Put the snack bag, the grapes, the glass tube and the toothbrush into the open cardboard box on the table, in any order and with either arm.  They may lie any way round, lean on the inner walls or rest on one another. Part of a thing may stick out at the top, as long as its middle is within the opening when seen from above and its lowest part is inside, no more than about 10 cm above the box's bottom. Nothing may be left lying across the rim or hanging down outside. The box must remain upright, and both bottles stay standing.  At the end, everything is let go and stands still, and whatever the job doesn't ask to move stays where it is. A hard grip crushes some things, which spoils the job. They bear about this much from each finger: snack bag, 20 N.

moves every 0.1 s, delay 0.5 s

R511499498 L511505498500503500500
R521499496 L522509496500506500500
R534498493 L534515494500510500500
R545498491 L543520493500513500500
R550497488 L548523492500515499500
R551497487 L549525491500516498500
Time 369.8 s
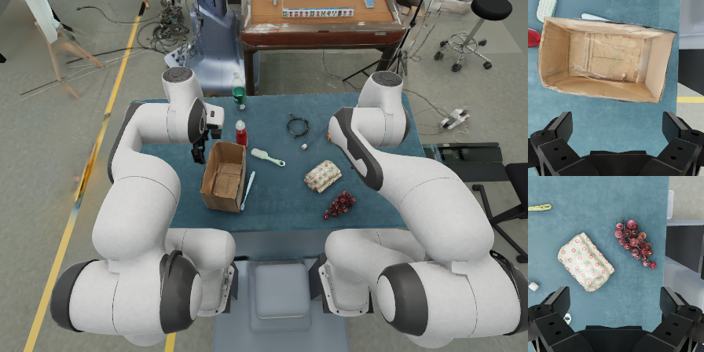C562 R571707379501600498501498400085e572620263 L448704382500600500499500400085e447620263

R549496485501499499500 L548525492499517498500
R548496485 L547526492499519498500
R547496485 L547526493498520498500
R547496485 L547527494498520498500
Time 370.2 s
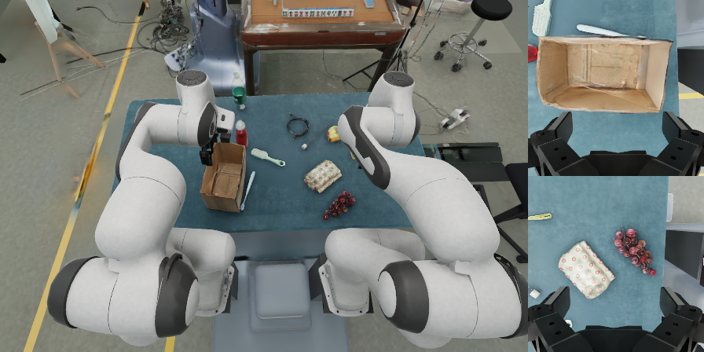C562 R581707379500600498500498400085e572620263 L458707381498600501488500401085e446620264

R547496486 L548527494498521498500
R547496486500499500500 L548527494498522498500
R547497487 L548528493498522498500
R548497487 L548527493498522498500
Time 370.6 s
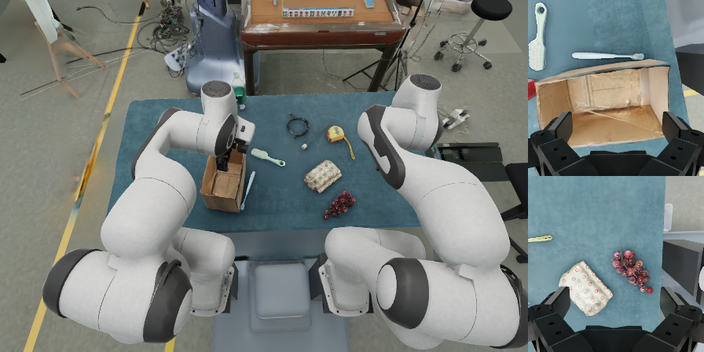C562 R595706377500600499500499400085e571621261 L472712379498600502471501404085e443619265

R547498489 L547528493497523499500
R545500490 L547527492497523499500
R533502494 L548527493497524499500
R522504497497499499500 L550525494497524498500
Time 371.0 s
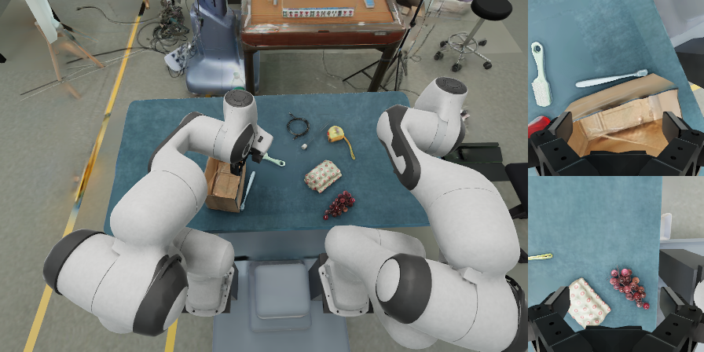C562 R608705374499600501500501400085e571621261 L485718377498600502452501412085e442617271

R513505499497499499500 L551525495497524498500
R509505500497499499500 L551525495496524498500
R509505500497499499500 L551526494496524499500
R509505500497499499500 L551526494496524499500
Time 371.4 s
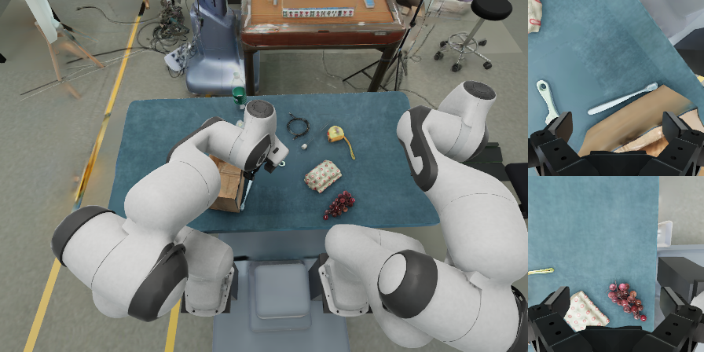C562 R619703371499600503500503400085e571621261 L498724375498600503433501425085e444615278

R508504500497499499500 L552526495497524499500
R507503500 L551527495497524499500
R504501500 L550527496498525500500
R502500500 L549527496498525500500
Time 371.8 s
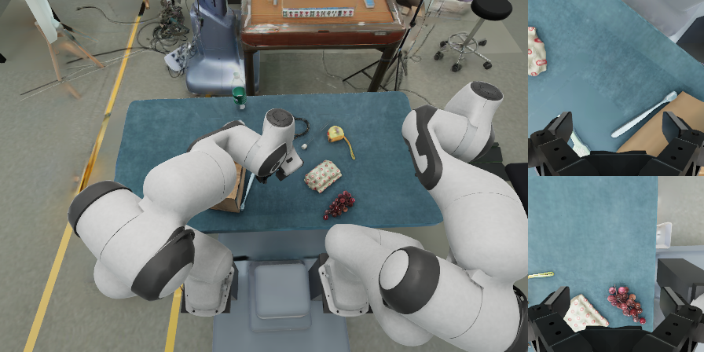C562 R620704371499600502500502400085e571621262 L511730373499600503418500443085e447613287

L548527497499525501500
L547528498499524501500
R498499499 L548528498499524501500
R498499499 L548529498499524501500
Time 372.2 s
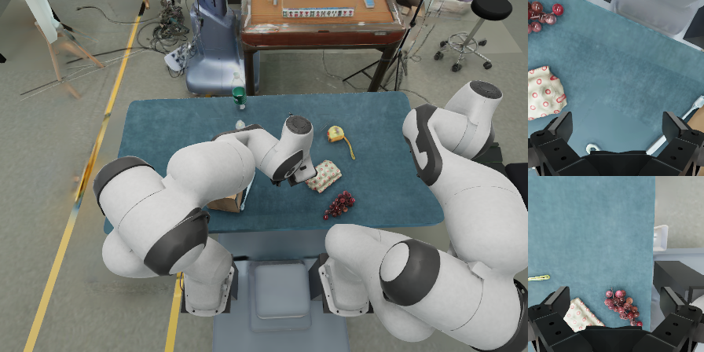C562 R623705371500600500501500400085e572620264 L525736370500600501407501464085e454612297

R498499499 L548529498499523501500
R498499499 L549529497499523501500
R498499499 L549530497499522500500
R498499499 L549530497499521500500
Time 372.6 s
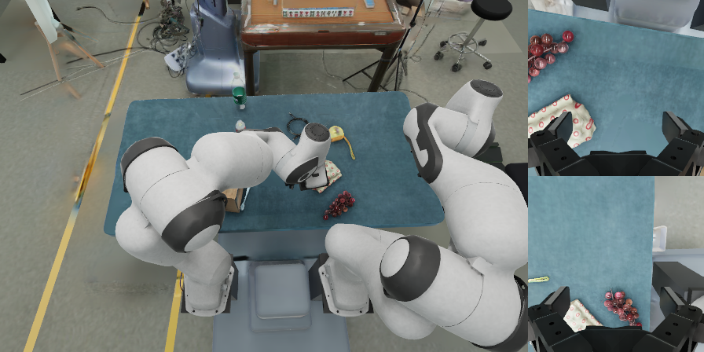C562 R623705371500600499501499400085e572619265 L536741369500600501401501483085e460613305

R498499499 L549531497499520500500
R498499499 L548531497499520500500
R498499499 L536524499499515500500
R498499499 L533523499499513500500
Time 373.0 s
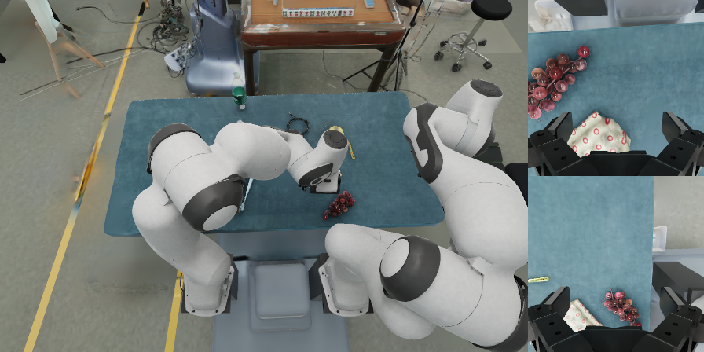C562 R623705371500600499501499400085e572619265 L551748367500600501400500507085e469617316

R498499499 L528522500500512500500
R498499499 L527520500500511500500
L522518500500509500500
R499501499 L520517501500508500500
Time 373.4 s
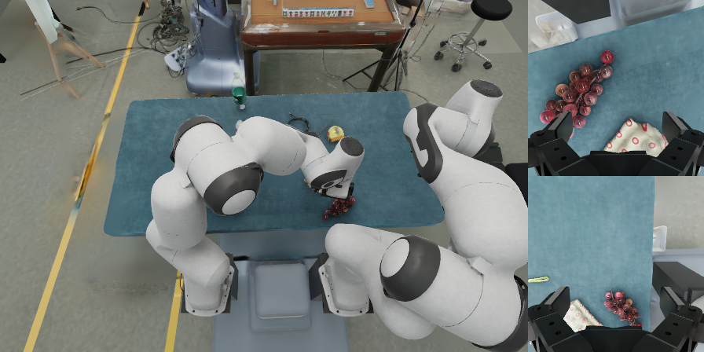C562 R623705371500600499501499400085e572619265 L563755365500600500403500524085e476622325

R499502498 L517516502500508500500
R499502498 L515515502500507500500
L513514502501506500500
L512514502501506500500
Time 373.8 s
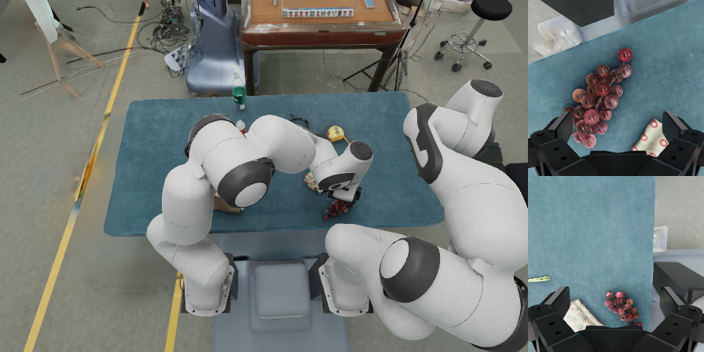C562 R623704371500600500501500400085e572620264 L570759364500600500405500532085e481626329

L512514502501506500500
L512514502501506500500
L511512503501505500500
L508511503501504500500
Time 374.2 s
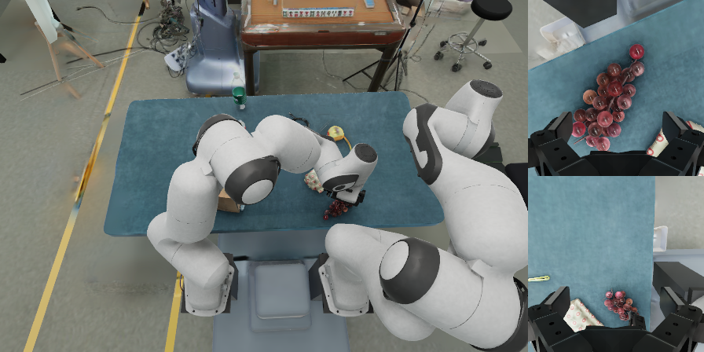C562 R622705371500600500501500400085e571620264 L573761364500600499407500536085e484629332

L506509504501504500500
L504508504501503500500
L504507504501503500500
L503507504501503500500
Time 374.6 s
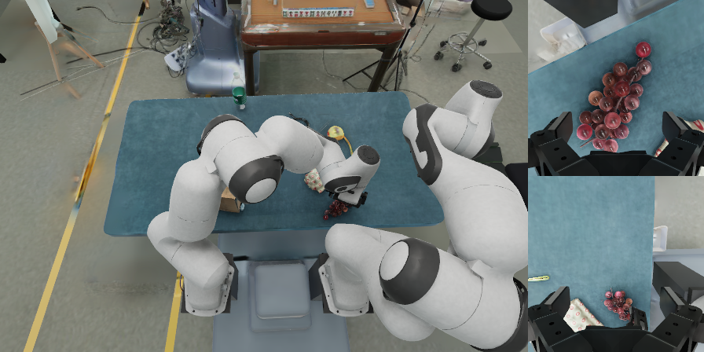C562 R622705370500600500501500400085e571620264 L575763363500600499408500539085e486630333

L503507503
L503506502
L502503501
hold
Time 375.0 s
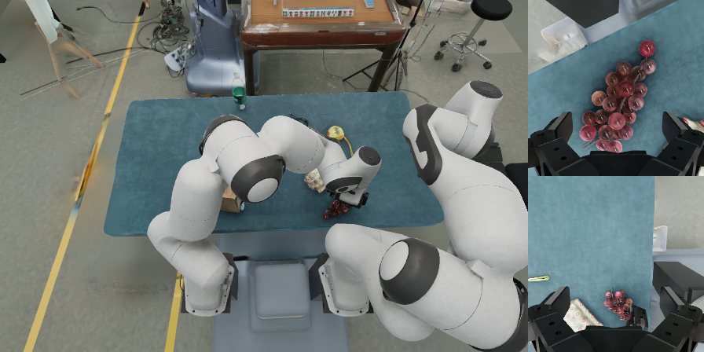C562 R623705370500600500501500400085e571620264 L576764363500600499408500540085e487631333

hold
L500498500
L499498500
L499498500
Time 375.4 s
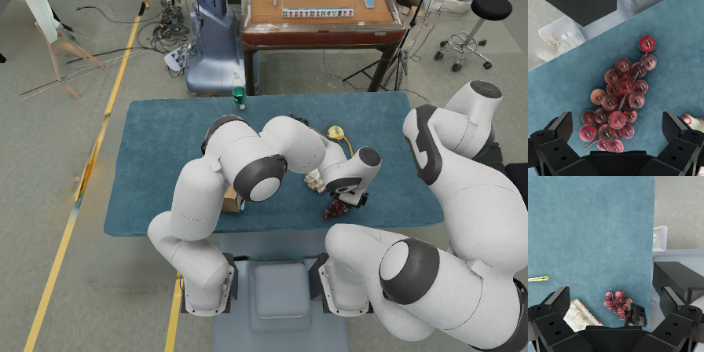C562 R623705370500600500501500400085e571620264 L577766364500600500409500542085e488632334

L498498499
L498498499
L498498499
L498498499
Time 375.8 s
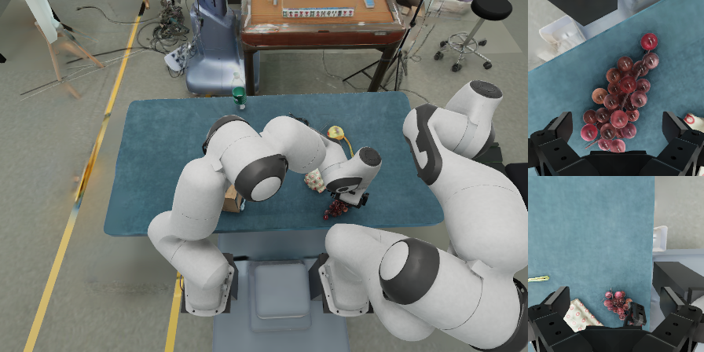C562 R623705370500600500501500400085e571620264 L577766364500600500409500542085e488633335

L498498499
L498509500
L498519500
L498529500
L499538499
L500538499
L501533498
L503525499499497500500
L504518500500497500500
L506511501500497500500
L506507502501497500500
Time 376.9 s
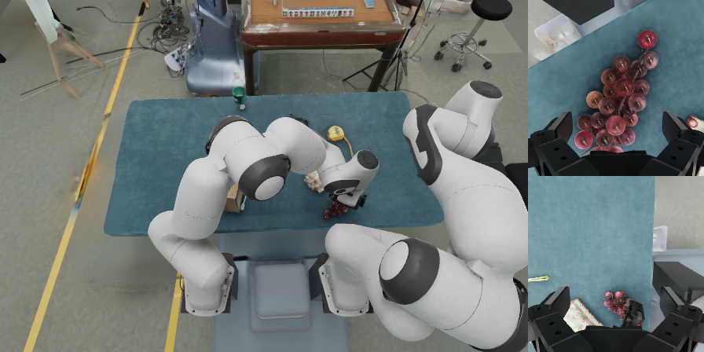C562 R623705370500600500501500400085e571620264 L576773365500600500410500544085e490635336

L506505502500496500460
L505505502500496500460
L504506501500496500460
L504506501500497500460
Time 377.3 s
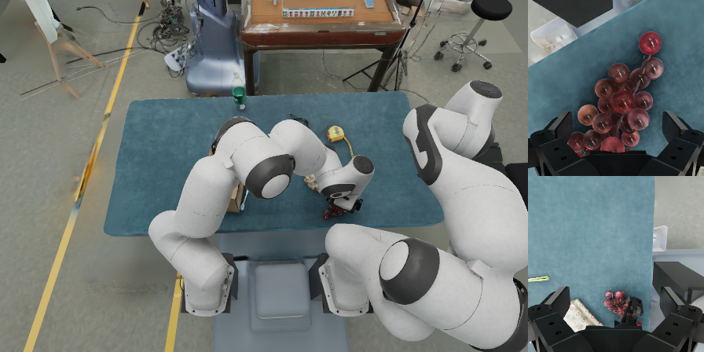C562 R623705370500600500501500400085e571620264 L575778364499600499410500544085e492638338

L503507500500498500460
L502506500500498500460
L502505500500499500460
L501505500
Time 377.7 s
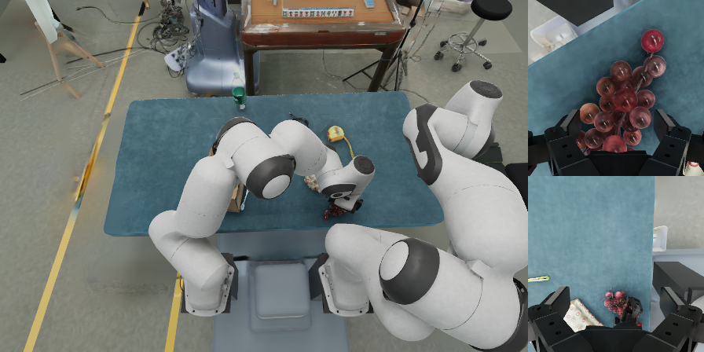C562 R623705370500600500501500400085e571620264 L576778364500600500410500543056e493638338

L501505500
L501505500
L501505500
L501499500
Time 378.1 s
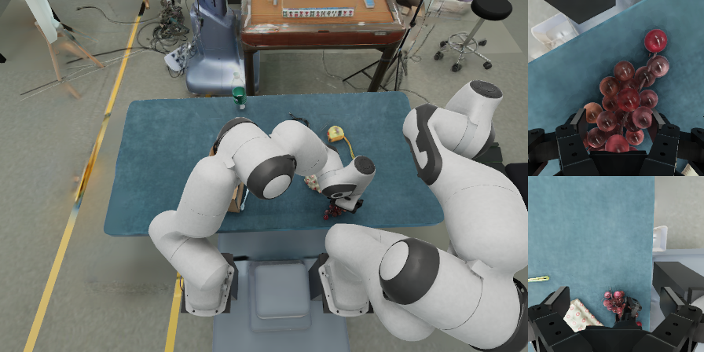C562 R623705370500600500501500400085e571620264 L577778364500600500409500542056e493639338

L501493500
L501480500
L500468500
L499449499
L496432497
L493439496
L490453495
L488471493
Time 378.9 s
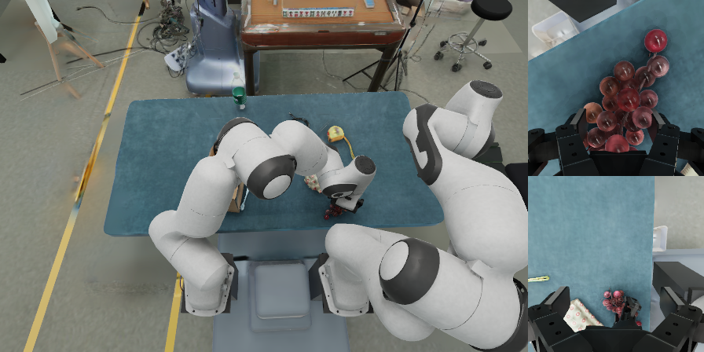C562 R623705370500600500501500400085e571620264 L578777365500600501409500542056e492638338

L487485491496501501490
L488492492497501500490
L491493495
L496493498
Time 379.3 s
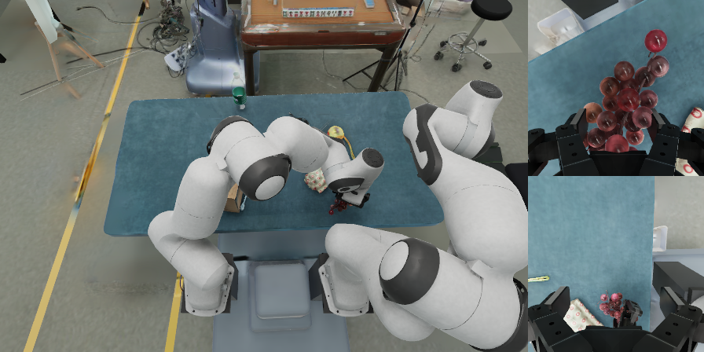C562 R623705370500600500501500400085e571620264 L580764367500600503409499541056e489634335

L500494500
L503495500
L504498500
L503501500
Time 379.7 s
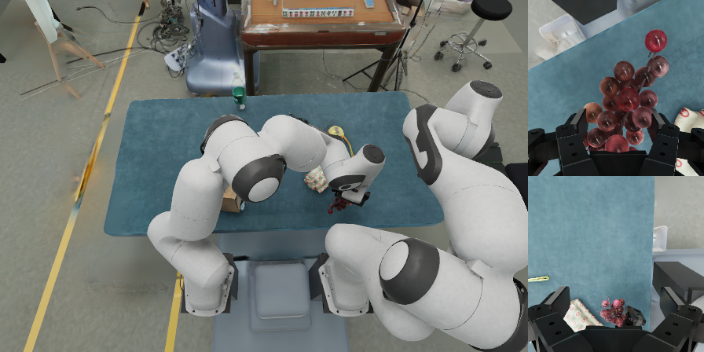C562 R623705370500600500501500400085e571620264 L577762365499600500409499541056e487631333

L502502501
L502503501
L502503501
L502503501
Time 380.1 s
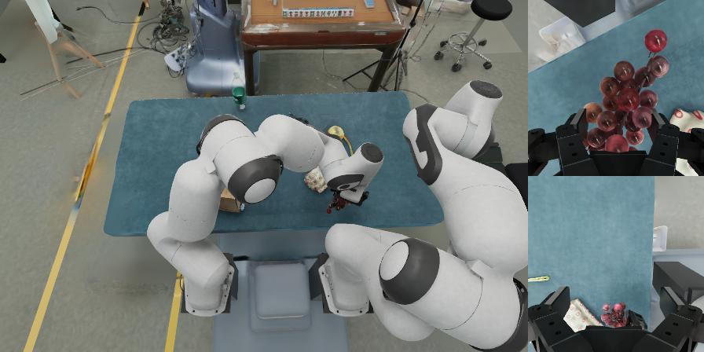C562 R623705370500600500501500400085e571620264 L576760364500600500409499541056e485630332

L502503501
L502503501
L502503501
L502503501
L494494503499498500490
L486485504499496500490
L475477507500493500490
L464469509501492501490
L455466510501490501490
L449465508501490501490
L445468507501489502490
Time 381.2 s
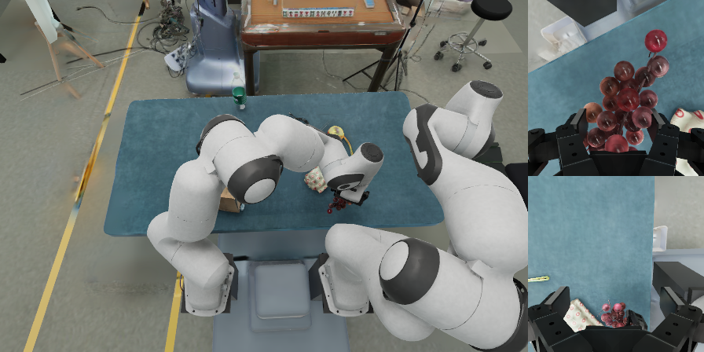C562 R623705370500600500501500400085e571620264 L576760365500600499408501540056e484629332

L444471506502489502490
L445474505501488502490
L446476504501488502490
L446477505501487502490
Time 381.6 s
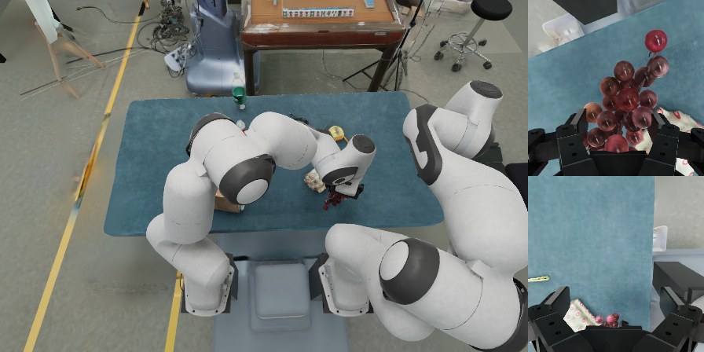C562 R623705370500600500501500400085e571620264 L570755368501600498405502531056e480625329

L445478506501487502490
L445479506501486502490
L445479506501486502490
L445480506501486502490
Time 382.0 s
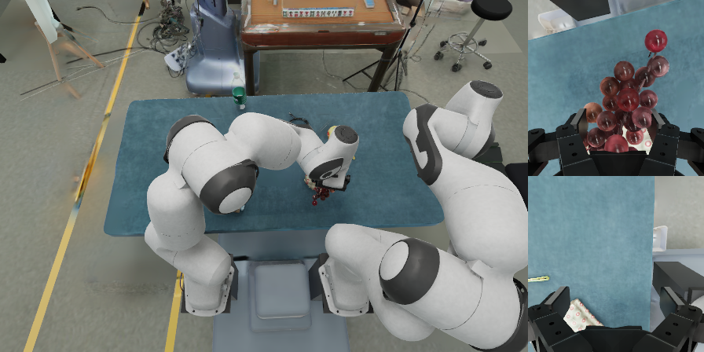C562 R623705370500600500501500400085e571620264 L554748372502600499401502517056e471619321

L445480506501485502490
L446480505501485502490
L446481505501484502490
L447481504500484502490
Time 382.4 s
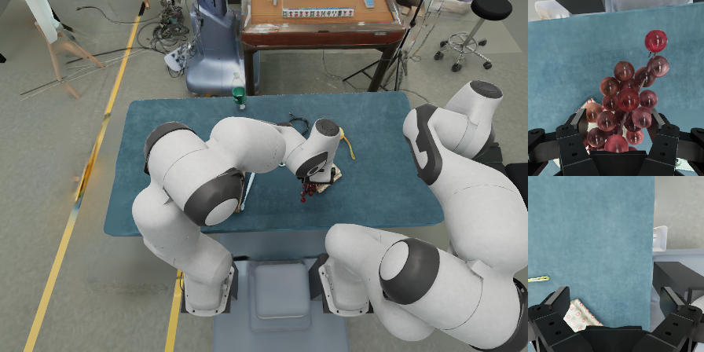C562 R623705370500600500501500400085e571620264 L541744375502600499400502502056e464615314

L447482504500483502490
L448483504500483502490
L448484504500482502490
L449485503500482502490
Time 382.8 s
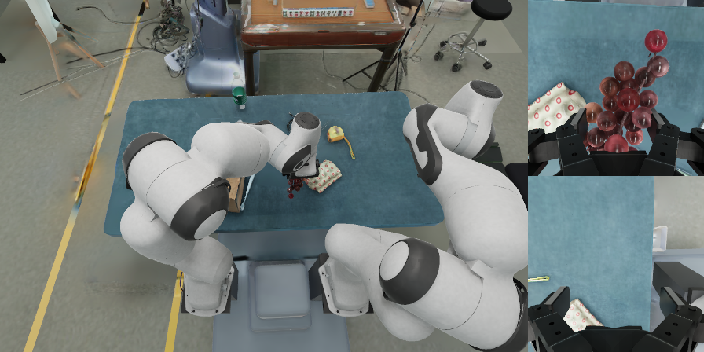C562 R623705370500600500501500400085e571620264 L528741379502600499401502489056e459613308

L449485503500482502490
L450486503500482502490
L450486503500483502490
L450487503500483502490
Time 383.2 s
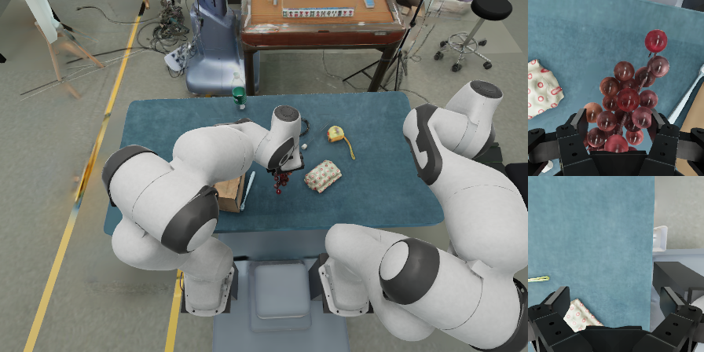C562 R623705370500600500501500400085e571620264 L512738383501600499404501473056e454612300

L450488503500483502490
L449489503501484502490
L449490503501485502490
L449492503500486503490
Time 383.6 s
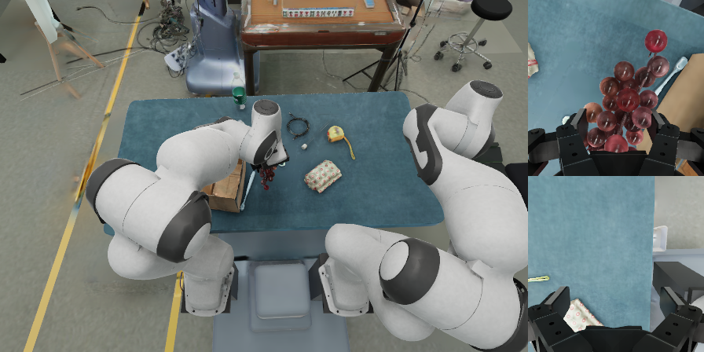C562 R623705370500600500501500400085e571620264 L498735386501600499409501458055e451612296

L448493504500486503490
L449499504500487504490
L449504504500488504490
L457516503500491505490
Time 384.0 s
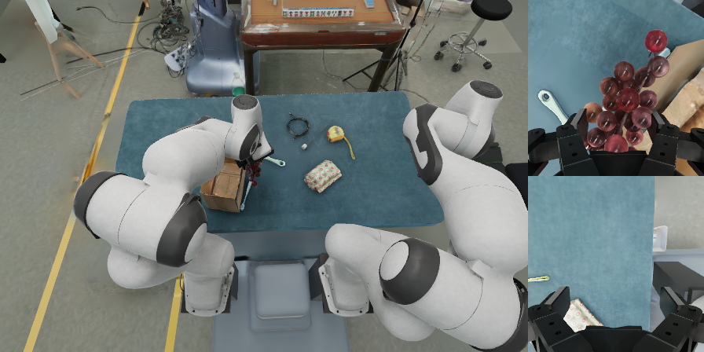C562 R623705370500600500501500400085e571620264 L484734389503600499417502445055e449612292

L465527503501493505490
L478538502501497504490
L487547501500499504490
L493552500499500504490
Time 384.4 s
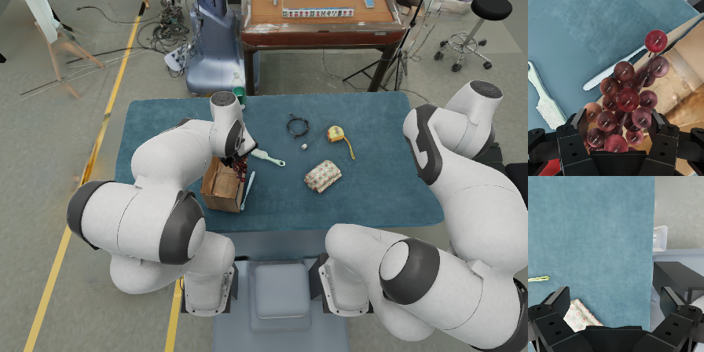C562 R623705370500600500501500400085e571620264 L471734391504600499425502434055e448612291

L495554501498501504490
L496553502498501504490
L497550503498501504490
L498538503498501503490
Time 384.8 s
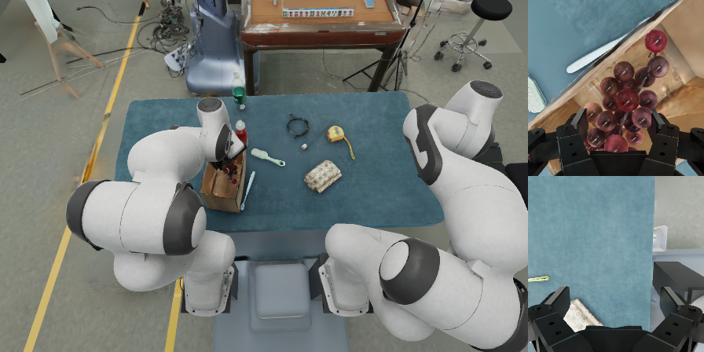C562 R623705370500600500501500400085e571620264 L463742392504600502430504429055e448612296

L498532503499501503490
L498526504
L499522505
L499518505
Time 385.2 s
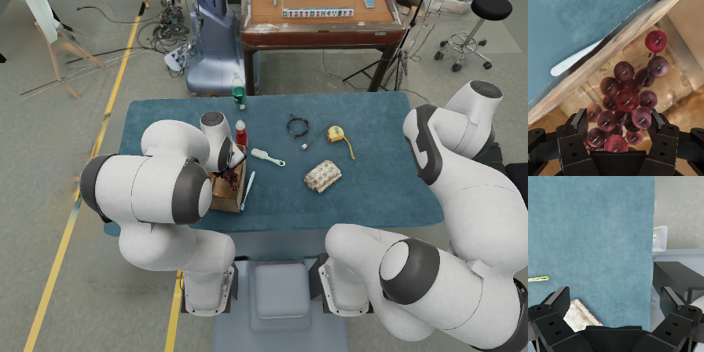C562 R623705370500600500501500400085e571620264 L462757391503600501430503429055e449613309

L499516505
L499514505
L499513506
L499512506
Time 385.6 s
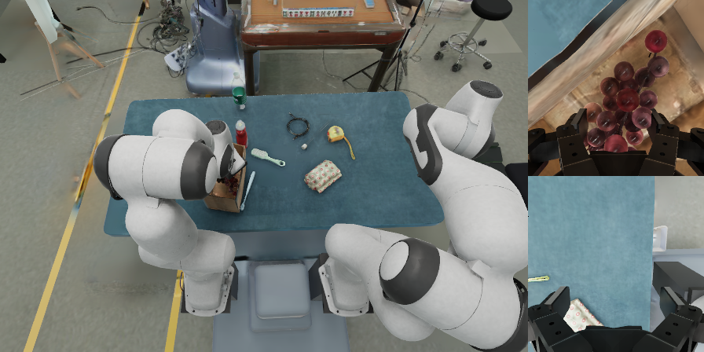C562 R623705370500600500501500400085e571620264 L462765391502600500429502430055e450615319

L499512506
L500513506
L500513506
L500510506499499502515
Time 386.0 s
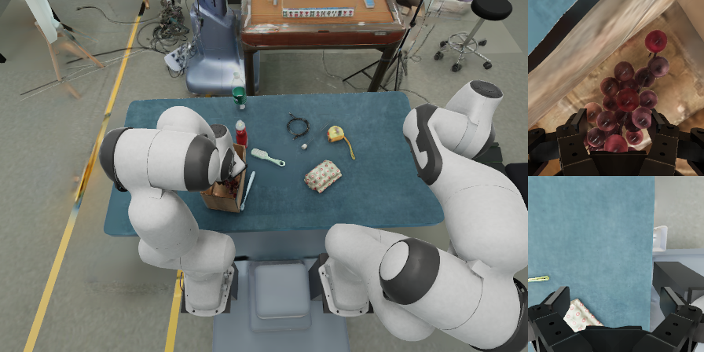C562 R623705370500600500501500400085e571620264 L462769390502600500429502430055e451616323

L500508506499499502515
L500505506499500502515
L500504506500500502511
L500503505
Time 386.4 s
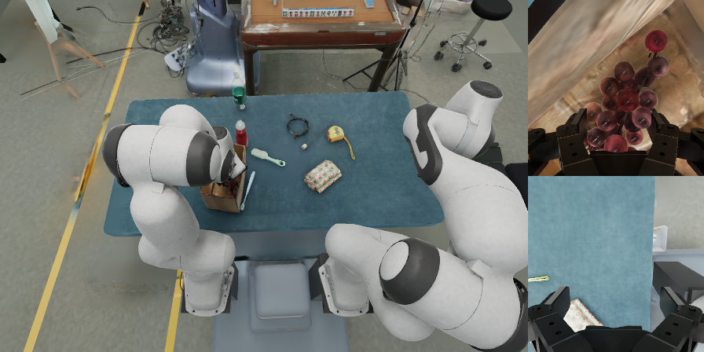C562 R623705370500600500501500400085e571620264 L462771390502600501429502430055e451617326

L500504504
L501504504
L501504503
L500503501
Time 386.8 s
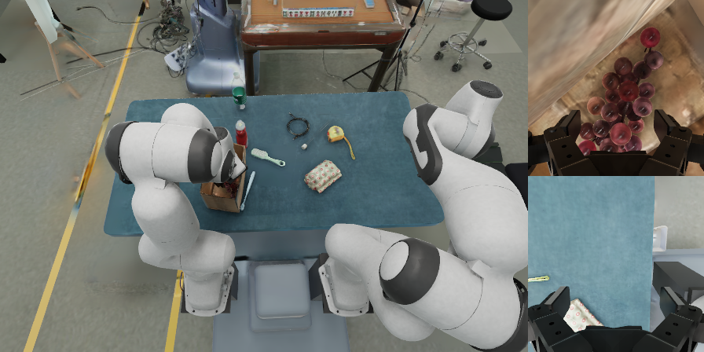C562 R623705370500600500501500400085e571620264 L462772391501600500429501430070e451617328

L500501500
hold
hold
L499498500
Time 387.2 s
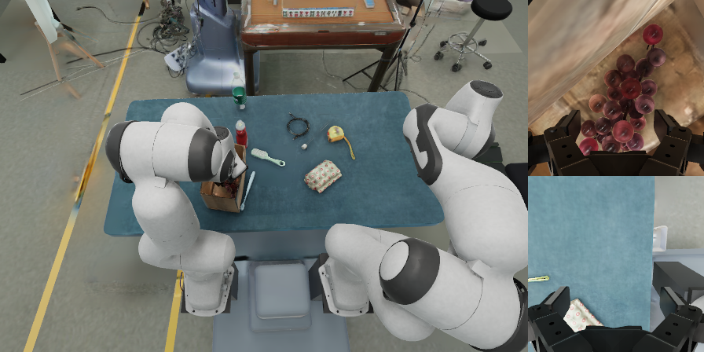C562 R623705370500600500501500400085e571620264 L462773392500600500429500429070e451618328

L499498500
L500498500
L500498500
L500498500
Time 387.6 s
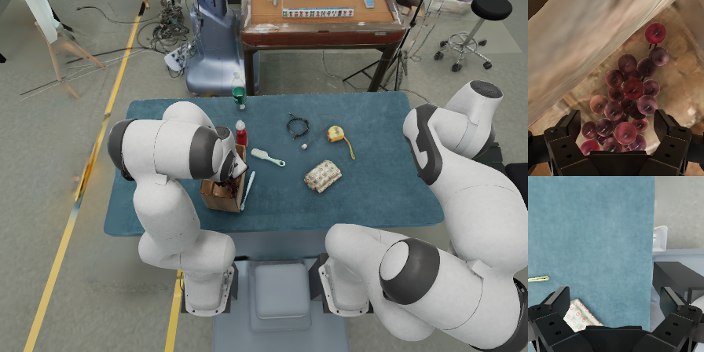C562 R623705370500600500501500400085e571620264 L462774392500600500429500429070e451617328

L500498500
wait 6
L500486499
L500474499
L500453498
L500435496
L501421495
L502415494
L508423493500497499460
L515435493501495500460
L528455495502488502460
L539470497502482504460
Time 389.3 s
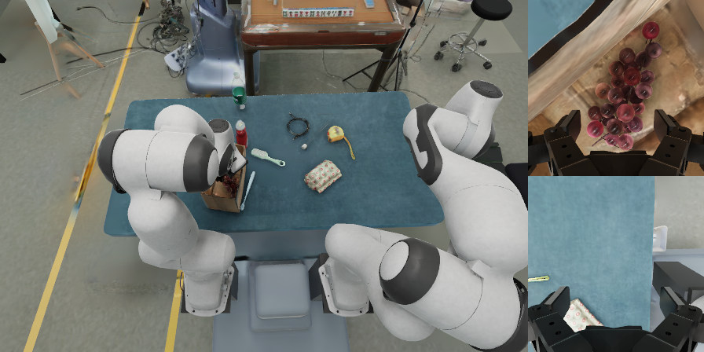C562 R623705370500600500501500400085e571620264 L461760394498600500429499429070e450614316

L546483499502479507461
L546489502502477509472
L544493505502477510485
L542497508502476510500
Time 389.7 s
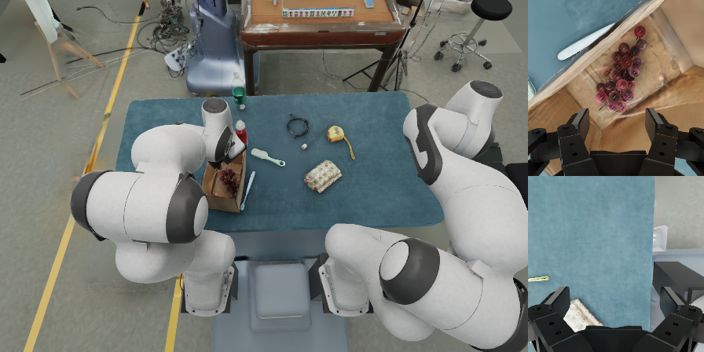C562 R623705370500600500501500400085e571620264 L462738394496600503433500426039e449612296

L539510512502477509500
L538523514501477508500
L530539515499481506499
L523550514497485505499
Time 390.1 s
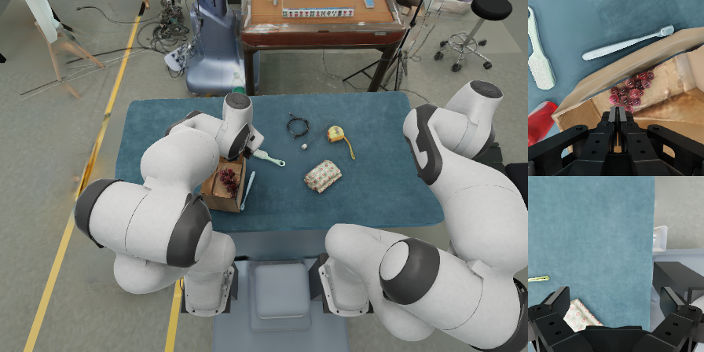C562 R623705370500600500501500400085e571620264 L475731395486599507452500412001e452612292

L516557513496488503499
L513558512496491501499
L513545509497494499499
L512541507497497499499
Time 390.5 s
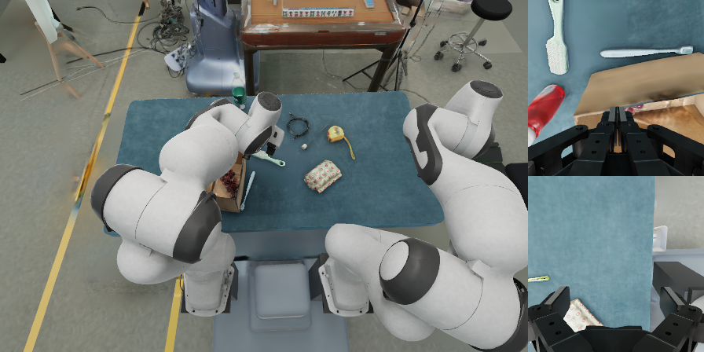C562 R623705370500600500501500400085e571620264 L484732398474596510474503403002e455613299

L511535505498498499499
L510532504
L509528503498499498499
L508526502497499498499
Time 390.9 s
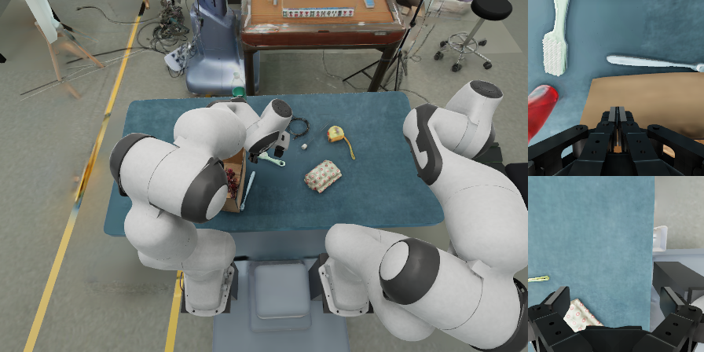C562 R623705370500600500501500400085e571620264 L485744401469595507484502401002e457614313

L507524502497499498499
L507522502
L507522502
L508521501
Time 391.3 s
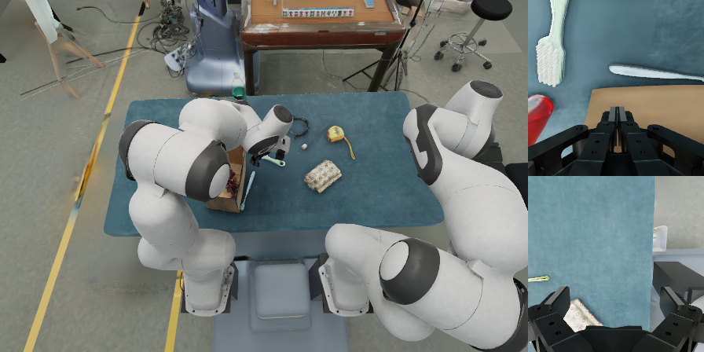C562 R623705370500600500501500400085e571620264 L486753402468595506486502401002e457616324

L508521501
L508521500
L508518500
L508515500
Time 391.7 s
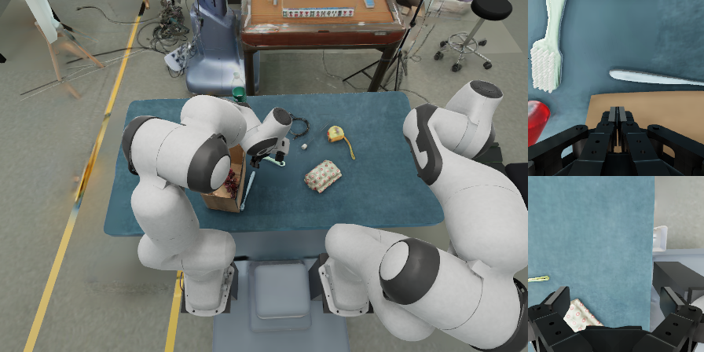C562 R623705370500600500501500400085e571620264 L486757403468595505487501401002e457618328

L508513500
L509511500
L508509499
L506507499
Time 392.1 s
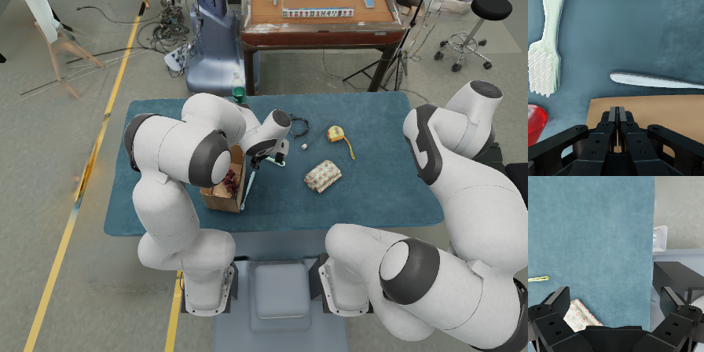C562 R623705370500600500501500400085e571620264 L486760403469595505487501401002e456619330

L503504500
hold
hold
L499497500
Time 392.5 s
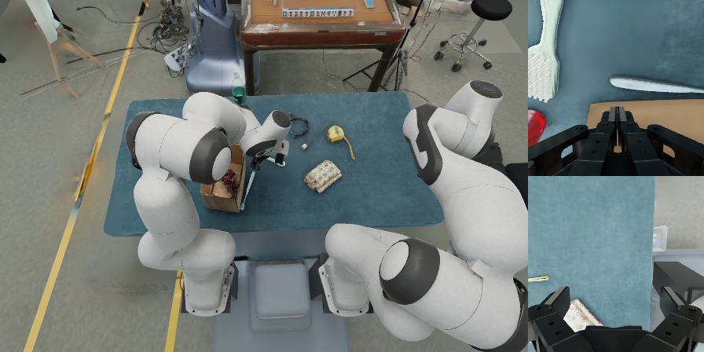C562 R623705370500600500501500400085e571620264 L487762403469595504487500401002e457620333

L499497499
L499498499
L499498499
L499498499
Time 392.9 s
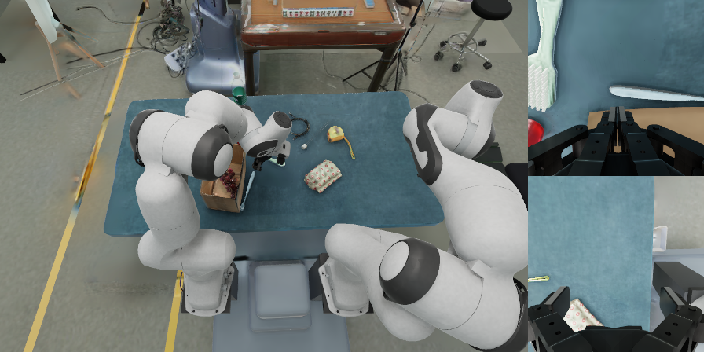C562 R623705370500600500501500400085e571620264 L488764403470595503487499401002e457621335

L499498499
L499498499
L499498499
L494506500
L489515500
L485524501
L484532499
L487535499
L492535498
L496530499
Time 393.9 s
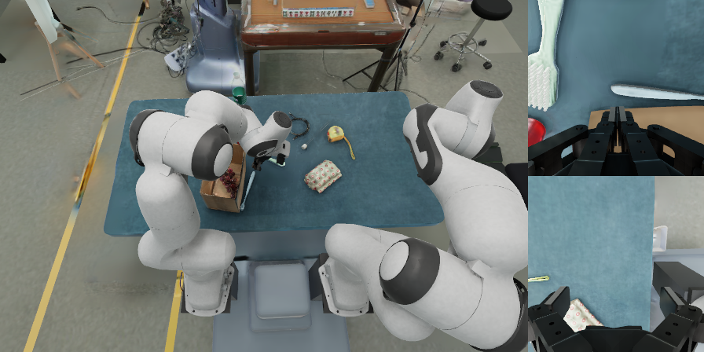C562 R623705370500600500501500400085e571620264 L487764404469595504487500401002e457621335

L498525499
L500519501
L500515503
L501512504
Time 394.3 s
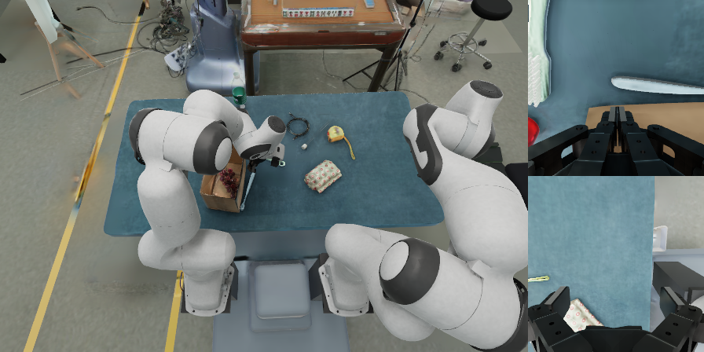C562 R623705370500600500501500400085e571620264 L481771404469595505486501401002e456623339

L502509504
L502508504
L502508503
L505508503
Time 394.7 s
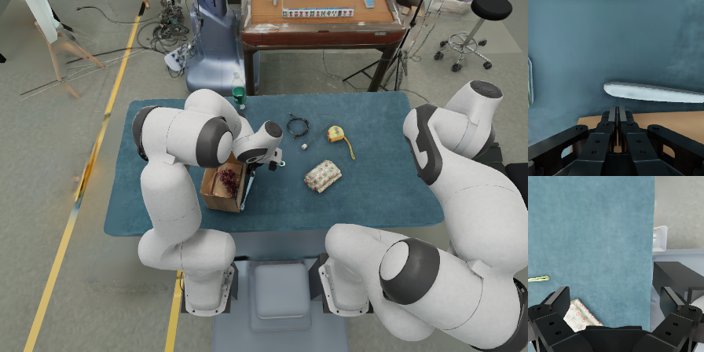C562 R623705370500600500501500400085e571620264 L480776403469595504487500401002e456625343

L507508502
L513507500
L518506499
L522505497
L524505495
L524504493
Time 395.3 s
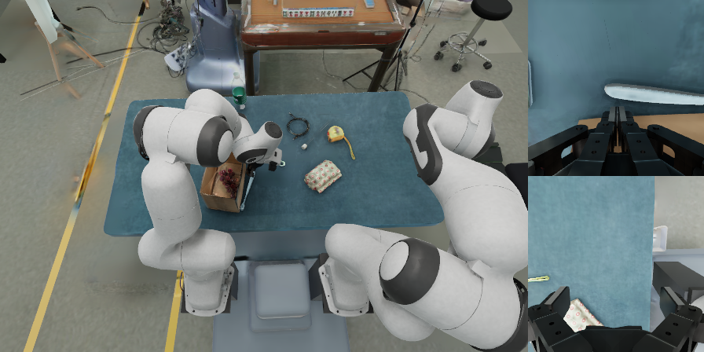C562 R623705370500600500501500400085e571620264 L481777404469595504487500401002e456626343

L524504492
L523504490
L522503489498498501499
L520503489498498501499
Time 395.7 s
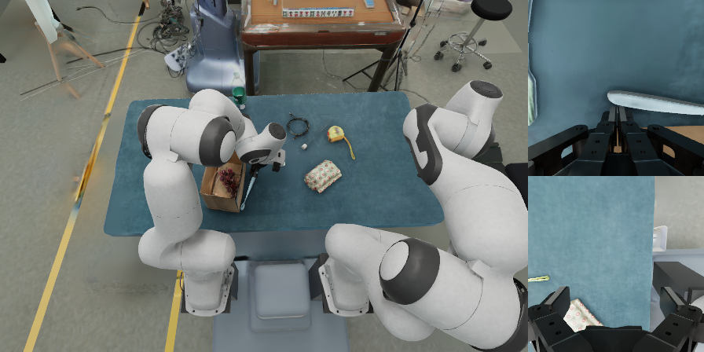C562 R623705370500600500501500400085e571620264 L486777403470595505486501401002e458627344

L517503489497498501499
L511503492497498501499
L506503495497497501499
L504495496497497501499
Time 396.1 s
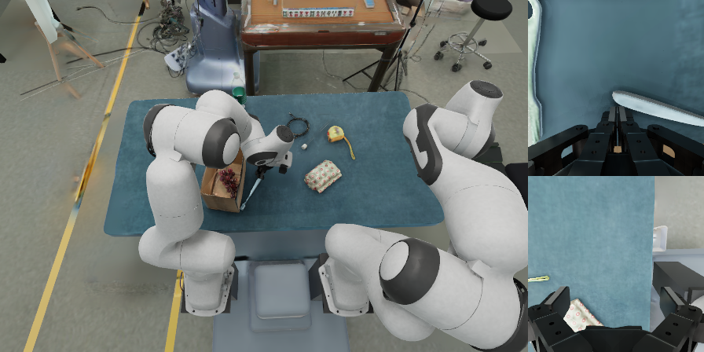C562 R623705370500600500501500400085e571620264 L493777401471595507485502401002e460627344

L503487497497497501499
L503482495497492499539
L502478493498487497539
L500478492499481495539
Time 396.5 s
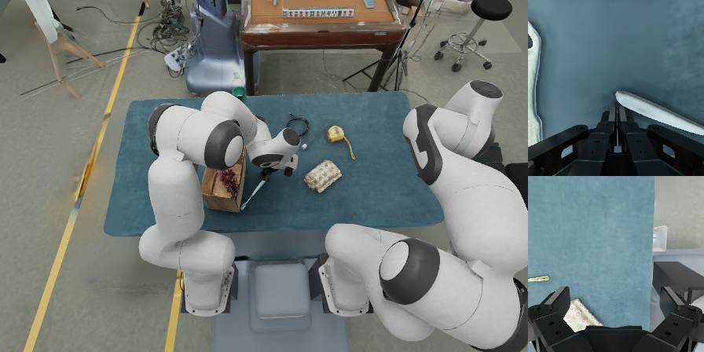C562 R623705370500600500501500400085e571620264 L497777400470595507484503401002e462627344

L497480491500476494526
L495483489500473493514
L495485486501472492500
L496487485501471491500
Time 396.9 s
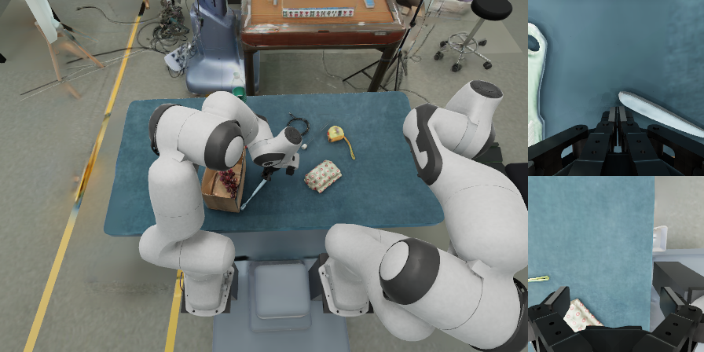C562 R623705370500600500501500400085e571620264 L498776400471596506489503401014e462627343

L497487484501471491500
L497487485502471491500
L498487485502472491500
L498487486502472491500
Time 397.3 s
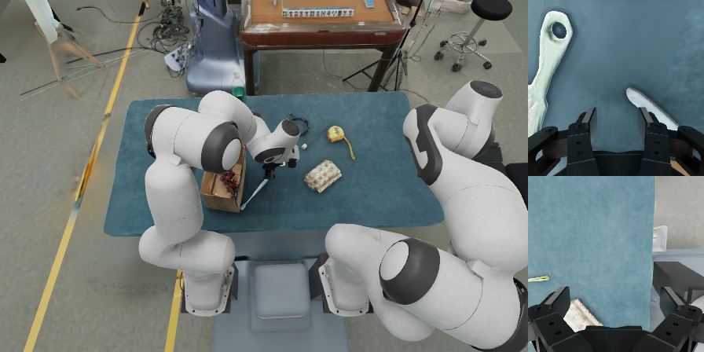C562 R623705370500600500501500400085e571620264 L499772400476597501513505401040e461625341

L498486486502472491500
L497486486502471491500
L497486486502471491500
L496487487502473492500
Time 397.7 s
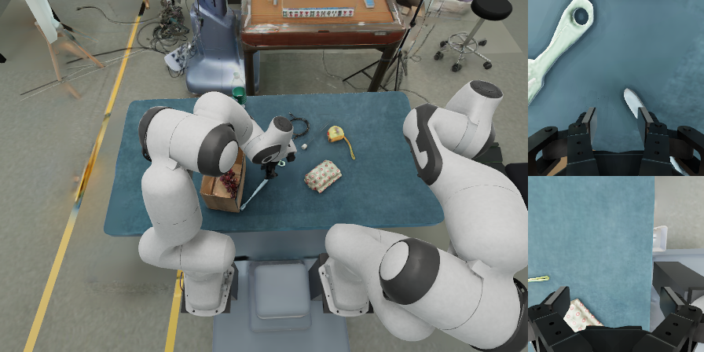C562 R623705370500600500501500400085e571620264 L499770398485599499541505409040e459623338

L496488488502476492500
L496490489502483495500
L496492490501490497500
L496493491500494498500
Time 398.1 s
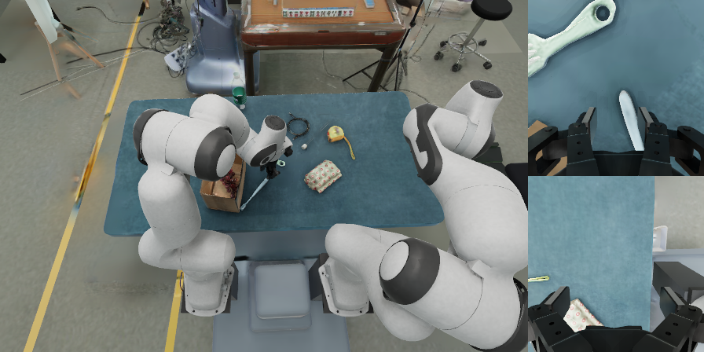C562 R623705370500600500501500400085e571620264 L500768397494600498565503424040e458621334

L497494493500496498500
L498494493500497498500
L497494493500497498500
L497495494
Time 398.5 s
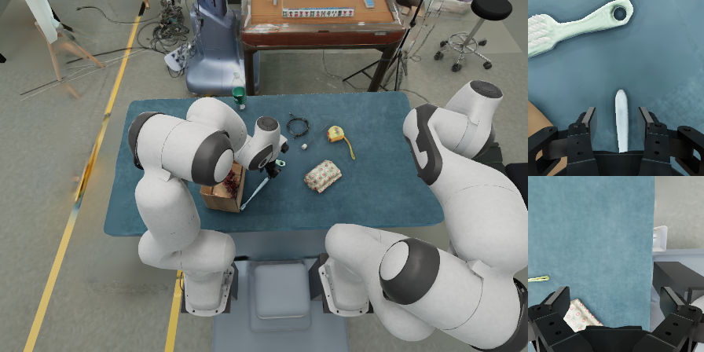C562 R623705370500600500501500400085e571620264 L500767395499600500577501437040e458619331

L497495496
L497497499
hold
hold
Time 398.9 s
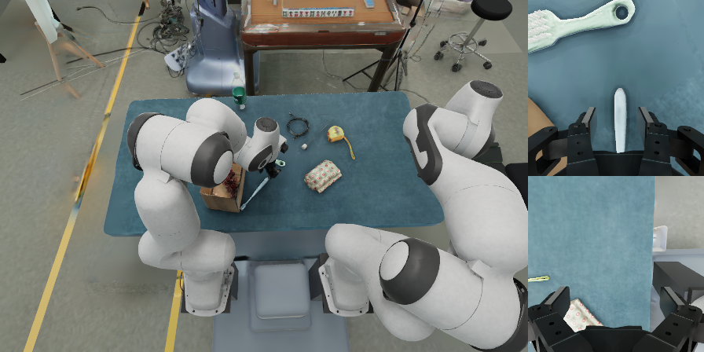C562 R623705370500600500501500400085e571620264 L500766394500600500579500439040e457619330

L501502501
L502502501
L502502501
L502502501
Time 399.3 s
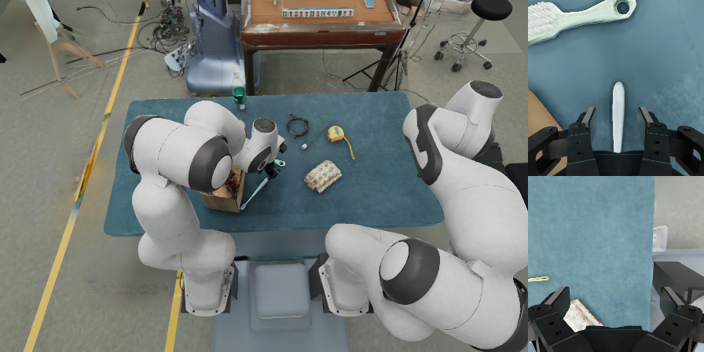C562 R623705370500600500501500400085e571620264 L499765393500600501580500440040e457618327

L502502501
L502502501
L502502501
L502502501
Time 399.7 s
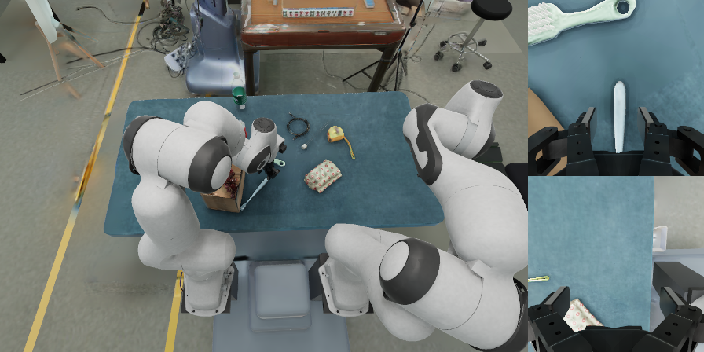C562 R623705370500600500501500400085e571620264 L498765393500600501580500439040e457618328

L503512500499501500500
L504522500
L504532500
L503539501
L502537502
L502532503
L502524504
L502517505
L502510506
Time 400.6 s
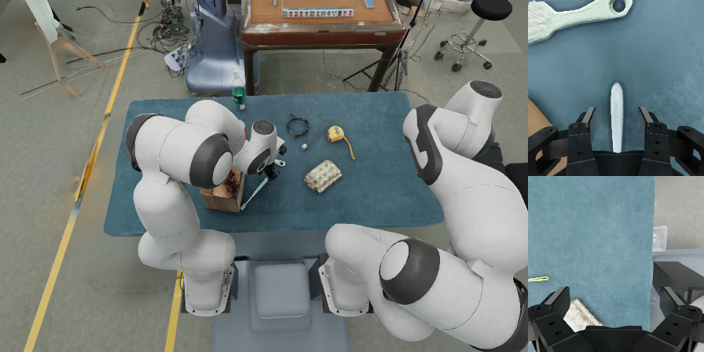C562 R623705370500600500501500400085e571620264 L499770393501600500578499438040e458620332

L502506506
L501504505
L501503505
L500504504501500502460
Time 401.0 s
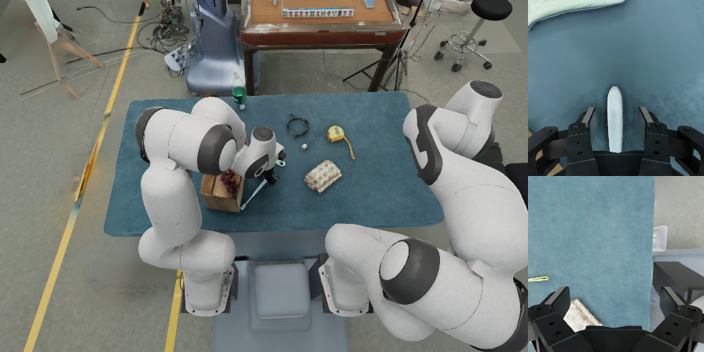C562 R623705370500600500501500400085e571620264 L499778392502600499578498438040e458623339

L500504504501500502460
L500504503501500502461
L501503502501500501476
L501503500500500501486
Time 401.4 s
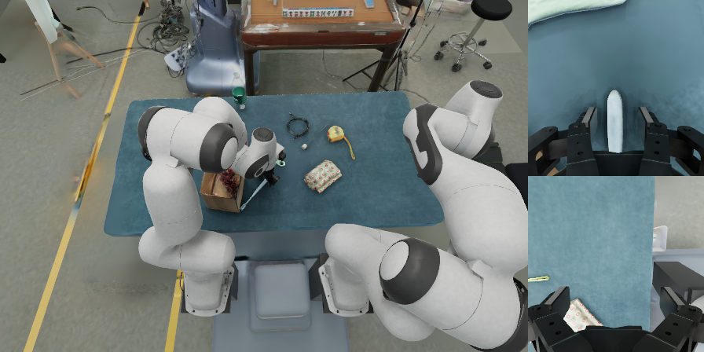C562 R623705370500600500501500400085e571620264 L500778392502600499578498438040e459624340

L500503500500500501486
L500503500500500500486
L500503500
L500503500
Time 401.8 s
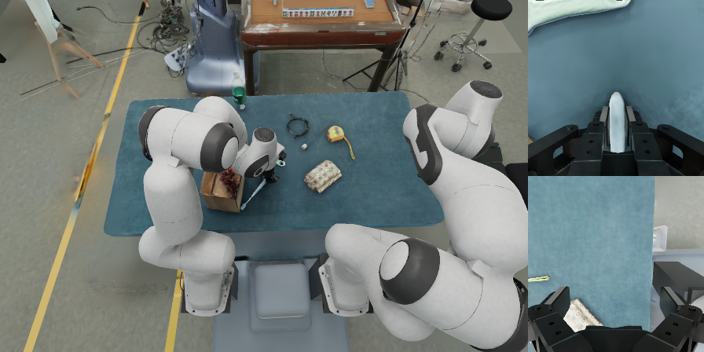C562 R623705370500600500501500400085e571620264 L499778393501600500578499438014e459624340

L500503500
L500503500
L501498500
L503493499
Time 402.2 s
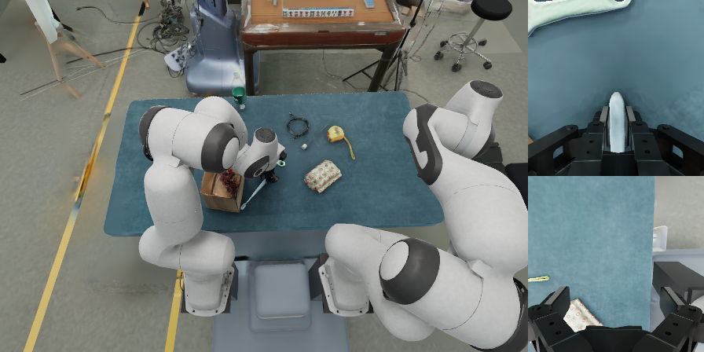C562 R623705370500600500501500400085e571620264 L499778393500600501578500438014e459624340

L505483499
L508473498
L509463497
L508453496
L505447495
L502444494
L497455493
L493468492
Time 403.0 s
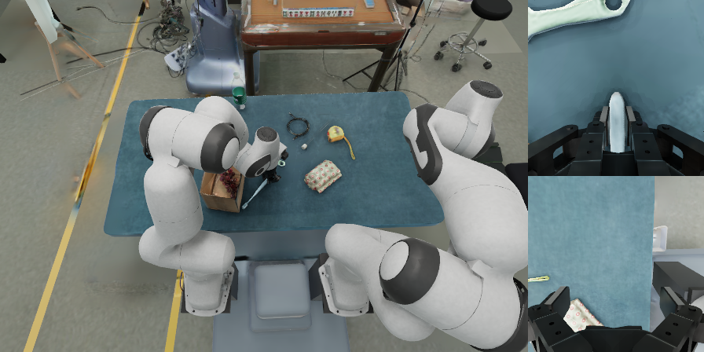C562 R623705370500600500501500400085e571620264 L502777394501600500578500438014e460624340

L491480491
L490488490
L490491489
L491491489
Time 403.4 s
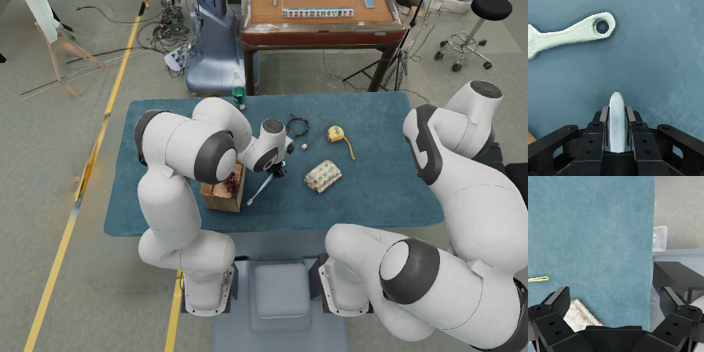C562 R623705370500600500501500400085e571620264 L507765395501600501579500439014e459620332

L492490491
L494490495
L496490498
L498493500
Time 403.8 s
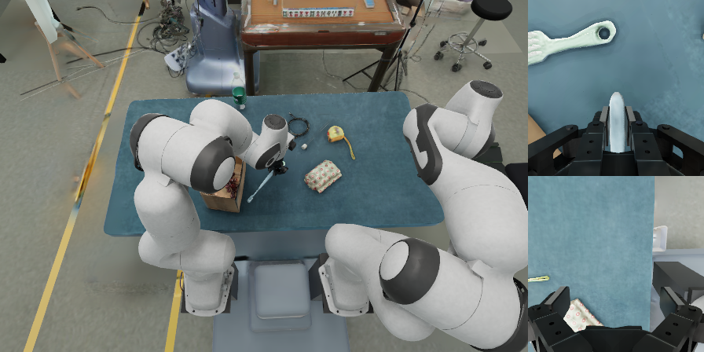C562 R623705370500600500501500400085e571620264 L507763395500600501579500439014e459618328

L500497501
L502501501
L502503501
L502504501
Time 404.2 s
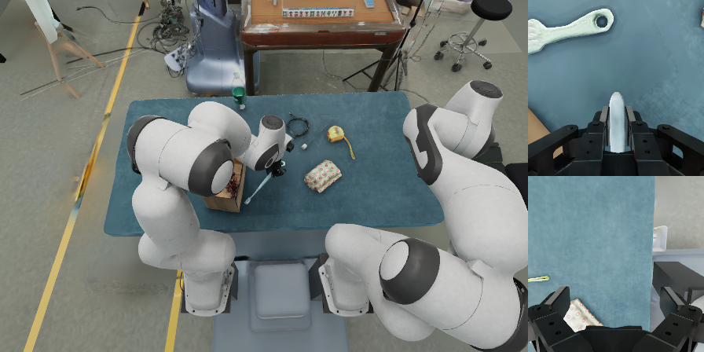C562 R623705370500600500501500400085e571620264 L505761392500600500578499438014e458617325

L502504501
L502504501
L502504501
L502504501
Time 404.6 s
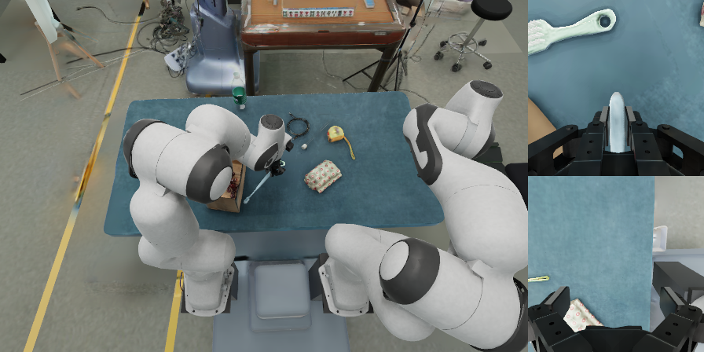C562 R623705370500600500501500400085e571620264 L504759392500600501578500438014e458616323

L502504501
L502503501
L502502502
L503501503
L503500503
L502499504
L502499503
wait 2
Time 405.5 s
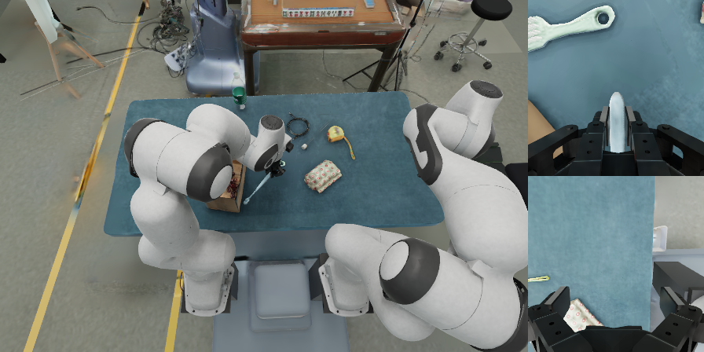C562 R623705370500600500501500400085e571620264 L504760392500600500578500438014e458617324

hold
hold
L500488500
L501476499
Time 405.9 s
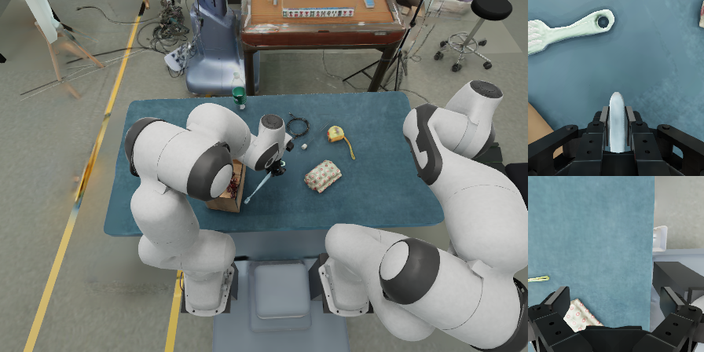C562 R623705370500600500501500400085e571620264 L505760393501600500578500438014e458617324

L501454499
L500434497
L498421495501503502490
L495416492503506502490
L489431489503513502490
L483447487504520501490
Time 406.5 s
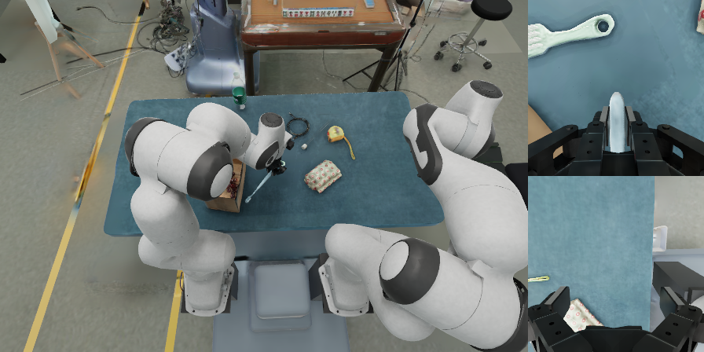C562 R623705370500600500501500400085e571620264 L506759394502600499579498438014e458616322

L479465486503524500490
L477476486502525499490
L475482485501526498490
L475483484501526498490
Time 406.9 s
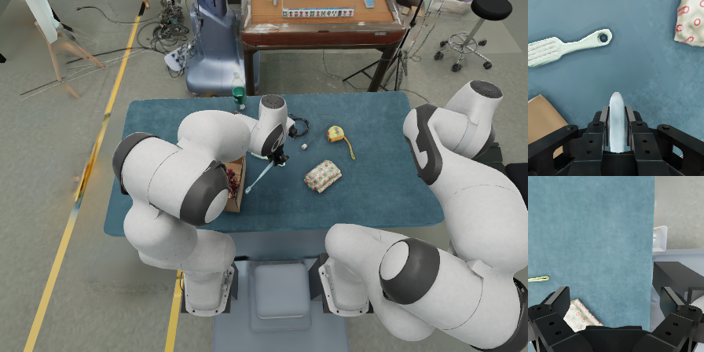C562 R623705370500600500501500400085e571620264 L507740395503600499576497435014e457613310

L476482484502526498490
L477481483502526497490
L477480481502526496490
L477481481502526496490
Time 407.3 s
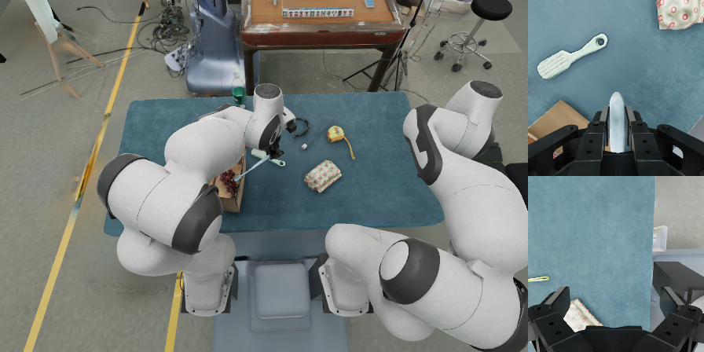C562 R623705370500600500501500400085e571620264 L503729395505600501555498417014e455612298

L476482480501526495490
L476483480501526494490
L477484480500526493490
L477484480500526493490
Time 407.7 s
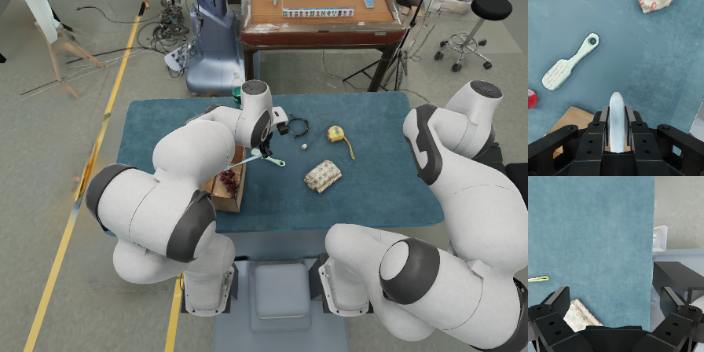C562 R623705370500600500501500400085e571620264 L497725395509600500530498405014e452612294

L478485479500526493490
L479485479499526493490
L480486479498526492490
L481486479498526492490
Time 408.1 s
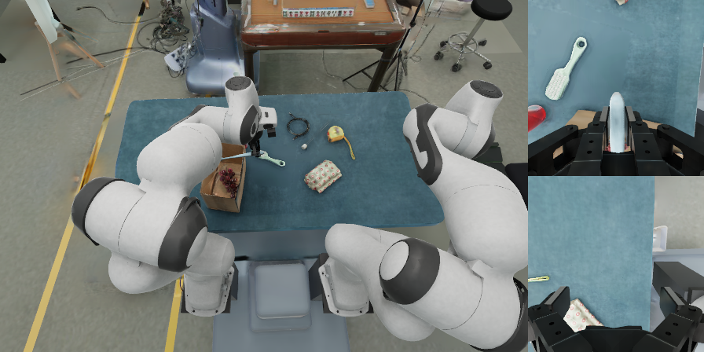C562 R623705370500600500501500400085e571620264 L490721393514599498502497400014e448613290

L482486481497526492490
L483485482497526492490
L483485484496526492490
L482485485495526493490
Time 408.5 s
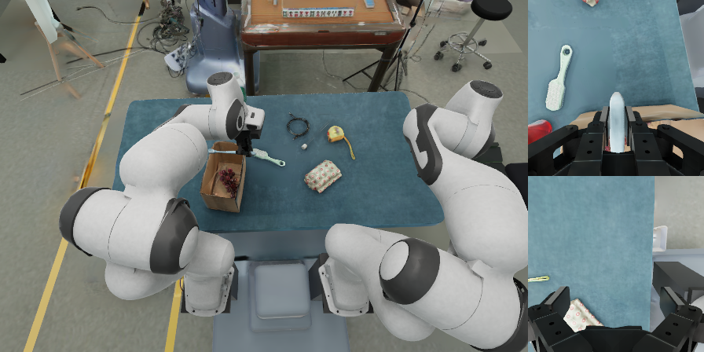C562 R623705370500600500501500400085e571620264 L483719391519598492475497403014e445613288

L482487486495527494490
L481490487494527495490
L479493489493527496490
L476495490492528498490
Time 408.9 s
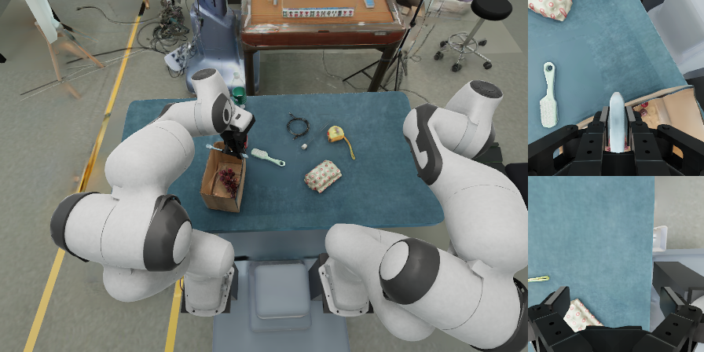C562 R623705370500600500501500400085e571620264 L477717387524596483449498414014e442613287

L474497492492528499490
L474497492492528500490
L475499493491528500490
L476500493491528501490
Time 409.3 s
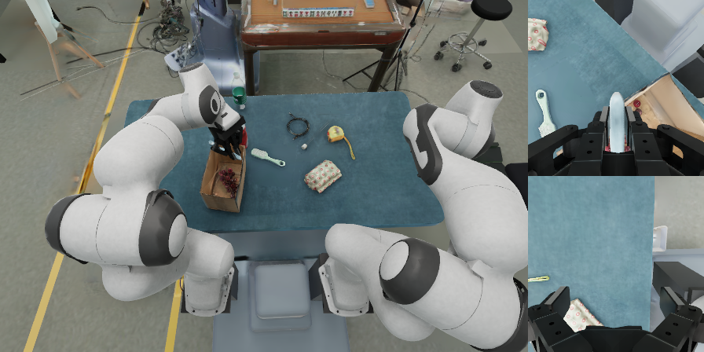C562 R623705370500600500501500400085e571620264 L473713384528592473429502430014e440613289

L478503495490528501490
L480506495489528502490
L481510497488528502490
L482513498487528503490
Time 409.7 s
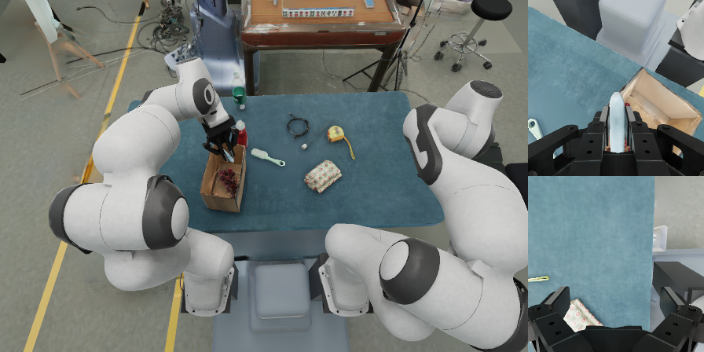C562 R623705370500600500501500400085e571620264 L467712382525589461412503452014e441612295

L484522499488524504490
L485531500490521504490
L487538500493514504490
L488542500495509504490
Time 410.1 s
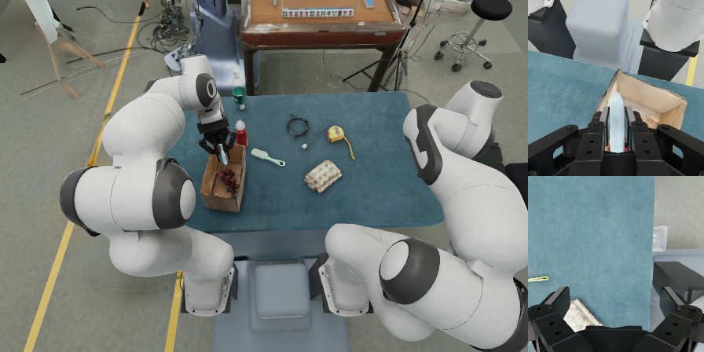C562 R623705370500600500501500400085e571620264 L463714380515584448403504477014e443612304

L489544501498505505490
L490542500499504504490
L492531498500503504490
L493525497500503503490
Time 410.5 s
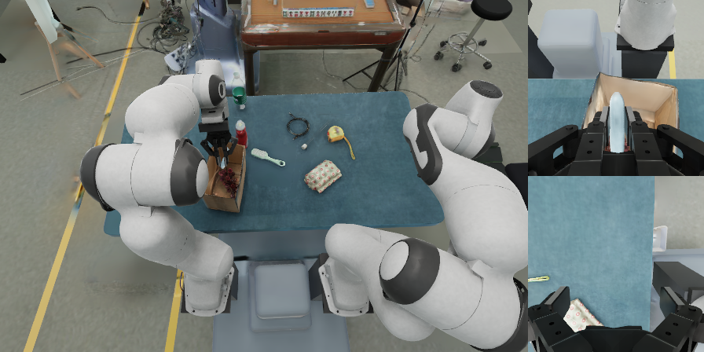C562 R623705370500600500501500400085e571620264 L462723380505579438400504496014e448614316

L495520496500503502490
L496518496500502502490
L497514496
L497513495
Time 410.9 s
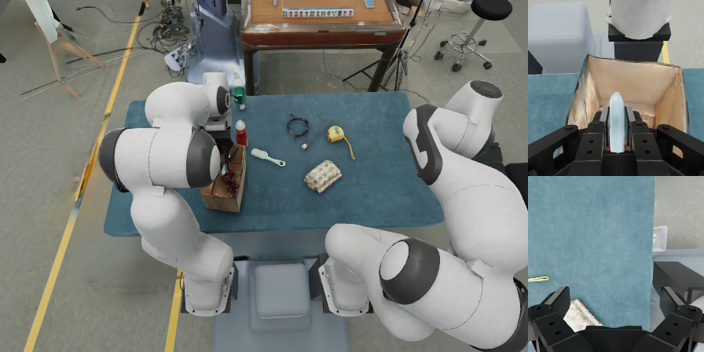C562 R623705370500600500501500400085e571620264 L460736382502577437400502499014e451616325

L498511495
L499510495
L499508495
L500508495
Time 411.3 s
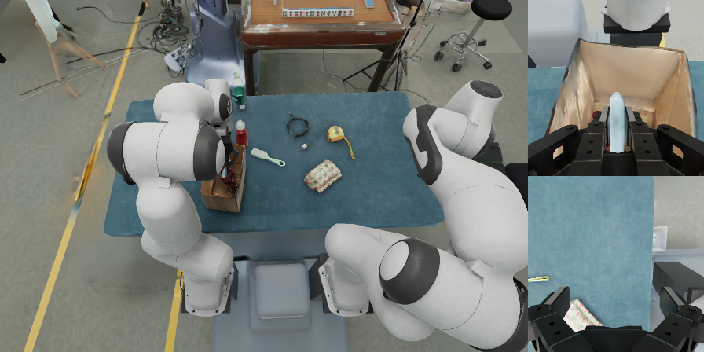C562 R623705370500600500501500400085e571620264 L459742382501577437400501500014e453618329

L500508495
L500508495
L501506495500501500516
L501503495500501500516
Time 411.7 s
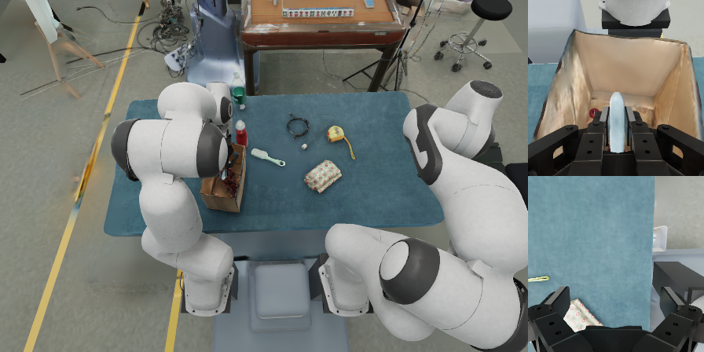C562 R623705370500600500501500400085e571620264 L459745382500577437400500500014e453619331

L501501495500501500516
L501500495501500500508
L501500495
L501499495
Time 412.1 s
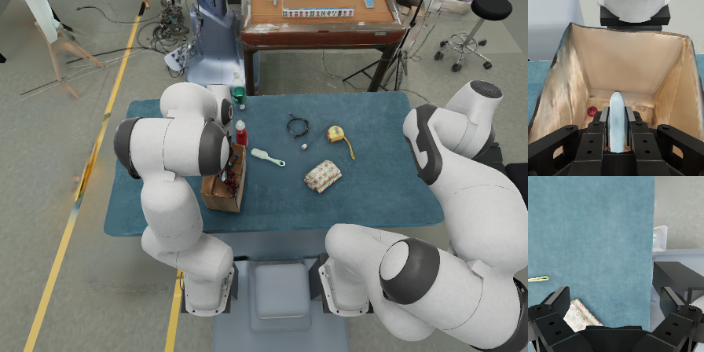C562 R623705370500600500501500400085e571620264 L458748382500577437400500501014e454619332

L501499494
L501498496
L500497497
L500496498
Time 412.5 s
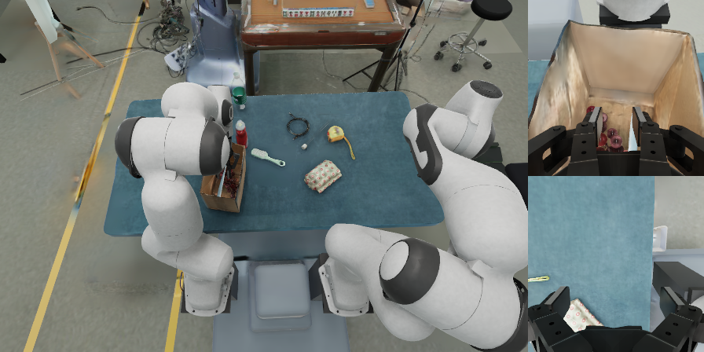C562 R623705370500600500501500400085e571620264 L459748382499577437400500501030e454620332

L499495499
L499496499
L500497499
hold
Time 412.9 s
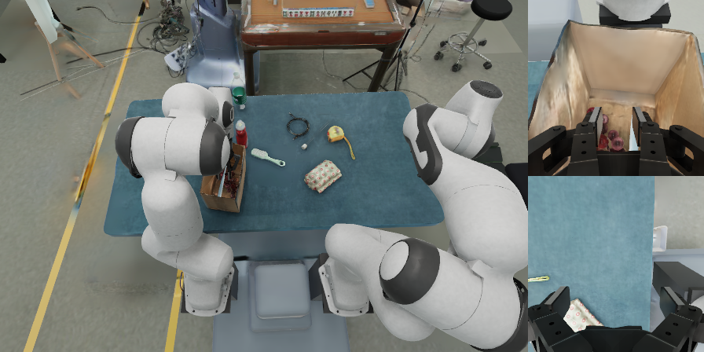C562 R623705370500600500501500400085e571620264 L459749381499577436400500502030e454619332

hold
hold
hold
hold
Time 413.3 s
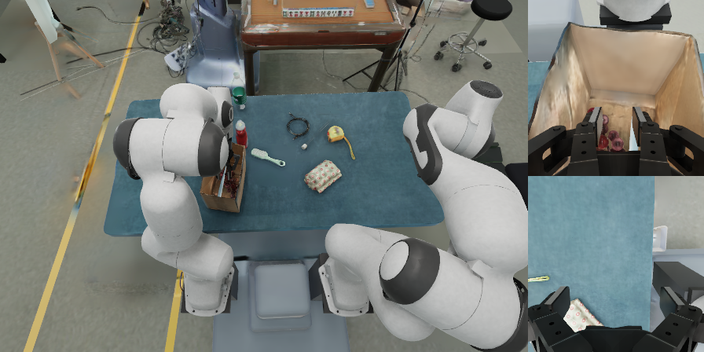C562 R623705370500600500501500400085e571620264 L459748381500578437400501501030e454619331

hold
hold
hold
hold
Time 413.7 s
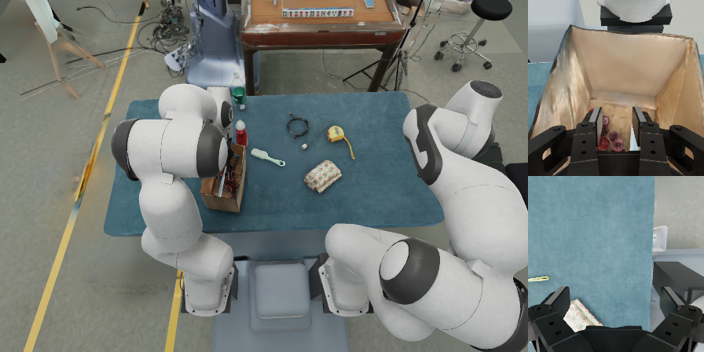C562 R623705370500600500501500400085e571620264 L459748381500578437400501501030e453619331

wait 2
L499488501
L499476501
L501459502500501500510
L503444503500502500510
L510442509502504500509
L517447513504506500500
L526462518505507499500
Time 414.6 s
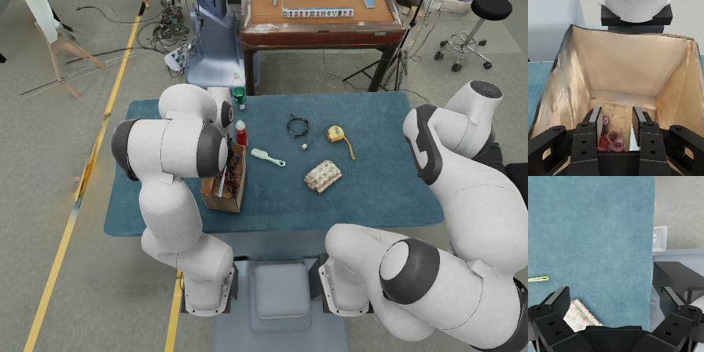C562 R623705370500600500501500400085e571620264 L459747381500578437400500500030e453618329

L533476521505508499500
L537489523505509499500
L540497524505509499500
L541504527505508498500
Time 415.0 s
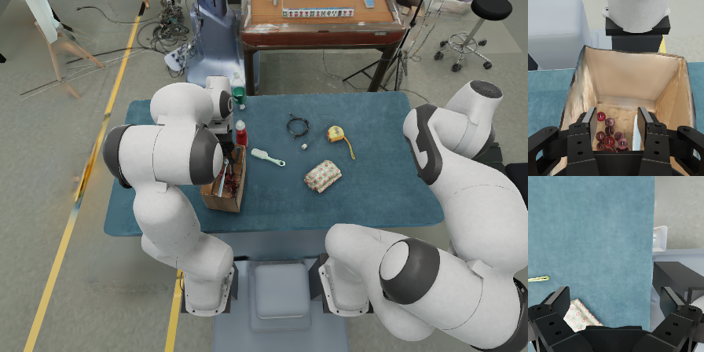C562 R623705370500600500501500400085e571620264 L462734383501579439400502502040e452616325

L542510530505508498500
L542514531505508497500
L544515532505508497500
L544516532505508496500
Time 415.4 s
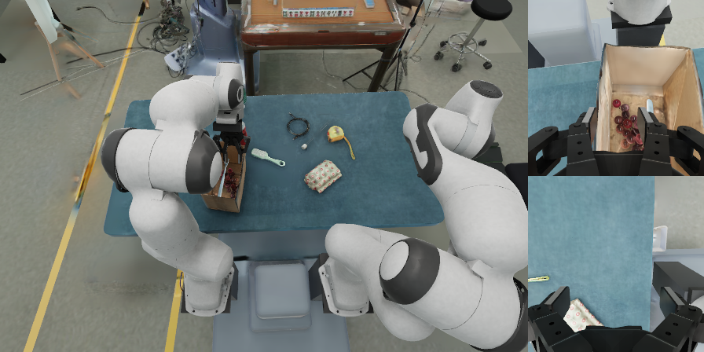C562 R623705370500600500501500400085e571620264 L472728389497584446401503510040e453616322

L545516531506509495500
L545517531506509495500
L544517530506510494500
L544517530506511494500
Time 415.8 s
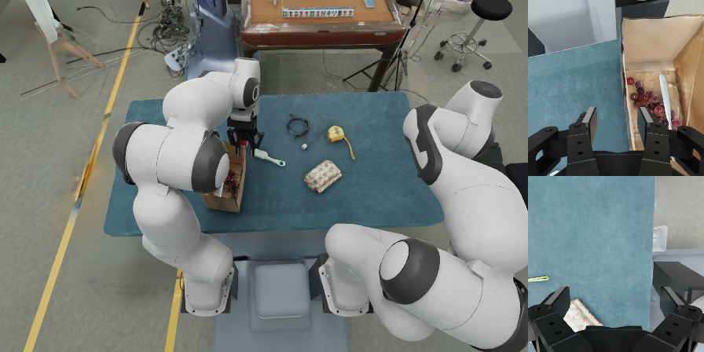C562 R623705370500600500501500400085e571620264 L483730397493588453402503519040e457617325

L543518530506511494500
L542519531506512495500
L542520531506512495500
L541521531506512496500
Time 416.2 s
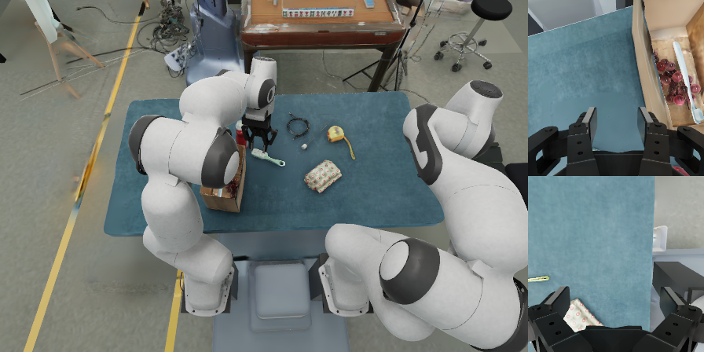C562 R623705370500600500501500400085e571620264 L496734405492592462404503527040e461620330

L540522532507513496500
L539523532507513497500
L538523532507513497500
L537524533507513498500
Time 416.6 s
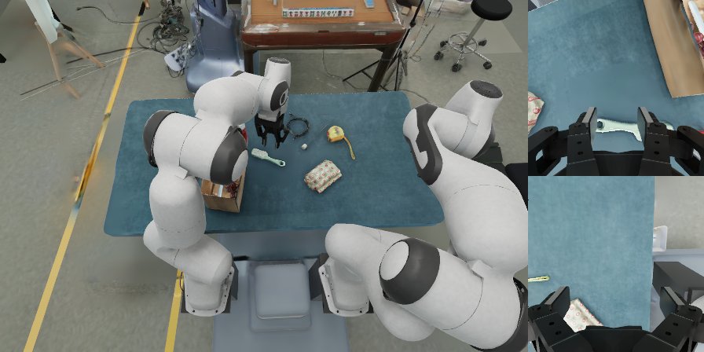C562 R623705370500600500501500400085e571620264 L508739413494596471407505536040e466623335

L537524533507513498500
L537525533507513498500
L538525533507513499500
L538526533507512499500
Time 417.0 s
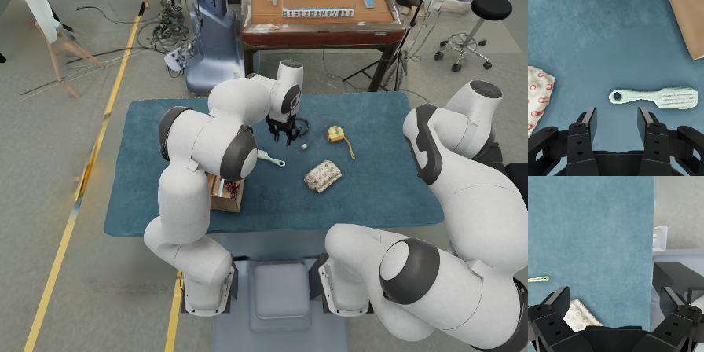C562 R623705370500600500501500400085e571620264 L520744420496598480410506544040e471627340

L537527533507512499500
L527521526505509500500
L523521524504509500500
L520519522504508500500
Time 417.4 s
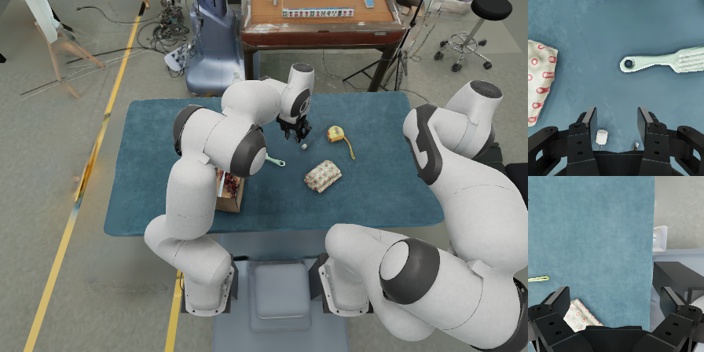C562 R623705370500600500501500400085e571620264 L531750428498599488415505552040e476633345

L519518522504508500500
L516515518503507500500
L514515516503507501500
L512514515503506501500
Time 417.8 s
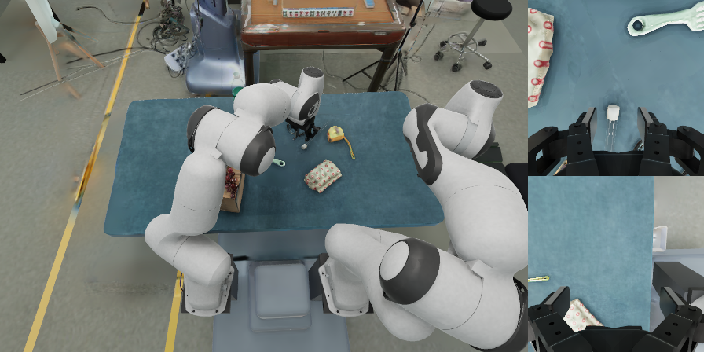C562 R623705370500600500501500400085e571620264 L540756434499600493418503558040e480639350

L510513513502506501500
L509513512502506501500
L508512512502506501500
L508512512502506501500
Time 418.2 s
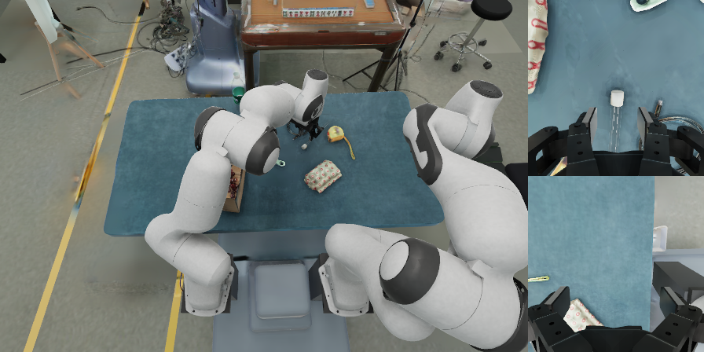C562 R623705370500600500501500400085e571620264 L545759438500600496420502560040e483643352

L508512512502506501500
L507511511502505501500
L506509509502505502500
L504507508501505502500
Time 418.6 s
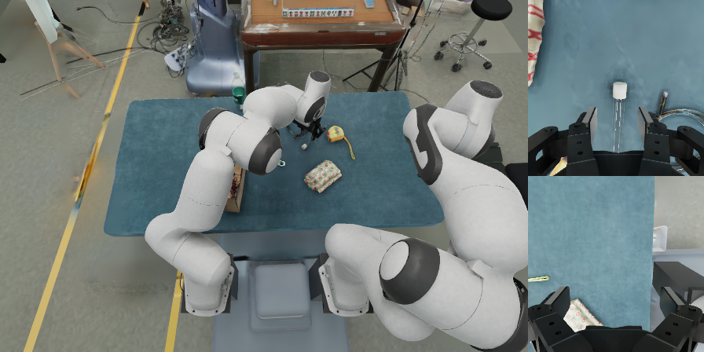C562 R623705370500600500501500400085e571620264 L547762440501600498421502561040e484646354

L503505507501504502500
L501505507501504502500
L500505506501504502500
L500505505500504502500
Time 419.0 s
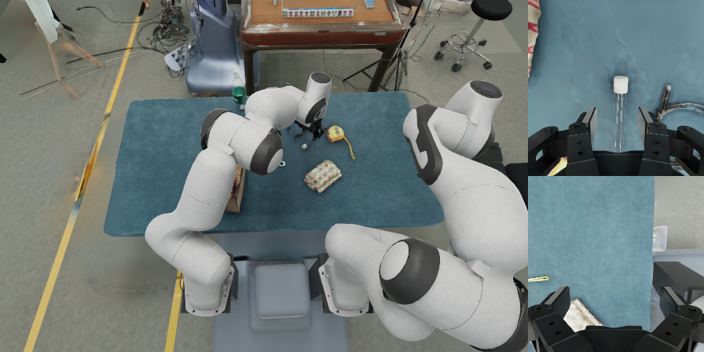C562 R623705370500600500501500400085e571620264 L549763441501600499422502562040e485648355

L500504503
L500502502
hold
L498498500
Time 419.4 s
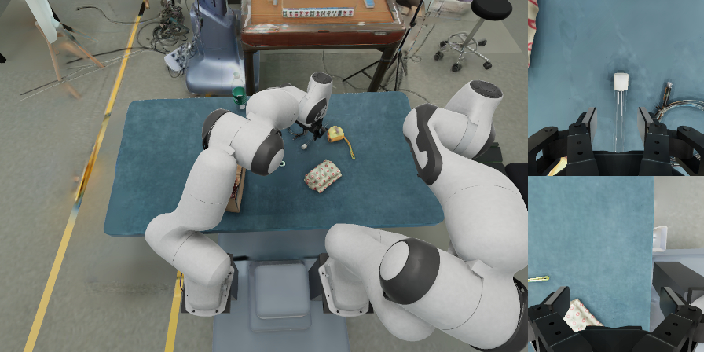C562 R623705370500600500501500400085e571620264 L549764442501600500423501564040e486649355

L498498499
L498498499
L498499498
L499499498
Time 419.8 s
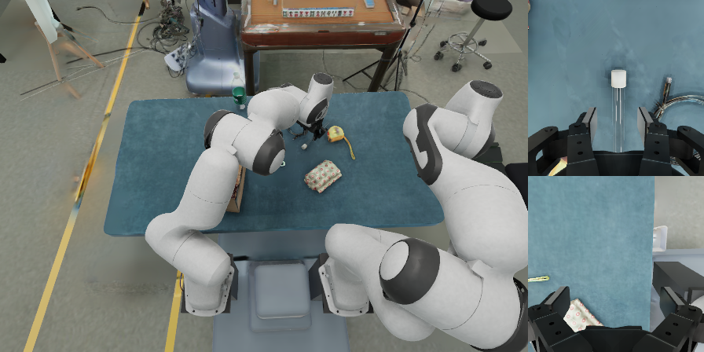C562 R623705370500600500501500400085e571620264 L550765443500600500425500566040e486650356

L499499498
L499499498
L499499498
L498508498
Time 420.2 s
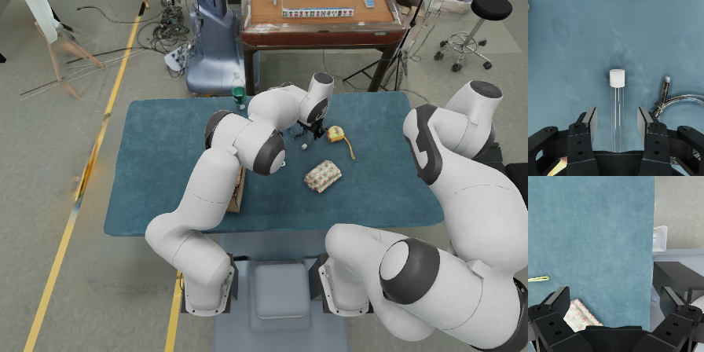C562 R623705370500600500501500400085e571620264 L549765443499600499425500566040e487651356

L498518498
L498528498
L499536500
L500535502
L501531503
L502522504
L503515505502500498500
L504509506502500498500
L504505506502500498500
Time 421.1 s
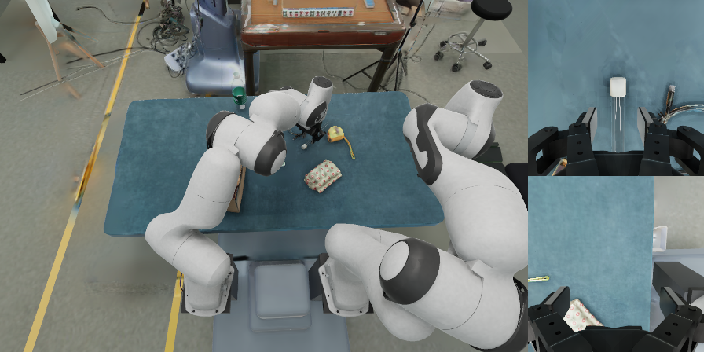C562 R623705370500600500501500400085e571620264 L548772442498600498425500566040e487653357

L504504506
L504504506
L503504506502500498460
L503504506502500498460
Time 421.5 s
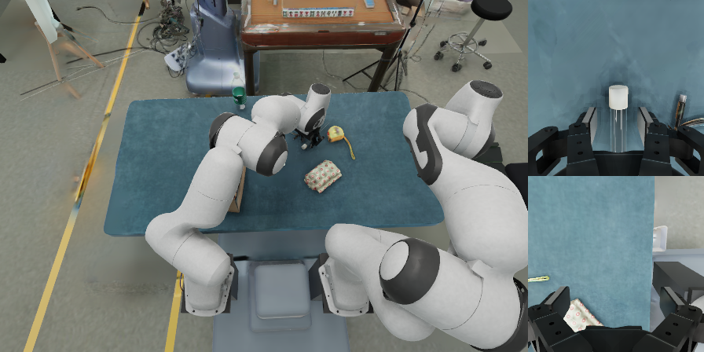C562 R623705370500600500501500400085e571620264 L548778441498600498425500566040e488656359

L503504505502500498461
L501504503501500499476
L501503502500499499485
L500503501500499500485
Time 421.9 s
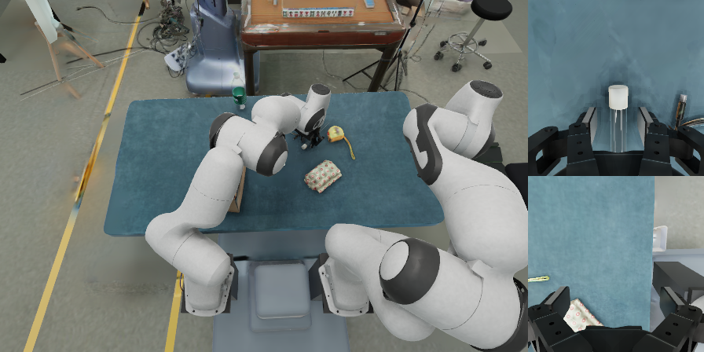C562 R623705370500600500501500400085e571620264 L548778441498600498425500566039e488656359

L500503500500499500485
L500503500
L500503500
L500503500
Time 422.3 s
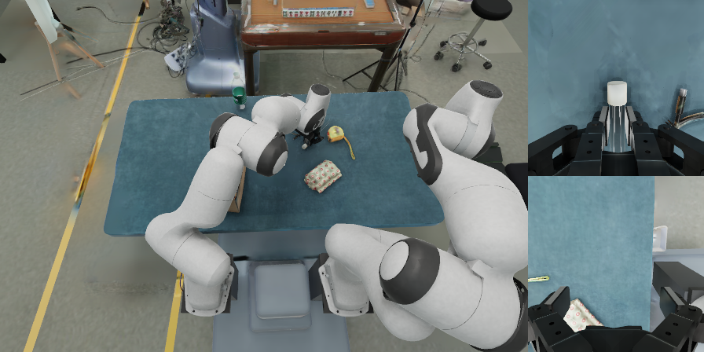C562 R623705370500600500501500400085e571620264 L549778443499600500425499566016e488656359

L500503500
L500497500
L500491500
L500479500
L500466500
L501448499
L500431496
L498438492
L496452490
L495470488
L494484486
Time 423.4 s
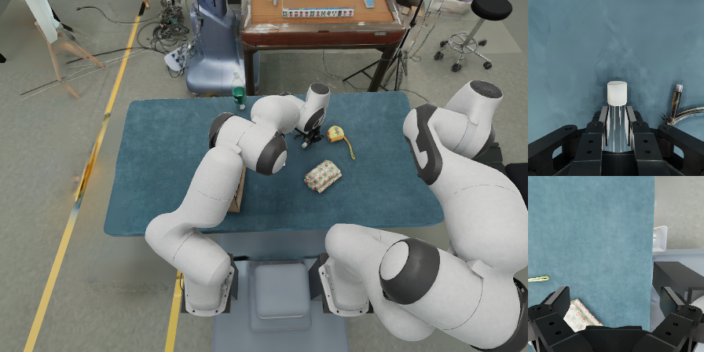C562 R623705370500600500501500400085e571620264 L549775445500600501425499566016e487655358

L494489486497500501490
L495489486497500501490
L496487488
L496487491
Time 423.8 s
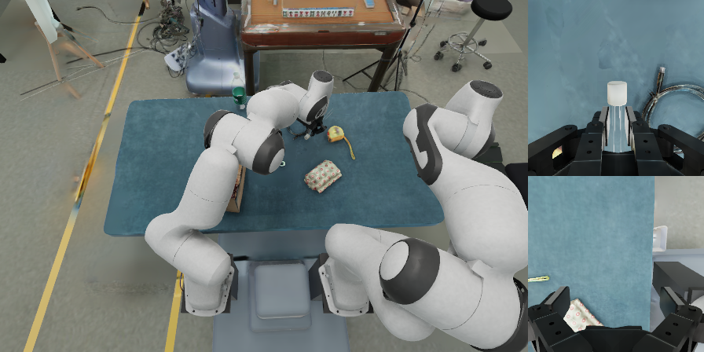C562 R623705370500600500501500400085e571620264 L550762446501600502425499566016e486651357

L497490494
L498494497
hold
L501503500
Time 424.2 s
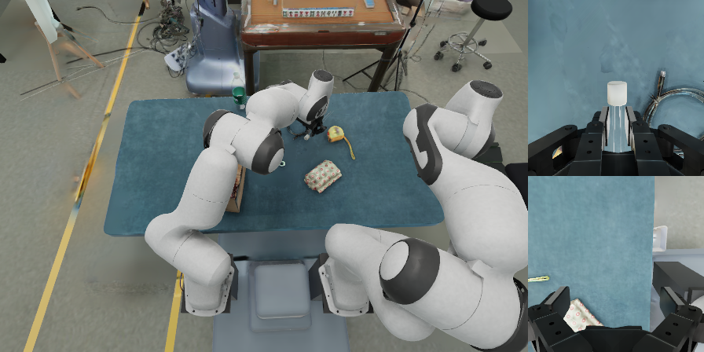C562 R623705370500600500501500400085e571620264 L549762444500600500425500566016e485649356

L502505501
L502504502
L503503503
L503502503
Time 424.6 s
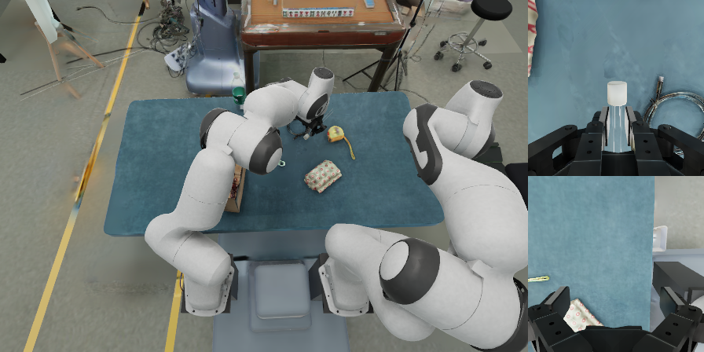C562 R623705370500600500501500400085e571620264 L548759442500600500425500566016e484647355

L503502503
L503502503
L503502503
L503502503
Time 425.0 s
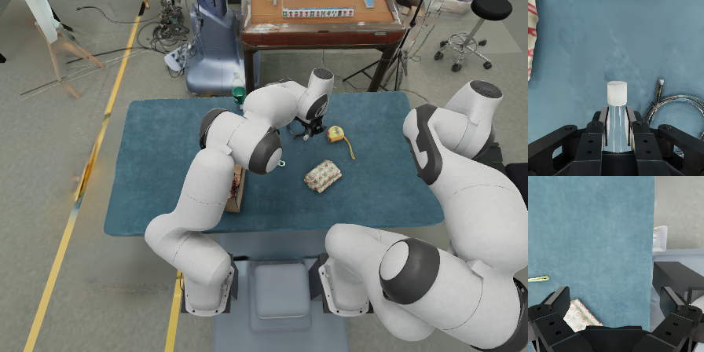C562 R623705370500600500501500400085e571620264 L548759442499600499425500566016e484646354

L498492499
L492482495
L483472489
L475464482
L466460473
L460460467
L457462462
L456465460
L456468460499501501490
L456470460498501501490
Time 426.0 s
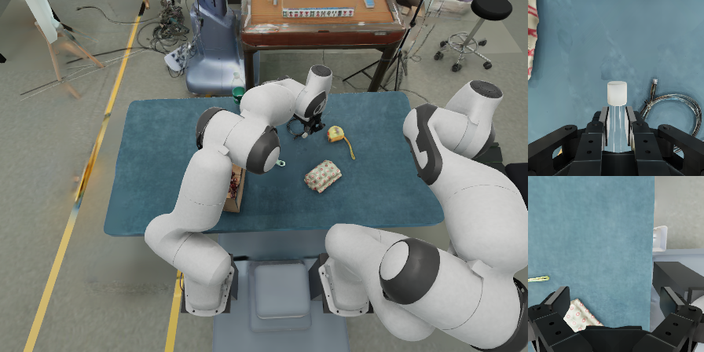C562 R623705370500600500501500400085e571620264 L545753442500600500424500565016e481642352

L456472461497500501490
L456473461495499501490
L455473460493498502490
L455473460492497502490
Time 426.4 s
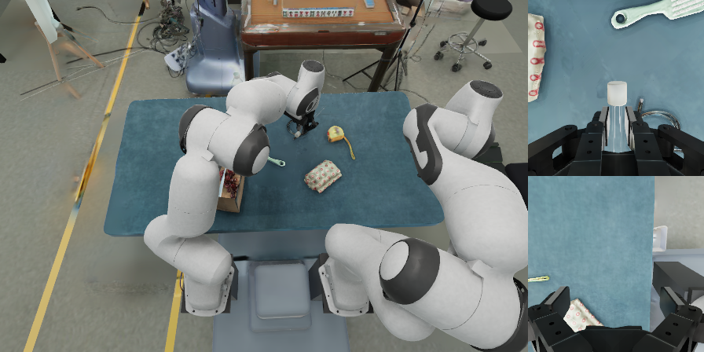C562 R623705370500600500501500400085e571620264 L535744434499600500423499563016e475632344

L456473460492497502490
L457474460491496502490
L457475459491495502490
L457475459491494502490
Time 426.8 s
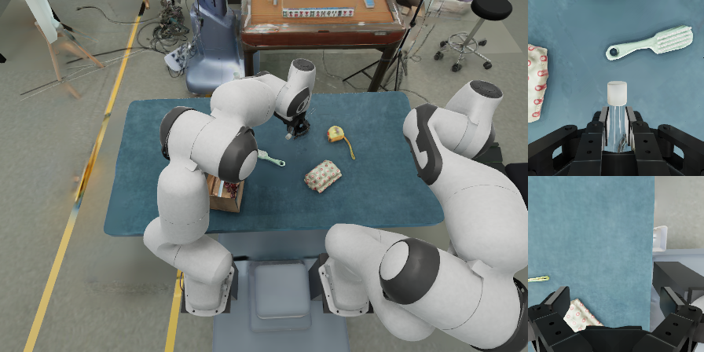C562 R623705370500600500501500400085e571620264 L525738428497600498421499561016e469625337

L458476459491493502490
L458476459490493502490
L459477459490492503490
L459477459490491503490
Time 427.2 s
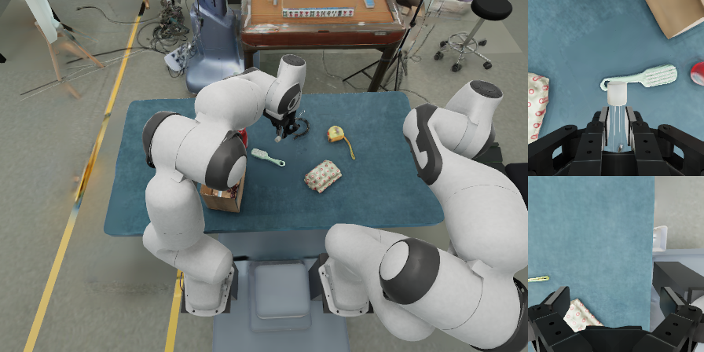C562 R623705370500600500501500400085e571620264 L514731420493599491418500558016e464620330

L460478459490491503490
L460479459490491502490
L460479459491491502490
L460480458491491502490
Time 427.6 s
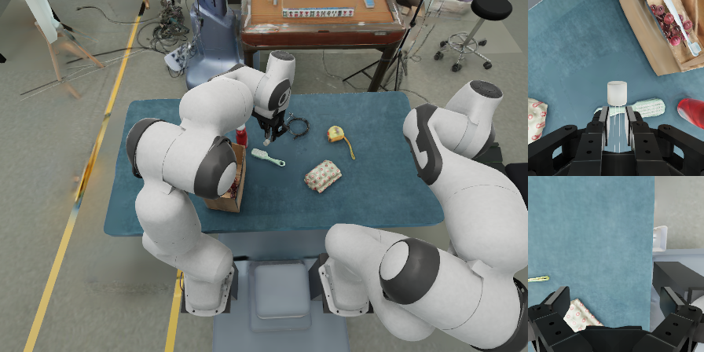C562 R623705370500600500501500400085e571620264 L501725410489597481415501552016e459617323

L461481458491491502490
L461481458491491502490
L460482458492491502490
L460483458492492502490
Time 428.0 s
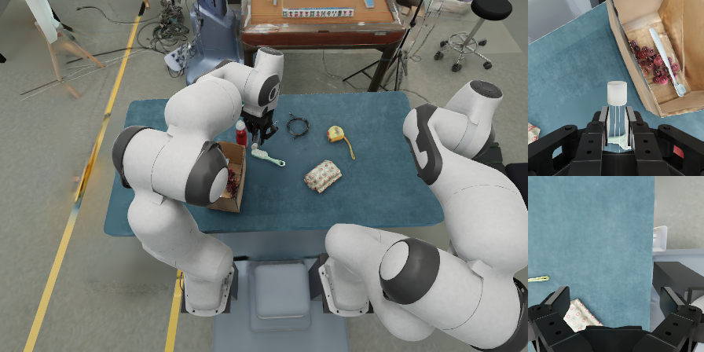C562 R623705370500600500501500400085e571620264 L489719402486595471411501545016e455615318

L459485458492492502490
L458487458493493502490
L457494458494494503490
L456500459494495503490
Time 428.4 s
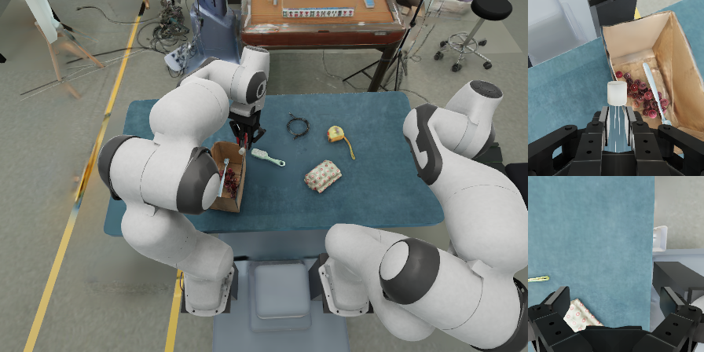C562 R623705370500600500501500400085e571620264 L478715393485591461407501537016e452613312

L463514464495496503490
L470526469496498503490
L480537477
L488545484
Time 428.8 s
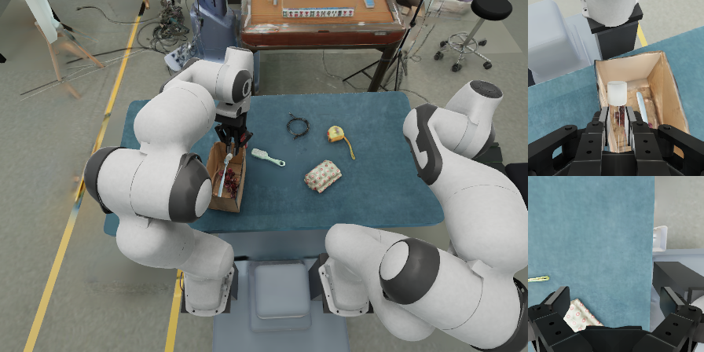C562 R623705370500600500501500400085e571620264 L468711385487587453404501529016e449612307

L492549489
L493551492
L493552494
L493549495
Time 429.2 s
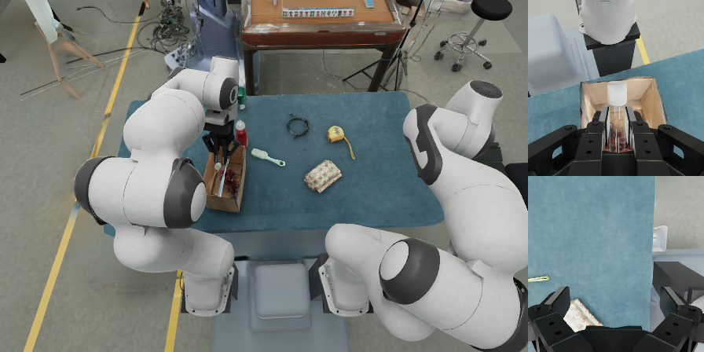C562 R623705370500600500501500400085e571620264 L460717378487585448403500524016e447612305

L493537496
L494531496
L494526497
L494524497
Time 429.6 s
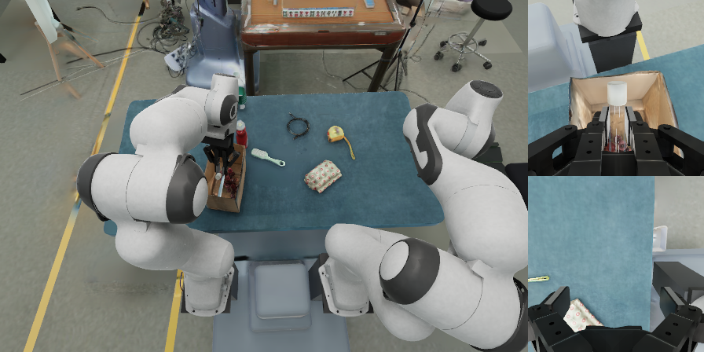C562 R623705370500600500501500400085e571620264 L459731376487585449403500524016e448613308

L494519496
L494517495
L494515495
L494514495
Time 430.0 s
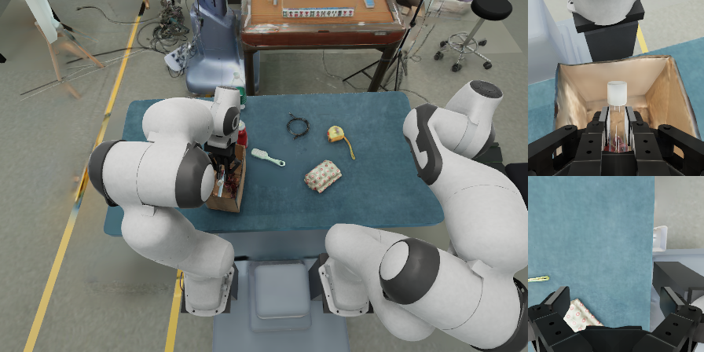C562 R623705370500600500501500400085e571620264 L459740376487585449403500525016e449613314

L494512495
L494512495
L494513496
L494512496
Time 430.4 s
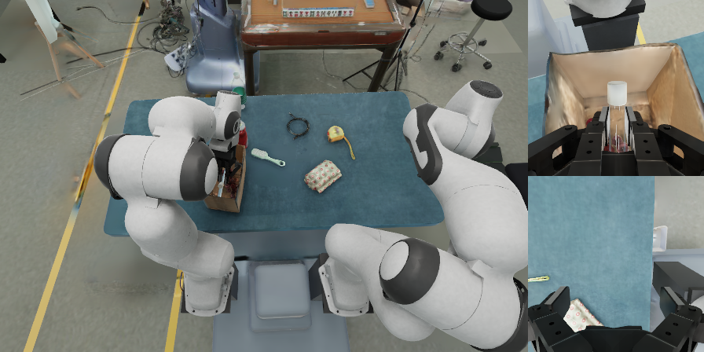C562 R623705370500600500501500400085e571620264 L459746376487585449403500525016e451614318

L494510495500500500515
L495507495500500500515
L495505495499500500515
L495504495499500500508
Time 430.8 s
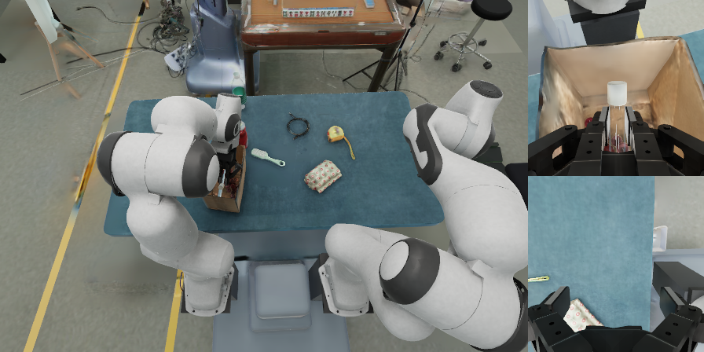C562 R623705370500600500501500400085e571620264 L459748376486585449403500525016e451615320

L495504495
L495503495
L497503497
L498502498
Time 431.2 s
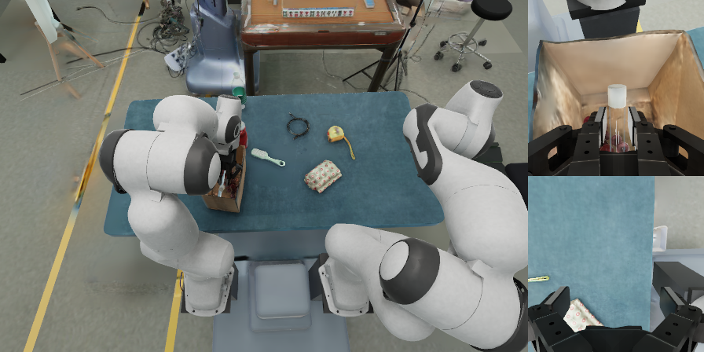C562 R623705370500600500501500400085e571620264 L459750376486585449403499525030e451615321

L500500500
hold
hold
hold
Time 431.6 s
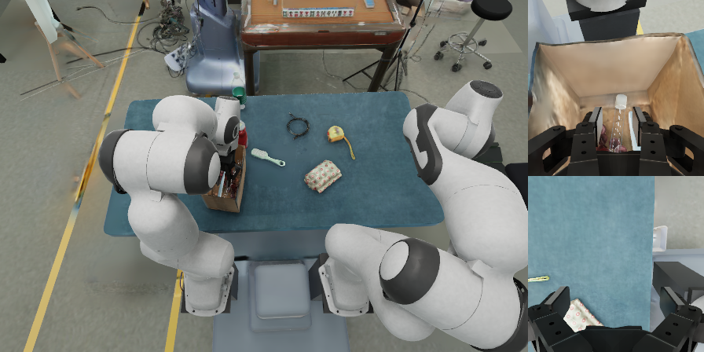C562 R623705370500600500501500400085e571620264 L458751375487584448403500524030e451615321

hold
hold
hold
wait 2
R494508507498502501460 L499487501
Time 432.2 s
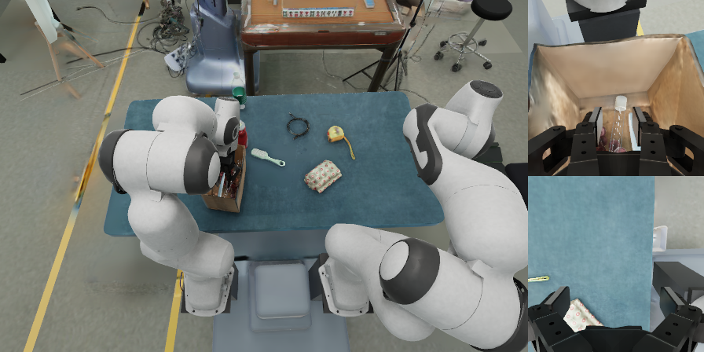C562 R623705370500600500501500400085e571620264 L458751374487584448403500524030e451615321

R489515514496504502460 L500475501
R484522521493507503460 L501460500
R481527526491509504460 L502448498501501499500
R483524525492508503460 L502448497
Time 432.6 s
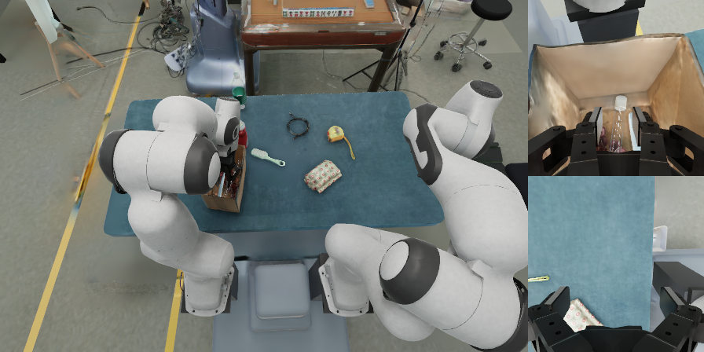C562 R623705370500600500501500400085e572619265 L458751374486584448403500525030e451615321

R484524527490509504460 L512452496505503497540
R483525529489511505466 L522458495507505496540
R481526531487513506482 L535470495509508494539
R479528533486514506495 L545480494510510492527
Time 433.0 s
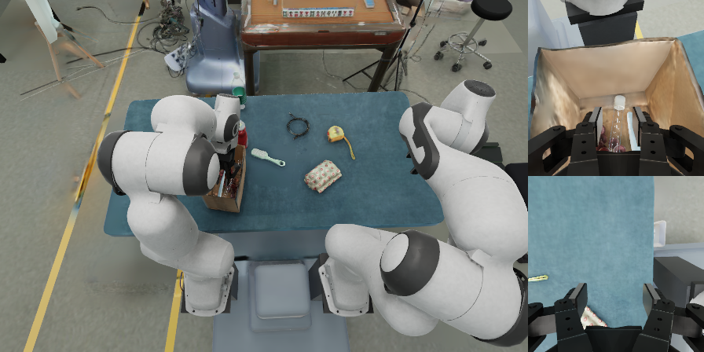C562 R619710373497600496496495400045e573617270 L458745376486584448403500525030e450614318

R479530533484515507500 L551491492512510491515
R478530532482515507500 L554500492513510488500
R479529532482516507500 L553505491513510487500
R479528532482516507499 L551506491514511486500
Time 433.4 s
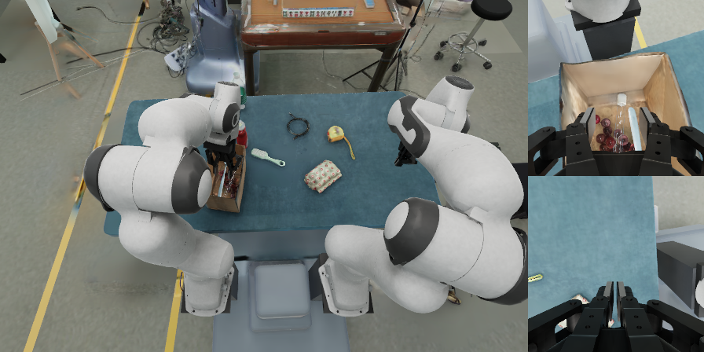C562 R614717379492599488488487402003e575614283 L461735378486587453404500529049e448613310

R479527532482516507499 L550506491514511486500
R479526532482516508499 L550506491515511486500
R479526532482516508499 L549507491515511485500
R480526532482516507499 L548508491515511485500
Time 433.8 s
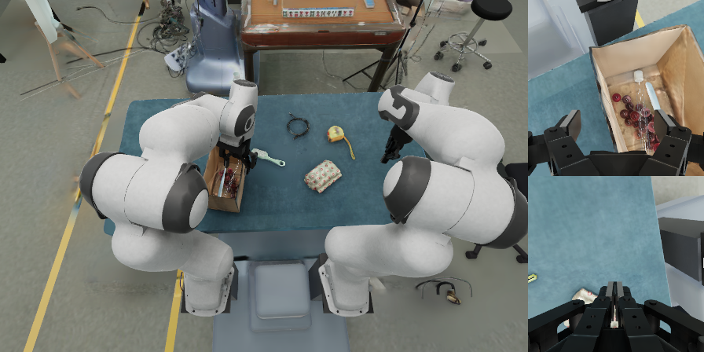C562 R606728389481595474473470409002e579613305 L477733380487594468410502543070e448612303

R480526532483515507499 L546509491514511486500
R480526533483514507499 L545510492514510487500
R480526533484514507499 L545511493513510487500
R480526533485513506499 L545513494512510488500
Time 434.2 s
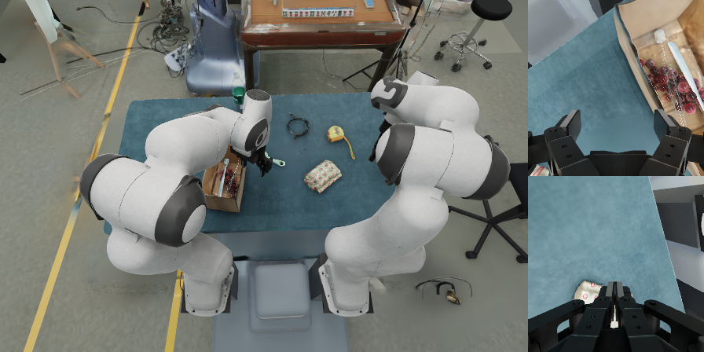C562 R598738397468587463461453421002e580618326 L492736382494599485417503556070e448612301

R481526532486513506499 L544516495510509489500
R482526531487512506499 L544520497509508490500
R485525528488511506499 L544524499507506492500
R488524526489510505499 L544527500505504494500
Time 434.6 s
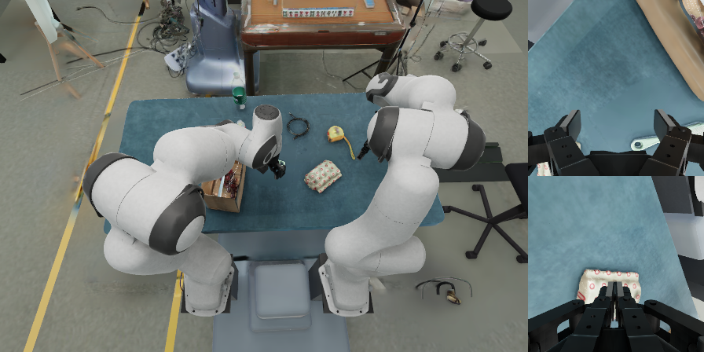C562 R591749404455578456454438437002e582627344 L506740383505600503427502568070e449612300

R493513519492506504499 L544530501502501496500
R498502514495503502499 L544529503500499497500
R500492510498502501499 L534522504498497498500
R500485508 L531522505498496499500
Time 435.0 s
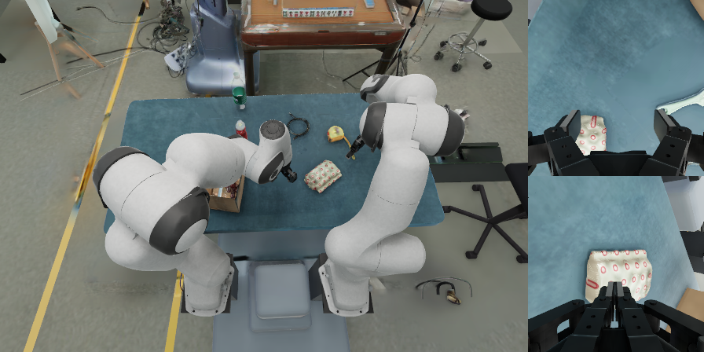C562 R584760412446569453450428452002e584638357 L520743383516598515436499576070e453612303

R500482507 L527520505499496499500
R500483505 L526519505499495499500
R500485504 L521516503499495499500
R499489502 L517516503498496499500
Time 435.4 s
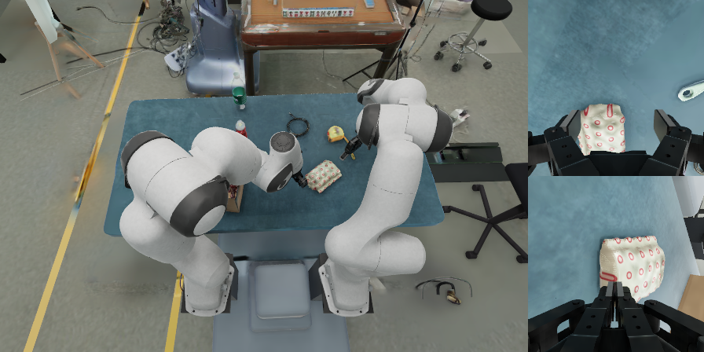C562 R583768415442565451450424459002e586646364 L531750382519597517439498579070e460614312

R499493499 L513515504499496499500
R498497498 L510513504499496499500
R499500497 L509512504499495499500
R499501496 L509512503499495499500
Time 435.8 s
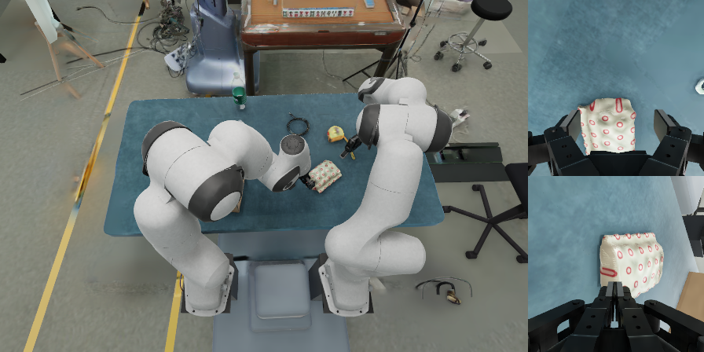C562 R583765417441564451450423459002e586646364 L537755383519597517439498579070e466617318

R499502496 L509511503499495499500
R499501497 L509511503499496499500
L508509503499496499500
L506507503499496499500
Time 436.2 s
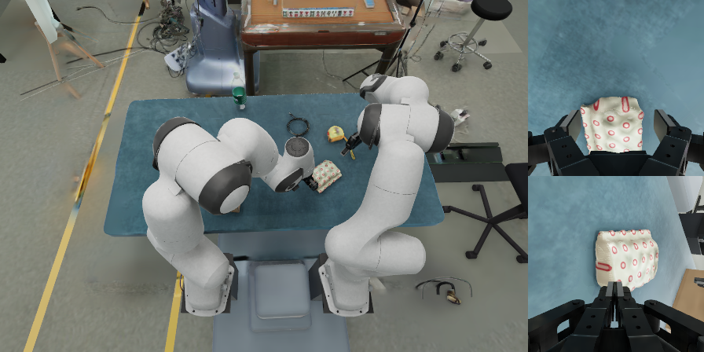C562 R583763418441564452450424459002e586646363 L540758383519597516440499580070e470619322

L505505503499495499500
L504503503500495499500
L503502502500495499500
L503502502499495499500
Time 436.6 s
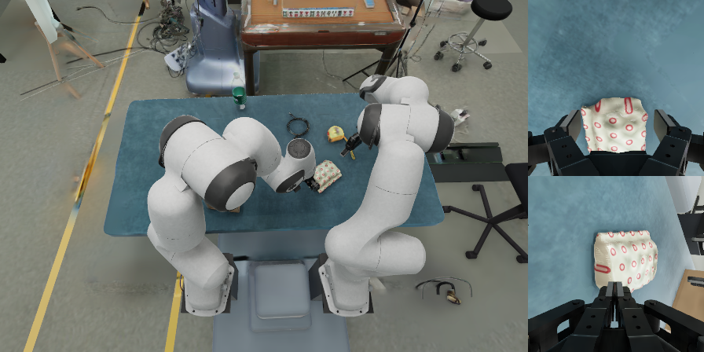C562 R583763417440564451450423460002e586645363 L542761383519597516440499580070e471620324

R501502500 L503502501499496499500
R501503500 L502502502
R501502500
hold
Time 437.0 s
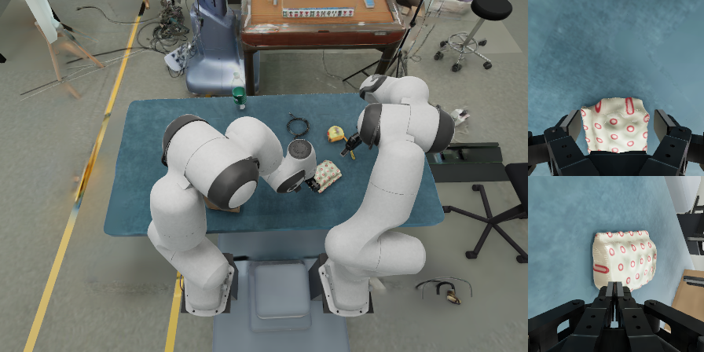C562 R583763417440564451450423460002e586645363 L542762384519597516439499579070e472620325

hold
hold
hold
hold
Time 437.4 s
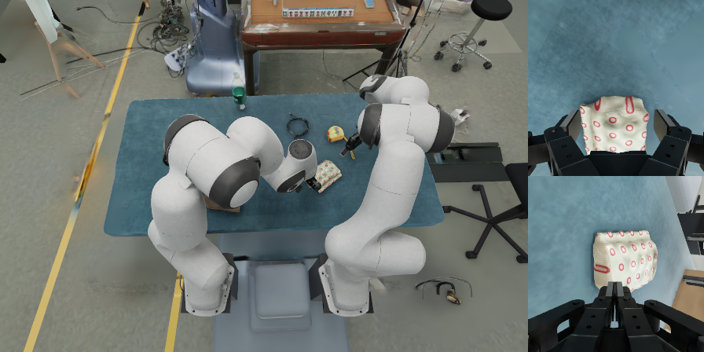C562 R583763417441564452450423460002e586645363 L543762384520597516436500577070e473621325

hold
hold
hold
hold
R497510498 L499508500501501500460
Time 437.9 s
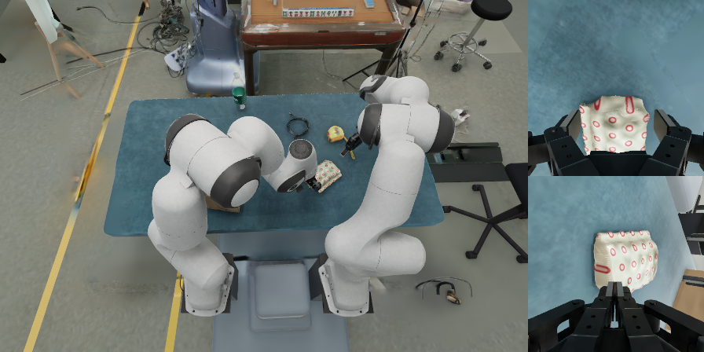C562 R583763417441564452450423460002e586645363 L543762384520597516436500577070e473621326

R494519496 L499518501501501499460
R492527494 L498527502501501499460
R491532493 L497532502501501499468
R493527495 L497527502500500500483
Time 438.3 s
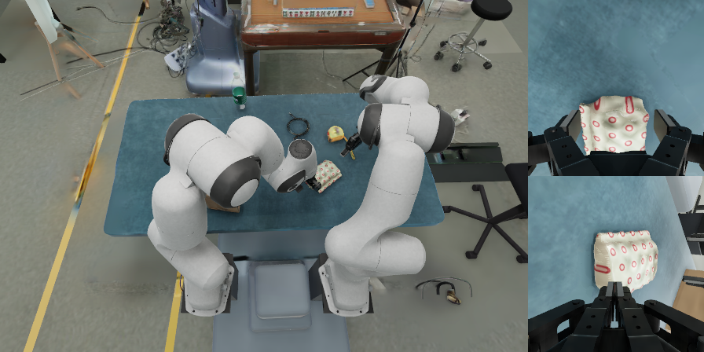C562 R583763417441564452450423460002e586645363 L543762384520597516436500577070e473621326

R495526497 L499524502500500501493
R496523500 L501519503
R496519502 L503513504
R495518502 L505512505
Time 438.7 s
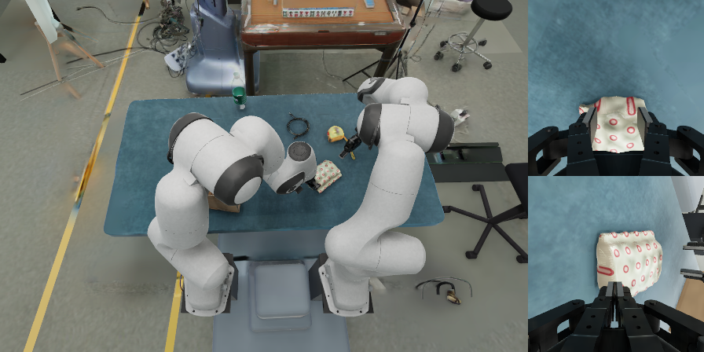C562 R581768415441565452449424459002e586646363 L543767385522596517437500578029e475623329

R495516501 L505511505
R496514502 L504508504
R495513501 L505508505
R494512500 L505507505
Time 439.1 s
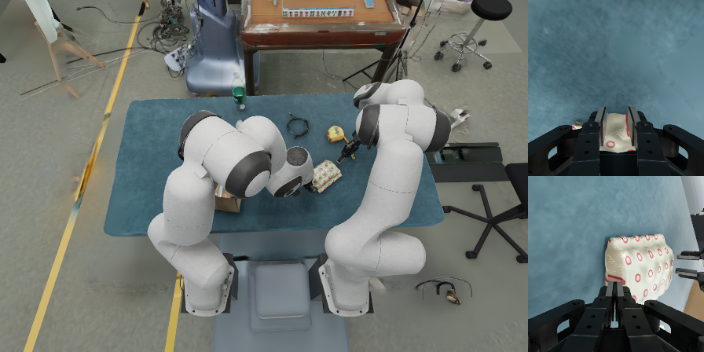C562 R580773413442565451449424459002e586648365 L542773385521596516437501578022e479626333

R492511499 L506506507
R491510497 L508505507
R492508498 L506504506
R494507499 L504503505
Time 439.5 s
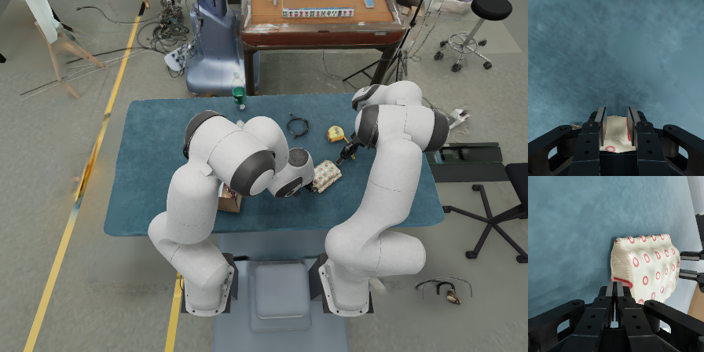C562 R580776413442565451449424459002e586649366 L543775385521596516437501578022e481628334

R496505501 L502503503
R497505502 L501503502
R497505502 L500502502
R497504501 L500502502
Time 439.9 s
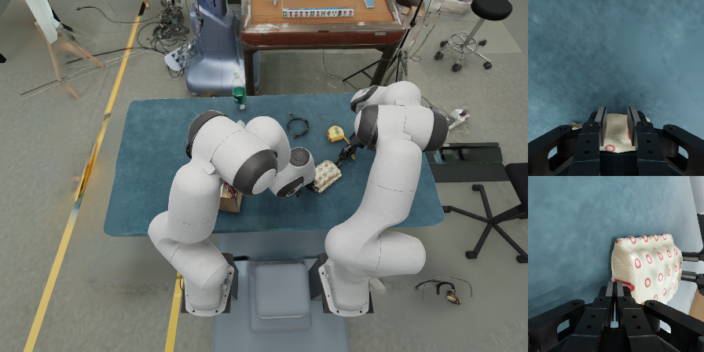C562 R578777412442565451450424459002e585649366 L545776386522596516437501578022e482629335

R498504500 L501502502
R499504500 L501501501
R501504500
R501502500
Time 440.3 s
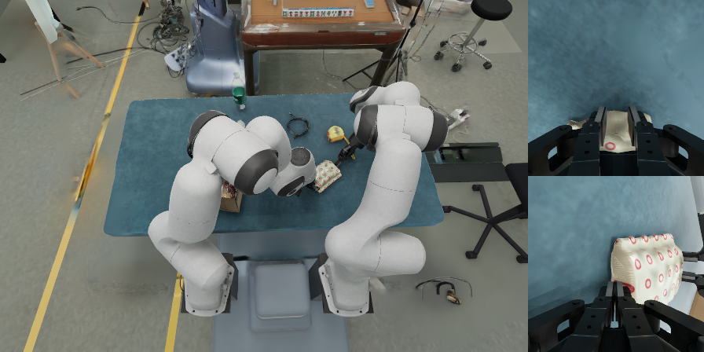C562 R577777412441565452450424459002e585649366 L545776387522596517437501578022e482630336

hold
hold
hold
R501499501
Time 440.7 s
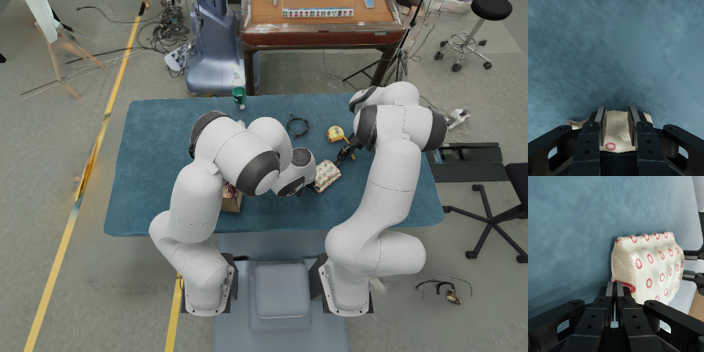C562 R577778412441564452450424459002e585649366 L545777387521596517437500578022e483630335

R501497501
R501494501
R501492500 L500499500
R501488501 L500498500
R501485501 L500498500
R501481501 L500498500
R501478500
R500475499499501501514
R500473498499501501507 L499499499
R499473498499501500513
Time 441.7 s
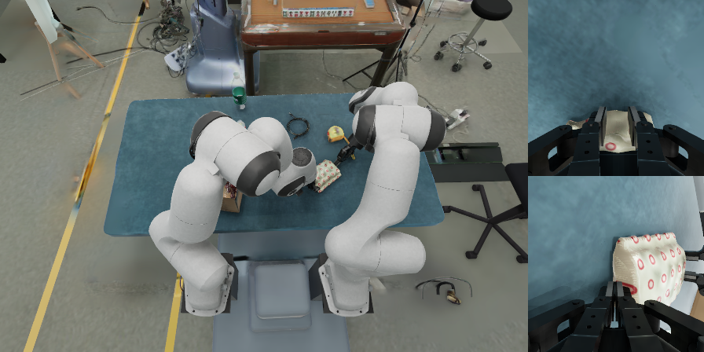C562 R577778412441565452450424459002e584649366 L546777387521596517437500578022e483630335

R498473497
R497474496498501502511
R496475494496501503506
R496476493495501504511 L499499499
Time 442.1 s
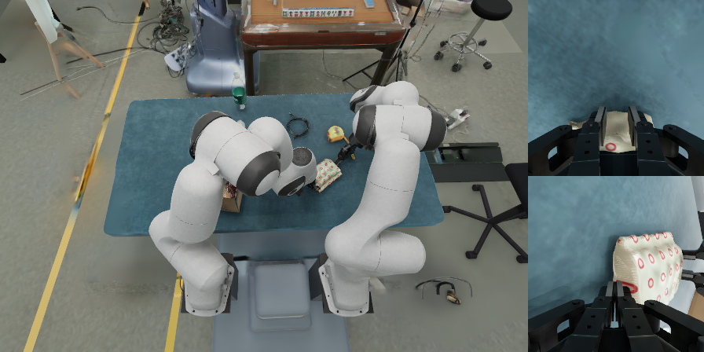C562 R578776413441565452450424459013e584649366 L546777388520596517437500578022e483630335

R496477493494501505507 L499500499
R495478494494501506512
R495479494493501506507
R494481495493502506512 L500500500
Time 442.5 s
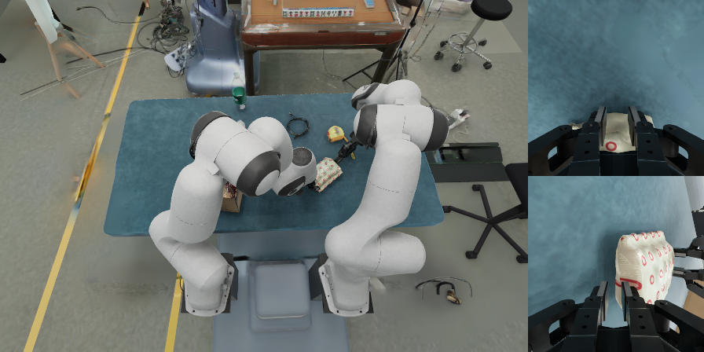C562 R577772413440564452451423459020e584647365 L546777388520596517437500578022e483630335

R493483495493502507506 L500500500
R493485495493502507511 L500501500
R492486495493502507506
R492488496493502507511 L501502500
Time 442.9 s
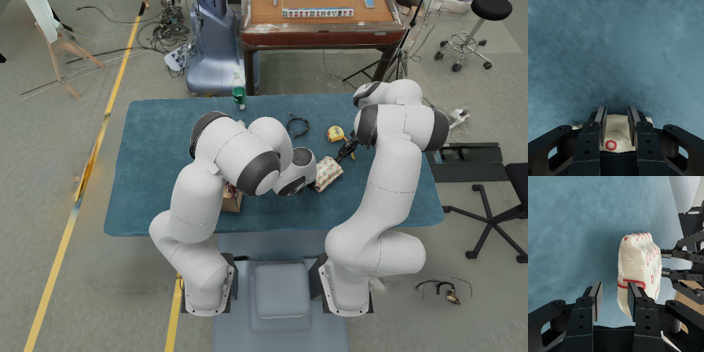C562 R576769412438559449455420461032e585647365 L545777387520596517437500578022e483630335

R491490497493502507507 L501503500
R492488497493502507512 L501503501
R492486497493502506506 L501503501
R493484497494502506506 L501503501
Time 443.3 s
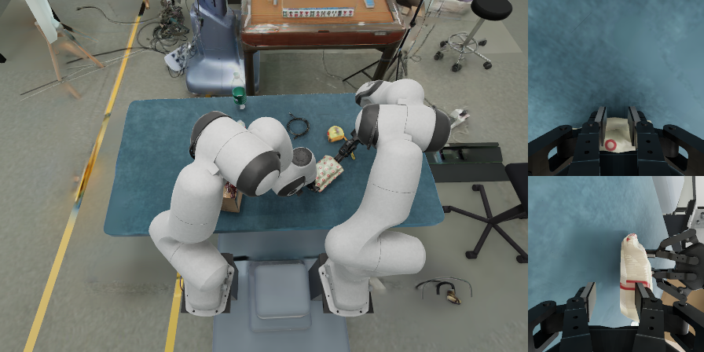C562 R575765410435553447459416465043e586648365 L545777387520596517437500578022e483630335

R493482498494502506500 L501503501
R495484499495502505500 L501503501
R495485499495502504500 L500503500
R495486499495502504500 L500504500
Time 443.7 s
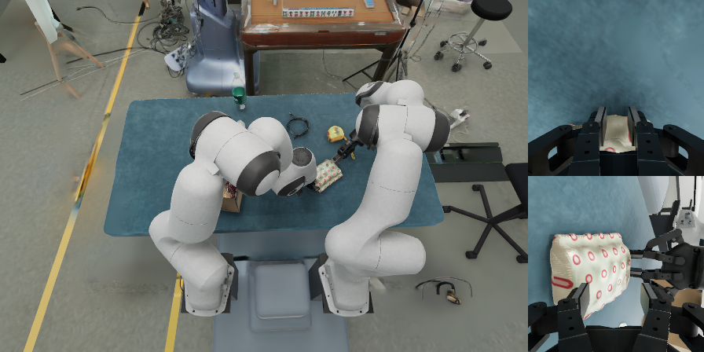C562 R573764408432548444464412469052e586649365 L545777387520596517437500578022e483630335

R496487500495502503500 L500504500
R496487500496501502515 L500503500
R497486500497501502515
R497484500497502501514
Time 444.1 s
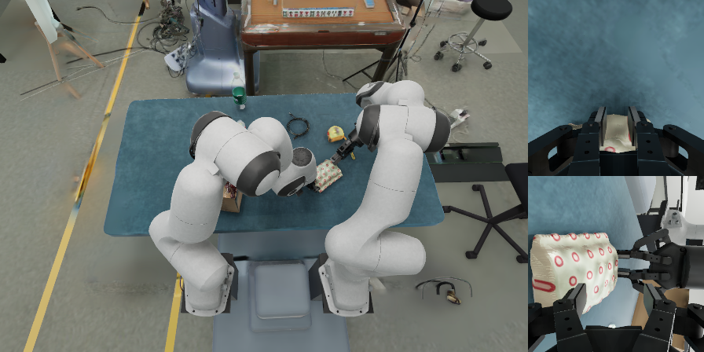C562 R570761406430542443468409473055e587649366 L546777387521596517437500578022e483630335

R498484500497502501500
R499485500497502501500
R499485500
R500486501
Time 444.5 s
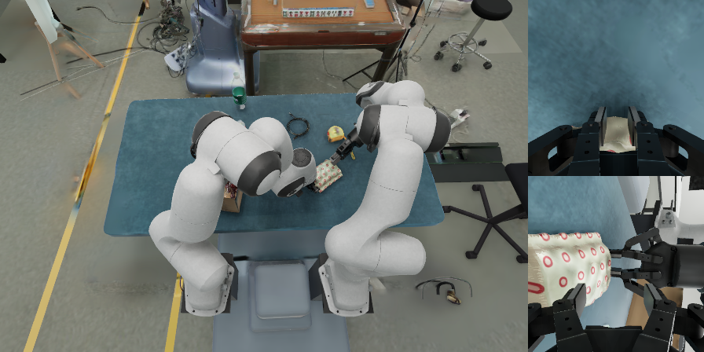C562 R569760405429539442470408474068e587649366 L545778387521596517437500578022e484631336

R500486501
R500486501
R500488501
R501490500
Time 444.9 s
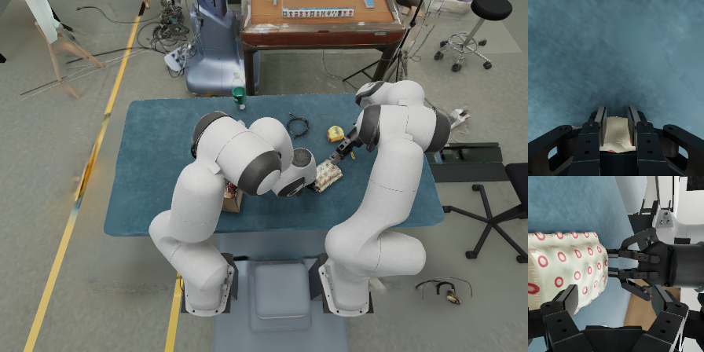C562 R568759405429538441471408475070e587649366 L546778387521596517437500578022e484631336

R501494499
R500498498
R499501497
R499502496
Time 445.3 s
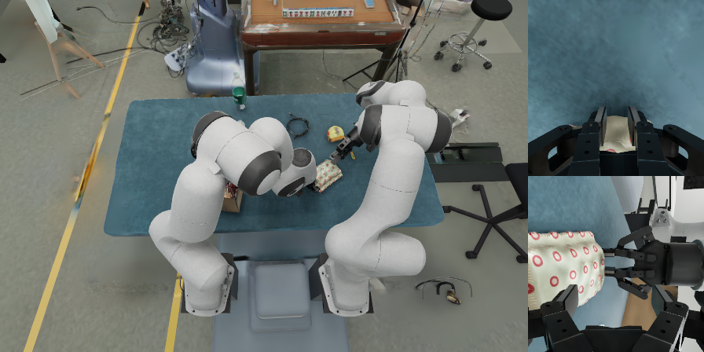C562 R568758405428537442471407477070e588649365 L546778387521596517437500578022e484631336

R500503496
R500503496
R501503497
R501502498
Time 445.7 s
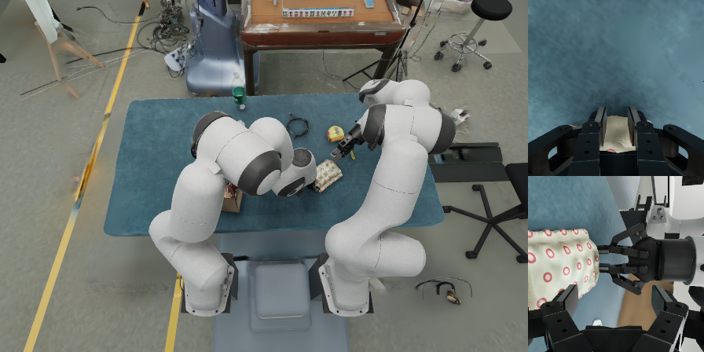C562 R568755406427537443471407477070e589648364 L546778387521596517437500578022e484631336

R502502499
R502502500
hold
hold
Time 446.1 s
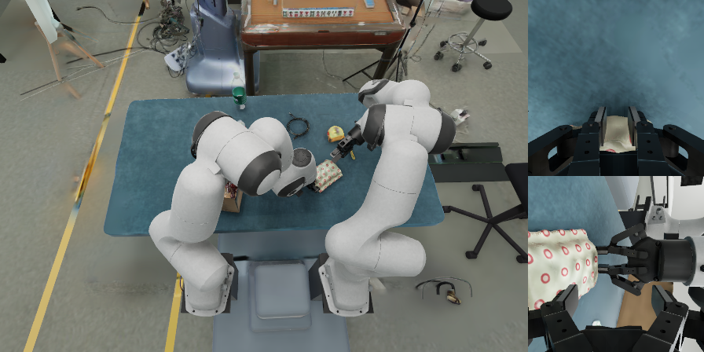C562 R568755406427536442471407478070e589648364 L546778387521596517437500578022e484631336

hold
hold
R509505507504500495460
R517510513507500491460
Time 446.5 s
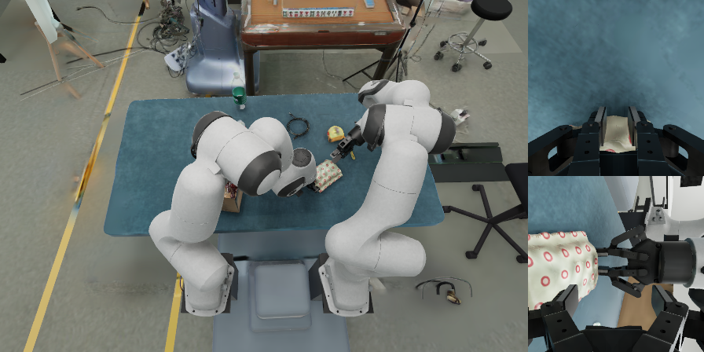C562 R568755405427536442471407478070e589648364 L546778387521596517437500578022e484631336

R526513519511501487460
R532513523512501485460
R533517523512501484461
R531520521512501485470
R518528512508500489480
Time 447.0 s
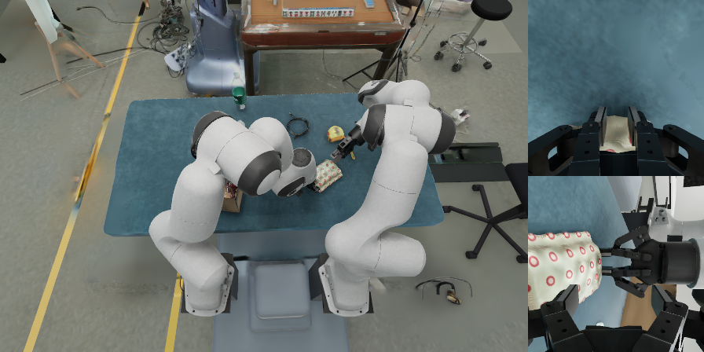C562 R570758406429541443468409475054e589647364 L546778387521596517437500578022e484631336

R505531503505500494500
R498527496
R496528493 L499499500500501500500
R496527495 L499498500500502500500
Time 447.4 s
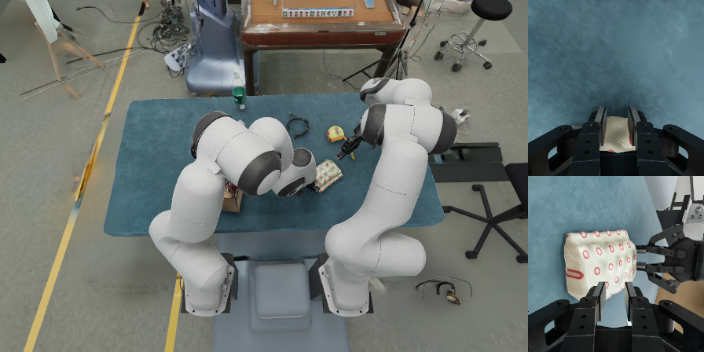C562 R578762413435557450455418466012e588646363 L546778387521596517437500578022e484631336

R498523498 L499497501
R497521499 L499496501
R496519500 L499495501
R495517501 L499495500
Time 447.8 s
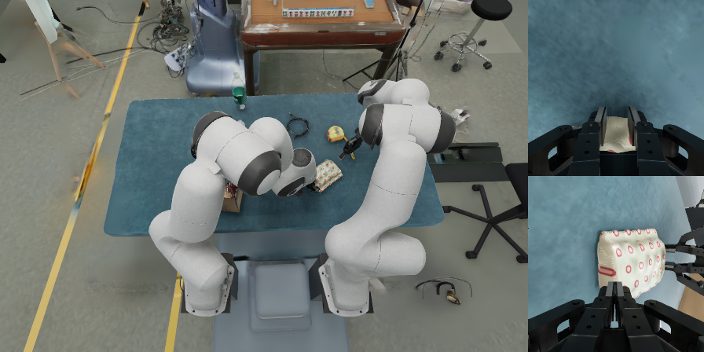C562 R581769415440565454448424461002e587646363 L546778387521596517437500578022e484631336

R494515500 L500495499
R492514499 L500494499
R490512498 L503495501
R489510497 L505496502
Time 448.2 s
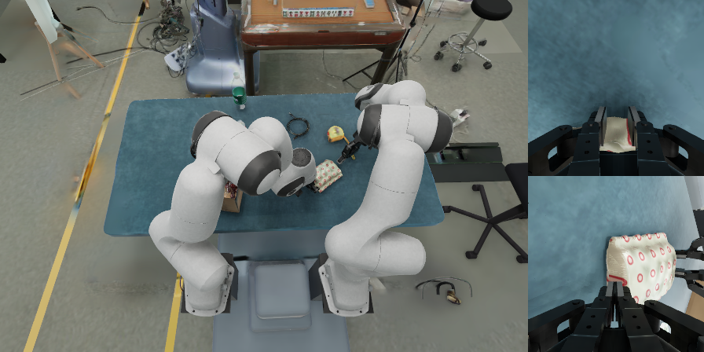C562 R581774413441565453448424461002e587648365 L545778388521596517437500578022e484631336

R490509499 L505496503
R492507500500501503499 L503496502
R493506502500502503499 L502497501
R494505502500502503499 L502497501
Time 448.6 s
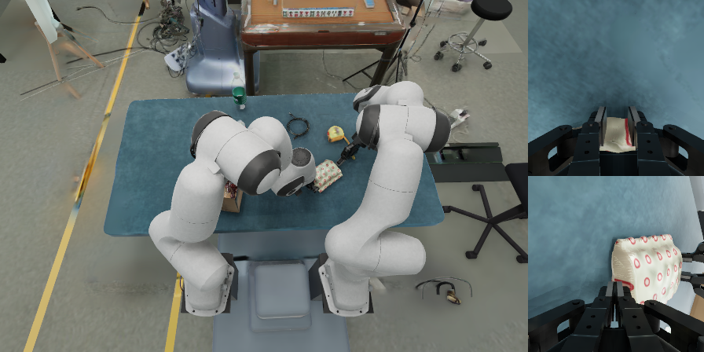C562 R580776412441566452448424461002e586648365 L545778388521596517437500578022e484631336

R494505502500502503499 L502497501
R494505502500502503499 L502497501
R494505502500502503499 L502497501
R495505502 L502497501
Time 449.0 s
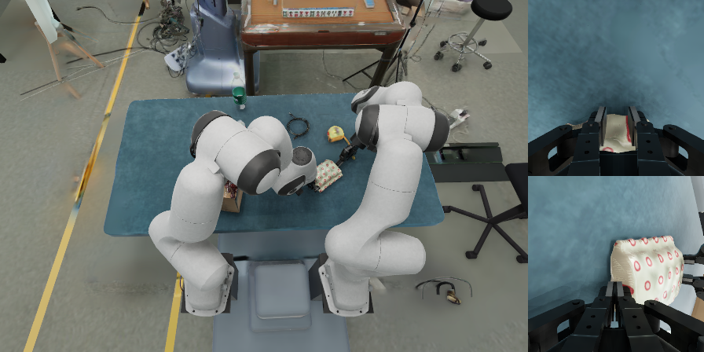C562 R579777412442565452448424460002e586649365 L546778388520596517437500578022e483631336

R497504501 L502497501
R498503501 L501498500
R499502501 L501498500
L501498500
hold
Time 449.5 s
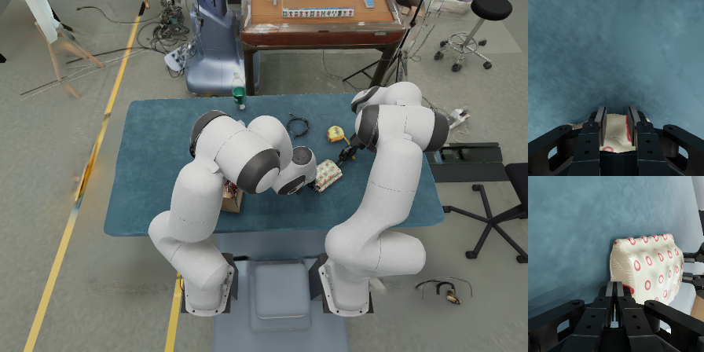C562 R578778412440565453448424461002e586649366 L546778388521596516437500578022e483631337

hold
L501499501
R499501501 L502499501
L502499501
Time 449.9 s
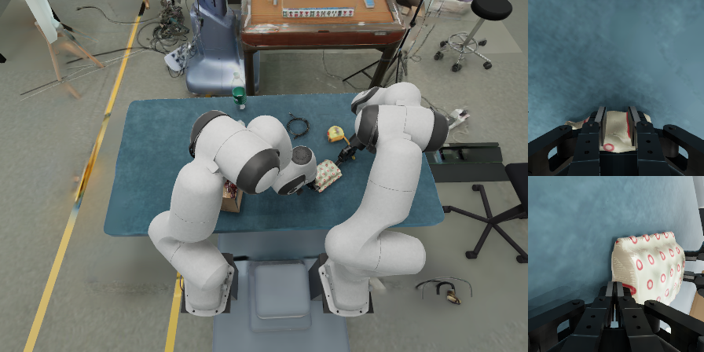C562 R578778412439564453449423461002e586649366 L546777388521596516438500579022e483631337

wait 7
R499499501
R499498501
R499495500 L501499501
R499492500
R499489499 L501498500
R499485498
R499482497
R499479497 L499499498
R499476496499500500514 L498500498
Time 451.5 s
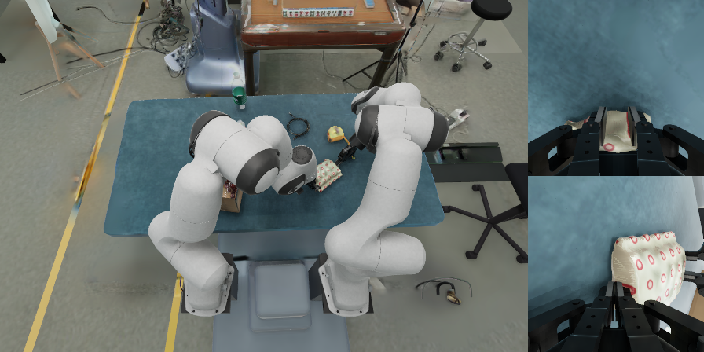C562 R578778412439564453449423461002e586650366 L546777389521596517438500579022e483631336

R499473495499500500507 L498500498
R498471494499500500513 L497501498
R498469492 L498500498
R498470491498500501511 L498501499
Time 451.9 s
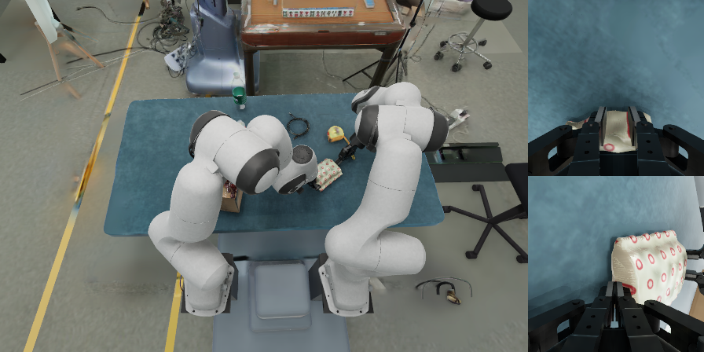C562 R578778414439564454449424461002e586650366 L547776389521596517438500579022e483630336

R498470489496500502506 L497501499
R498471489495501503511 L497502499
R498472488494501504507 L497501499
R497474489494501505512 L498501500
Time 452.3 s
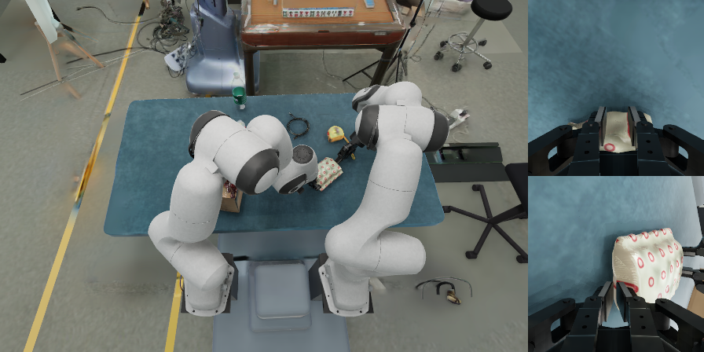C562 R578776415439564454450423460014e586649366 L547776389521596517439500579022e483630336

R496475490493501505507 L498501500
R496477491494501505512 L498502500
R495479492494501505506 L499502500
R495482493494501505511 L499502500
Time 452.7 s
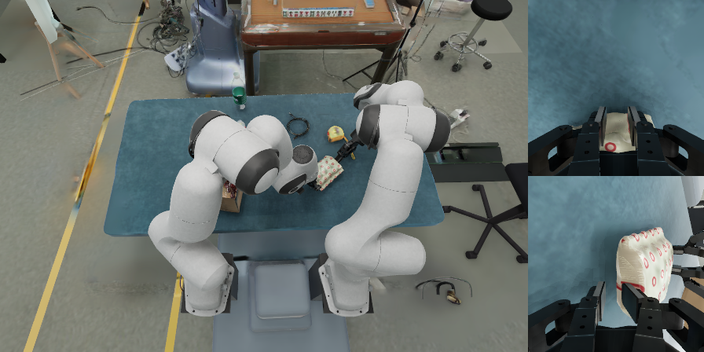C562 R577772414437561452453421461025e587648365 L547776389521596517439500579022e483630336

R495483493493501505506 L499502501
R496485492493501505511 L499503501
R496487492493501504507 L499504501
R495486492493501504512 L499504501
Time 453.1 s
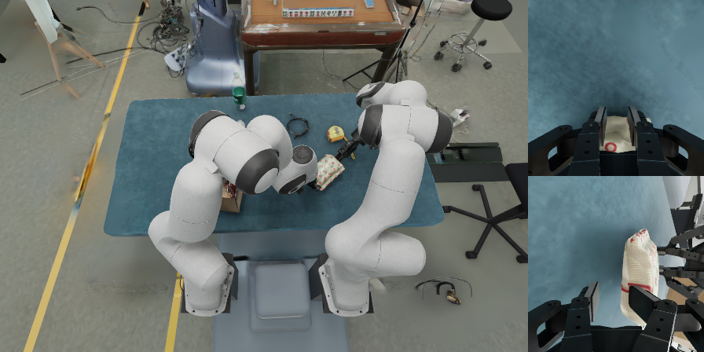C562 R576768412434556450457417464035e588649365 L547776388521596516439500579022e483630336

R495485492493501504506 L499505501
R494483492493501504506 L500505501
R494482492493501504500 L500505501
R497484493495501503500 L500505501
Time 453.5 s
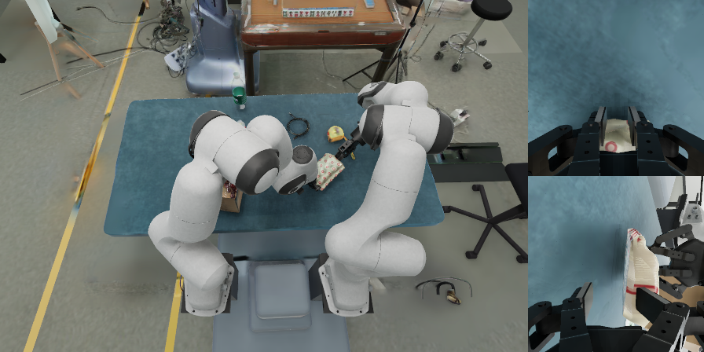C562 R574765410431549447463413468049e589650365 L547776388521596516439500579022e483630336

R497485493495500502500 L500505501
R498486493495500502500 L500505501
R499487494495500501500 L501505501
R499486494496501500515 L501505501
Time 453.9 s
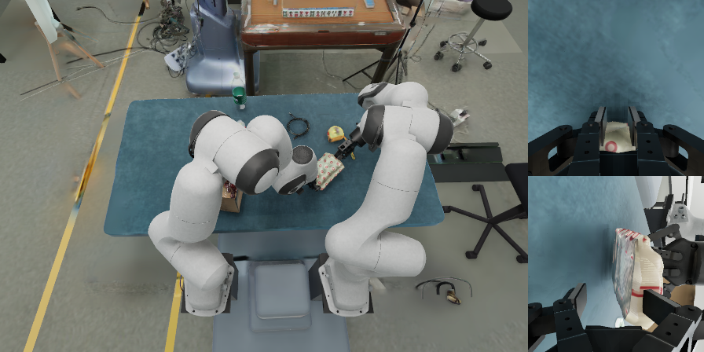C562 R571763408428542445468409473055e590651366 L547777388521596516439500579022e483630336

R500485495497501499515 L502504501
R500483494497501499514 L502502501
R500483494497501499500 L503501501
R501484494497501499500 L503499501
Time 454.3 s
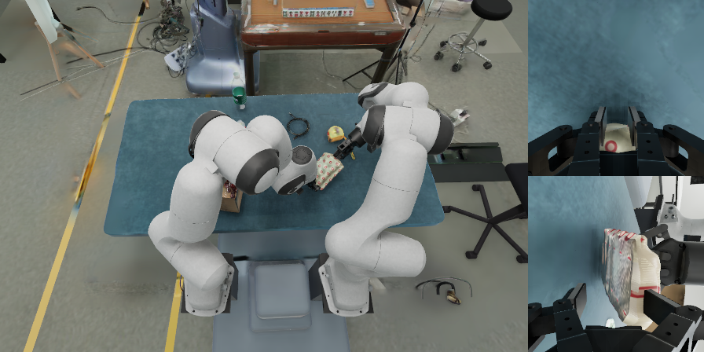C562 R570762407427539444471408474055e590651366 L546777388521596517438500579022e483630336

R501485494497501498500 L503499502
R502485495498501498500 L503499502
R502486495498501498500 L503499502
R502486494498500498500 L503499502
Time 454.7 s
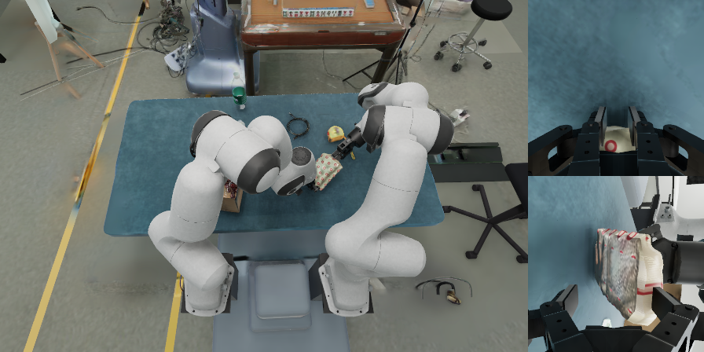C562 R569761407426537444472407475070e590651366 L546778388521596516438500579022e483631337

R502487494 L503499502
R502489495 L503499501
R502493494
R502497494 L499501499
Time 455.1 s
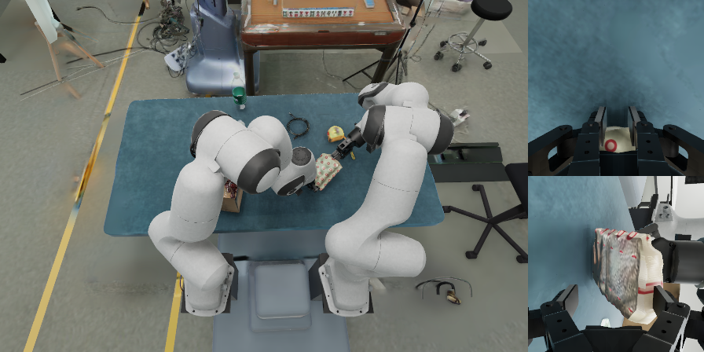C562 R569760407426537444472407476070e590651366 L546778388521596516438500579022e483631337

R502501495 L498502498
R503503497 L497503498
R503504499 L497502498
R502504501 L498501498
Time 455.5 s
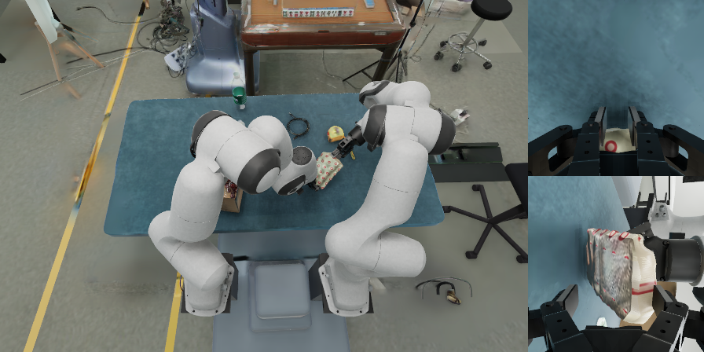C562 R569757407426537444471407477070e590649365 L547777389522596517439500579022e483631337

R502503502 L498500499
R501503502
R501502502
R500502502
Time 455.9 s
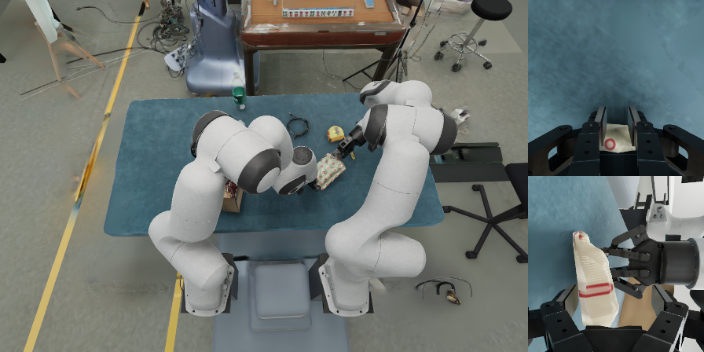C562 R569756405426536443471407478070e590648364 L547778389521596517439500579022e484631337

hold
hold
R500502501502500497482
R499503500504500495482
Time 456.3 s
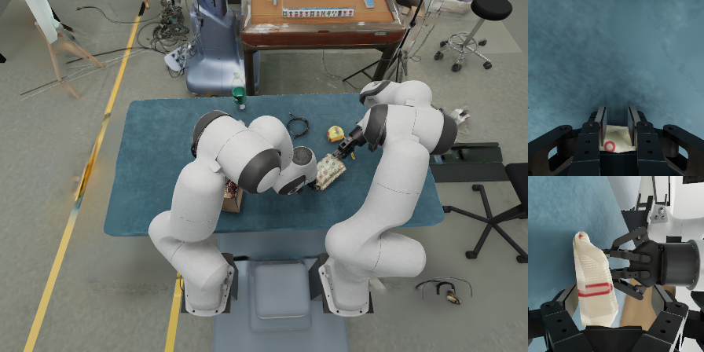C562 R569756405427537443470407478070e590648364 L547778389521596517439500579022e484631337

R498503499506500492482
R496501497507500491500
R495498494507499490500
R495497493507499490500
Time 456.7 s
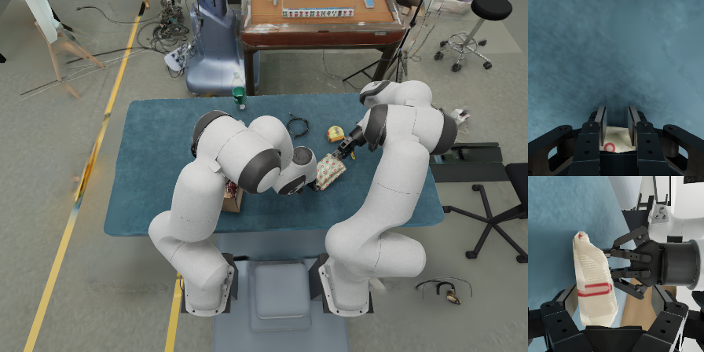C562 R569757406427538444470408477070e590647364 L547778389521596517438500579022e484631337

R495497492507500489500
R496498492507500489500
R497498491506501490500
R498498491505501490500
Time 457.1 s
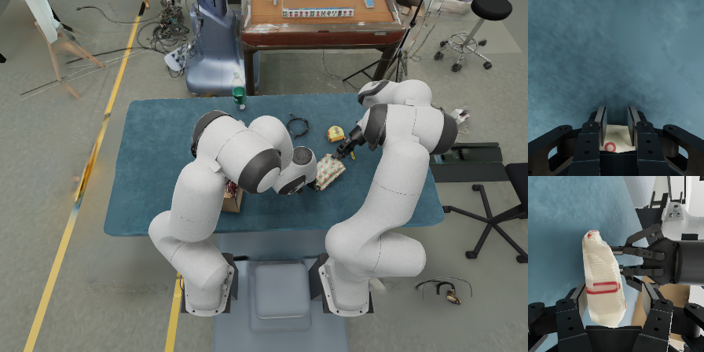C562 R570760407430547447463412471052e588645362 L547778389521596517438500579022e484631337

R499497491503501493500
R499497492501501495500
R500497493500501497500
R500498494
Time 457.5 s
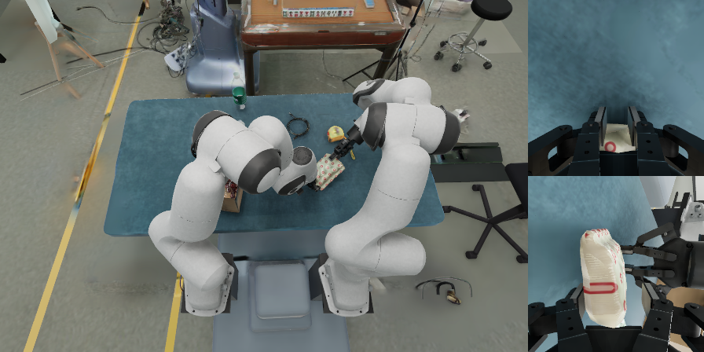C562 R569760407435558450455418464052e585639358 L547778389521596517438500579022e484631337

R500498495499501498484
R500498495499501498484
R500498496499501499485
R499498497
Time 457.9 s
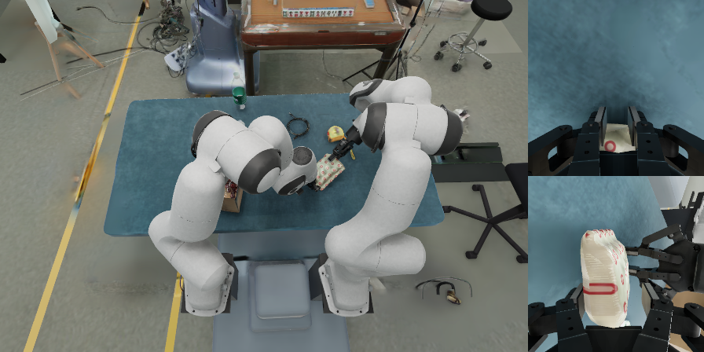C562 R568760406438562452452422461052e583636355 L547778389521596517438500579022e484631337

R499498499
hold
hold
hold
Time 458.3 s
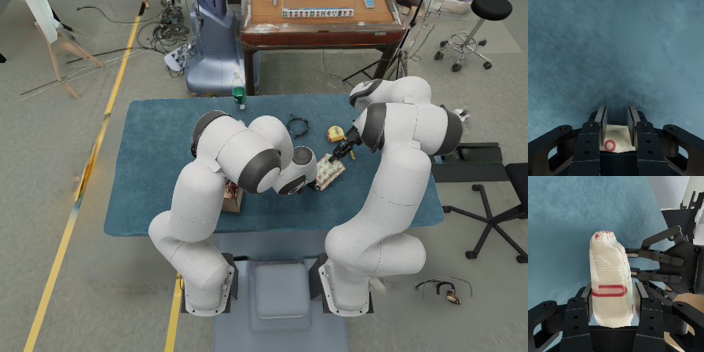C562 R569760405439563452450422461036e582635355 L547778389521596517438500579022e484631337

hold
hold
hold
R499501501500501500491 L497493497
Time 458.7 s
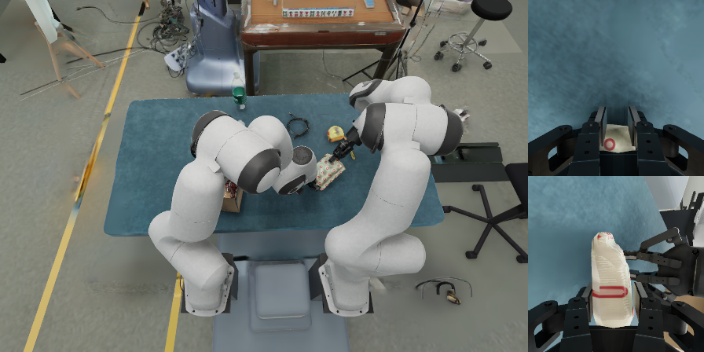C562 R569759405439563452450422462036e582635354 L547778389521596517438500579022e483631337

R499501501500501500491 L495485495
R499501501500501500491 L491473492
L489463491
R500494502 L488454490
R501488503 L487450490
R501488503 L489463492
R503476504 L490461493
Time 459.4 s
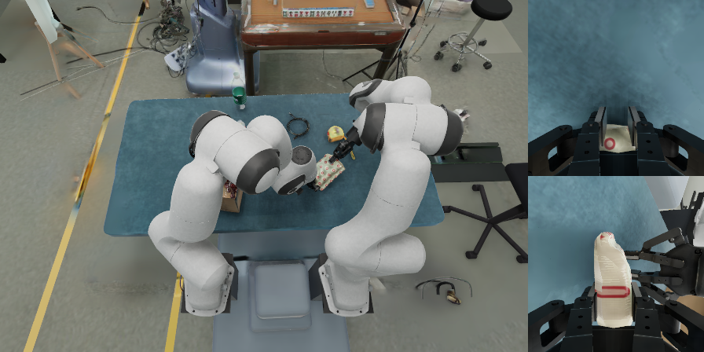C562 R569759405439563452450422462027e582634354 L546776388521596516438500579022e481629335

R505466504 L490458492
R506463504 L494468494
R506466504 L496479495
R506473503 L498490497
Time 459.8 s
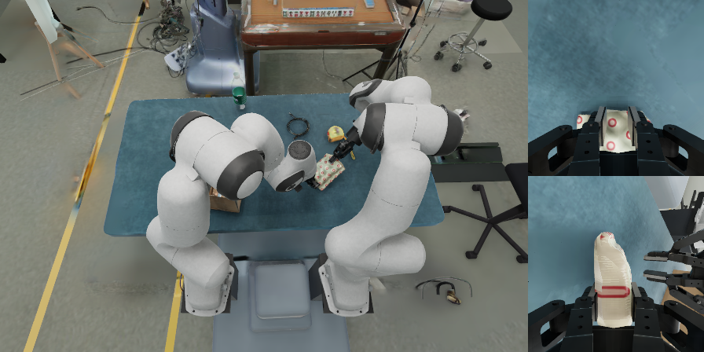C562 R569759405439563453449423462027e582634354 L543764386521596517438500578022e474623329

R506480501 L500499497
R506485500 L502503498
R506487500498498501500 L504503499
R507486500498497500500 L504502500
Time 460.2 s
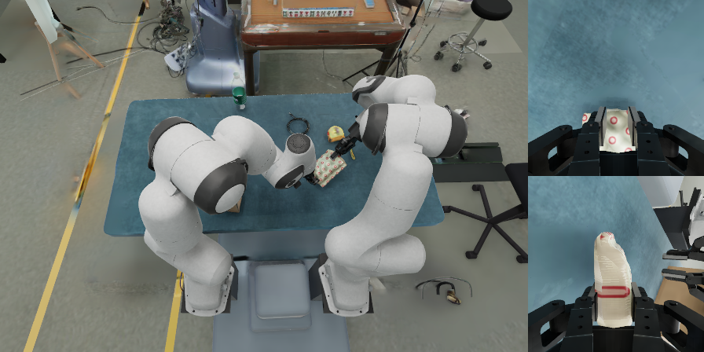C562 R570751407438564454449423462027e582631351 L540752385520596518437499578022e466617320

R507485500498497500500 L504502501
R507487500 L503502501
R507490499 L503502502
R507492498 L503502502
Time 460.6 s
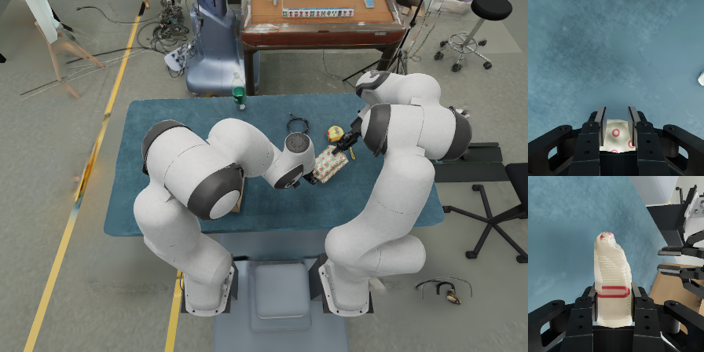C562 R570747407438564455449423462027e582630348 L540752384520596517438499578022e465616318

R507494497 L503502502
R507494497498498500500 L503502502
R506495499 L503502502
R504497500 L503501502
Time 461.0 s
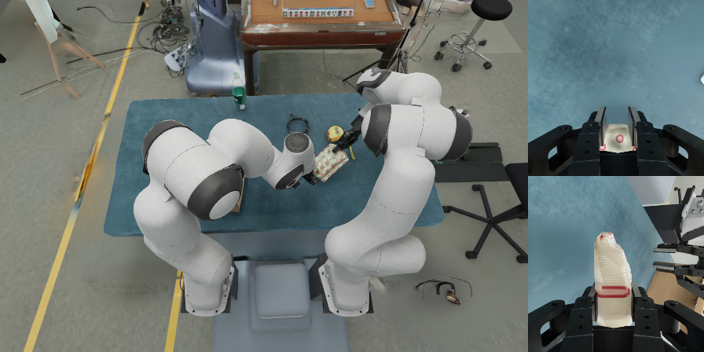C562 R570745408437564455449423462027e582629348 L540752384521596517438500579022e465616318

R502499500 L503501502
L502500501
R498501500
R498501500
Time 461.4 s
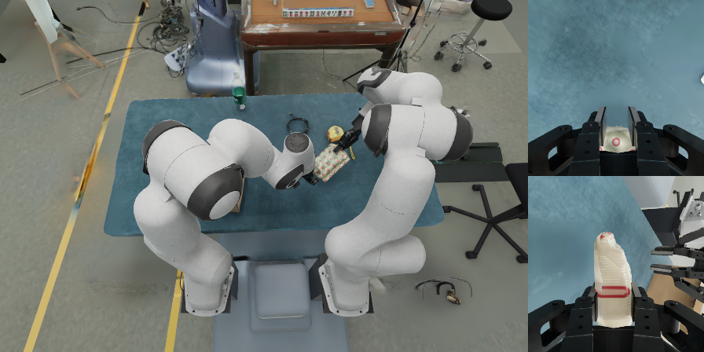C562 R571743407438563453450422462027e582629348 L540752384521596517438500579022e465616318

R498501500
hold
hold
hold
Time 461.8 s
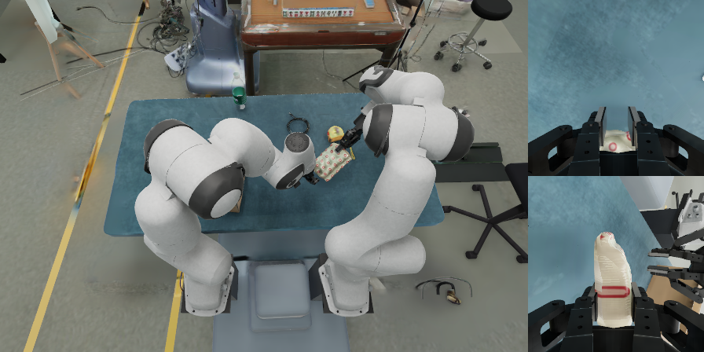C562 R572743407438563453450422462027e582629348 L541752384521596517438500579022e466617319

hold
hold
L489494501500498500500
L479488502500496500500
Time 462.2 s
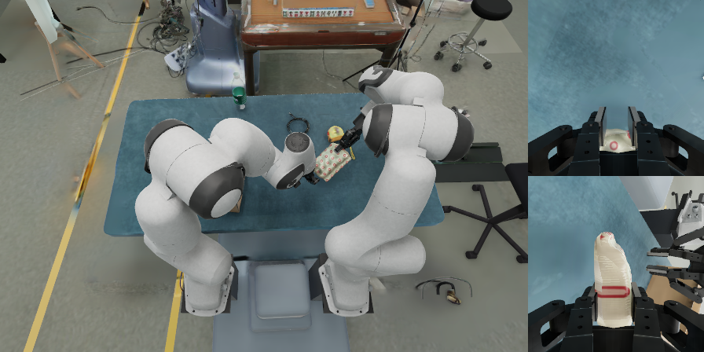C562 R571743407438563453450422462027e582629348 L541752384521596517438500579022e466617319

L467482502499493500500
L456476501499492501500
L449473497499490502500
L445471495499489502500
L444472494499489502500
L443474494499488502500
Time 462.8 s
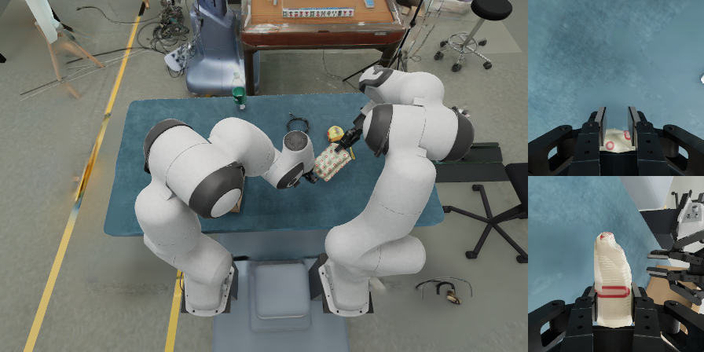C562 R571743407438563453450422462027e582629348 L539752385522596516436502577022e465616318

L443476494498488502500
L444477493498487501500
L445478493497486501500
L446478493497485501500
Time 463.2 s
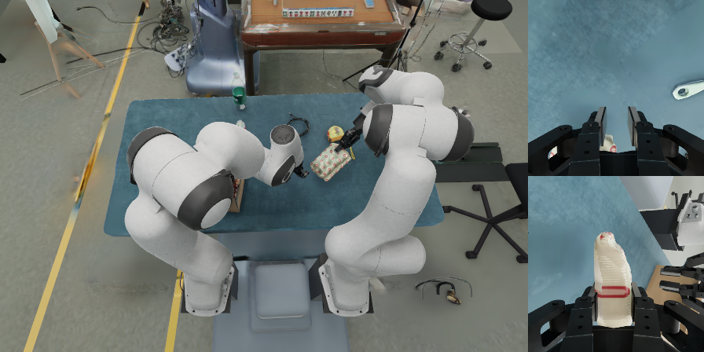C562 R571743407438563453450422462027e582629348 L526746388520597517428503569022e459614310

R492494498502496500500 L447479493497484501500
R483487496503492500500 L448479493497483500500
R472478493505487500500 L448480492497482500500
R464470490507483501500 L448480491497482500500
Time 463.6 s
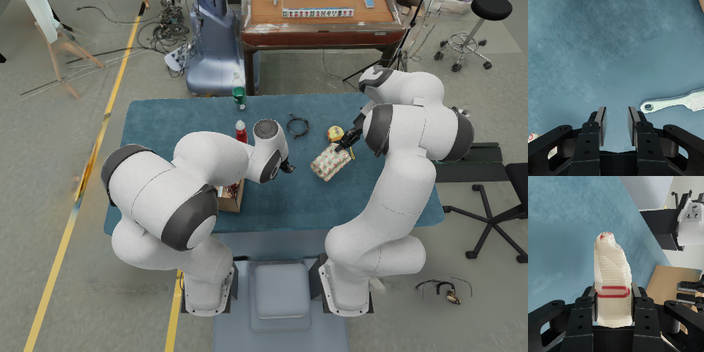C562 R571743407438563453450422462027e582629348 L512741389517597517420504560022e453612300

R459466487509481501500 L449480491497482501500
R458465484509479502500 L449481491497481501500
R458467482510478502500 L448481492497481502500
R459470480510478502500 L447482492497481502500
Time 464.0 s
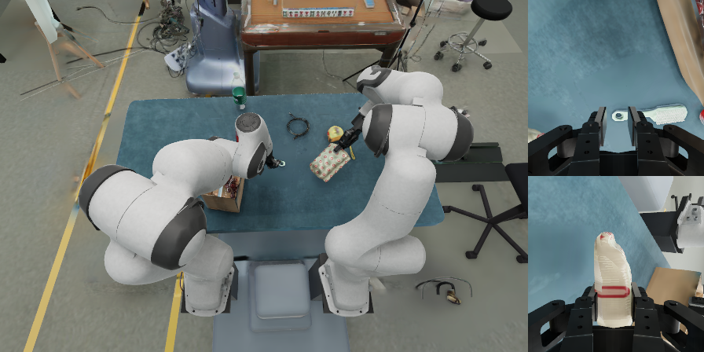C562 R568742407441563450452422459027e581628347 L498736390515598516413505548022e449612291

R460472480510477502500 L446483492497481503500
R460473480510476502500 L446483492497481503500
R461474480511475503500 L447483492497481503500
R461475481511474503500 L447483492497481503500
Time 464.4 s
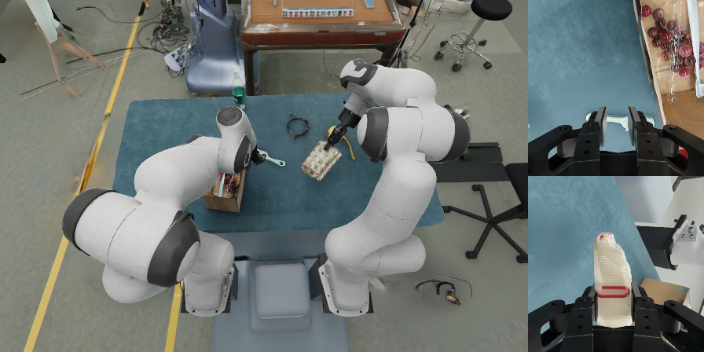C562 R556734405450566444462425445027e576625343 L484732391514598515406508533022e446613284

R461475481511473503500 L448483492497481504500
R462476481511473503500 L448482493496481504500
R462477482511473503500 L449481494496481504500
R463477483511473503500 L449481495496481503500
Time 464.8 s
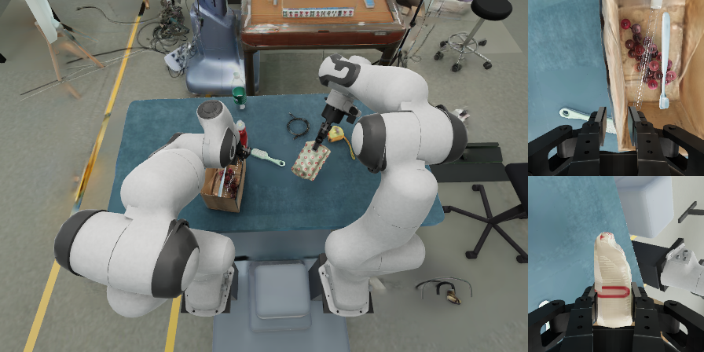C562 R543728401463571440478430432027e571622337 L470728391512598514402509516022e446615278

R464478485511473503500 L448482495496481503500
R464479487511473503500 L448482495496480503500
R463479489511473503500 L448482495495480504500
R463480490512472503500 L449482495495481504500
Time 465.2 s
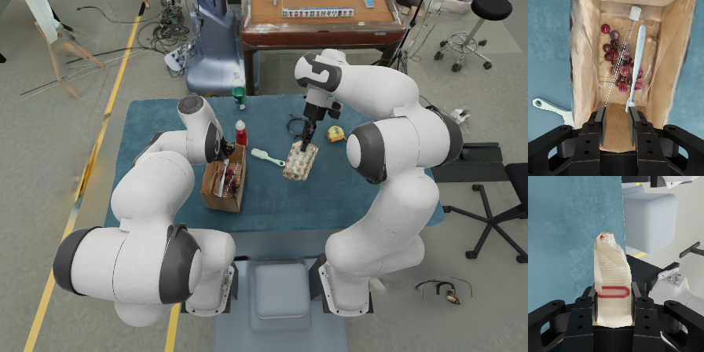C562 R530722397478576439499437422027e567619332 L456724392509599513400509499022e448616274

R462480491512472503500 L449483495495481504540
R462480491512472503500 L449485495494481504540
R461480491511473503500 L448486496494482503540
R461481491511473503500 L448488497493482503540
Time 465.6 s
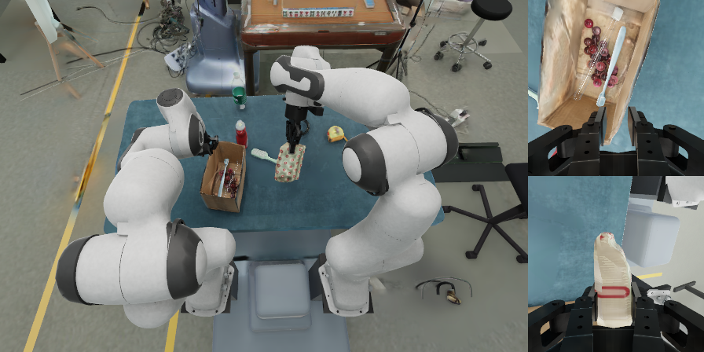C562 R520718392491580441519443420027e564618328 L444720392508599512402510484022e449616274

R460481492511473504500 L447489499493482503538
R460482492511472504500 L447490499492482504526
R459482491511472504500 L447491500492483504514
R458482491511472503500 L447491500492483503500
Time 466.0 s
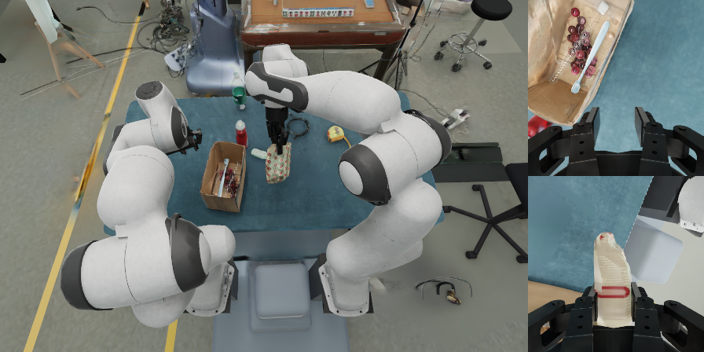C562 R507712388506586450544453424027e560617324 L429715392505599511406509466047e451616275

R457483490511473503500 L446490499492483503500
R456483490510474503500 L446490499492484503500
R455485490509474503500 L446489498492484503500
R455487491509475503500 L446489498492485504500
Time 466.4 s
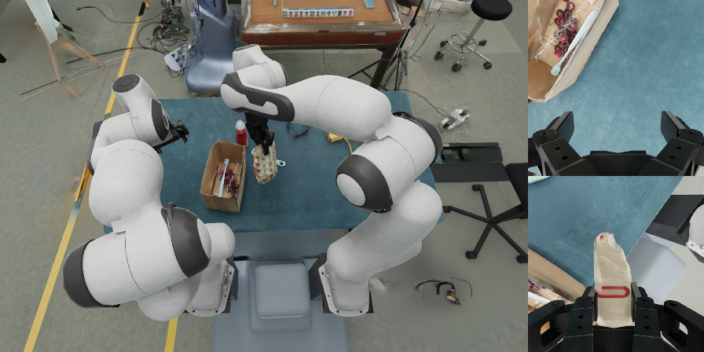C562 R494708385516591462565461435027e557617321 L415711393504599510413508452085e450615278

R453491492508476503500 L446489498492485504500
R452494493507476503500 L446489498492485504500
R450501493507477502500 L448490497492486503500
R449507494506478502500 L450490497492487503500
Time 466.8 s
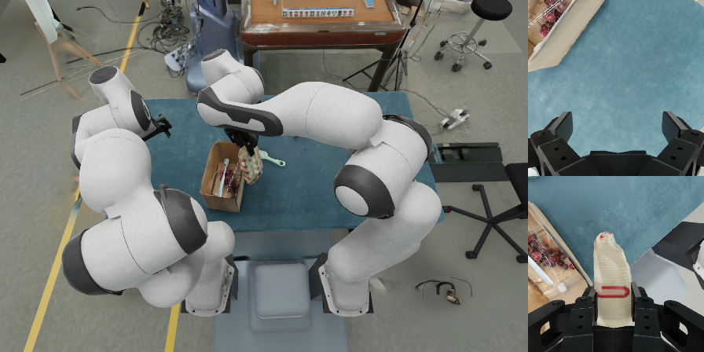C562 R481704381522595476581468450027e554617319 L402707394504600508420508441085e449613284

R453519495505480502500 L463494495493490503500
R458529496504481502500 L475497494494493503500
R471540499502486501500 L486499492494495503500
R481546500501491501500 L492499491494496503500
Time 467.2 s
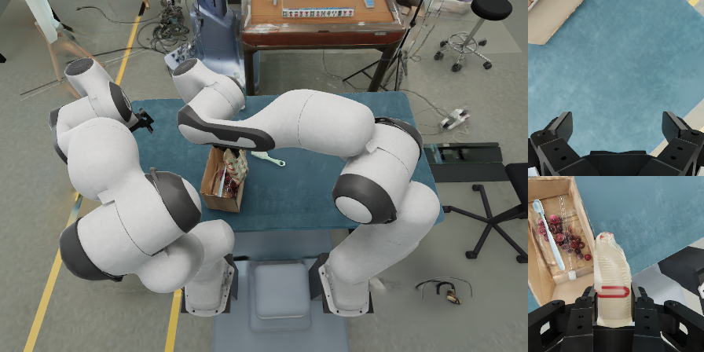C562 R469701377524597491591474467027e551617318 L388703395503600506427506432085e446612291

R491550501500495500500 L493498490494496503500
R496551501500497500500 L493498490495496503500
R498549500 L494498492496496503500
R498544499 L496499495497497502500
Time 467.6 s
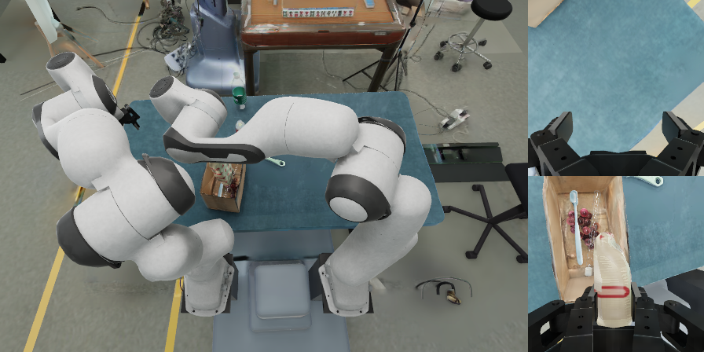C562 R457708375523597501596477482027e547619321 L380702397503600505430505428085e444612296

R499534500 L499500497
R499528500
R499523500
R498519500
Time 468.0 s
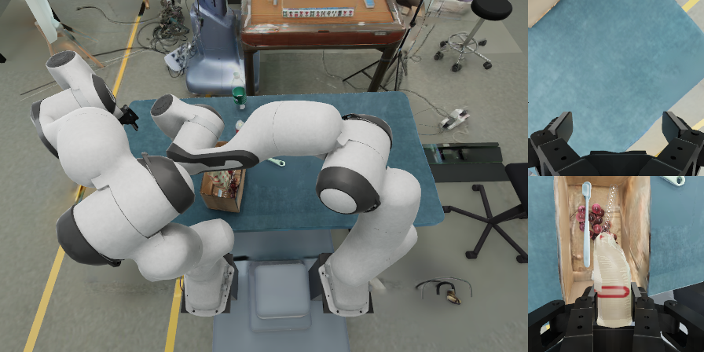C562 R455722375523597501596477487027e543622325 L379702395501600501432502427085e443612296

R498517500
R498515500
R498514500
R498513500
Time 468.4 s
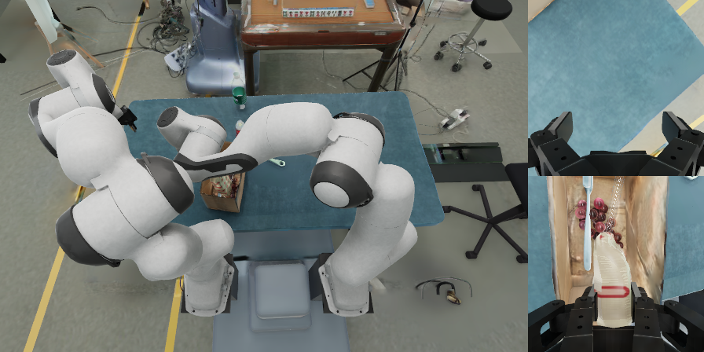C562 R455731375524597501596477487027e542624328 L379702394500600499433500426085e443612296

R498513500
R498513500
R498513500
R498510500
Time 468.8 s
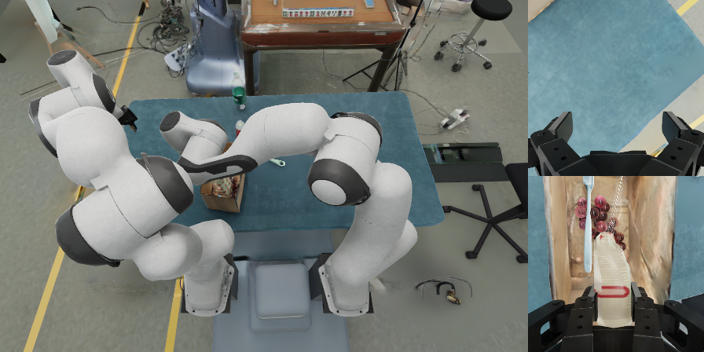C562 R455736375523597501596477487027e541625329 L379702394500600499433500426085e443612296

R498508500
R498505501502500500519
R498504501502500500519
R499503500501500500519
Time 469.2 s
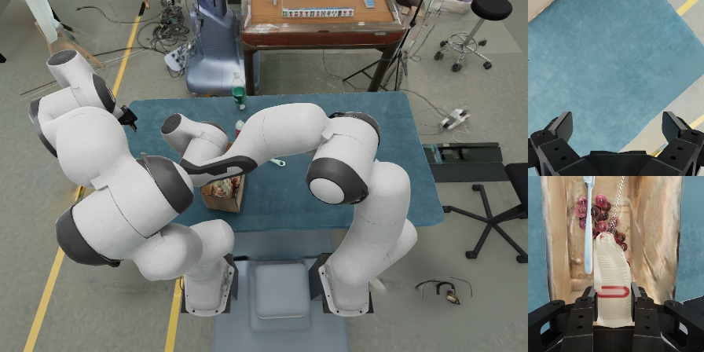C562 R455738375523597501596477487027e540625330 L379702394500600499433500426085e443612296

R499503499500500500507
hold
hold
hold
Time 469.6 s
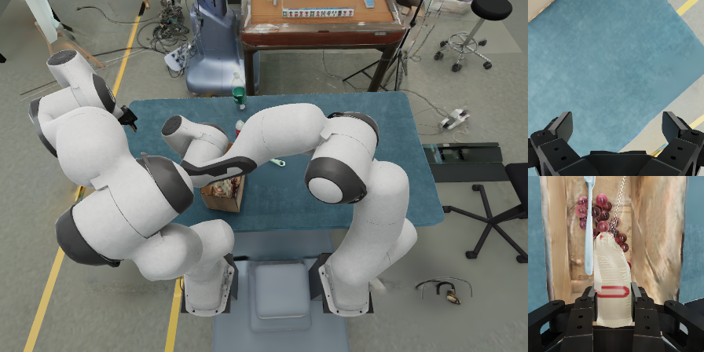C562 R455739375523597502596477487040e540626330 L379702394500600499433500426085e443612296

hold
hold
hold
hold
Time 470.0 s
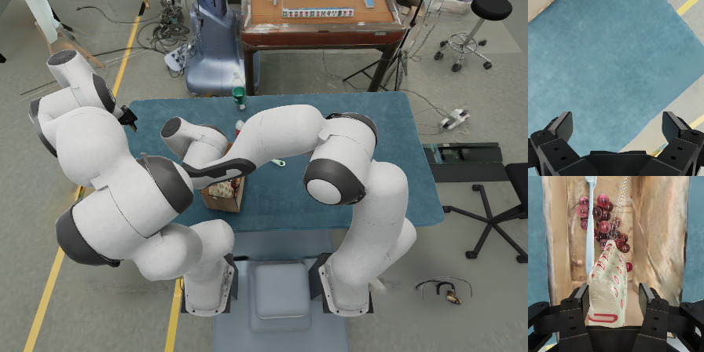C562 R455740375523597502596477487046e539626330 L379702394500600499433500426085e443612296

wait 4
R498492500
R496484499
R494474499
R493466498
R497459496
R502455494
R515454493499499501500
R528455493
R542460493498499502500
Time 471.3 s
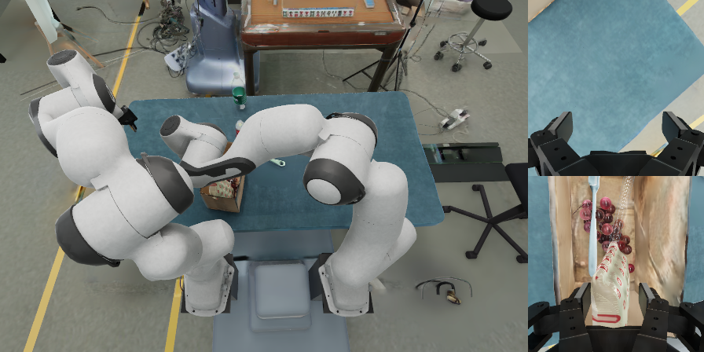C562 R453737376523597503597478486046e539626330 L379702394500600499433500426085e443612296

R553466493
R560473493498499502539
R562478492499499502539
R561481492500499503539
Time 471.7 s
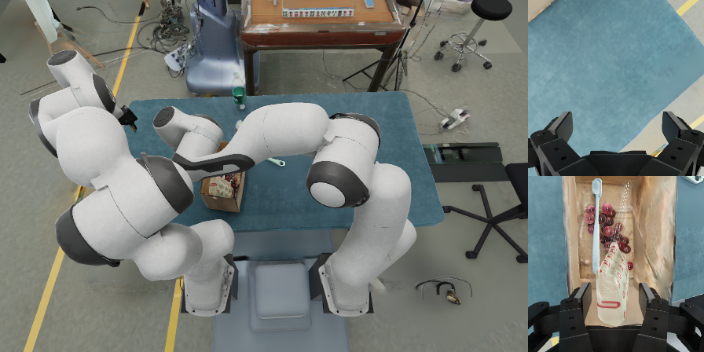C562 R452729377522598503597479486046e541624327 L379702394500600499433500426085e443612296

R560483492500499504526
R559485492500499505513
R559485492500499505500
R558486492501499505500
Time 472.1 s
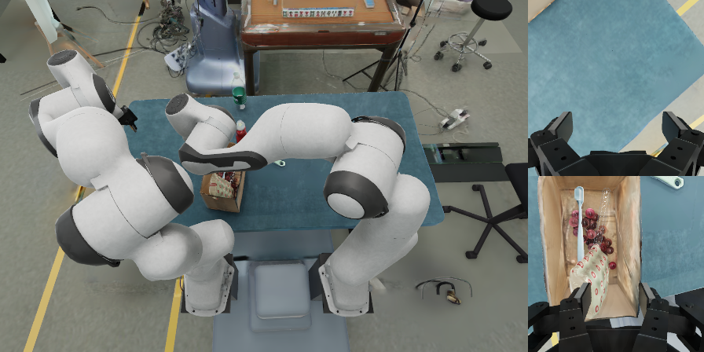C562 R465719377520598501597481486059e550618318 L379702394500600499433500426085e443612296

R558487492501499506500
R557488492501500506500
R557489492500500506500
R556489492500500506500
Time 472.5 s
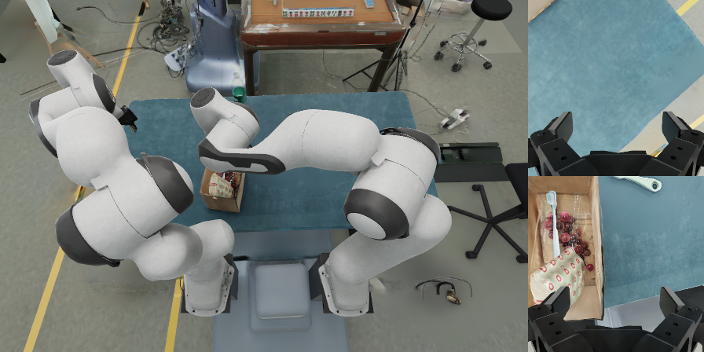C562 R480716378517599501598483486085e558614307 L379702394500600499433500426085e443612296

R555490492500499506500
R554490492501499506500
R553491491501499507500
R553492491501499507500
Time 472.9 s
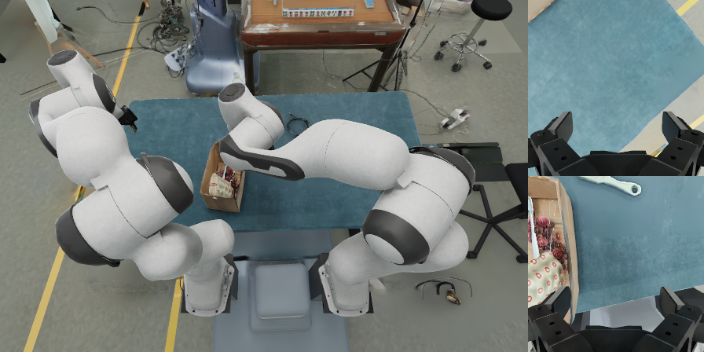C562 R495713379513599501598487486085e566612296 L379702394500600499433500426085e443612296

R552492491501499507500
R552492491501499506500
R550493491500499506500
R536494490500499505500
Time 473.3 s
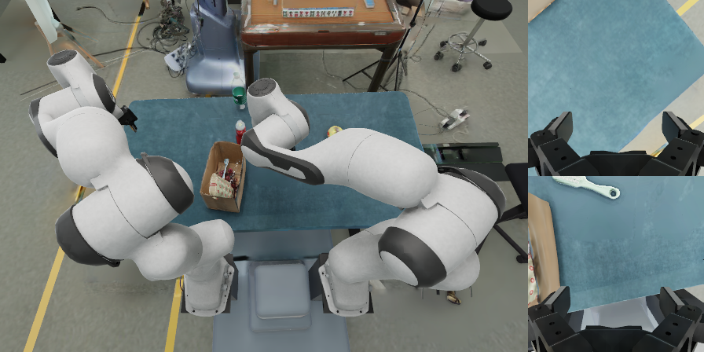C562 R511711379510600500599490486085e572613287 L379702394500600499433500426085e443612296

R533495490500499504500
R530496489500499504500
R530496489500499503500
R526496490
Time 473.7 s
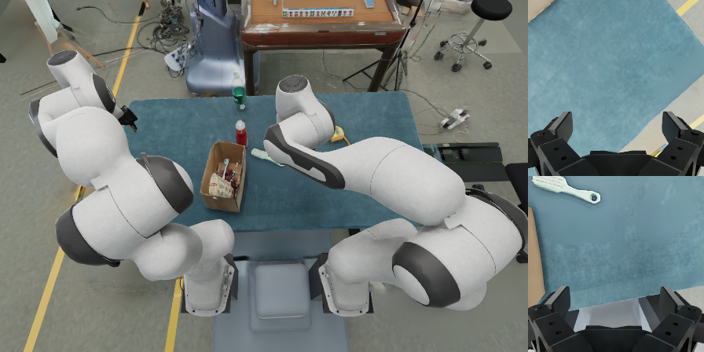C562 R525709380506600500599494486085e577615279 L379702394500600499433500426085e443612296

R524496490
R521496490
R520496490
R520496490500498501500
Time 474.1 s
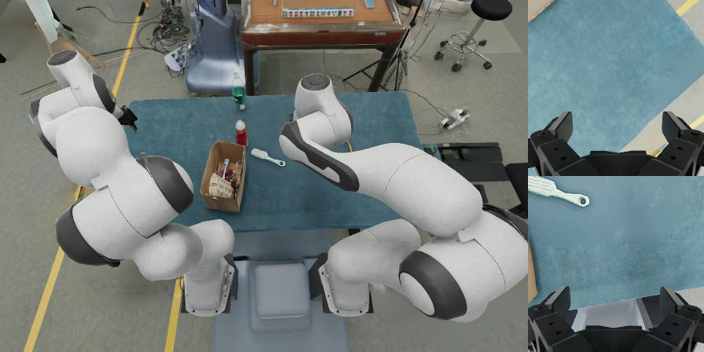C562 R534709381502600500599498485085e580616274 L379702394500600499433500426085e443612296

R520496490
R520496490
R520496490
R517497490
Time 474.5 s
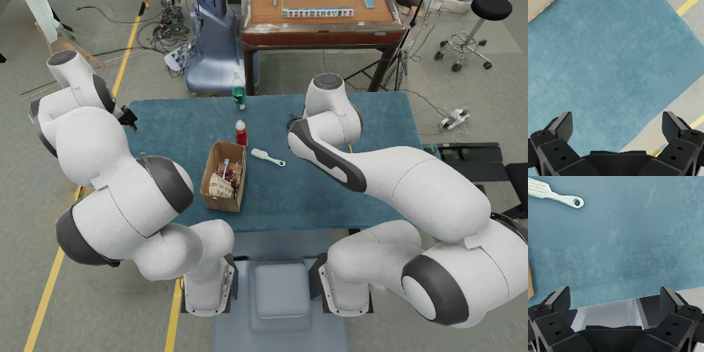C562 R538708381501600500599499485085e581617272 L379702394500600499433500426085e443612296

R514497490
R512497490
R510497490
R510497490
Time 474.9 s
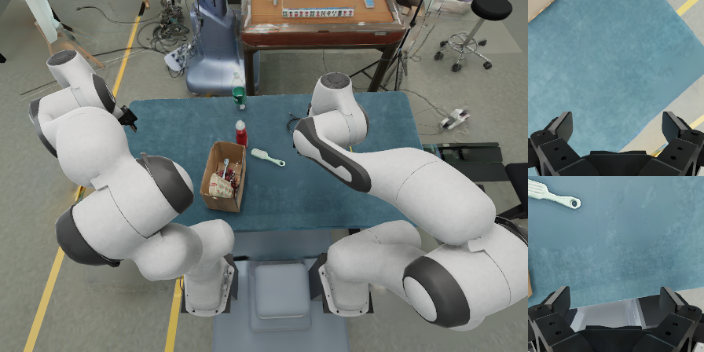C562 R541708381499600500599501485085e582617271 L379702394500600499433500426085e443612296

R509497491
R506498493
R503499496
hold
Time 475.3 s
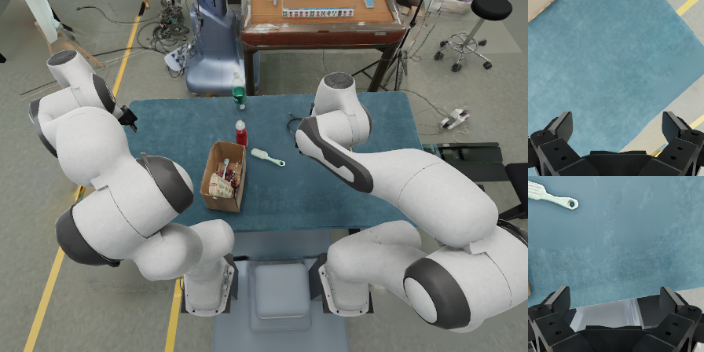C562 R542708380500600500599500485085e582618270 L379702394500600499433500426085e443612296

hold
R499501502
R499501503
R499501503
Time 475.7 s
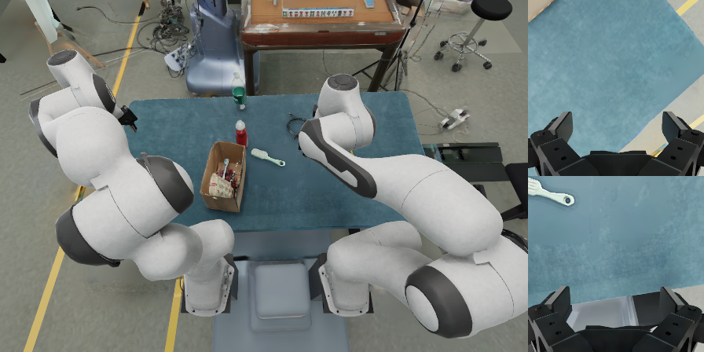C562 R545707378500600501599500486085e583619267 L379702394500600499433500426085e443612296

R499501503
R499501503
R499501503
R499501503
R499501503
R499501503
R499501503
R499500503
R499499503
R499499502
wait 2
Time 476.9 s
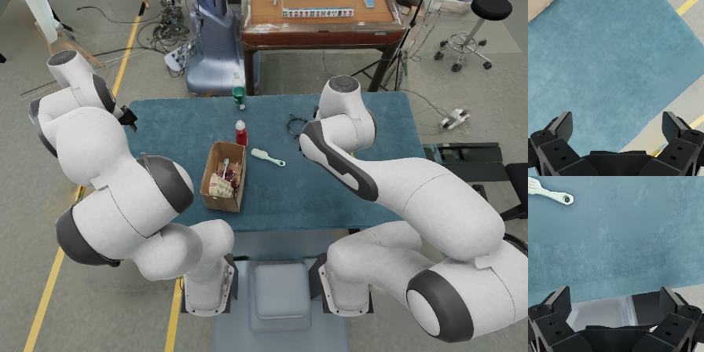C562 R545707378500600500599500487085e583620266 L379702394500600499433500426085e443612296

hold
hold
hold
hold
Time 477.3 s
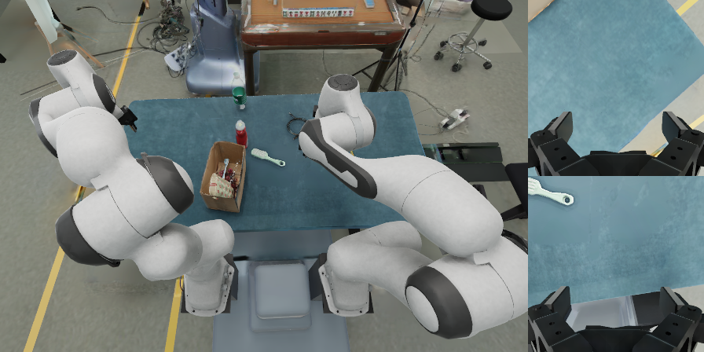C562 R545707378500600500599500487085e582619267 L379702394500600499433500426085e443612296

done
